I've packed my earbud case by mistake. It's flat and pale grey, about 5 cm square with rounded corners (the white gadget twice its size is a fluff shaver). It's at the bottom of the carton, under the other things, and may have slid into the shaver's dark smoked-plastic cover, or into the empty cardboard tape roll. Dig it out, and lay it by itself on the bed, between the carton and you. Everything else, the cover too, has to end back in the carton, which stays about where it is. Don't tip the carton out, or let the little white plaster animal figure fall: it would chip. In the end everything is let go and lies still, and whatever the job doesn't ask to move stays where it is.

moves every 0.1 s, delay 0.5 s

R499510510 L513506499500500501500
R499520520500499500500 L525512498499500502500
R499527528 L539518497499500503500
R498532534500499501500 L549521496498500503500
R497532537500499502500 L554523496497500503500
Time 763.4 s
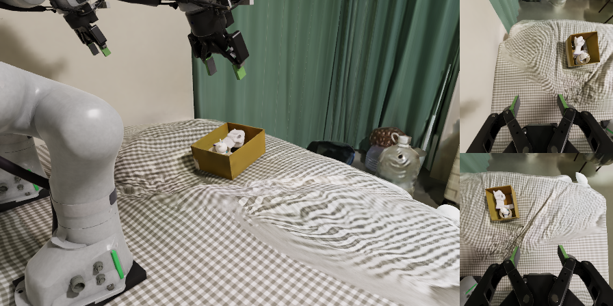C523 R500535438531589533572501431087e388487340 L388532545534588533571499430087e296488427

R497524530 L544518497497500503500
R498523530 L544516498497500502500
R498523531501500502500 L546513498497499502500
R497526534 L551513497497499502500
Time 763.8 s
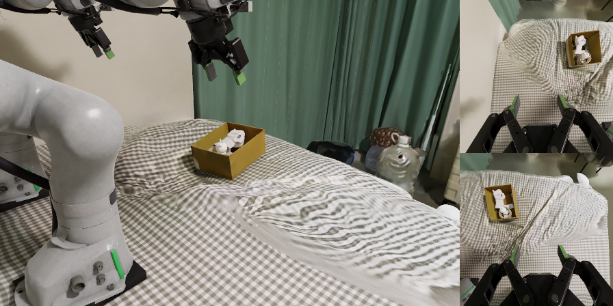C523 R500540442532589533573499432087e390486341 L393535544532589533571501430087e298486429

R497522529 L544510497498500502500
R497523529500500502500 L546512497497500502500
R497524530 L548513497497500502500
R497526534 L552515496497499502500
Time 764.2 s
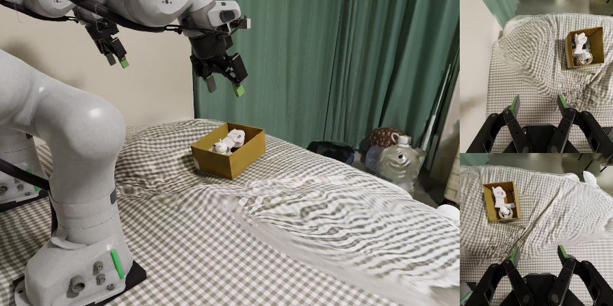C523 R500548449531590532574499433087e395480345 L404542543528590532571503430087e304477435

R497522529 L545512496497500501500
R497524530501500502500 L546513497497500502500
R497525531 L547514498497499502500
R497526534501500502500 L551516498498499502500
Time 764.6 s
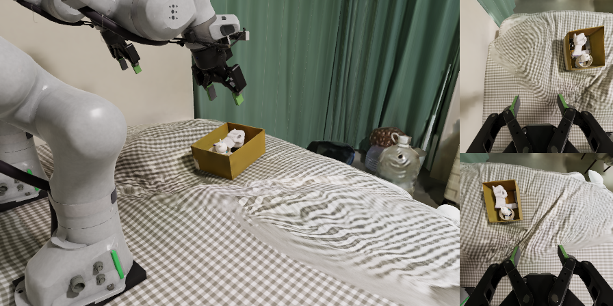C523 R500555456530590532575498434087e401474350 L415547543525591532572505430087e312471442

R497522530 L543513500
R498520529501500503500 L543514503499499503500
R499518530 L543515505499499504500
R499518531 L548516505499499504500
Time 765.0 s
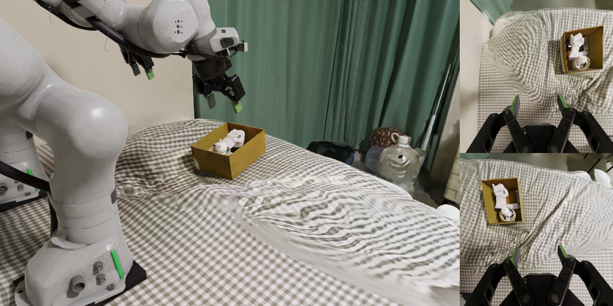C523 R499562463530590532576498435087e407469357 L426552541523593530571505430087e321466449

R499515528 L542513505
R499512524501501502500 L544514504499499503500
R500509521 L545515504
R501507519 L549516503499499503500
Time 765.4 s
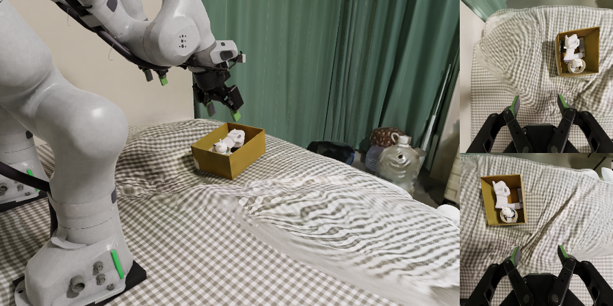C523 R498569469529590532577498436087e413465365 L438557539521594528572505430087e330462457

R501505517 L542513503
R501502513 L543514503499500503500
R501500511 L544516503499499504500
R502499509 L547517502499499504500
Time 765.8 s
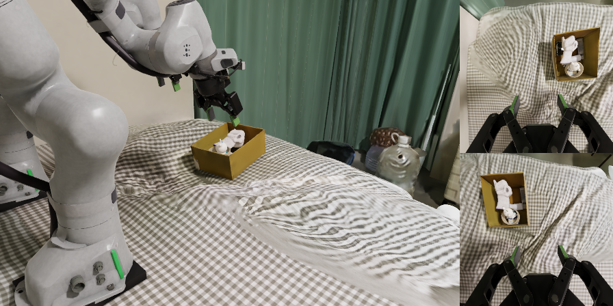C523 R498574474528591532577499436087e418463372 L448562539517595527572507431087e340461465

R502498508 L541513501498499503500
R502498508 L542515501498499504500
R502498508 L543516501498499504500
R501499507 L548517500499499505500
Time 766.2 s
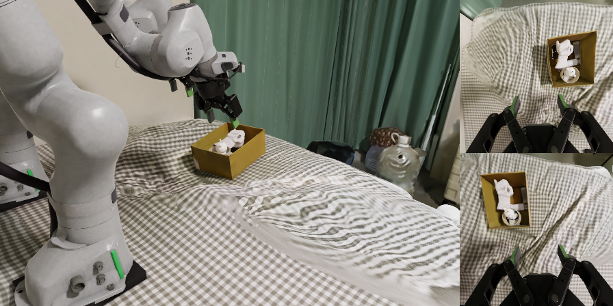C523 R497576477527591532577499436087e420462375 L460567538515595526571508430087e349462475

R501500505 L540513499499499503500
R501501502 L541516498499499504500
L542518499499499504500
L543519499499499504500
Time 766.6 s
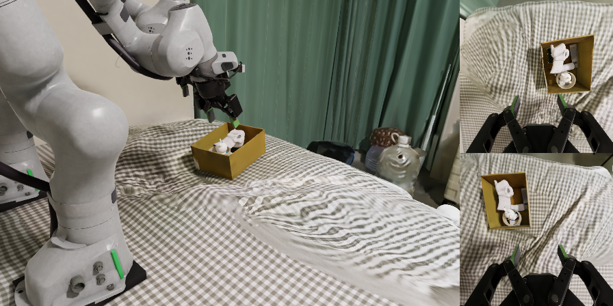C523 R497576478527591532577499436087e421462375 L470572538512596525571509431087e358465484

L541517500500499504500
L536517502500499503500
L531515504501499503500
L526513504501498503500
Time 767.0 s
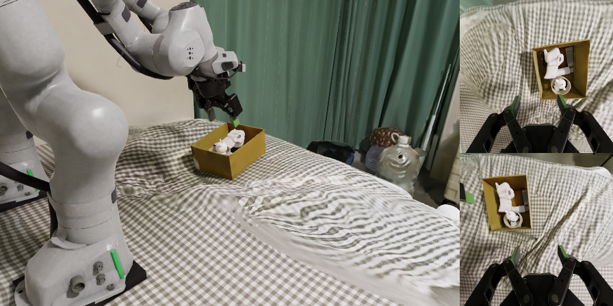C523 R498576479527591532576500435087e422462377 L480577537509597523571510431087e368470493

L522509504501498503500
L520507503501499502500
L516504504
L514503504
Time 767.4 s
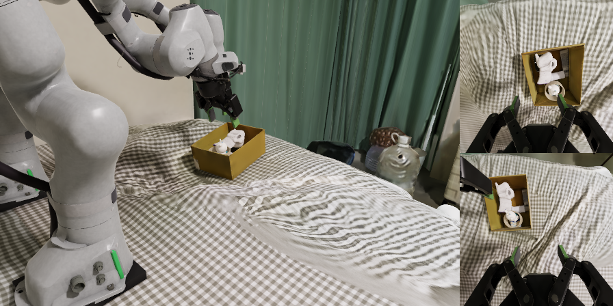C523 R498576479527591532576500435087e422462377 L490583536506597521571511430087e376476499

L512502504502499502500
L512502503503499502500
L513503503503499502500
L512503503502499502500
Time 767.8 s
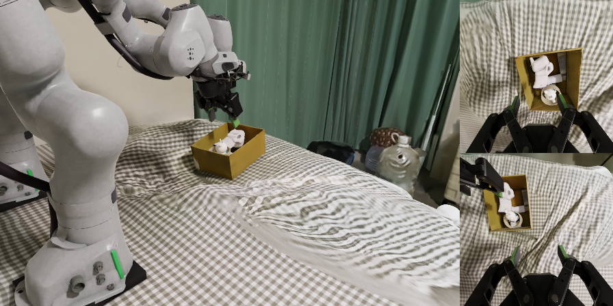C523 R498576479527591532576500435087e422462377 L495587536504598520571511430087e382481501

L510501503
L508500504
L506498504
L505497504
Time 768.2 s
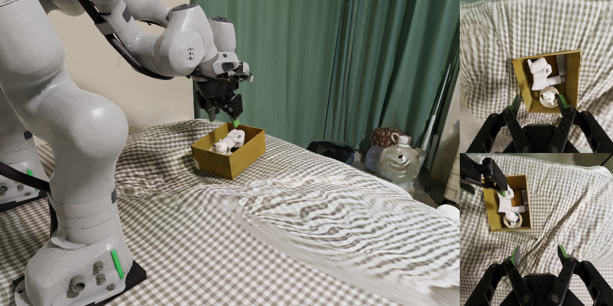C523 R498576479527591532576500435087e422462377 L497588536504598520571512430087e384483502

L504497503503499501500
L504498503
L503499501
L502500501
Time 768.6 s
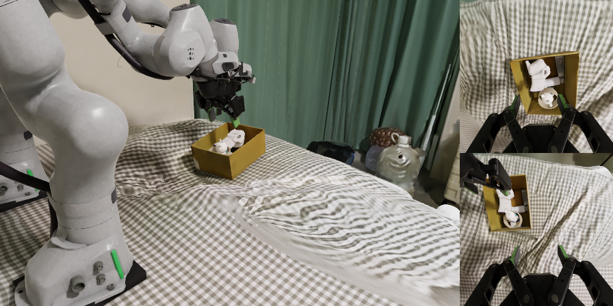C523 R498576479527591532576500435087e422462377 L499590536503598520571512430087e386484503

hold
hold
hold
hold
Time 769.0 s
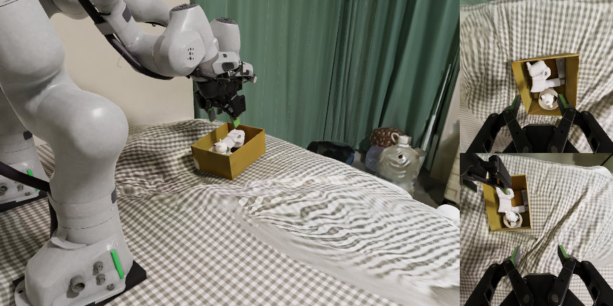C523 R498576479527591532576500435087e422462377 L500589536502598522571514431087e387485502

hold
hold
hold
hold
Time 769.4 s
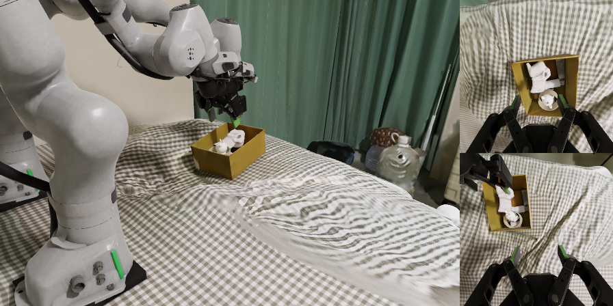C523 R498576479527591532576500435087e422462377 L500589537502597522571514431087e387485502

hold
L498513499498500502484
L498527500497500505484
L497541500495500508485
L499550501494501509500
L503541501495501507500
L505535501496502505500
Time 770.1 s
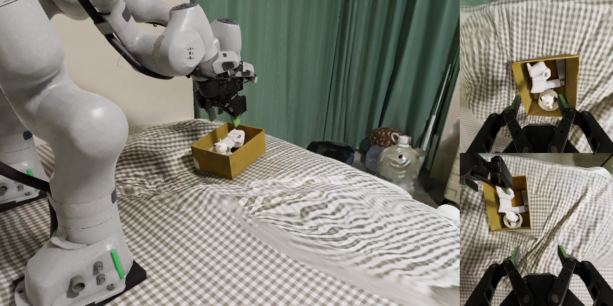C523 R498576479527591533576500435087e422462377 L500589537502598522571514432087e388486502

L505528502497503503500
L503525504498503502500
L501525505499503501500
L501522505499503500500
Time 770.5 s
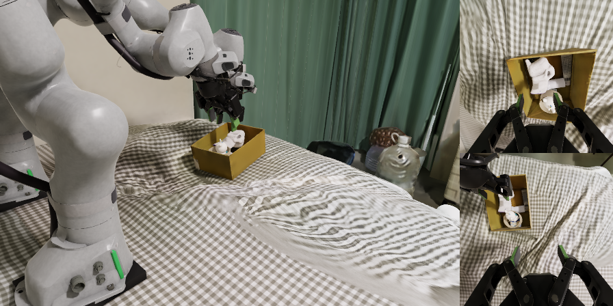C523 R498576479527591532576500435087e421462377 L498599537494598519572517432071e391490504

L503520505499504499500
L504516504499504499500
L504512503500504499500
L505507502500504499460
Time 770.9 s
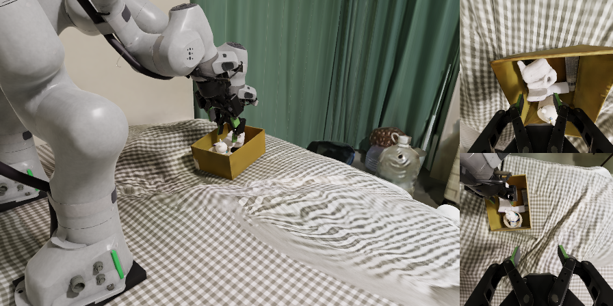C523 R498576479527591532576500435087e421462377 L498609537491598516572518433071e395497507

L506503501500503499460
L506501501500503499460
L505501501500503499460
L505501502499503499460
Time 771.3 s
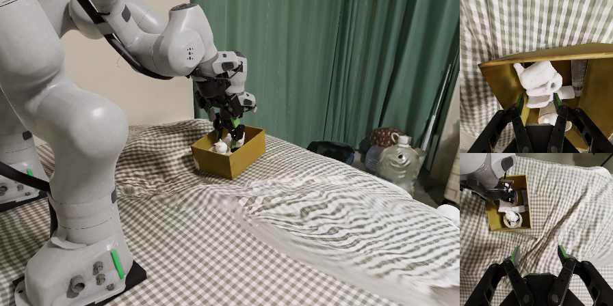C523 R498576479527591532576500435087e421462377 L497615538490598516571518433071e396499508

L504501502499503499460
L504501501499502499460
L503501501
L502502500
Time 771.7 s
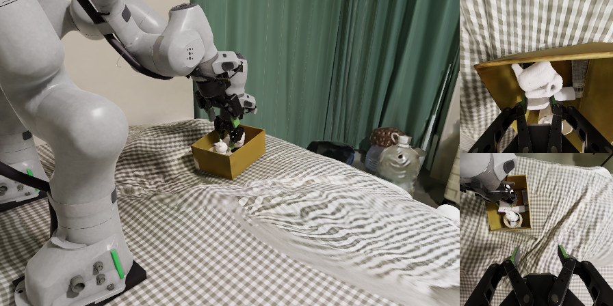C523 R498576479527591532576500435087e421462377 L497616538490598516571519432053e397500508

L502502500
hold
hold
hold
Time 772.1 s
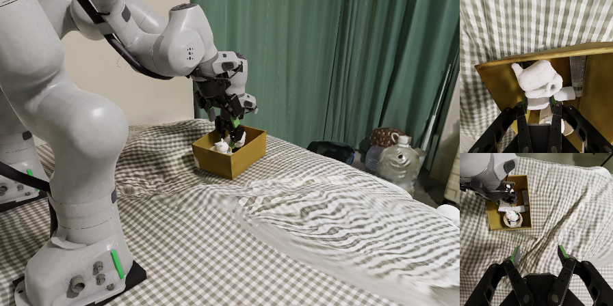C523 R498576479527591532576500435087e421462377 L498616538490598516569519431052e397500508

hold
hold
L500498500502500497490
L500493500504500495490
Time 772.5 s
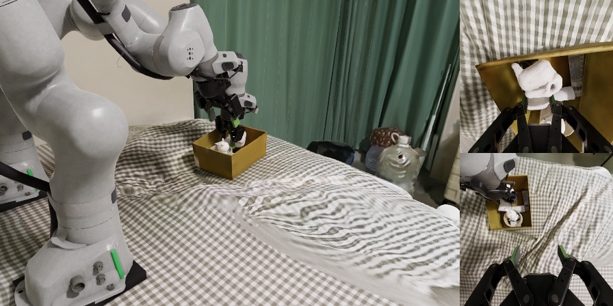C523 R498576479527591532576500435087e421462377 L498616539491598516569518430052e397500508

L499489501506500493490
L495486501508499493490
L490480501510499493490
L488475502511498493490
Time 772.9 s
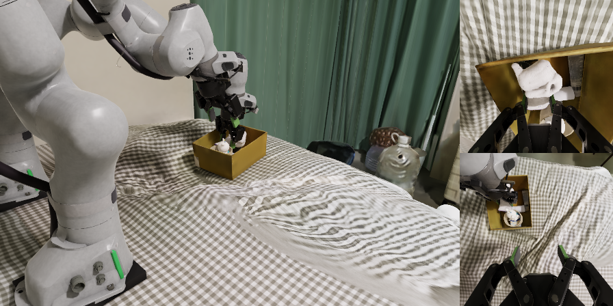C523 R498576479527591532576500435087e421462377 L498616539491598516569518430052e397500508

L485461502509498495490
L483448501507498498490
L480438501506498500490
L478433500505498501490
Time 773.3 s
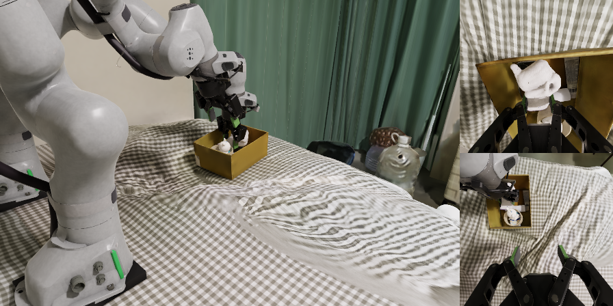C523 R498576479527591532576500435087e421462377 L502615539498598518570515430051e397499507

L475438497503498502490
L464447497501498503490
L455455500500499503490
L454467500500500504490
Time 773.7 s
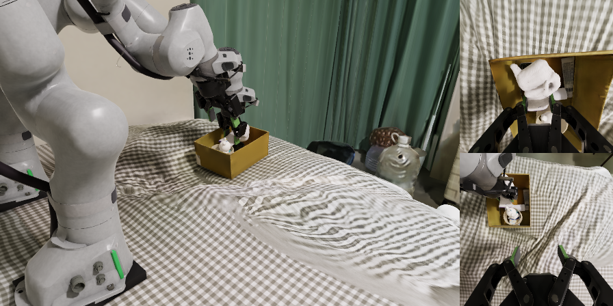C523 R498576479527591532576500435087e421462377 L503609540504597523570514430050e394495505

L446477506499500504490
L440484508499500504490
L439489509499500504490
L438491511
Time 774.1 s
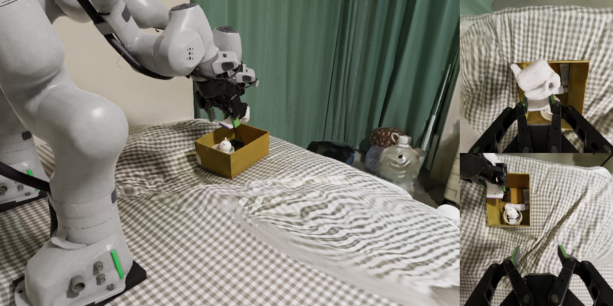C523 R498576479527591532576500435087e421462377 L503592543505596527572515432050e389487502

L437492511
L436493512
L446493505
R500501508499499501500 L446493505
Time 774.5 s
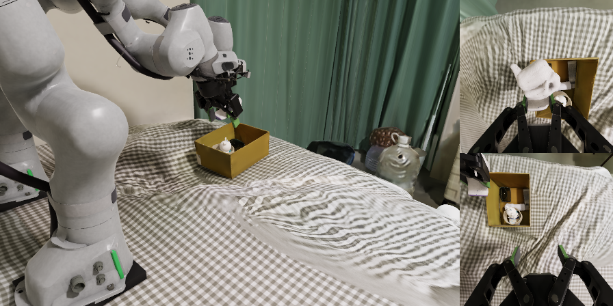C523 R498576479527591532576500435087e421462377 L494586548504596527572516432050e383481501

R500502515 L445493506
R501503522498499502500 L440493509
R502503521 L448494505
R505508531497500503500 L446494506
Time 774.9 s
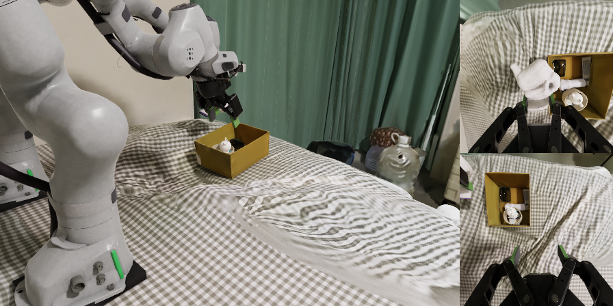C523 R498576479527591532576500435087e421462377 L482586555504596526571516432050e376477501

R507512539497501504500 L445494506
R508515548496501505500 L441494508
R509515541496501504500 L449494503
R510517544496501504500 L447494504
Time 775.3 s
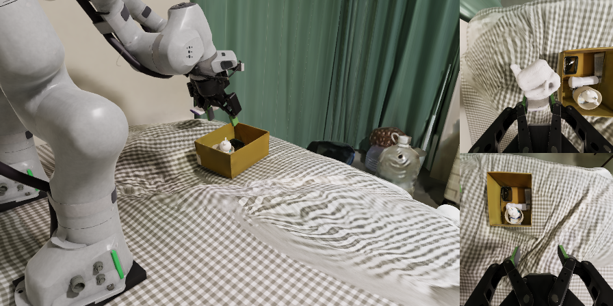C523 R497575480527591532577499437087e422462377 L472585562504596526571516432050e371473500

R511517545495502504500 L446494504
R511517549495502504500 L443495506
R511518554494501504500 L443495506
R512520557494501504500 L446495504
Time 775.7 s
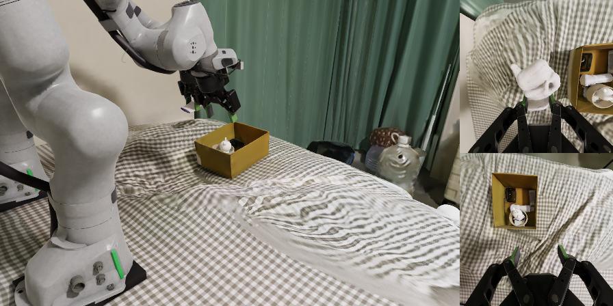C523 R496575488524592530579500438087e425462383 L462585568504596526571516432050e366471499

R512521554495501503500 L452495500
R512523555495501503500 L460496495
R511523552495501503500 L466496491
R509522549495501502500 L471497488
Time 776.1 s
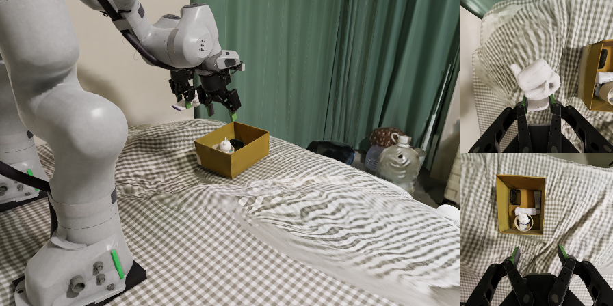C523 R496577499520594527579501439087e432462392 L452584575504596526571516432050e362469498

R508520542496502502500 L474497486
R507519536496502501500 L477497485
R507518531496502500500 L479497484
R507517527497502500500 L480497484
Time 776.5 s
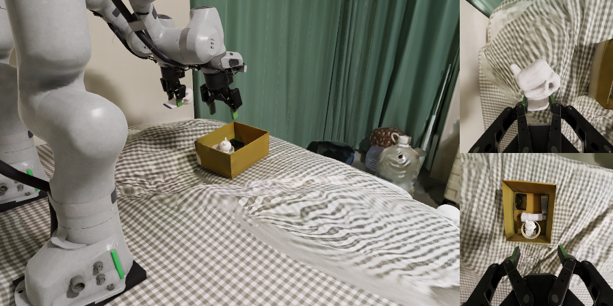C523 R496580511516596523580501440087e440464402 L443584580503596527571516432050e359467497

R507516524497502500500 L481497484
R508516521497502499500 L482497485
R508516519497502499500 L485497487
R507516519498502499500 L490499490
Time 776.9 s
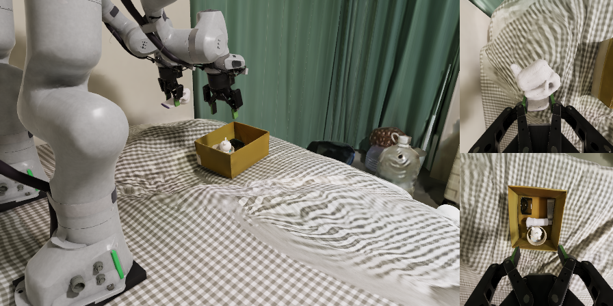C523 R497582521513597520580502440087e446468410 L441584581503596527571516432050e358467496

R507516519498502499500 L495501493
R507516517498502499500 L500502497
R507515514498502498500 L502503500
R507514511498502498500 L503502502
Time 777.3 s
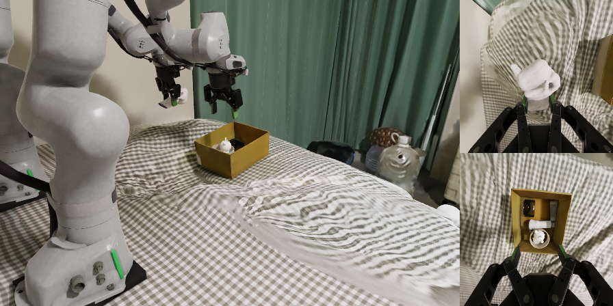C523 R497583526511598519580502440087e449470414 L438583579503596527571517432050e356466494

R507514509498502498500 L503502503
R507513508498502498500 L503502503
R507513508498502498500 L503502503
R506513508498502499500 L504502502
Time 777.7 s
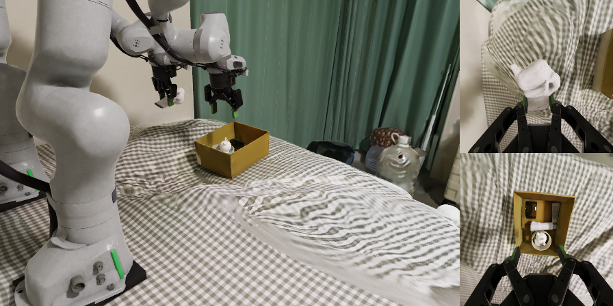C523 R496584528510598518581502441087e450471416 L435582577502596527571517432050e354465492

R505510506 L504502502
R504506503 L504502502
R503501501 L504502502
R502497499 L504502503
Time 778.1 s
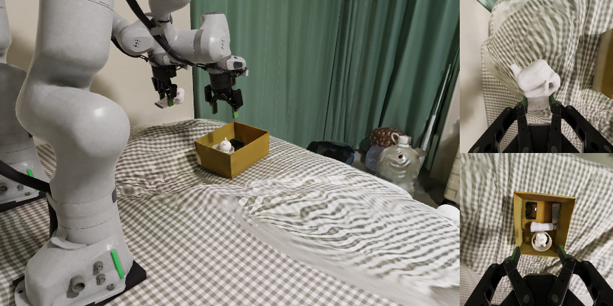C523 R497585529511598518580502441087e451472417 L435583577502596527571517432050e354465492

R500496497 L503501503
R499496497 L502501502
R499497496
R499497496
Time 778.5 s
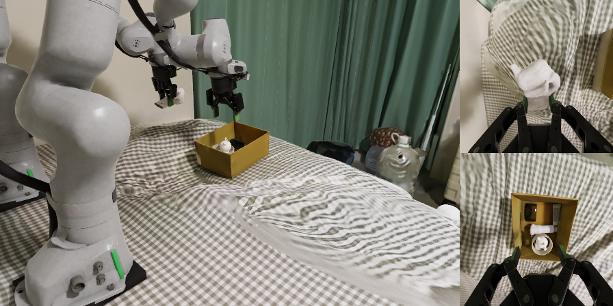C523 R498589531511598516580501439087e453474421 L435583577502596526571517432050e354465492

R499497496
R499497496
R499498497
R498498497
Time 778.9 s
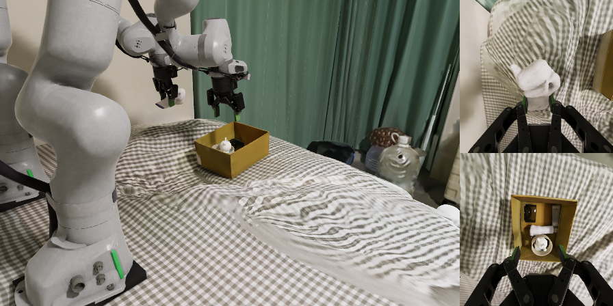C523 R499588532512598516579500439087e453474421 L436583577502596526571517432050e355465493

R498499497
R498500497
R498501497
R499501497
hold
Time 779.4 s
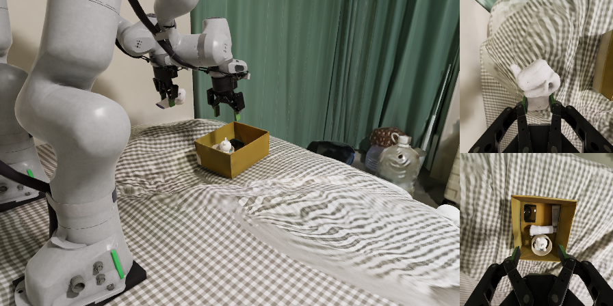C523 R499588532512598516579500439087e453474421 L436583577502597526571517432050e355465493

hold
hold
hold
hold
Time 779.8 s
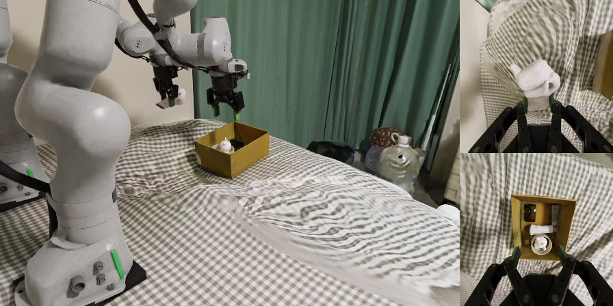C523 R498587531512598516580500439087e453474420 L436583577502597526571517432050e355465493

R500502501501505500484
R500504500501510501484
R499506499500517502485
R499508498499521502500
R499510498499524503500
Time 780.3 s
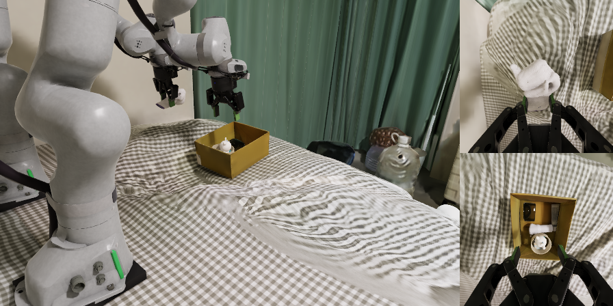C523 R498588531512598515580500439087e453474420 L436583577502597526571517432050e355465493

R499512497498525503500
R500513497498526504500
R500514498497526504500
R501515500497526504500
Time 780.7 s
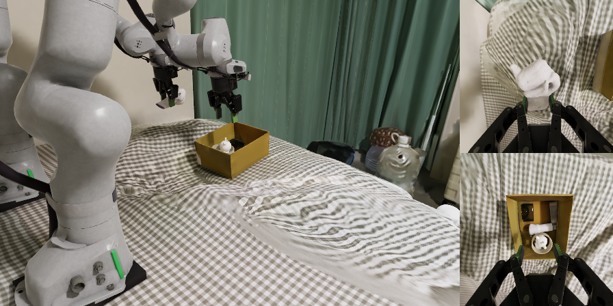C523 R498588530512598515572501431071e452474420 L436583577502597526571517432050e355465493

R500516502498527505500
R500517504498527505500
R500517506498527506500
R500515508498519505500
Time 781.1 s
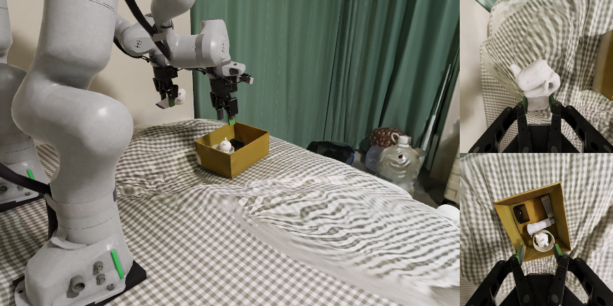C523 R498590528513599511551502414071e451474421 L436583577502597526571517432050e355465493

R500514510499519505500
R499515510499521506500
R499515509499521506500
R499515509498520506500
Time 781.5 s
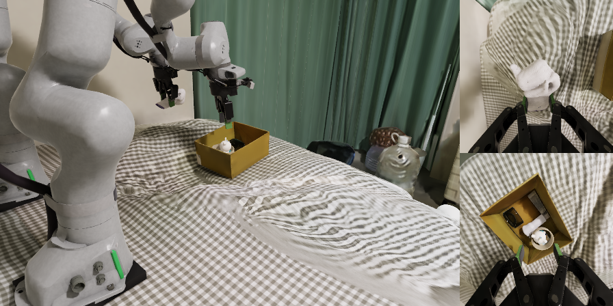C523 R497592525513599506525502403071e451474422 L436583577502597526571517432050e355465493

R499513510498515505500
R499512511499512505500
R499510512499507504500
R499509512499504504500
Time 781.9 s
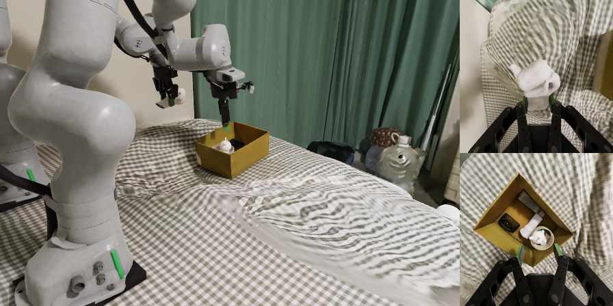C523 R497594523511599502505502400071e451475423 L436583577502596526571517432050e355465493

R499508512499503504500
R498508512499502503500
R499508512500502503500
R500507511
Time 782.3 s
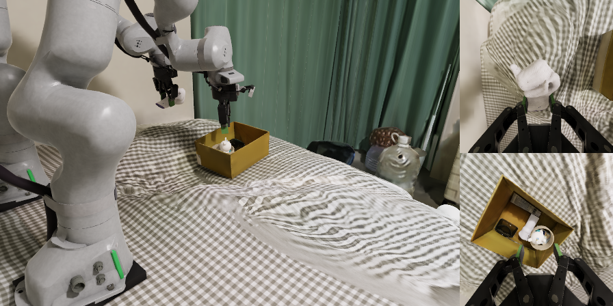C523 R497596523509600500490501401071e451476425 L436583577502596526571517432050e355465493

R501505509
R502501506
R501498503
R500497500
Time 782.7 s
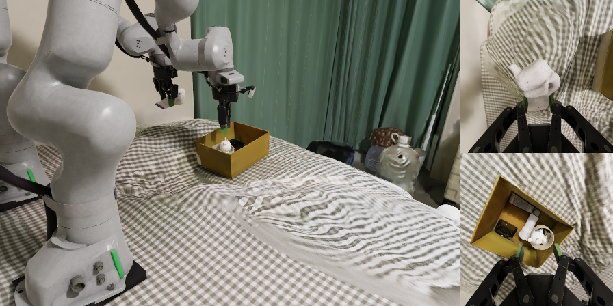C523 R497596523508600499487500401071e452477425 L436583577502597526571517432050e355465493

R499497498
R499498497
R499498497
R499498497
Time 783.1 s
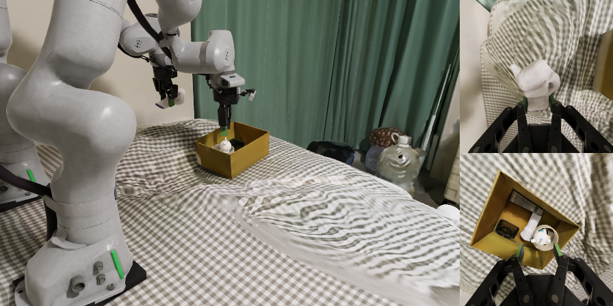C523 R497599526506600499486500401071e453479428 L436583577502597526571517432050e355465493

R499498497
R499498497
R499498497
R499498497
R499498497
R499498497
R499499497
R499500497
R499500498
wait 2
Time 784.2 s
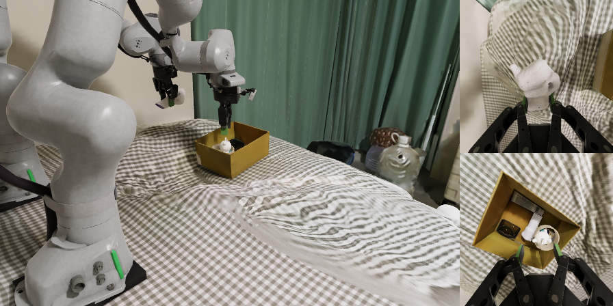C523 R497598526506600500486501401071e453479428 L436583577502597526571517432050e355465493

hold
hold
R500509498497499501500
R499517495494499502500
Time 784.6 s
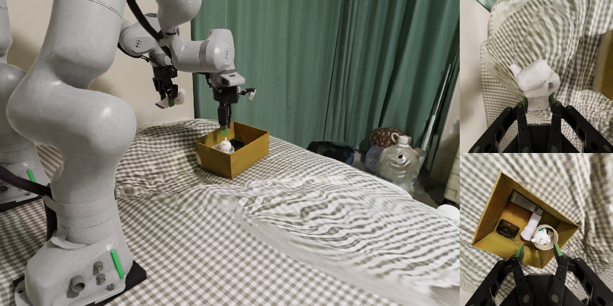C523 R497598526506600499486500401071e452478428 L436583577502597526571517432050e355465493

R499519495494499502500
R500522499495499502500
R502523502496499501500
R503523504497499501500
R504519505
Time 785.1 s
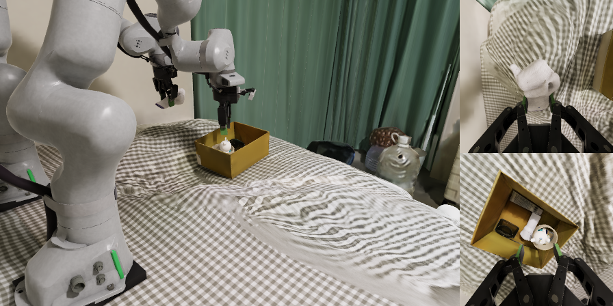C523 R497598525506600498486499401071e452478428 L436583577502597526571517432050e355465493

R504517507
R505516509
R505516510
R505516510
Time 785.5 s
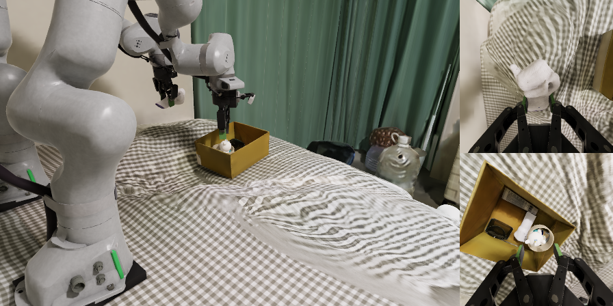C523 R495602522504600494487495401071e453479429 L436583577502596526571517432050e355465493

R506516511
R506514511500500499460
R506512511500500499460
R506510511500500499460
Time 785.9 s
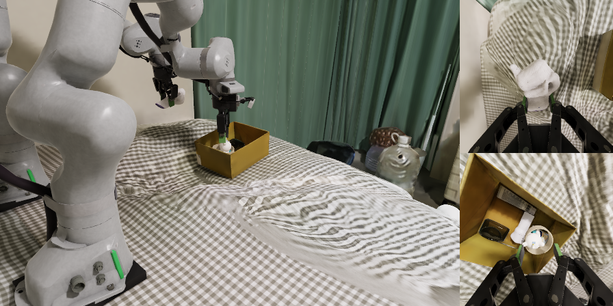C523 R495605521503600492488493401071e454480430 L436583577502596526571517432050e355465493

R506510511500500499460
R506511509500500499460
R504513506499500500471
R504512506499500500471
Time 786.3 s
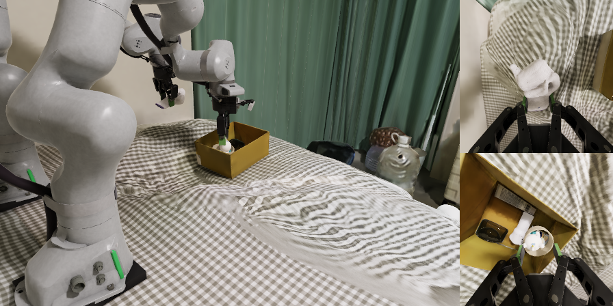C523 R495607521503600492488493401062e454481431 L436583577502596526571517432050e355465493

R504512506499500500471
R504512506
R504512506
R504512506
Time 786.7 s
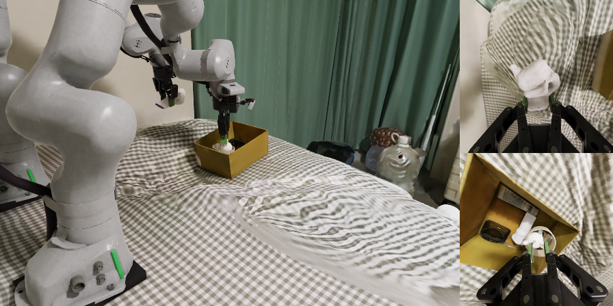C523 R495606522504600493488493401028e454481431 L436583577502596526571517432050e355465493

R504512506
R504512506
R504512506
R504512506
R504512506
R504512506
R504512506
R504512506
R504512506
R504512506500500499514
R504511506500500499508
R504510506500500499508
R504509506
R503499504
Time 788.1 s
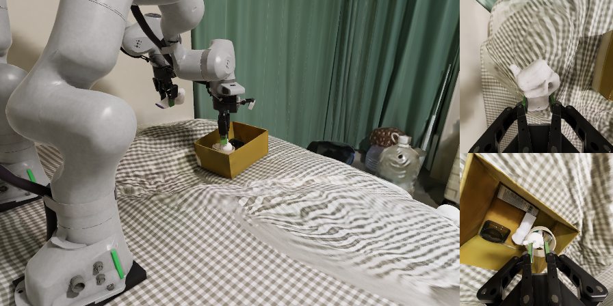C523 R496606522504600493488493401028e454481431 L436583577502596526571517432050e355465493

R502491502
R503488504499501499533
R504485506498501499533
R504486505498501499532
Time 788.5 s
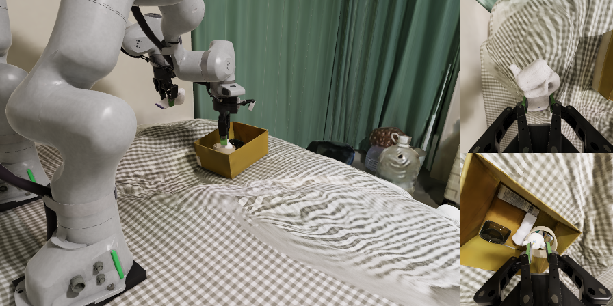C523 R496607523504600493488494401036e454482432 L436583577502596526571517432050e355465493

R503489504499501499520
R502493503499501499508
R502495501
R502495501
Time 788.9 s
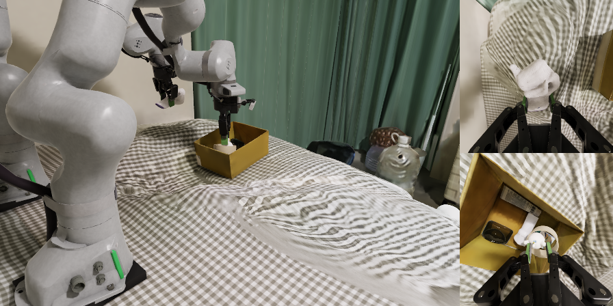C523 R496607524504600493488494401043e455483432 L436583577502596526571517432050e355465493

R502494501
R502494501
R502496501
R501498500
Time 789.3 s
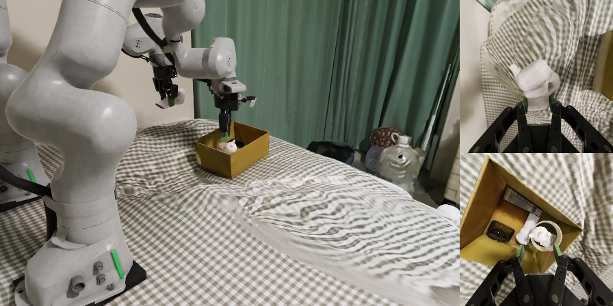C523 R497605525504600493488493401070e454483432 L436583577502596526571517432050e355465493

hold
hold
hold
hold
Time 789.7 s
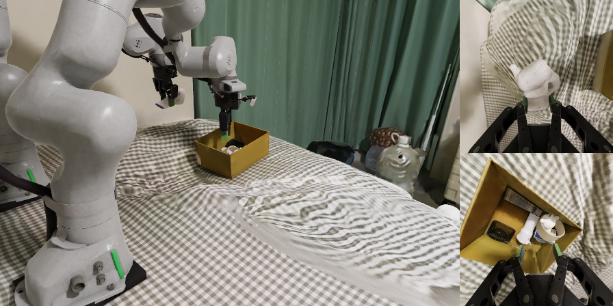C523 R497604525504600492488493401070e454483432 L436583577502596526571517432050e355465493

hold
hold
hold
R502499497500504498490
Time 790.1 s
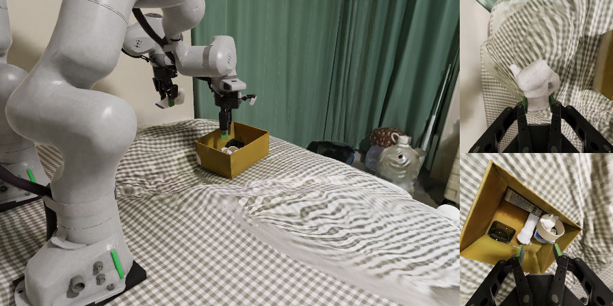C523 R497603525504600492487493401070e454483432 L436583577502596526571517432050e355465493

R504498495499507496490
R507496491499513493491
R509494488498517492500
R510493486498520490500
R510491484498521490500
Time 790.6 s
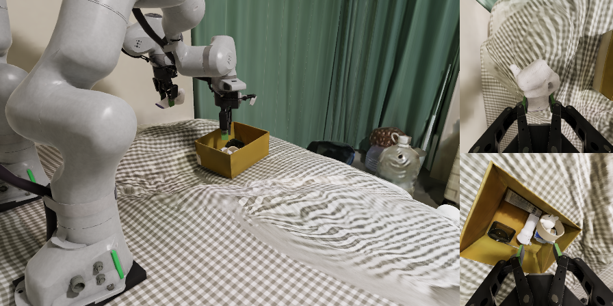C523 R497604525505600492486493401069e454483433 L436583577502596526571517432050e355465493

R510489483498521490500
R510488482498521490500
R506488485499515493500
R505488487499513494500
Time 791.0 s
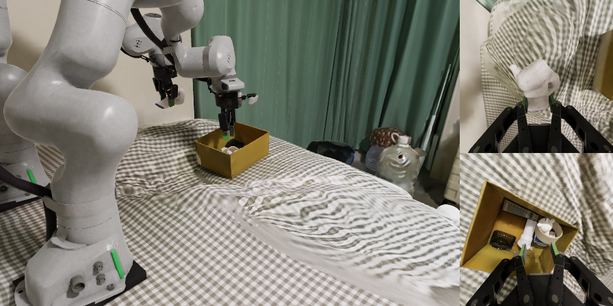C523 R500603524511599489472492404060e453483433 L436583577502596526571517432050e355465493

R504488488499512494500
R505488488499512494500
R503489490500509496500
R502489490500508496500
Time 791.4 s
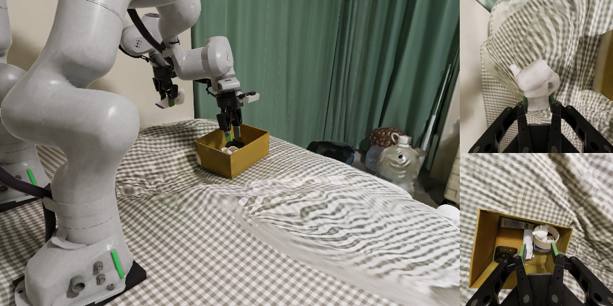C523 R504603520518597483451494413060e451483434 L436583577502596526571517432050e355465493

R503489490499509496500
R502490491499507497500
R501490492500506497500
R501491493500505498500
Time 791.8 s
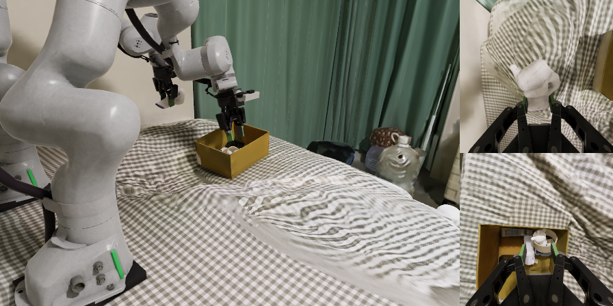C523 R506601518522595479440497420060e450483434 L436583577502596526571517432050e355465493

R500492494500504498500
R499493495
R498493496
R497494496
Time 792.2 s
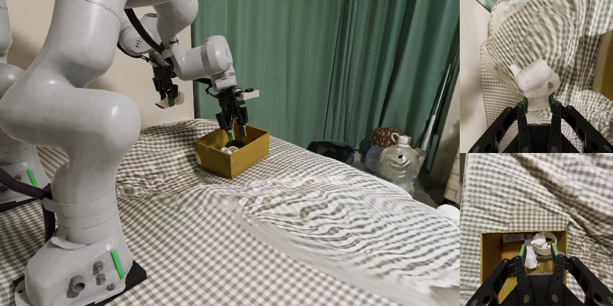C523 R508600516525594477433499425060e449482434 L436583577502596526571517432050e355465493

R498494496
R498494496
R498495496
R498497497
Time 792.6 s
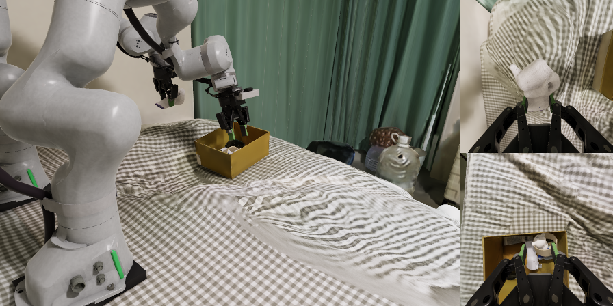C523 R509600516526593475430500428060e449482435 L436583577502596526571517432050e355465493

R497500497
R497502497
R498503497
R499502498
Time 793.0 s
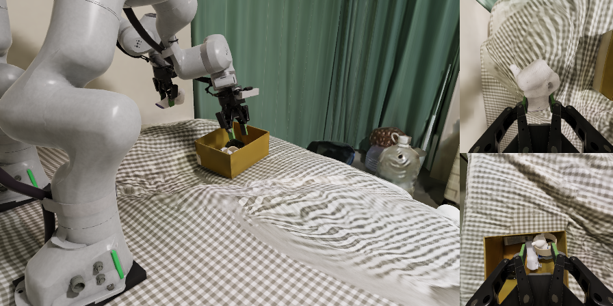C523 R509599515526593475430500428060e448482434 L436583577502596526571517432050e355465493

hold
hold
hold
hold
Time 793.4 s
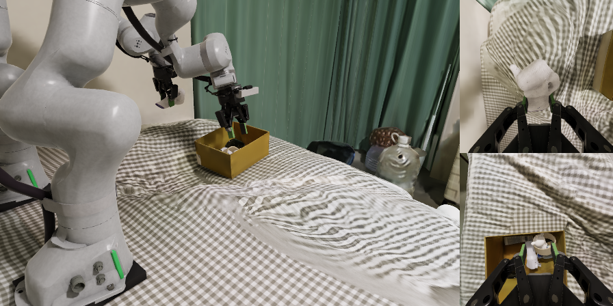C523 R508598515526593475430500428060e448482434 L436583577502596526571517432050e355465493

hold
hold
hold
hold
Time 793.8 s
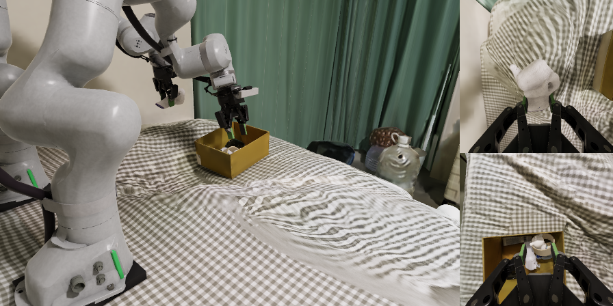C523 R508598514526593475430500428060e448481433 L436583577502596526571517432050e355465493

R501503501501500504500
R501506502502501508500
R501507502502501509500
R501509503503502511500
R500511505504502513500
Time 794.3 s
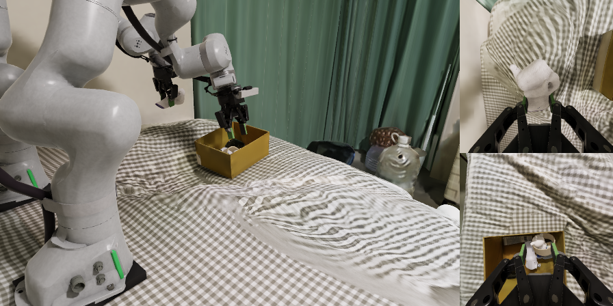C523 R508598515526593475430500428060e448481433 L436583577502596526571517432049e355465493

R499513508505502515500
R499514510505502515500
R500515511505502515500
R501516513505502515500
R501518515505502516500
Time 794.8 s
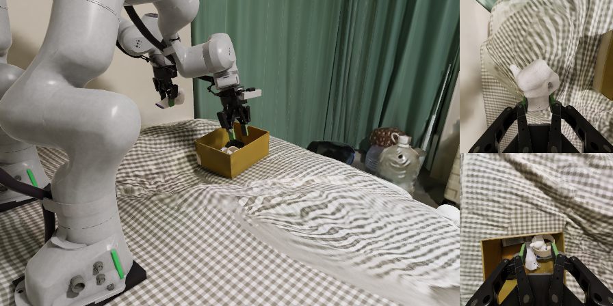C523 R509599513520595476429498429060e449481433 L436583577502596526571517432049e355465493

R502516516505502514500
R502516516504502513500
R500516516504502513500
R499515515503501512500
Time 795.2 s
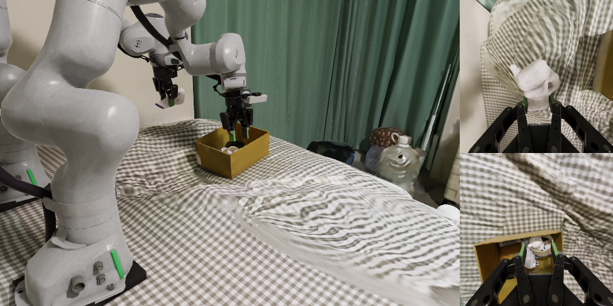C523 R509601512509598480428492431060e452481432 L436583577502596526571517432049e355465493

R498515514502500510500
R498515512502500508500
R497515512501500506500
R497514512501500506500
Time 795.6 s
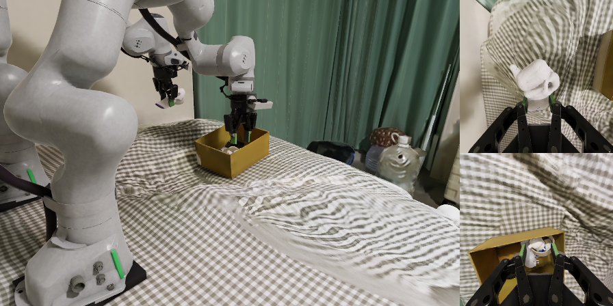C523 R509604513499599484427488432060e456483432 L436583577502596526571517432049e355465493

R497515512502500505500
R498515512502500505500
R498516512502500505500
R497517512502500505500
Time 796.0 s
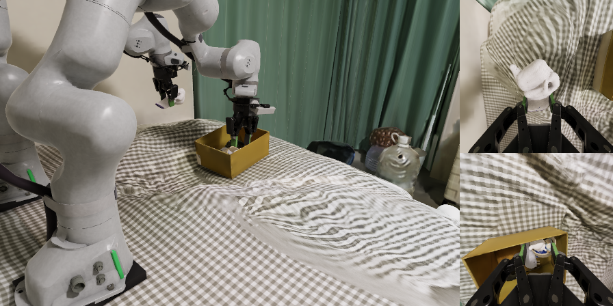C523 R510607513494599485427485433060e458485433 L436583577502596526571517432049e355465493

R498516512502500505500
R498516512503500505500
R498516511503500505500
R497517511503500505500
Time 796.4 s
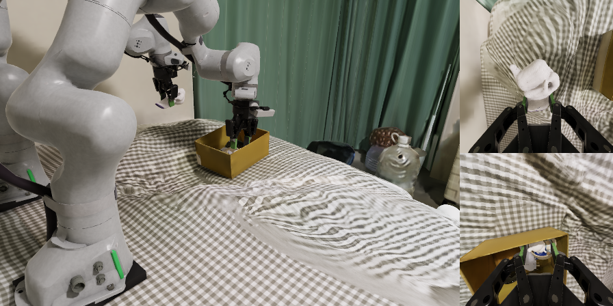C523 R509609513494599484428484433060e458486434 L436583577502596526571517432049e355465493

R497518510502500505500
R497516509502500505500
R496516509502500505500
R496516509503500505500
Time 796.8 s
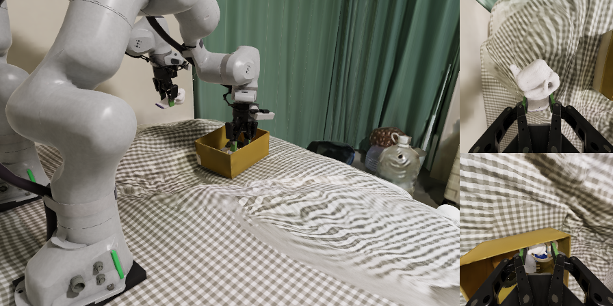C523 R509611513494598484428484433060e459487435 L436583577502596526571517432049e355465493

R496517509503500505500
R496515509503500505500
R496515508502500505500
R496514508502500505500
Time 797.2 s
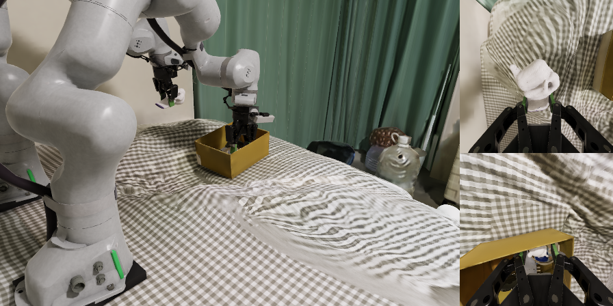C523 R509614513493598484428484433060e459488435 L436583577502596526571517432049e355465493

R496513508502500504460
R496511508503500504460
R496510508503500504460
R496509507502500505460
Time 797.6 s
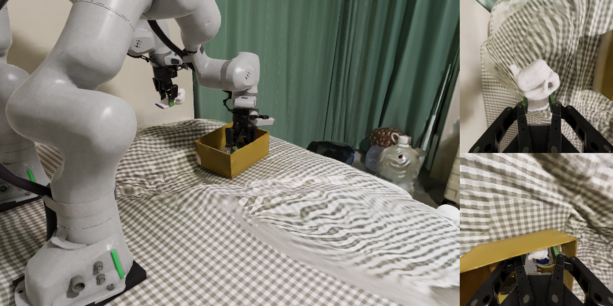C523 R509616513493598484428484433060e460488436 L436583577502596526571517432049e355465493

R496509507502500505460
R496508507502500505460
R496508507502501504490
R497507507501501503490
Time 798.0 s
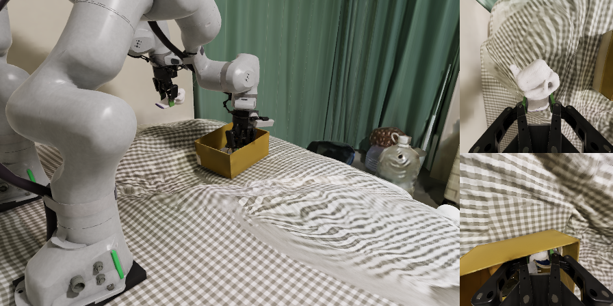C523 R509617513494599484428485433043e460489436 L436583577502596526571517432049e355465493

R498505507
R498504506
R500500500
R500500500
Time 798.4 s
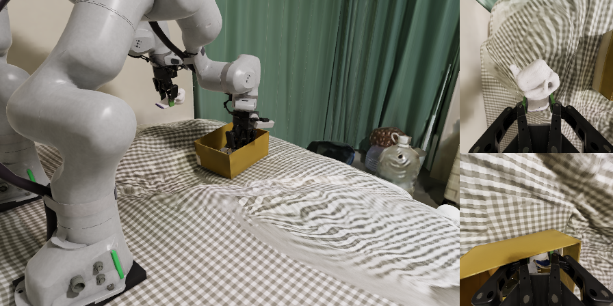C523 R508618513492599485428484433042e460489436 L436583577502596526571517432049e355465493

hold
hold
R500495500498500498490
R499492500497500497490
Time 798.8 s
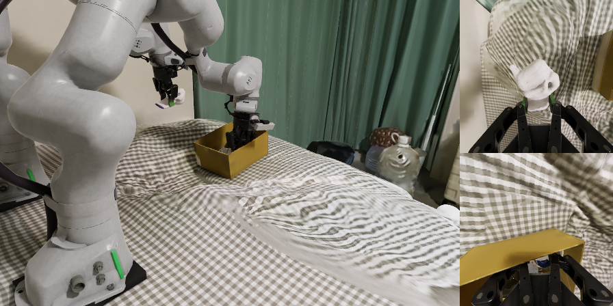C523 R508619514490599486428483433042e461490437 L436583577502596526571517432049e355465493

R499490501495500495490
R498488501493500492490
R500487500490500489490
R502487498487501486490
R505487498486501485490
R507487498486501484490
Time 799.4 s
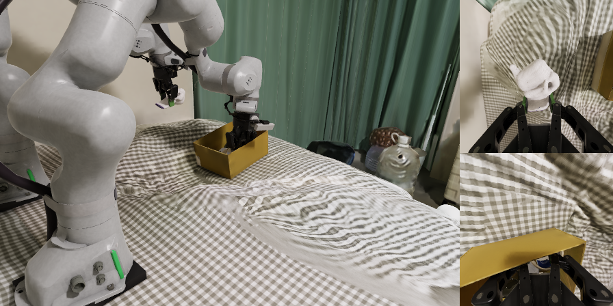C523 R508619514489599486428483433042e461490437 L436583577502596526571517432049e355465493

R508487498487501484490
R509487497487501484490
R510487497489501485490
R510488497490501487490
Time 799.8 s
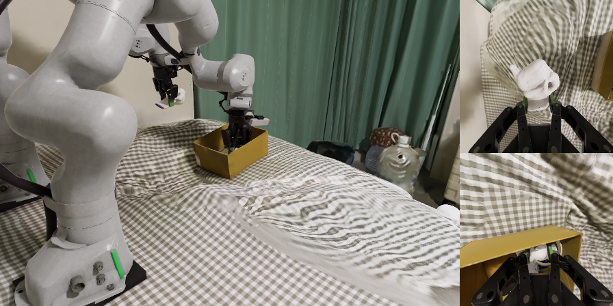C523 R505617516495598480428483433042e458491439 L436583577502596526571517432049e355465493

R511489496493501489490
R512490495495501491490
R512491495496501492490
R512491495497501492490
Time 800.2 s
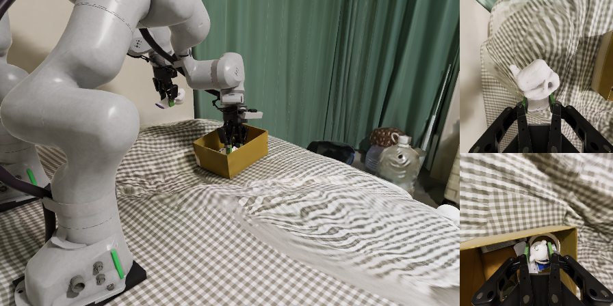C523 R504616516504595470426483435042e455493442 L436583577502596526571517432049e355465493

R512491495497501492490
R510492496497501494490
R506493497498500496490
R504495499
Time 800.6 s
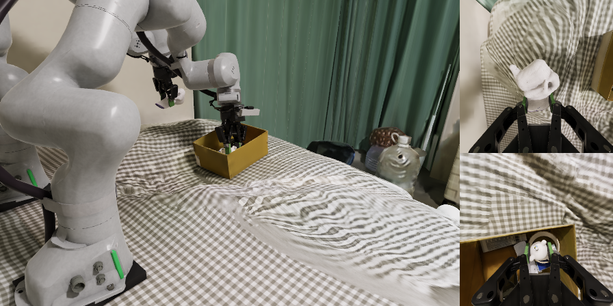C523 R503615517508594466426483435042e453494444 L436583577502596526571517432049e355465493

R503497499
hold
hold
hold
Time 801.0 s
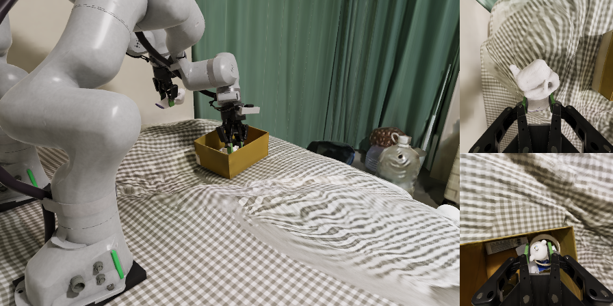C523 R506614516513592463424485436042e452494445 L436583577502596526571517432049e355465493

hold
hold
R498495499497500497490
R498490499494500494490
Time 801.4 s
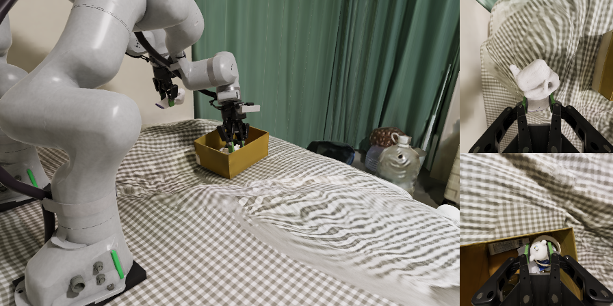C523 R507613515515592463424486436042e451494445 L436583577502596526571517432049e355465493

R497482499489500488490
R497478501485500484490
R498480506490497480490
R500486510497493477490
R502490510502490476490
R502491507504489476490
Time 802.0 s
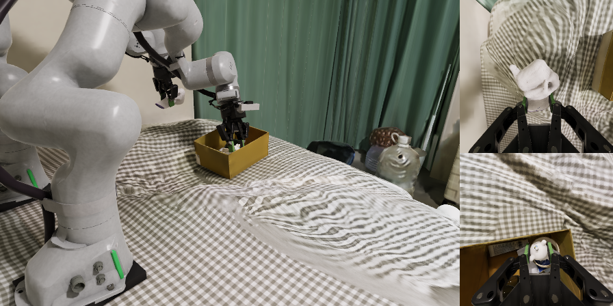C523 R507611514518590459424486437042e450494445 L436583577502596526571517432049e355465493

R502493505504487480490
R501492503504485483490
R504494507503480490490
R506495511502476495490
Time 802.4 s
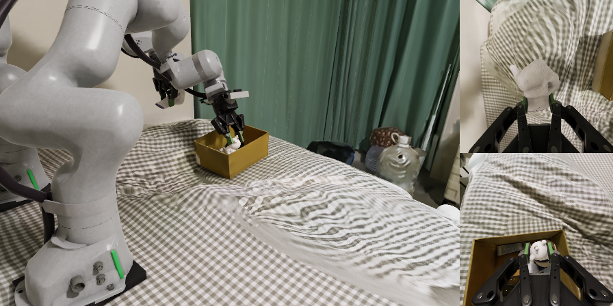C523 R506603516538579452424497435042e443495448 L436583577502596526571517432049e355465493

R505497515500474499490
R506498515499473500490
R506499516497472501490
R506500516496471501490
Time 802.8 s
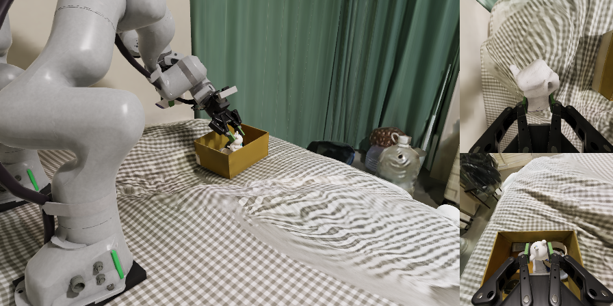C523 R509601521562568461436516425042e436495448 L436583577502596526571517432049e355465493

R506500516495471501490
R505500516495471502490
R504501514495472502490
R503502513496474502490
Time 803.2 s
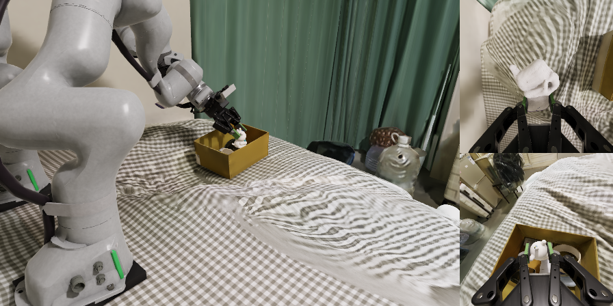C523 R512600529574564479457520412042e435492447 L436583577502596526571517432049e355465493

R502511508496477502490
R501518504496481503490
R500518499496487503490
R500521498497490503490
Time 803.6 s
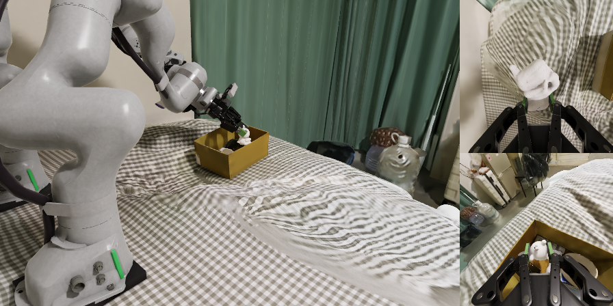C523 R516600537579561499485518403042e436492446 L436583577502596526571517432049e355465493

R499522499498492503490
R499523499498492503490
R499520498499494503490
R499519497500497503490
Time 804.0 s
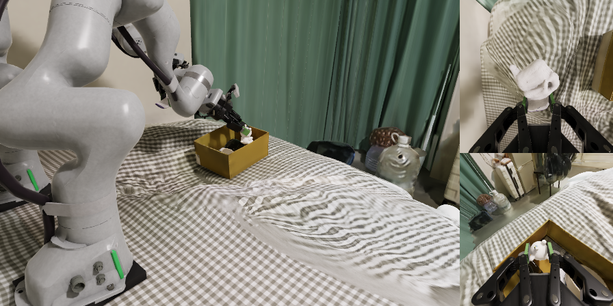C523 R518601542579560514506516401042e437491446 L436583577502596526571517432049e355465493

R499517497500498503490
R499517498501499503490
R499515499501499503490
R499515500501499502490
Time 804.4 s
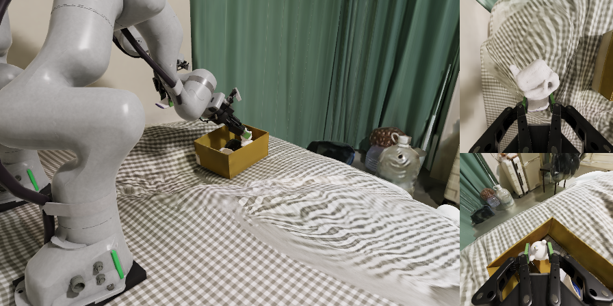C523 R519605543578560519513513402042e437493447 L436583577502596526571517432049e355465493

R500515500
R500512501501499502490
R499510502502499503490
R499508503502498503490
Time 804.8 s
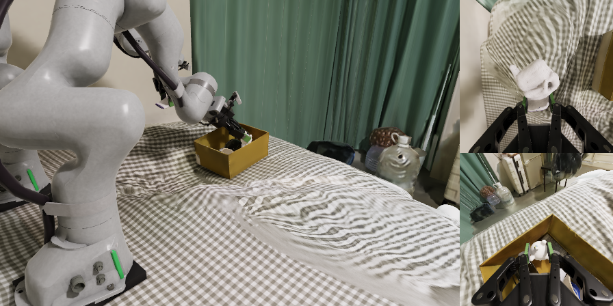C523 R519608542577561519514512402042e438494448 L436583577502596526571517432049e355465493

R499507503502498503490
R500507502
R501507501
R501507500
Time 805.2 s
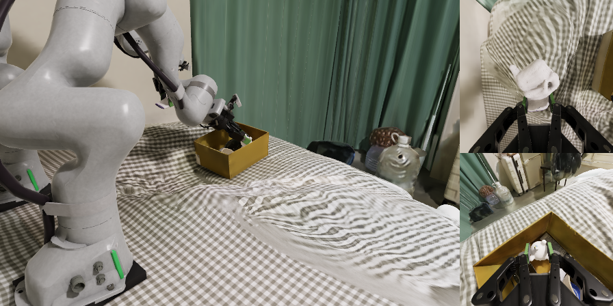C523 R519610542577561518514512402042e438495449 L436583577502596526571517432049e355465493

R501505500
R500503500
hold
hold
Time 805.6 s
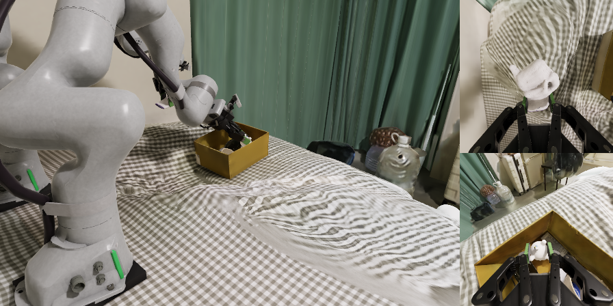C523 R518611542576561520515513402042e438495449 L436583577502596526571517432049e355465493

hold
hold
hold
R500501500
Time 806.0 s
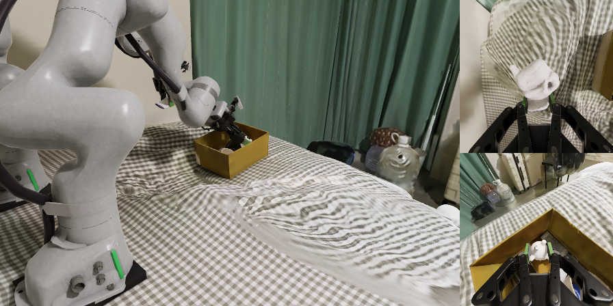C523 R519613542575562521515514402042e438496449 L436583577502596526571517432049e355465493

R500503500
R500504499
R501505499
R501507499
R501508499
R500500500
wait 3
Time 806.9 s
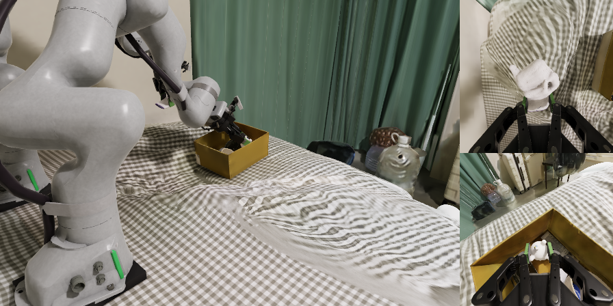C523 R519613542575562521516514402042e438496449 L436583577502596526571517432049e355465493

R500500500500500500518
R500500500500500500517
R500500500500500500517
R500500500500500500512
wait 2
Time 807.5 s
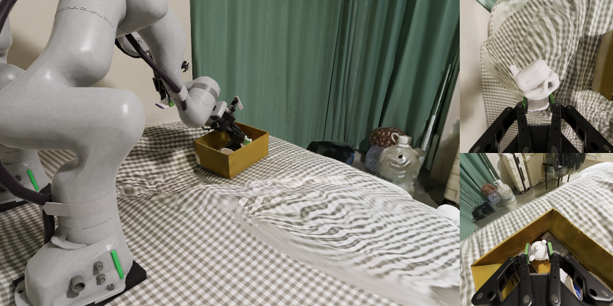C523 R519613542575562521516514402042e438496449 L436583577502596526571517432049e355465493

hold
hold
hold
hold
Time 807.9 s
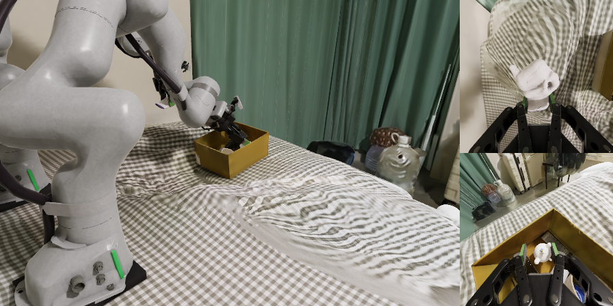C523 R519612543575562521516514402059e438496449 L436583577502596526571517432049e355465493

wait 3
R493494497
R486487496
R480480493
R476474490
R476474482497501507500
R477476475495502513500
R478480468492501520470
R478483466491500524470
R478484465491499527472
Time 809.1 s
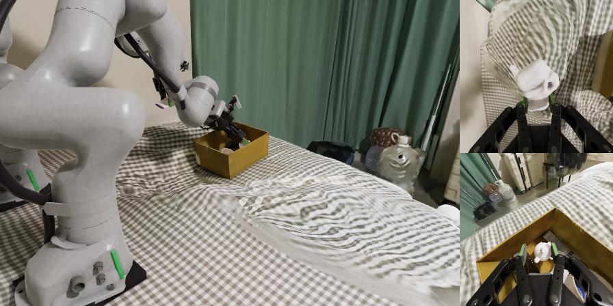C523 R517611544575562523517515403059e438495448 L436583577502596526571517432049e355465493

R478485465491499528487
R476485466491498528500
R474485467491498527500
R477488472493498520500
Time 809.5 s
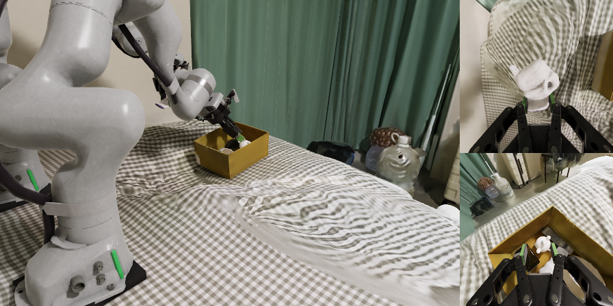C523 R512607541569570519514513402050e439489444 L436583577502596526571517432049e355465493

R477488474493498518500
R476490475494498517500
R476490476494498517500
R480489480495498513500
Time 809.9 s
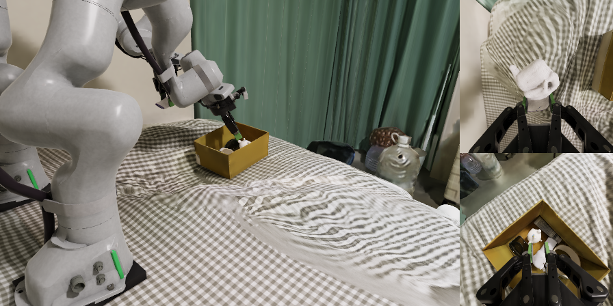C523 R509605535547587513510509401029e446483436 L436583577502596526571517432049e355465493

R482489481495498512500
R481489482495498512500
R481488483495498513500
R483488487496498510500
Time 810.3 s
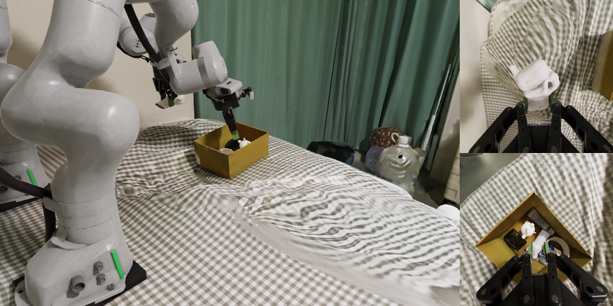C523 R506603530531595508509505401029e450480431 L436583577502596526571517432049e355465493

R485487489497497509500
R484488491497497509500
R485489492498497508500
R486489493498498506500
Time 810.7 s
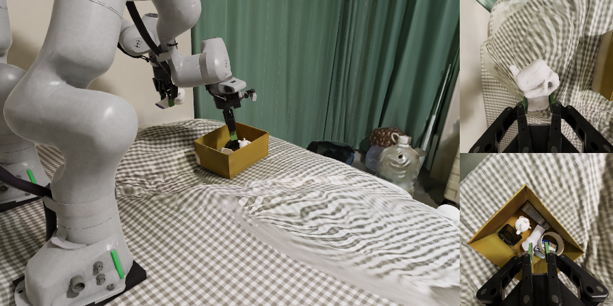C523 R504603526521598504509502400029e452479429 L436583577502596526571517432049e355465493

R487489494499498505500
R487489495499498504500
R487489495499497504500
R487489495499497504500
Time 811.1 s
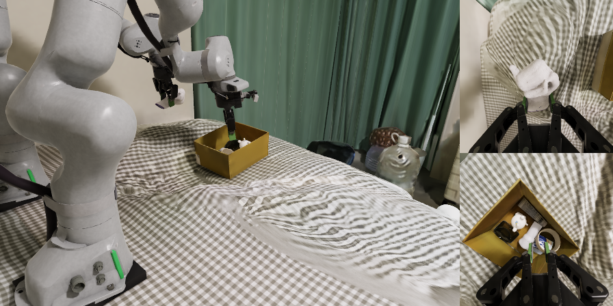C523 R503602524515599502509501400029e453479428 L436583577502596526571517432049e355465493

R489490495499498503500
R493493495
R496497496
R498501496
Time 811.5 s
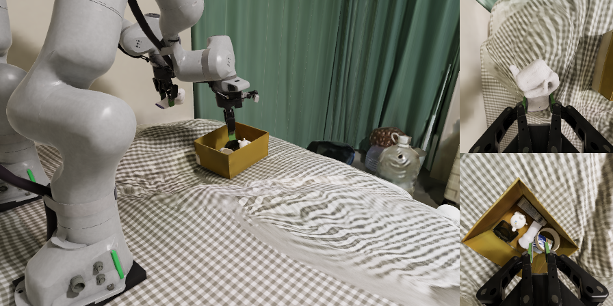C523 R502602524514599502509501400029e453479428 L436583577502596526571517432049e355465493

R499504496
R499504497
R500502499
hold
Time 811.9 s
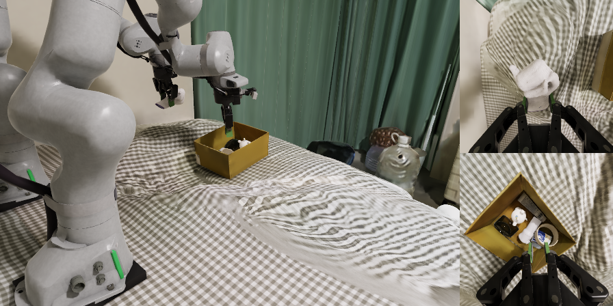C523 R500599524511599501511500401029e453478426 L436583577502596526571517432049e355465493

R501499502
R501499502
R501499502
hold
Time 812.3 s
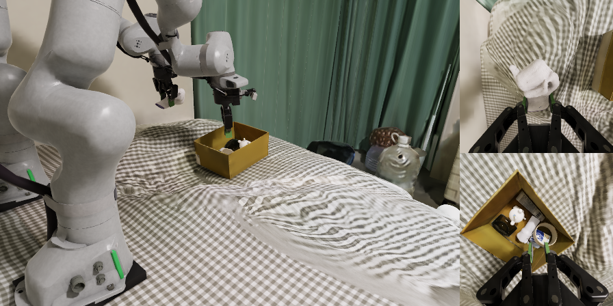C523 R499600522510599500511499401029e453477426 L436583577502596526571517432049e355465493

hold
hold
hold
R501504500502502504495
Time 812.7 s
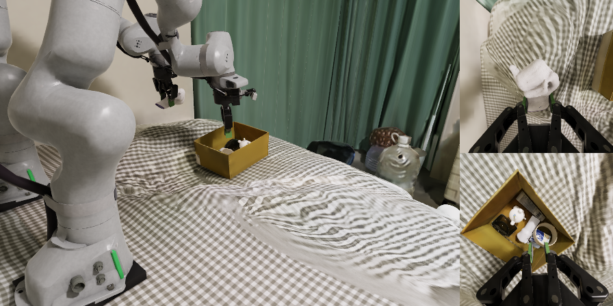C523 R499600523510599501511500401029e453477426 L436583577502596526571517432049e355465493

R502508501504503507495
R504515501507505513495
R506520503510506516500
R507524504511507518500
R508528507511507518500
R506529509509506516500
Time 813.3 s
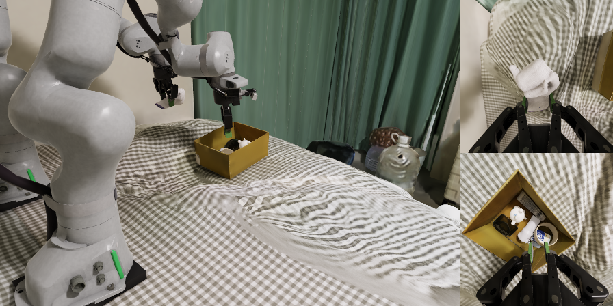C523 R499600523509600502510501400027e453477426 L436583577502596526571517432049e355465493

R503528511508505514500
R499529514505503509500
R497529516503501505500
R495527517502500503500
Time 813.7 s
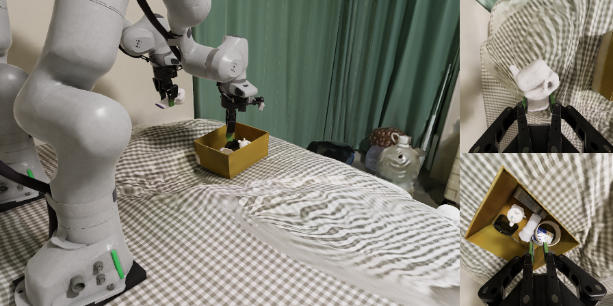C523 R500603522493599512502512401024e457478424 L436583577502596526571517432049e355465493

R495525517
R497520516
R499517515
R501513514501499501475
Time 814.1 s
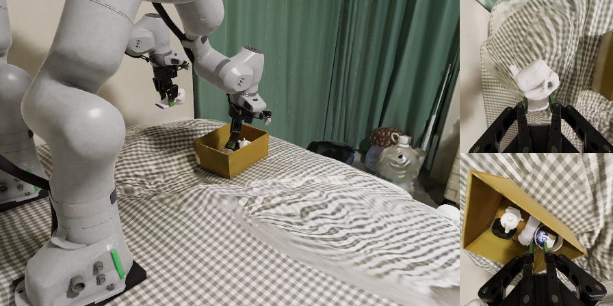C523 R502609521482596520494519402024e464481424 L436583577502596526571517432049e355465493

R501510514501499501475
R501508514500499501477
R500509512500499502492
R499510511
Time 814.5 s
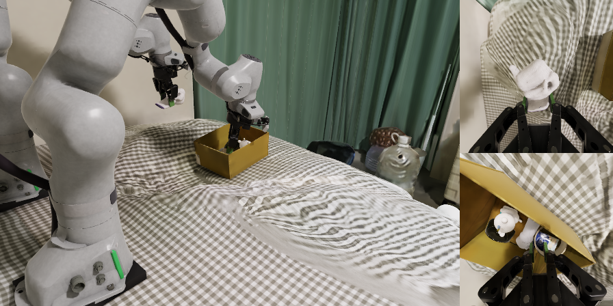C523 R500615522481596521494520402024e465483426 L436583577502596526571517432049e355465493

R500509511
R500506509
R500503506
R500501504
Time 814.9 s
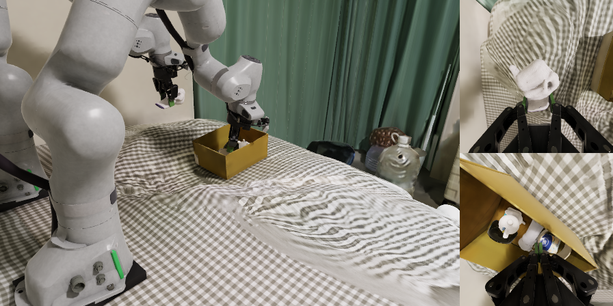C523 R500615523482596521494521402003e466484426 L436583577502596526571517432049e355465493

R499501502
hold
R499492501
R499484502500501499497
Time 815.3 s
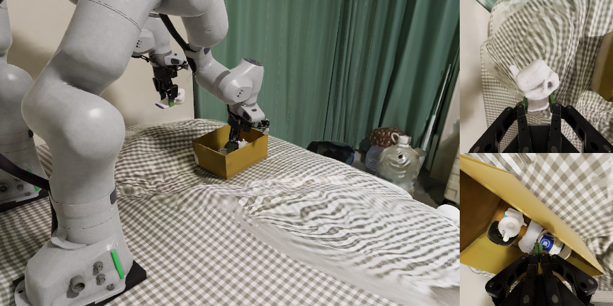C523 R500617525480596521494520402003e467486428 L436583577502596526571517432049e355465493

R499476504498506496497
R500469505495512493497
R501463504493517490497
R502459502492519488497
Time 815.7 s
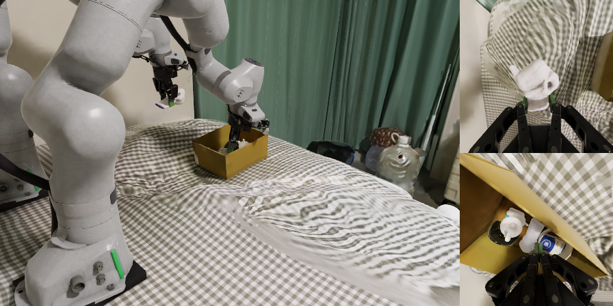C523 R500617526479596521494520402002e467486429 L436583577502596526571517432049e355465493

R503461499493516489497
R505466495494514490497
R507476489495509493497
R508484485495506495497
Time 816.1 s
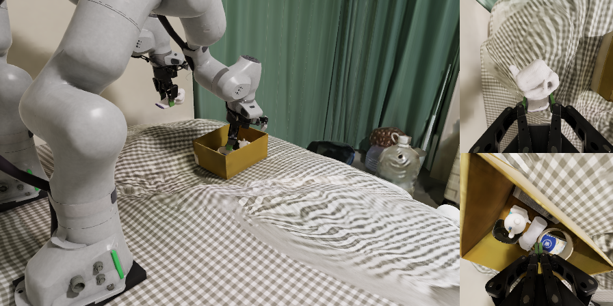C523 R499615530482596521489519402002e465486430 L436583577502596526571517432049e355465493

R508488484496504497497
R508489484497504497497
R507489486497503497497
R506489486497503497497
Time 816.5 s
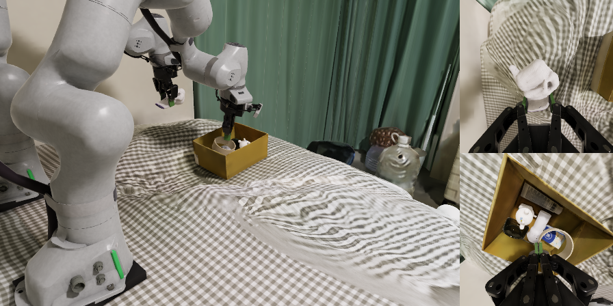C523 R498607534493598518477517404002e458483431 L436583577502596526571517432049e355465493

R504489488498502498497
R501491490
R499495492
R498500493
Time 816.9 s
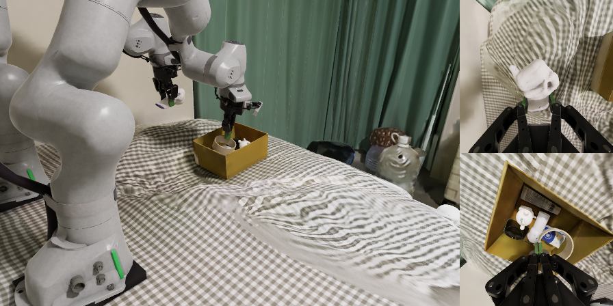C523 R499606534495598517475516404002e457482431 L436583577502596526571517432049e355465493

R498502495
R499503498
R501502501
R502501503
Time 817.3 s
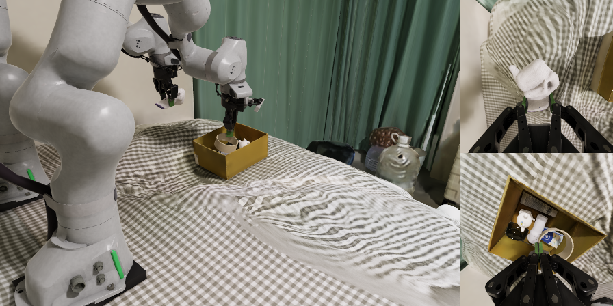C523 R500603532497599516474514405002e456481429 L436583577502596526571517432049e355465493

R502500503
R502500503
R501500503
R501501502
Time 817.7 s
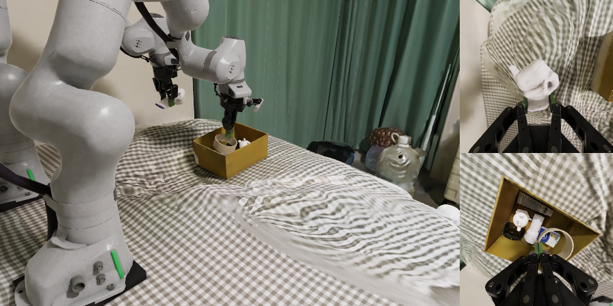C523 R499603530497599514474513404002e456480428 L436583577502596526571517432049e355465493

hold
hold
hold
hold
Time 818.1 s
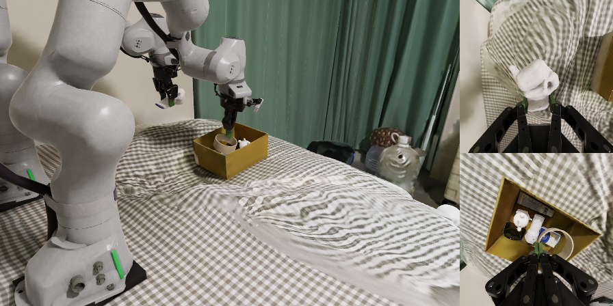C523 R500603530497599515474514405002e456480428 L436583577502596526571517432049e355465493

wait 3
R501501506498504499497
R502500510496508497497
R503500518493515495497
R503499526490519494497
R503499532488522493497
R505500536487523493497
R507501537487523492497
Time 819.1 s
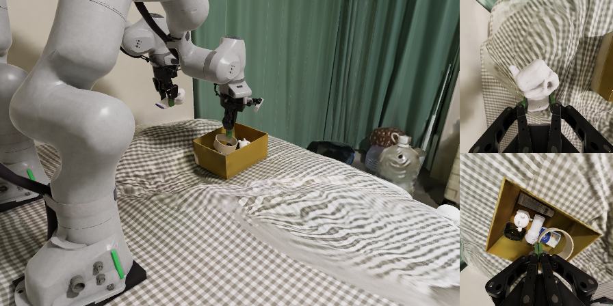C523 R500603530498599515472514405002e455480429 L436583577502596526571517432049e355465493

R509502536487523492497
R510505533489520492497
R509507531490518493497
R508516526493512495497
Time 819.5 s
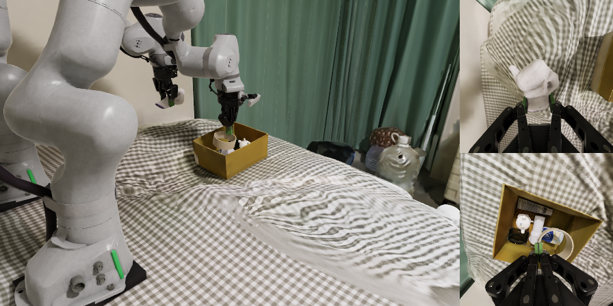C523 R500601534506600506455508411002e453483433 L436583577502596526571517432049e355465493

R507524523495507496497
R505526517497503497497
R503524511498501498497
R501516508
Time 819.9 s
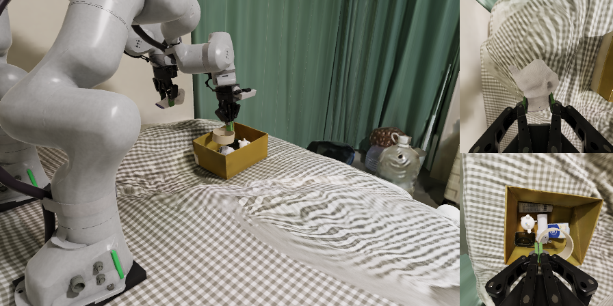C523 R501601542513599492437502423002e451492443 L436583577502596526571517432049e355465493

R501509507
R500503508499501498515
R500503507499501499515
R500503507499501499515
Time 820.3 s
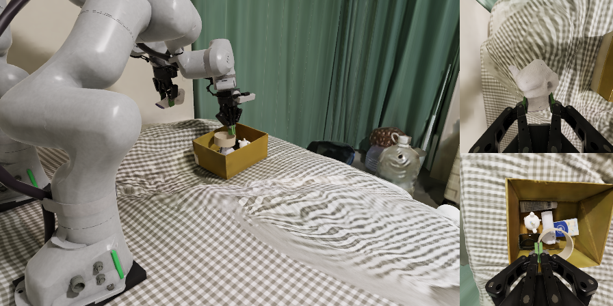C523 R502607547514598488431501428002e452501450 L436583577502596526571517432049e355465493

R499502506
R499502505
R499501505
R499501504
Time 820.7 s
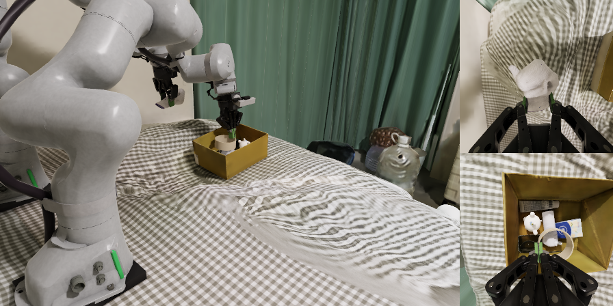C523 R503610547514598487431501428008e452504451 L436583577502596526571517432049e355465493

R498501503
R498501502
hold
hold
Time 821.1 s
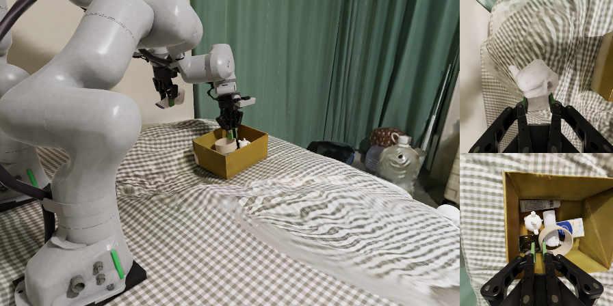C523 R503611548515598487431501428017e452504452 L436583577502596526571517432049e355465493

R500488499
R499476499
R498470497501497501500
R496467495501494501500
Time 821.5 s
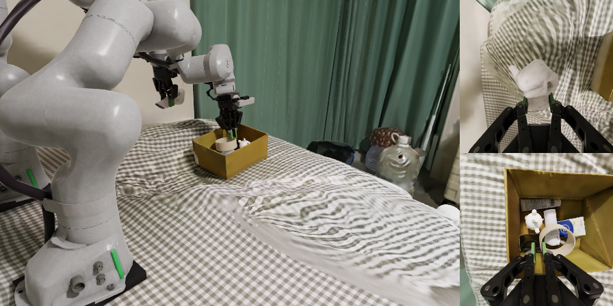C523 R503611549516598486431501428017e451506453 L436583577502596526571517432049e355465493

R492474488500486501500
R489482481499479502500
R487491474498474502500
R486495471499471501500
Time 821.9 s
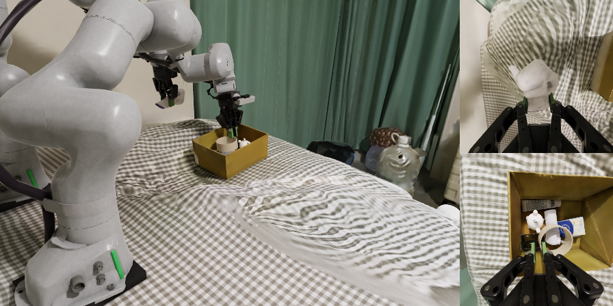C523 R503609550516598486430501428017e451506453 L436583577502596526571517432049e355465493

R484496470500470501540
R482495469500469501540
R481494469500469502540
R481493469500469502538
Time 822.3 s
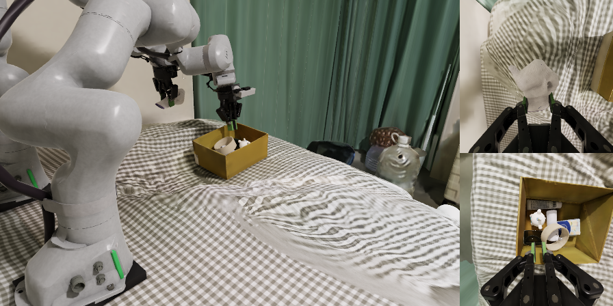C523 R503603550517598488438501421017e450502451 L436583577502596526571517432049e355465493

R482493469500469502527
R483493469501469502515
R483493469501469502500
R482493469501468501500
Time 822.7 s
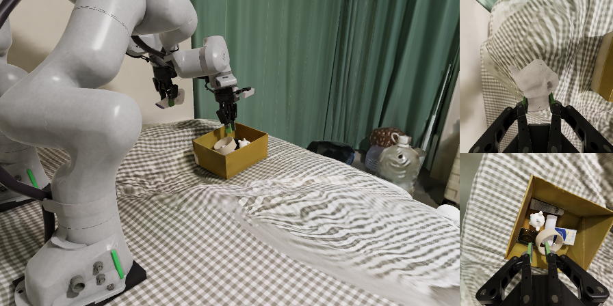C523 R501603546520598492461500408037e449496447 L436583577502596526571517432049e355465493

R482493469501468501500
R481493469501468501500
R481493469501469501500
R481492469501469501500
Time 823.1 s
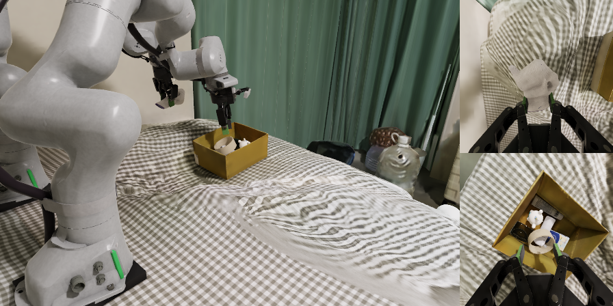C523 R498603541520598496488499401069e449489441 L436583577502596526571517432049e355465493

R481492469501468500500
R481492470501469500500
R484492474501476500500
R485492476501478500500
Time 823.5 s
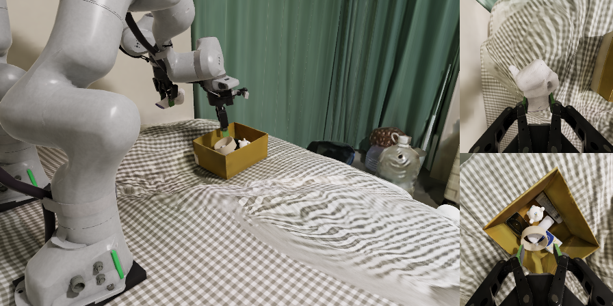C523 R496603536518598502516499401069e449484436 L436583577502596526571517432049e355465493

R485492478501480500500
R485492478502480500500
R487492480502484500500
R487492480502484500500
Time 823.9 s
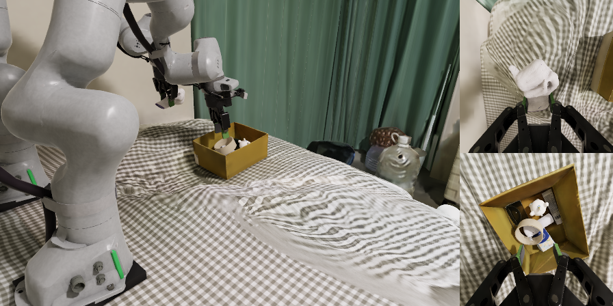C523 R493604532516599506542499409069e450480431 L436583577502596526571517432049e355465493

R486492480502484500500
R486492482502485500500
R486492482502487500500
R487492483502488500500
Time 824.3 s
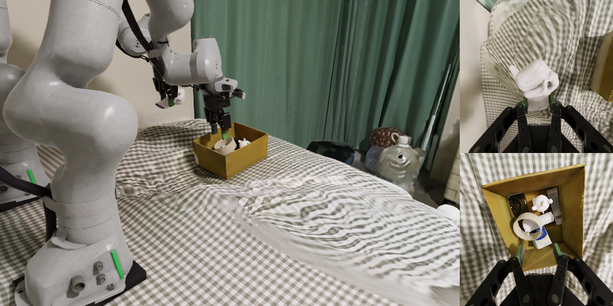C523 R492603529514599508556499417069e450478428 L436583577502596526571517432049e355465493

R488492485502491500500
R488492486502493500500
R489492487502494500500
R489492488502495501500
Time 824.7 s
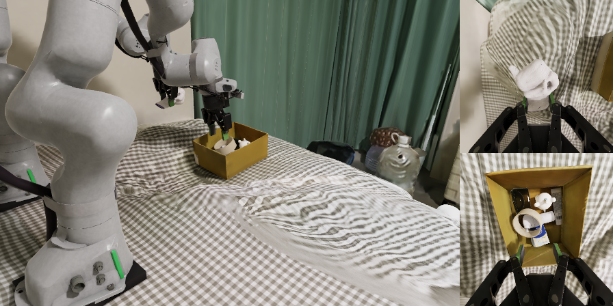C523 R491603527513599510565498424069e450477426 L436583577502596526571517432049e355465493

R490493488502495501500
R491494487501497501500
R492498486
R493501489
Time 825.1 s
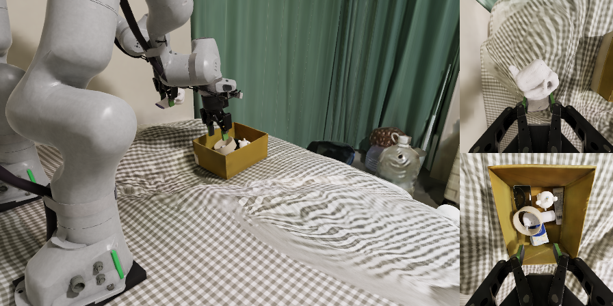C523 R490603526513599510569498428069e450476425 L436583577502596526571517432049e355465493

R495504493
R497504498
R500504501
R501502503
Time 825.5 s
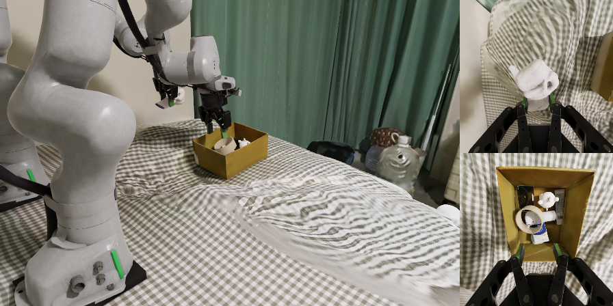C523 R489601525513598513572500430069e449474423 L436583577502596526571517432049e355465493

R501502504
R501502504
R501502504
R501502504
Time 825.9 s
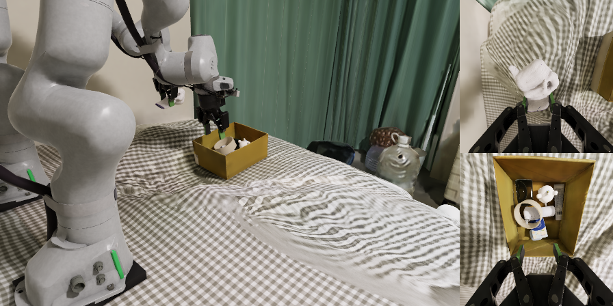C523 R487601522512599512572500431069e448473421 L436583577502596526571517432049e355465493

R501502504
R501502504
R501502504
R501502503
R501502503
R501502502
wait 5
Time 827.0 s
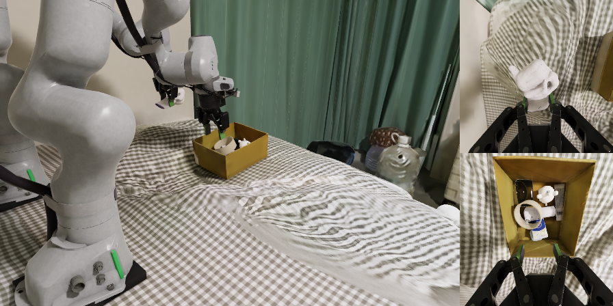C523 R488601522512599512572500430069e449473421 L436583577502596526571517432049e355465493

R502508499499495501493
R503517499497491502493
R506529499495486504494
R508538500493484505500
R508539502494486505500
R506536503495489505500
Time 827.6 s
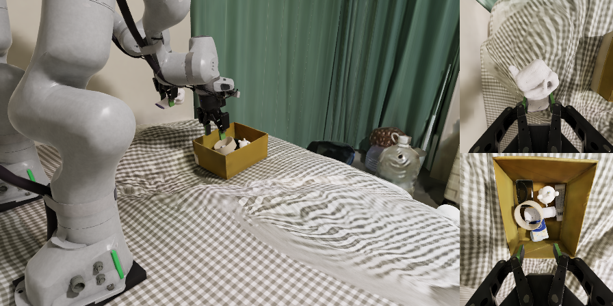C523 R488602523512599512572500431069e449474422 L436583577502596526571517432049e355465493

R503532504497493503500
R501528504498496502500
R500523504
R501520504
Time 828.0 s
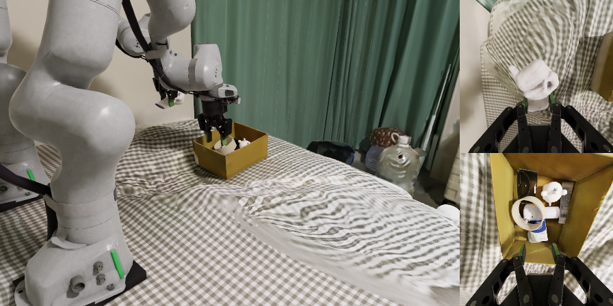C523 R489609522508599509581499441063e452477425 L436583577502596526571517432049e355465493

R501515503
R502511502
R502506502501499499460
R503502501501499499460
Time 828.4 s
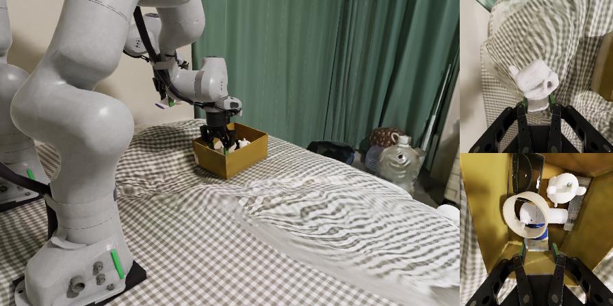C523 R490619522504600506584500446063e457483431 L436583577502596526571517432049e355465493

R503500501500499499460
R503499500500499499460
R503500500500499499460
R503500500500499499460
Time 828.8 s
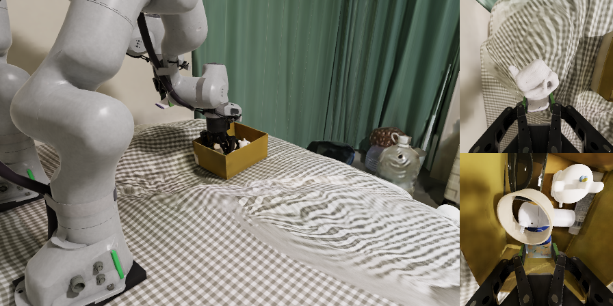C523 R490624523503600506584501447062e458485433 L436583577502596526571517432049e355465493

R503500500
R503500499
R503500499
R502500499
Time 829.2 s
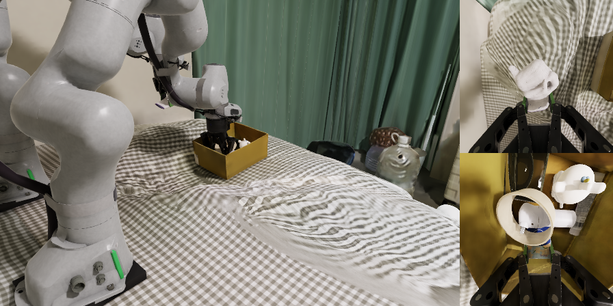C523 R490625523503600506584501446046e459486434 L436583577502596526571517432049e355465493

R501499494500502499490
R499498489500505500490
R500497485499508498490
R501495481497510496490
R503494479495512493490
R504492477493514491490
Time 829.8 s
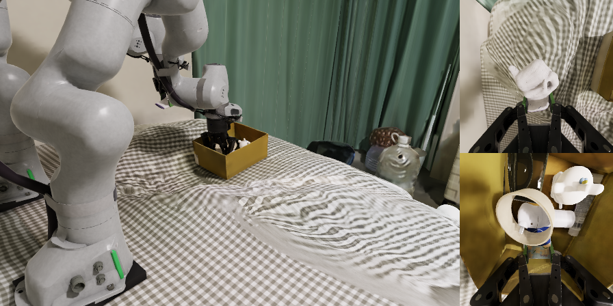C523 R490625523503600506585500447046e459486433 L436583577502596526571517432049e355465493

R505490474490515489490
R506489473489515489490
R507491474487513487490
R508494477485511485490
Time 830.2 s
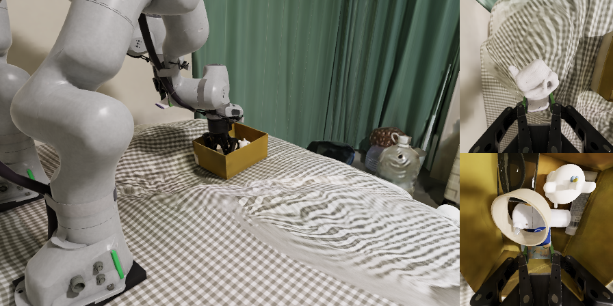C523 R492625522505600505582499443046e458486434 L436583577502596526571517432049e355465493

R507495482486510485490
R505497488487508486490
R504502494491507489490
R504507496494505492490
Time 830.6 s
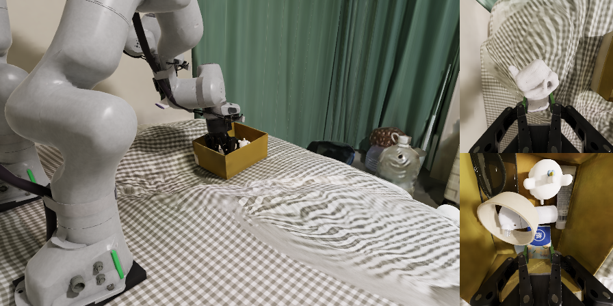C523 R494624518515599497575486435046e454485435 L436583577502596526571517432049e355465493

R504509497497504495490
R504508496498504497490
R503505496499503497514
R503505496499503497509
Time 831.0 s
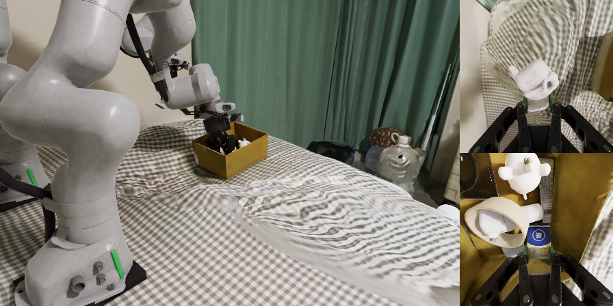C523 R497623513527595482567468433046e450485437 L436583577502596526571517432049e355465493

R503505496499503497509
R503505497499503498500
R500503499499503498500
R499501500500502498500
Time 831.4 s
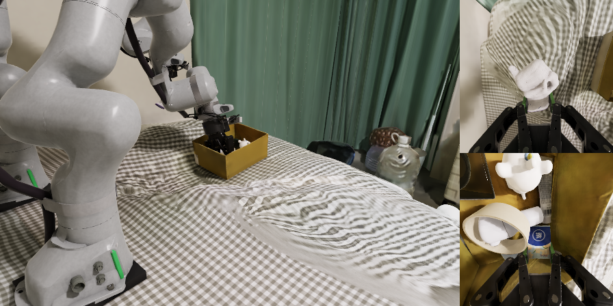C523 R497624512530593479565464433047e449487440 L436583577502596526571517432049e355465493

R498499501
R498498500
R499498499
R500498498
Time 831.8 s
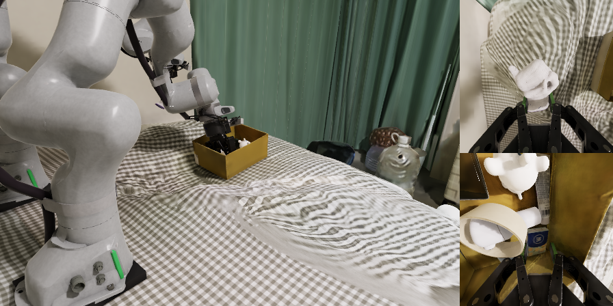C523 R498626511530593478564463433055e449488440 L436583577502596526571517432049e355465493

R501498498
R501498498
R497488501
R493478503
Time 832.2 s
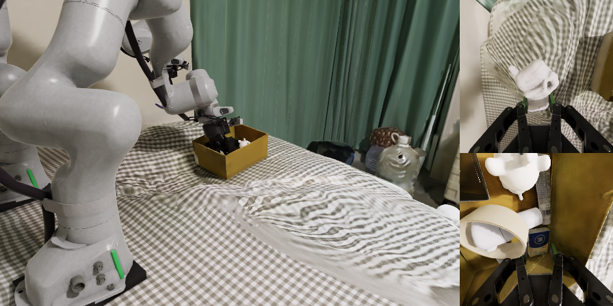C523 R498626512531592478563462432055e448488441 L436583577502596526571517432049e355465493

R489471506501499502500
R485467508502498504500
R480471510507494509500
R477477510511490514500
R480486505509491514500
R481490501510490515500
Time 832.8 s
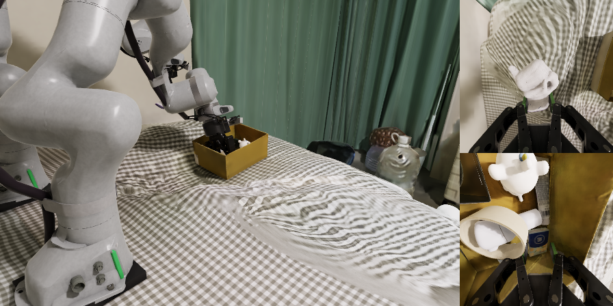C523 R498624513532592477562462432055e448488441 L436583577502596526571517432049e355465493

R481491500510490515500
R480491501511490515500
R482491499509493512500
R484490498508494510500
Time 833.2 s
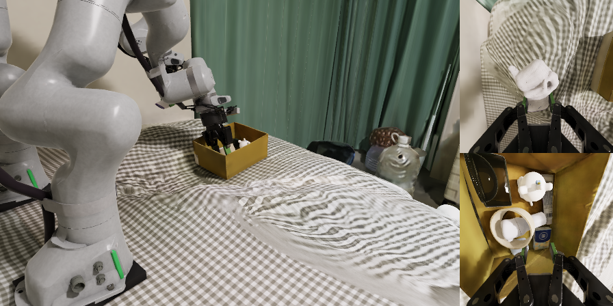C523 R495617518529594484567468433055e447485438 L436583577502596526571517432049e355465493

R484490499508494510500
R483490500508493510500
R486490499507494509500
R487490498507494508500
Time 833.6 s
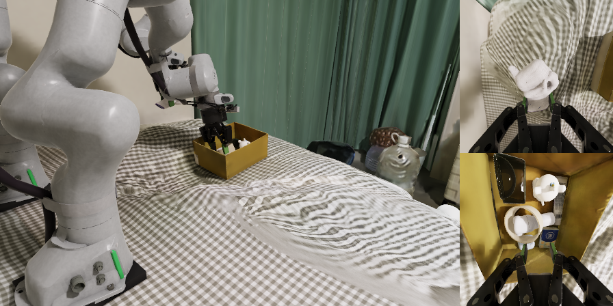C523 R492616521520598494575481437055e449482434 L436583577502596526571517432049e355465493

R488490498507495508500
R489491497506496507500
R491491495504497505500
R492492494503498504500
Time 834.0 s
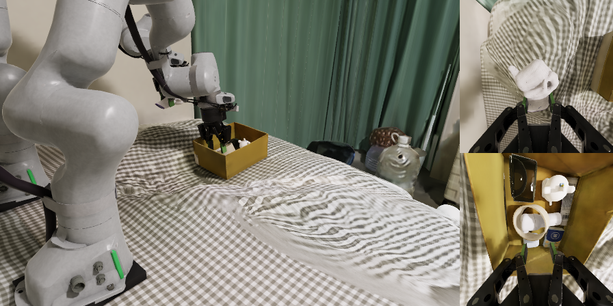C523 R489615522513599500580490440055e451481432 L436583577502596526571517432049e355465493

R492492494503498504500
R492492494503498504500
R493492494503498503500
R495492494503499502500
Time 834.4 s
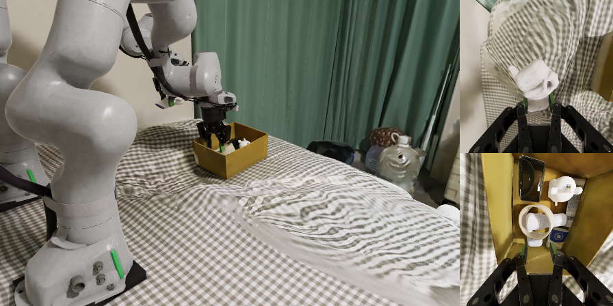C523 R488615524508600504582496443055e452480431 L436583577502596526571517432049e355465493

R497494495
R498497497
hold
R500502502
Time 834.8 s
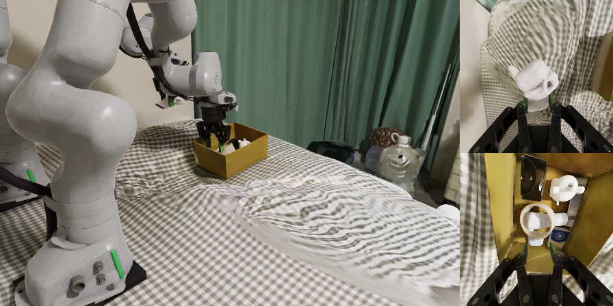C523 R487614523507600505583497444055e452480430 L436583577502596526571517432049e355465493

R500502503
R501502503
R501502503
R501502503
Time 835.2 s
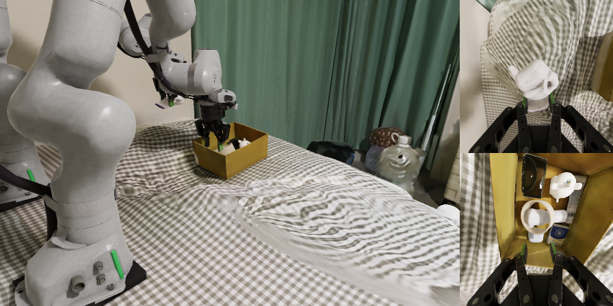C523 R486612522505600507583500444055e452478427 L436583577502596526571517432049e355465493

R501502503
R501502503
R501502503
R501502503
R501502503
R501502503
R501502503
R501502503
R501502502
R500501502
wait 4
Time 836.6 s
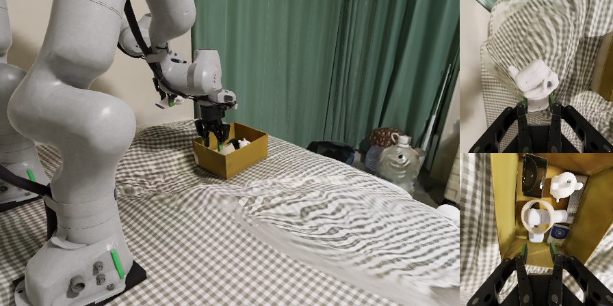C523 R486612522505600508583500444055e452478427 L436583577502596526571517432049e355465493

hold
R498508499499502503500
R497516500498504506500
R497523500497505508500
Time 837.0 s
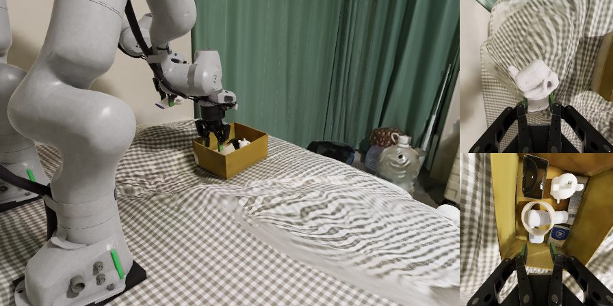C523 R486613522505600508583500444055e452479428 L436583577502596526571517432049e355465493

R498527501497505509500
R499526502497503507500
R500523502498502504500
R500520501499501503500
R499516501
R500512501
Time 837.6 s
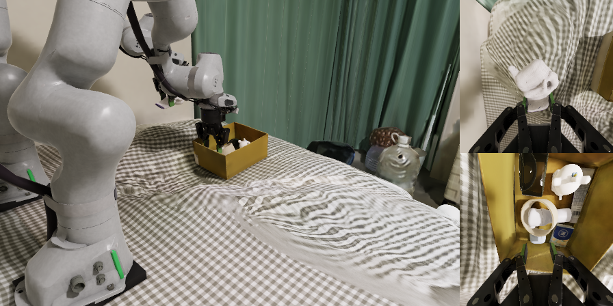C523 R485617522501600507580503441055e453480430 L436583577502596526571517432049e355465493

R501508502
R501507502
R501507502
R501508501
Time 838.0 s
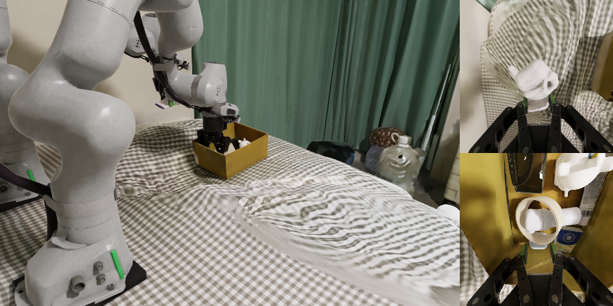C523 R484624522497600504579505439055e456484434 L436583577502596526571517432049e355465493

R501508501
R501508501
R501505501500500500460
R501503501500500500460
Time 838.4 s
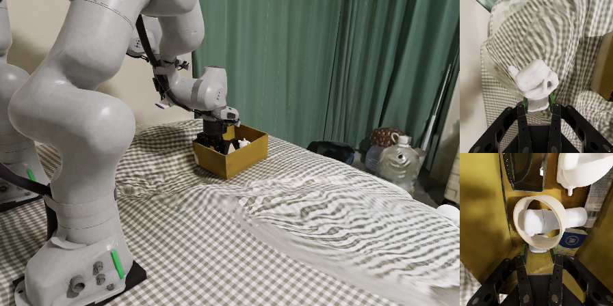C523 R484627523496600504579506439055e457486435 L436583577502596526571517432049e355465493

R501501501500499500460
R501500501500499500460
R501501501500499500460
R501501501500499500460
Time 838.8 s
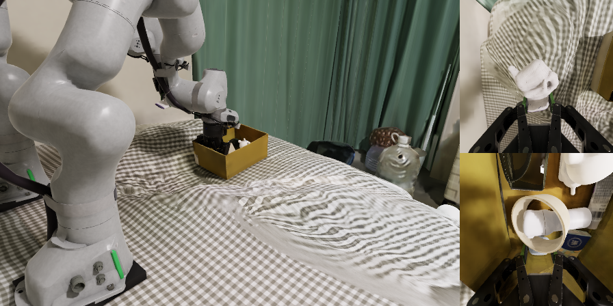C523 R484629523496600504579506438055e458487436 L436583577502596526571517432049e355465493

hold
hold
hold
hold
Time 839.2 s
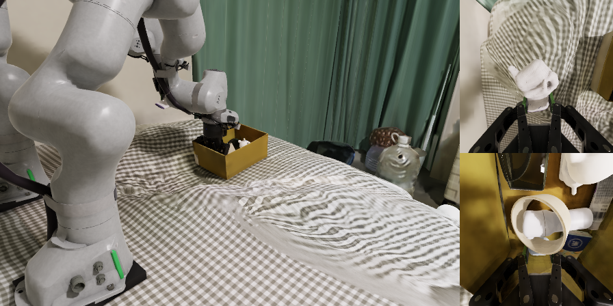C523 R484629523496600504579506438049e458488436 L436583577502596526571517432049e355465493

hold
hold
hold
hold
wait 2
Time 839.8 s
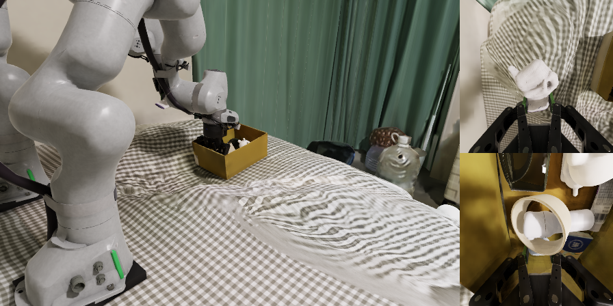C523 R484630523496600505579506439049e458488436 L436583577502596526571517432049e355465493

hold
hold
hold
hold
hold
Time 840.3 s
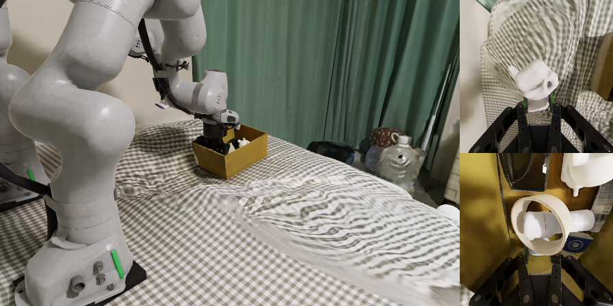C523 R484630523496600505579506439049e458488436 L436583577502596526571517432049e355465493

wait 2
R499496497
R498493496
R497487495
R497481495
R496475494
R495470494
R494464493
R493460492
R493453491
R493448489
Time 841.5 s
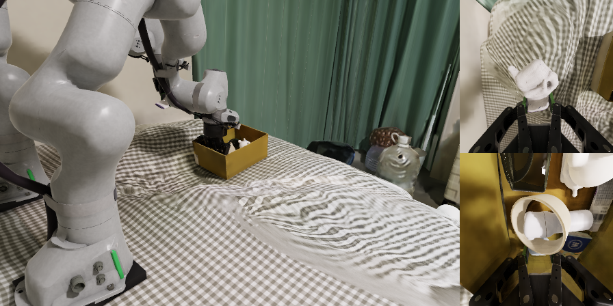C523 R484629523496600504579506439049e458488436 L436583577502596526571517432049e355465493

R491441485501504499490
R488436481501506498490
R485442479501507498490
R483449477501507498490
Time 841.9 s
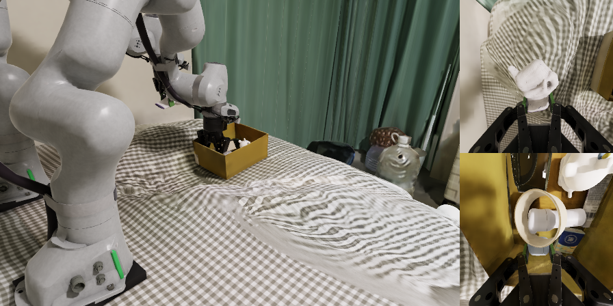C523 R484623523496600504580505440049e457485433 L436583577502596526571517432049e355465493

R483466479500506499490
R485480482500504500490
R486490486500503501490
R487494488
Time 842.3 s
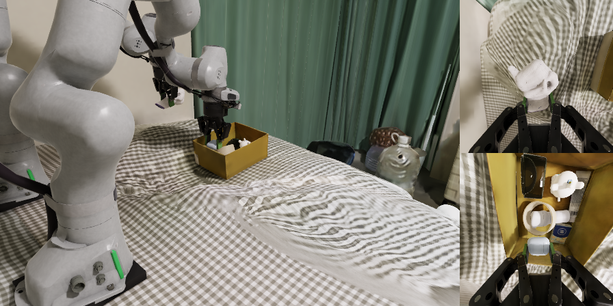C523 R485609524498600504579504438049e454479428 L436583577502596526571517432049e355465493

R488495490500503501490
R488494491501503501490
R489493492
R491492494
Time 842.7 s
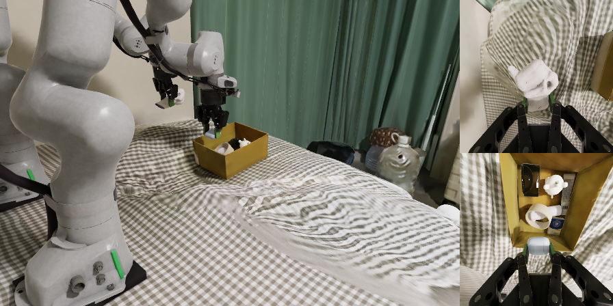C523 R484599521500600505577503436049e450474422 L436583577502596526571517432049e355465493

R495494497
R499497499
hold
R502503502
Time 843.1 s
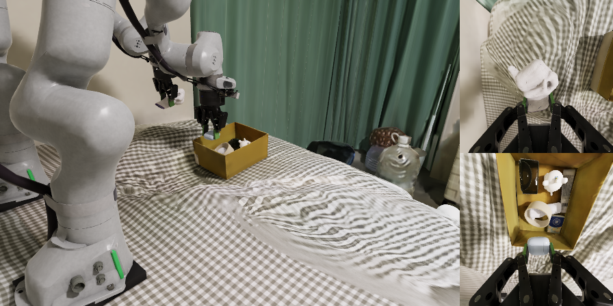C523 R483600519500600504576503435049e449473421 L436583577502596526571517432049e355465493

R502503503
R501503503
R501502503
R500502503
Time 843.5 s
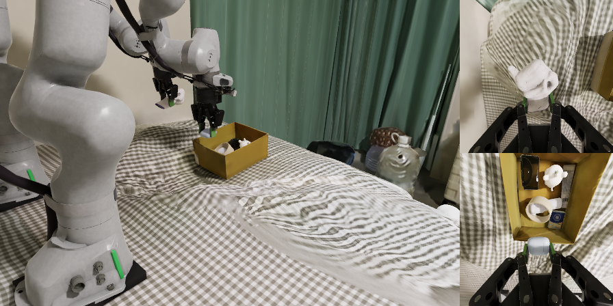C523 R481597517499600505575504434049e447471418 L436583577502596526571517432049e355465493

R500503503
R501503503
R501503503
R501502503
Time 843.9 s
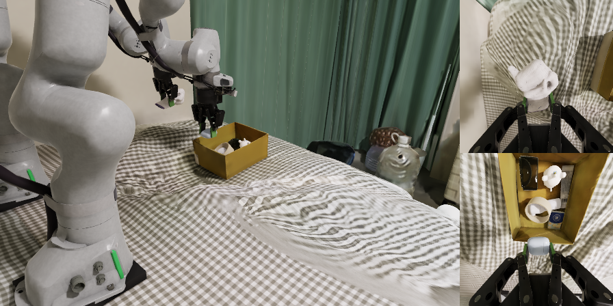C523 R481597517500600505575504434049e447471418 L436583577502596526571517432049e355465493

R501502503
R501501503
R501500503
R501499503
R501499502
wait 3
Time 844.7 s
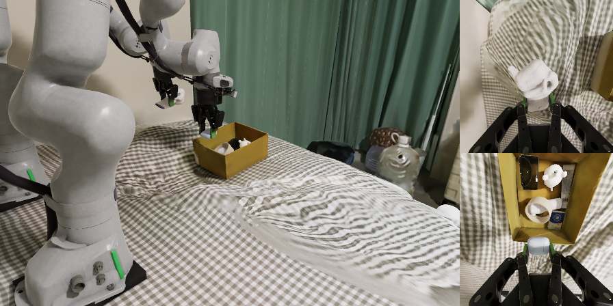C523 R481598518499600505575504434049e447471418 L436583577502596526571517432049e355465493

hold
R492500489499500499490
R483499479
R474499467500501497490
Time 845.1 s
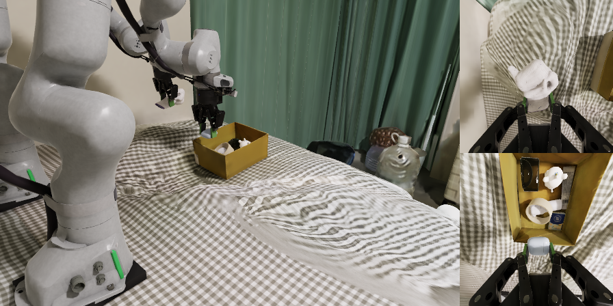C523 R481598518500600506575504434049e447472419 L436583577502596526571517432049e355465493

R468497457500502496490
R465494450501504495490
R466497447501504494490
R468503447502505493490
R475505454502504494490
R481516461502503494490
R487526468501501495490
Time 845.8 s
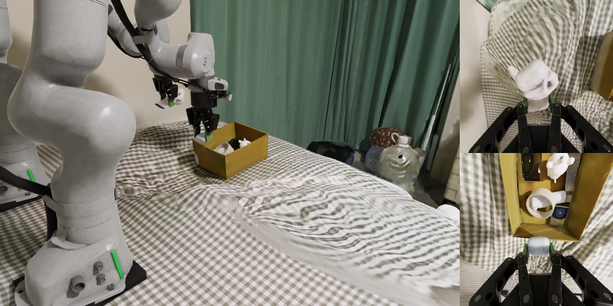C523 R475600514500600504575503434049e445470417 L436583577502596526571517432049e355465493

R491526475501501496490
R493533481501501497490
R495540487
R496548490
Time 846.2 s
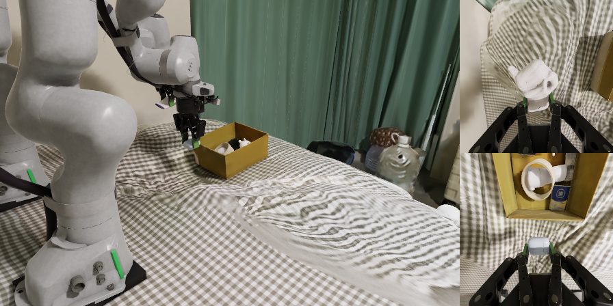C523 R466603503502600505573502432049e440467410 L436583577502596526571517432049e355465493

R497538492
R497540493
R497541494
R497532496
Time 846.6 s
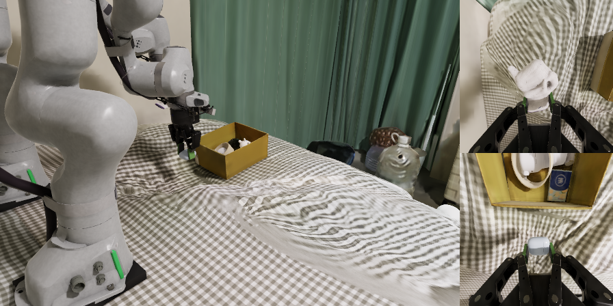C523 R464611497504600506573501431049e440467411 L436583577502596526571517432049e355465493

R497530497
R497527499
R498523501
R498520501
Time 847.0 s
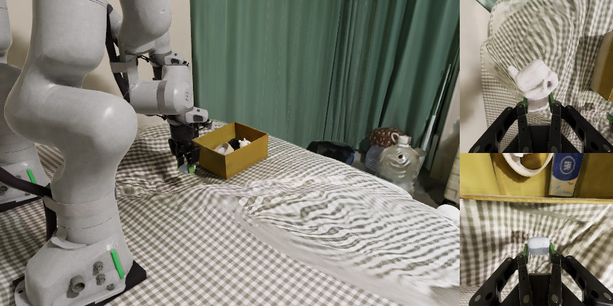C523 R463623496504600506573501431049e444471419 L436583577502596526571517432049e355465493

R497516501
R497511501
R497506500501500499515
R497502500501500499515
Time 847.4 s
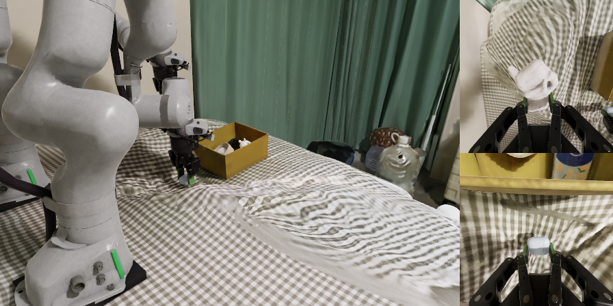C523 R463632494505600505573500431049e447476426 L436583577502596526571517432049e355465493

R497501500501500499515
R497501500501500499510
R497501499
R497501498
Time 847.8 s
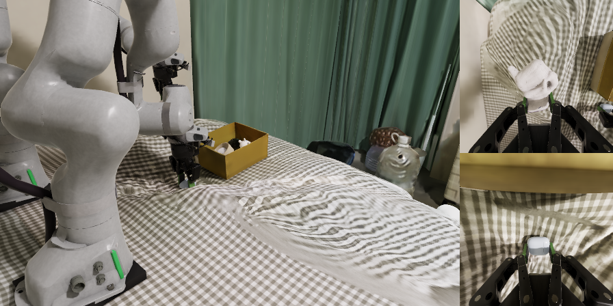C523 R463637495505600505573500431049e447479430 L436583577502596526571517432049e355465493

R498501498
R498500498
R499500497
R499499497
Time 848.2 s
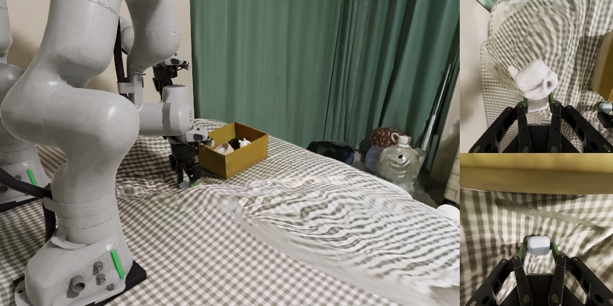C523 R463637495505600505573500431064e447479431 L436583577502596526571517432049e355465493

R499499497
R499490497
R499480498
R500463498
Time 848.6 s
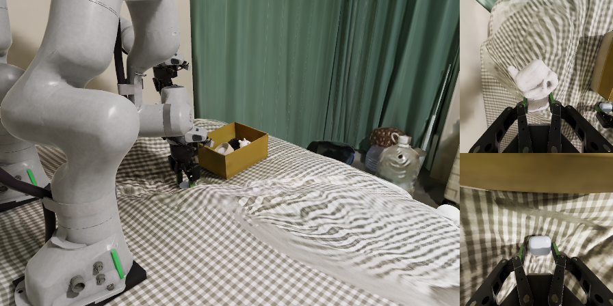C523 R462638495506600506573500431064e447479431 L436583577502596526571517432049e355465493

R499447498
R500430494
R501420491
R507417484
R512419480
R520426474
R525433471
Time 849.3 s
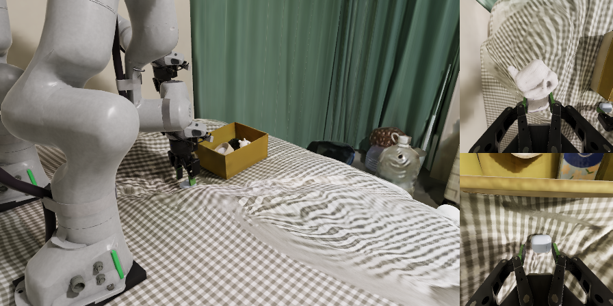C523 R462632497506600507572500431064e446476426 L436583577502596526571517432049e355465493

R525444471
R523452473
R513468479
R504481485
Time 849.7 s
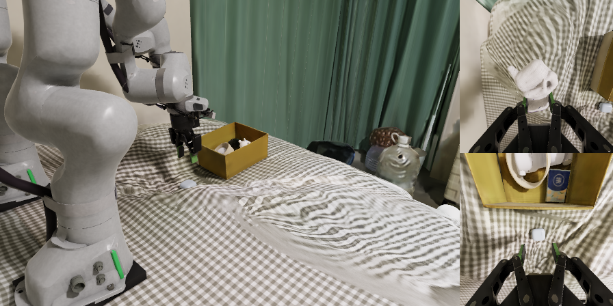C523 R466610497507600506572499430064e440467411 L436583577502596526571517432049e355465493

R496490490500498503500
R494494492499498503500
R494494493500498503500
R494493494500498503500
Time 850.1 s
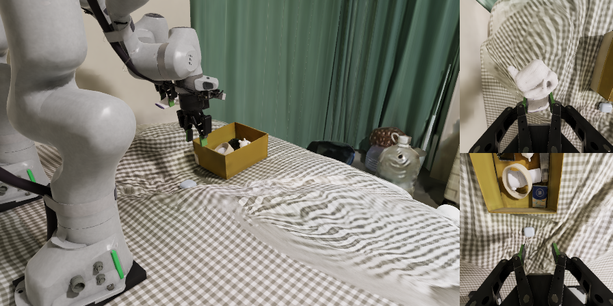C523 R475595491508599506571498430064e435463398 L436583577502596526571517432049e355465493

R496493495
R497493496
R498495497
R499498499
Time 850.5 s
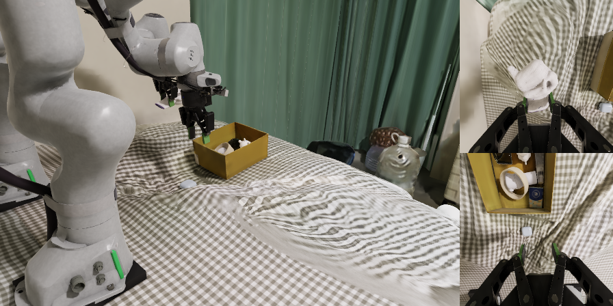C523 R476593489508599506571498430064e434462395 L436583577502596526571517432049e355465493

hold
hold
R500502501
R500502501
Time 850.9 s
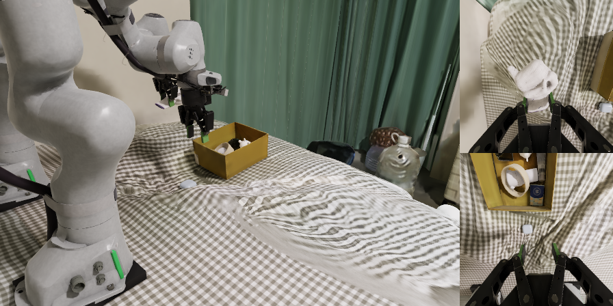C523 R475591488506600506572500431064e433462393 L436583577502596526571517432049e355465493

R500501502
R500501502
R501501502
R501501502
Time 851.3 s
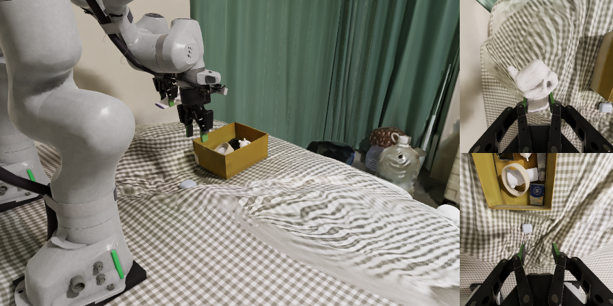C523 R475591487506600506573500431064e432462392 L436583577502596526571517432049e355465493

R500501502
R500501502
R500501502
R501501502
R501501502
R500501502
R501501502
R508496495
R516491487
R526485478 L505500496499496499490
R532479471 L509500491498493499490
R532474467 L512500488497490499490
R530471465 L518501482495487500490
R528470464 L522501477494484499490
R526472464 L525502476494482499490
R527473463 L527502475493481499490
R527474463 L527502475493480499490
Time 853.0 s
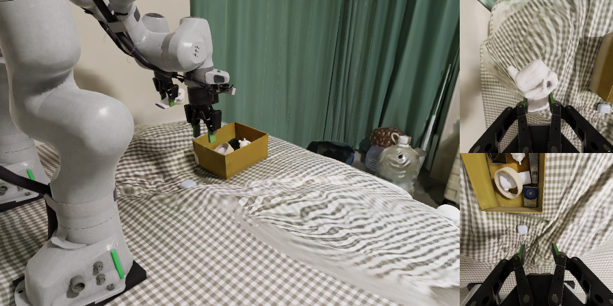C523 R482589483505600506573500431064e432462390 L437583577502597526573516434049e355465493

R527475463 L526502476493481500490
R527475463 L528502473492479500490
R528474463 L531503471491477499490
R522478471 L526502476493481499490
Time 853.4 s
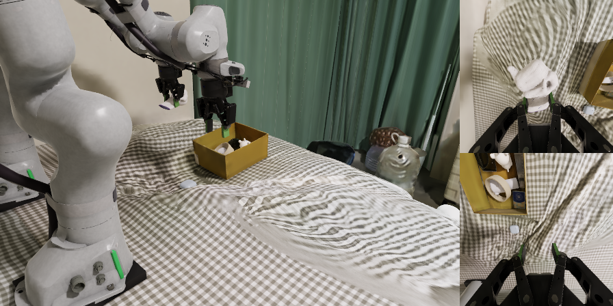C523 R493582475506600506573500431064e430461384 L442583571499598522582513444049e357466493

R519480475 L528503475493480500490
R517482478 L529502472492477500490
R512486483 L533502467491474500490
R508488486 L537502465490473500490
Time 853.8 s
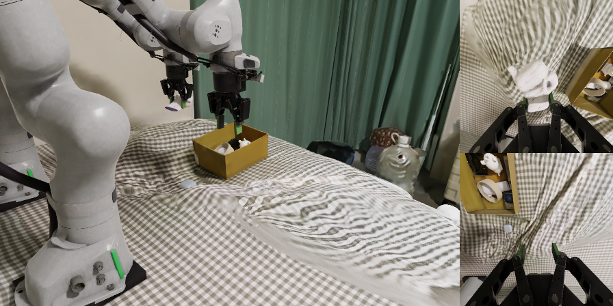C523 R502577466505600507572501431064e428461379 L449583563497599514591509460049e361467495

R504491489498500498500 L538502464490472500490
R502492490497500498500 L538502465490472500490
R502492490497500498500 L538503465490472500490
R502492490498500498500 L537502465490472500490
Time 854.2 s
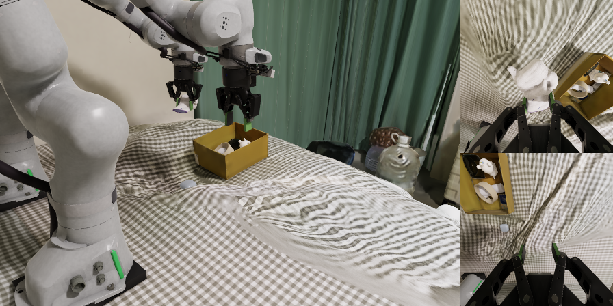C523 R507573460504600508572502431064e427462377 L457583556496600507598506479049e365469496

R502493492 L537502465490472500490
R502495494 L537502465491472500490
R500498497 L537502465491472500490
L536502465490472500490
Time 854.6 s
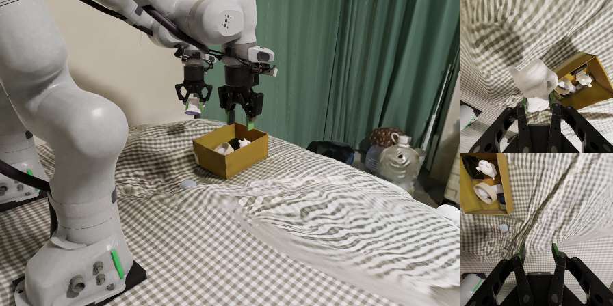C523 R508572460504600508572502431064e427462376 L468584545497600496600504506049e370472498

R498503500 L526502475493480500490
R498503501 L523507479494481500490
R498503501 L522510482494481499490
R498503501 L521512484495482498490
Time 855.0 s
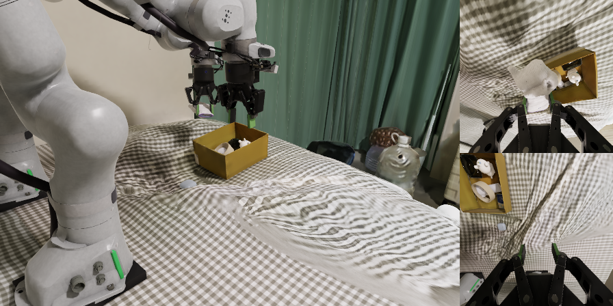C523 R509570457506600506573500431064e426462375 L478584535501599486594504533048e375475499

R498502502 L517515487496484498490
R499502502 L513516490497487498490
R500501502 L509516491498488498490
L506515492499490499490
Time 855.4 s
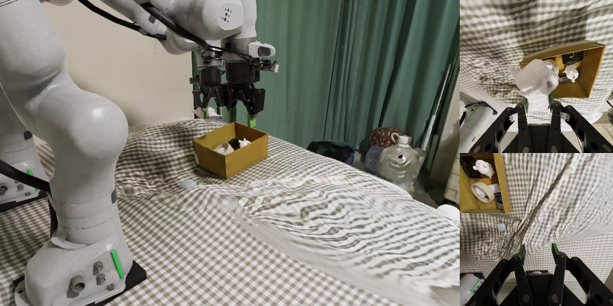C523 R509569457506600506572500431064e425462374 L486585527504598479586507551048e378477499

L503513492499491499490
L501509493499493499490
L500509494500494499490
L499509494500493499490
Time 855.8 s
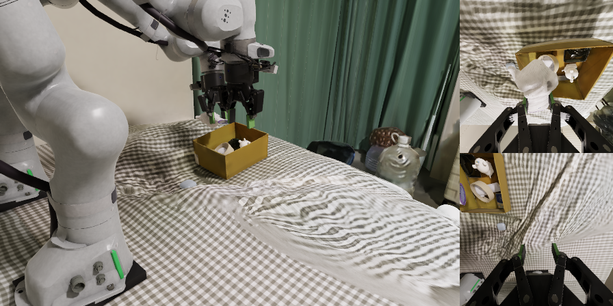C523 R509570457506600506572500431064e426462374 L490589524510597476578508562048e380479500

L499511494500493499490
L499510494500494500490
L498507495500495500490
L498505496500496500490
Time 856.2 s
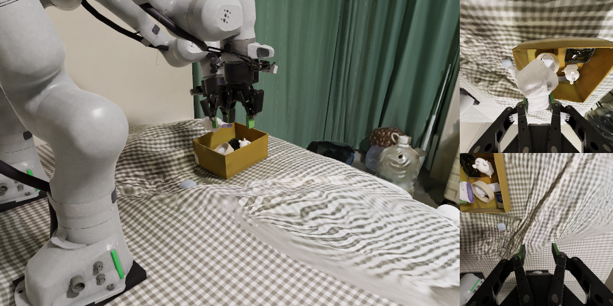C523 R509570457506600506572500431064e426462374 L492592523512596475574508567048e381480501

L498503496500496500490
L498503497500497500490
L498503497500497500490
L498502497
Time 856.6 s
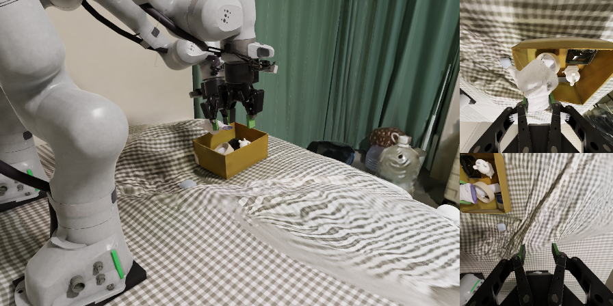C523 R509570457506600506572500431064e426462374 L493594522514596475572508569048e382480501

L497501498
L497500500
L497498501
L498497501
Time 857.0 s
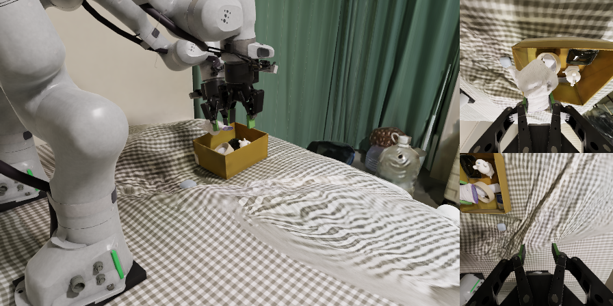C523 R509570457506600506572500431064e426462374 L493594522514596475571508570048e382480501

L498496500
L498496500
L498497499
L498498499
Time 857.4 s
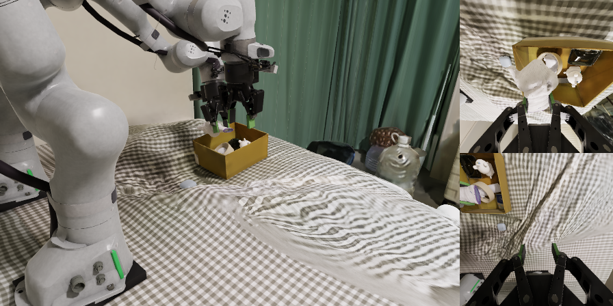C523 R509570457506600506572500431064e426462374 L493596521514596475570508571048e382480500

L498499499
hold
hold
hold
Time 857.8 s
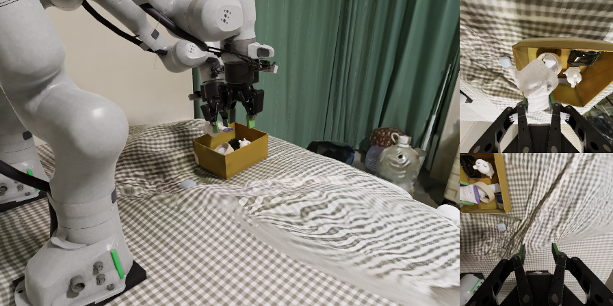C523 R509570457506600506572500431064e426462374 L493595521515596475570508571048e382480500

hold
L500513500
L500526499
L501536499
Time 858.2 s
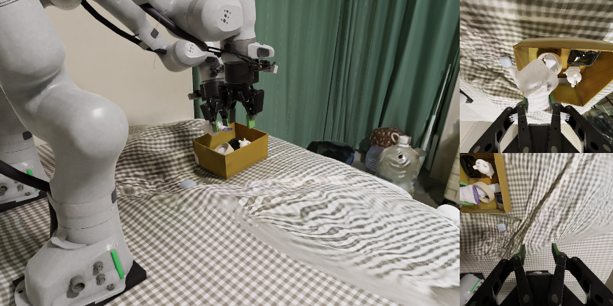C523 R509570457506600506572500431064e426462374 L492595521515596476570508571048e382480500

L504540499
L507539500
L509530501
L510525502
L509521502500502498490
L509519502500503498490
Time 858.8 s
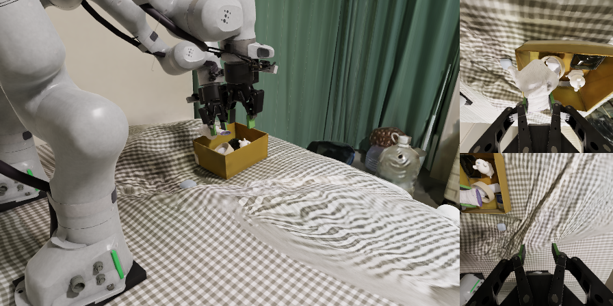C523 R509570457506600506572500431064e426462374 L490599521514596476569508572048e382480500

L509519502500503498490
L509519502500503498490
L509520502500503498490
L508518501500503498490
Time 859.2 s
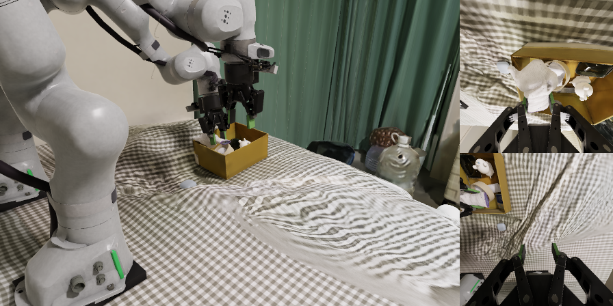C523 R509570457506600506572500431064e426462374 L490607520513596476568509573048e385483501

L508519501499503499490
L507520500499503499490
L507519501499503499517
L507518501499503499517
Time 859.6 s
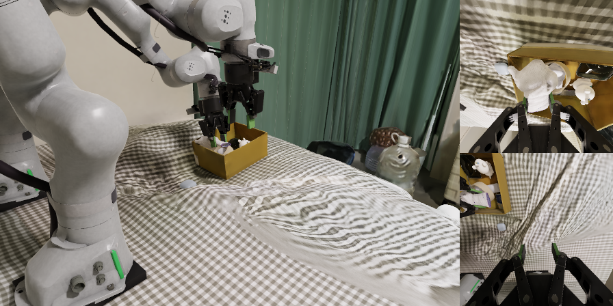C523 R509570457506600506572500431064e426462374 L490609520514596476568508573048e386484502

L507517500499503499517
L508515501499503499511
L509512501500503498500
L509509502500503498500
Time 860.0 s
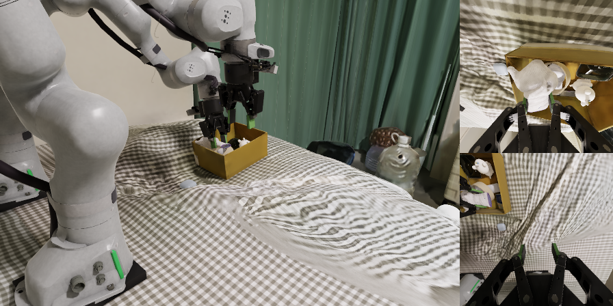C523 R509570457506600506572500431064e426462374 L490610520514596477568508573048e386485502

L509506502
L507503502
L506500502
L504498501
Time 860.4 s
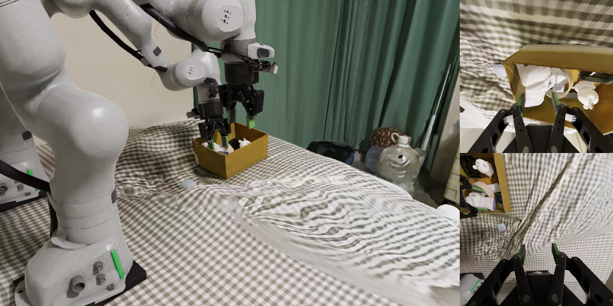C523 R509570457506600506572500431064e426462374 L490613520514596476568508572065e387486503

L502498500
L500498499
L498498498
L498498498
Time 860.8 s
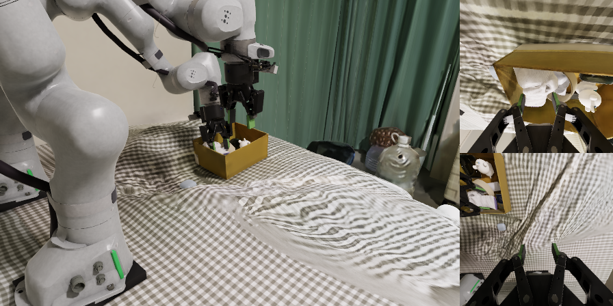C523 R509570457506600506572500431064e426462374 L491615520514596476570508571065e389487504

L498498498
L498498498
L498498498
L498498498
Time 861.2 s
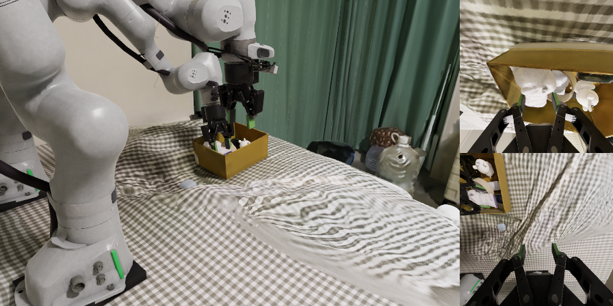C523 R509570457506600506572500431064e426462374 L493615521515596476570507571065e389488504

L498498499
L498498499
L498498499
L498498499
L498498499
L498499499
L498499499
L498499499
L498499499
L497499500
L497499500
L497499500
L497499500
L497500500
L498500500
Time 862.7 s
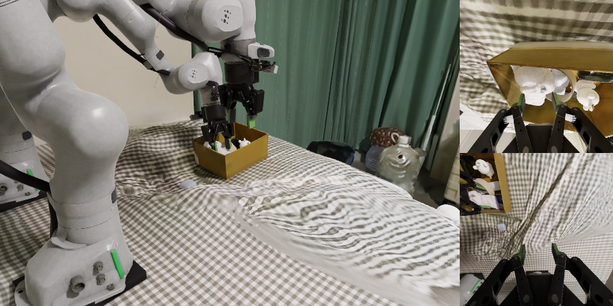C523 R509570457506600506572500431064e426462374 L493615521515596476570507571065e389488504

hold
hold
hold
L499491502
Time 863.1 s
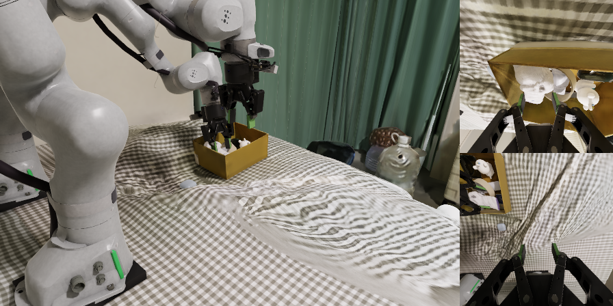C523 R509570457506600506572500431064e426462374 L493615520515596476570507571065e389488504

L499481503
L498466504
L497455504
L494441505
L492432506
L486429507502499503500
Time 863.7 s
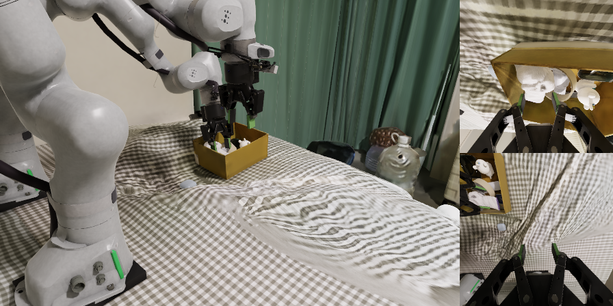C523 R509570457506600506572500431064e426462374 L492614520515596476570507571065e388487503

L481430508505498505500
L478435509507498507500
L477439512509498508500
L480450513509498507500
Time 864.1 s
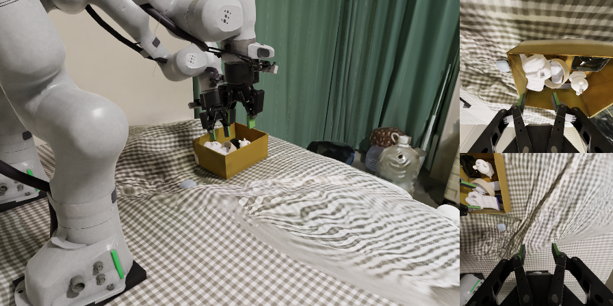C523 R509570457506600506572500431064e426462374 L491601521515596475571508570065e383482500

L485459513508498506500
L493476512507498505500
L499490511505498504500
L505499510504498503500
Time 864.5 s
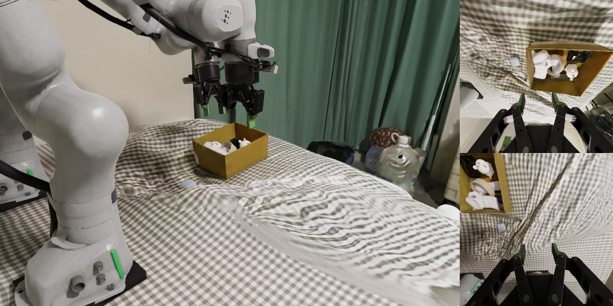C523 R509570457506600506572500431064e426462374 L486579521511597477571509570065e374473495

L507503510504498502500
L508503511504498502500
L508503511504498502500
L509502509503499501500
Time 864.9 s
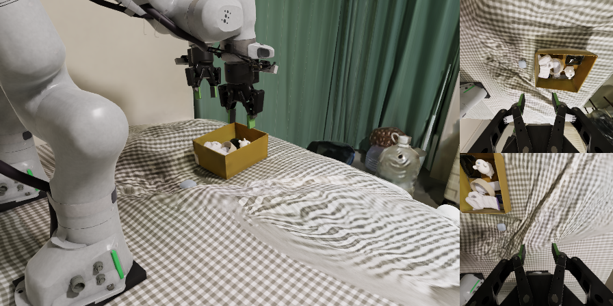C523 R509570457506600506572500431064e426462374 L479566522506598481570509570065e368469490

L509502506
L507503504
L505503502
L502502501
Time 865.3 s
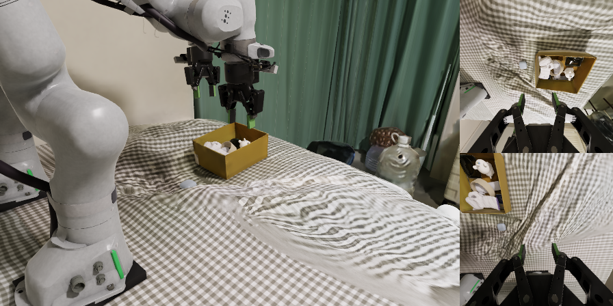C523 R509570457506600506572500431064e426462374 L479565523505598483570509571065e368469490

hold
L498498499
L498498499
L498498499
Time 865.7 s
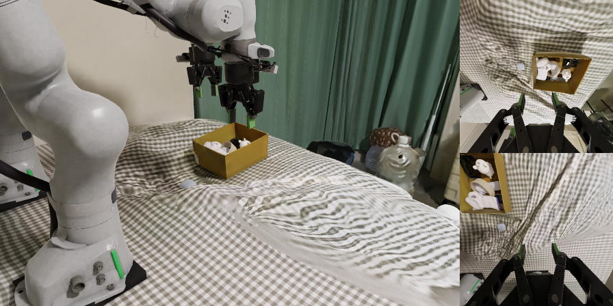C523 R509570457506600506572500431064e426462374 L481566525505599485569508572065e369470490

L498498499
L498498499
L498498499
L498498499
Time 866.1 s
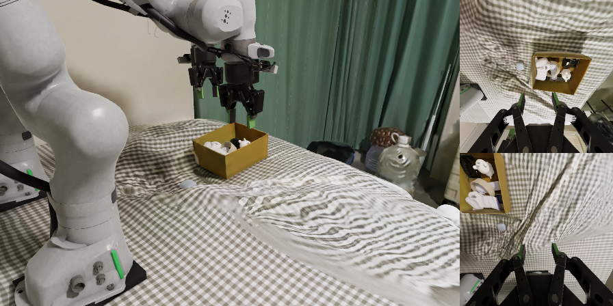C523 R509570457506600506572500431064e426462374 L481566525505599485569508572065e370470491

L498498499
L498498499
L498498499
L498499499
L498499499
L498500499
L498501499
L498501499
L498501499
L498501499
L498501500
L498501500
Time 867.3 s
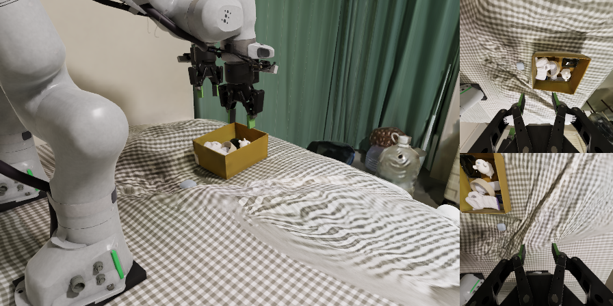C523 R509570457506600506572500431064e426462374 L481566525505599485569508572065e370470491

hold
hold
hold
hold
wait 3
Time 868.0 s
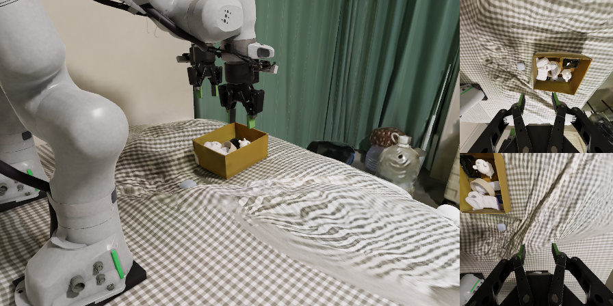C523 R509570457506600506572500431064e426462374 L480566525504599485569508572065e370470490

done
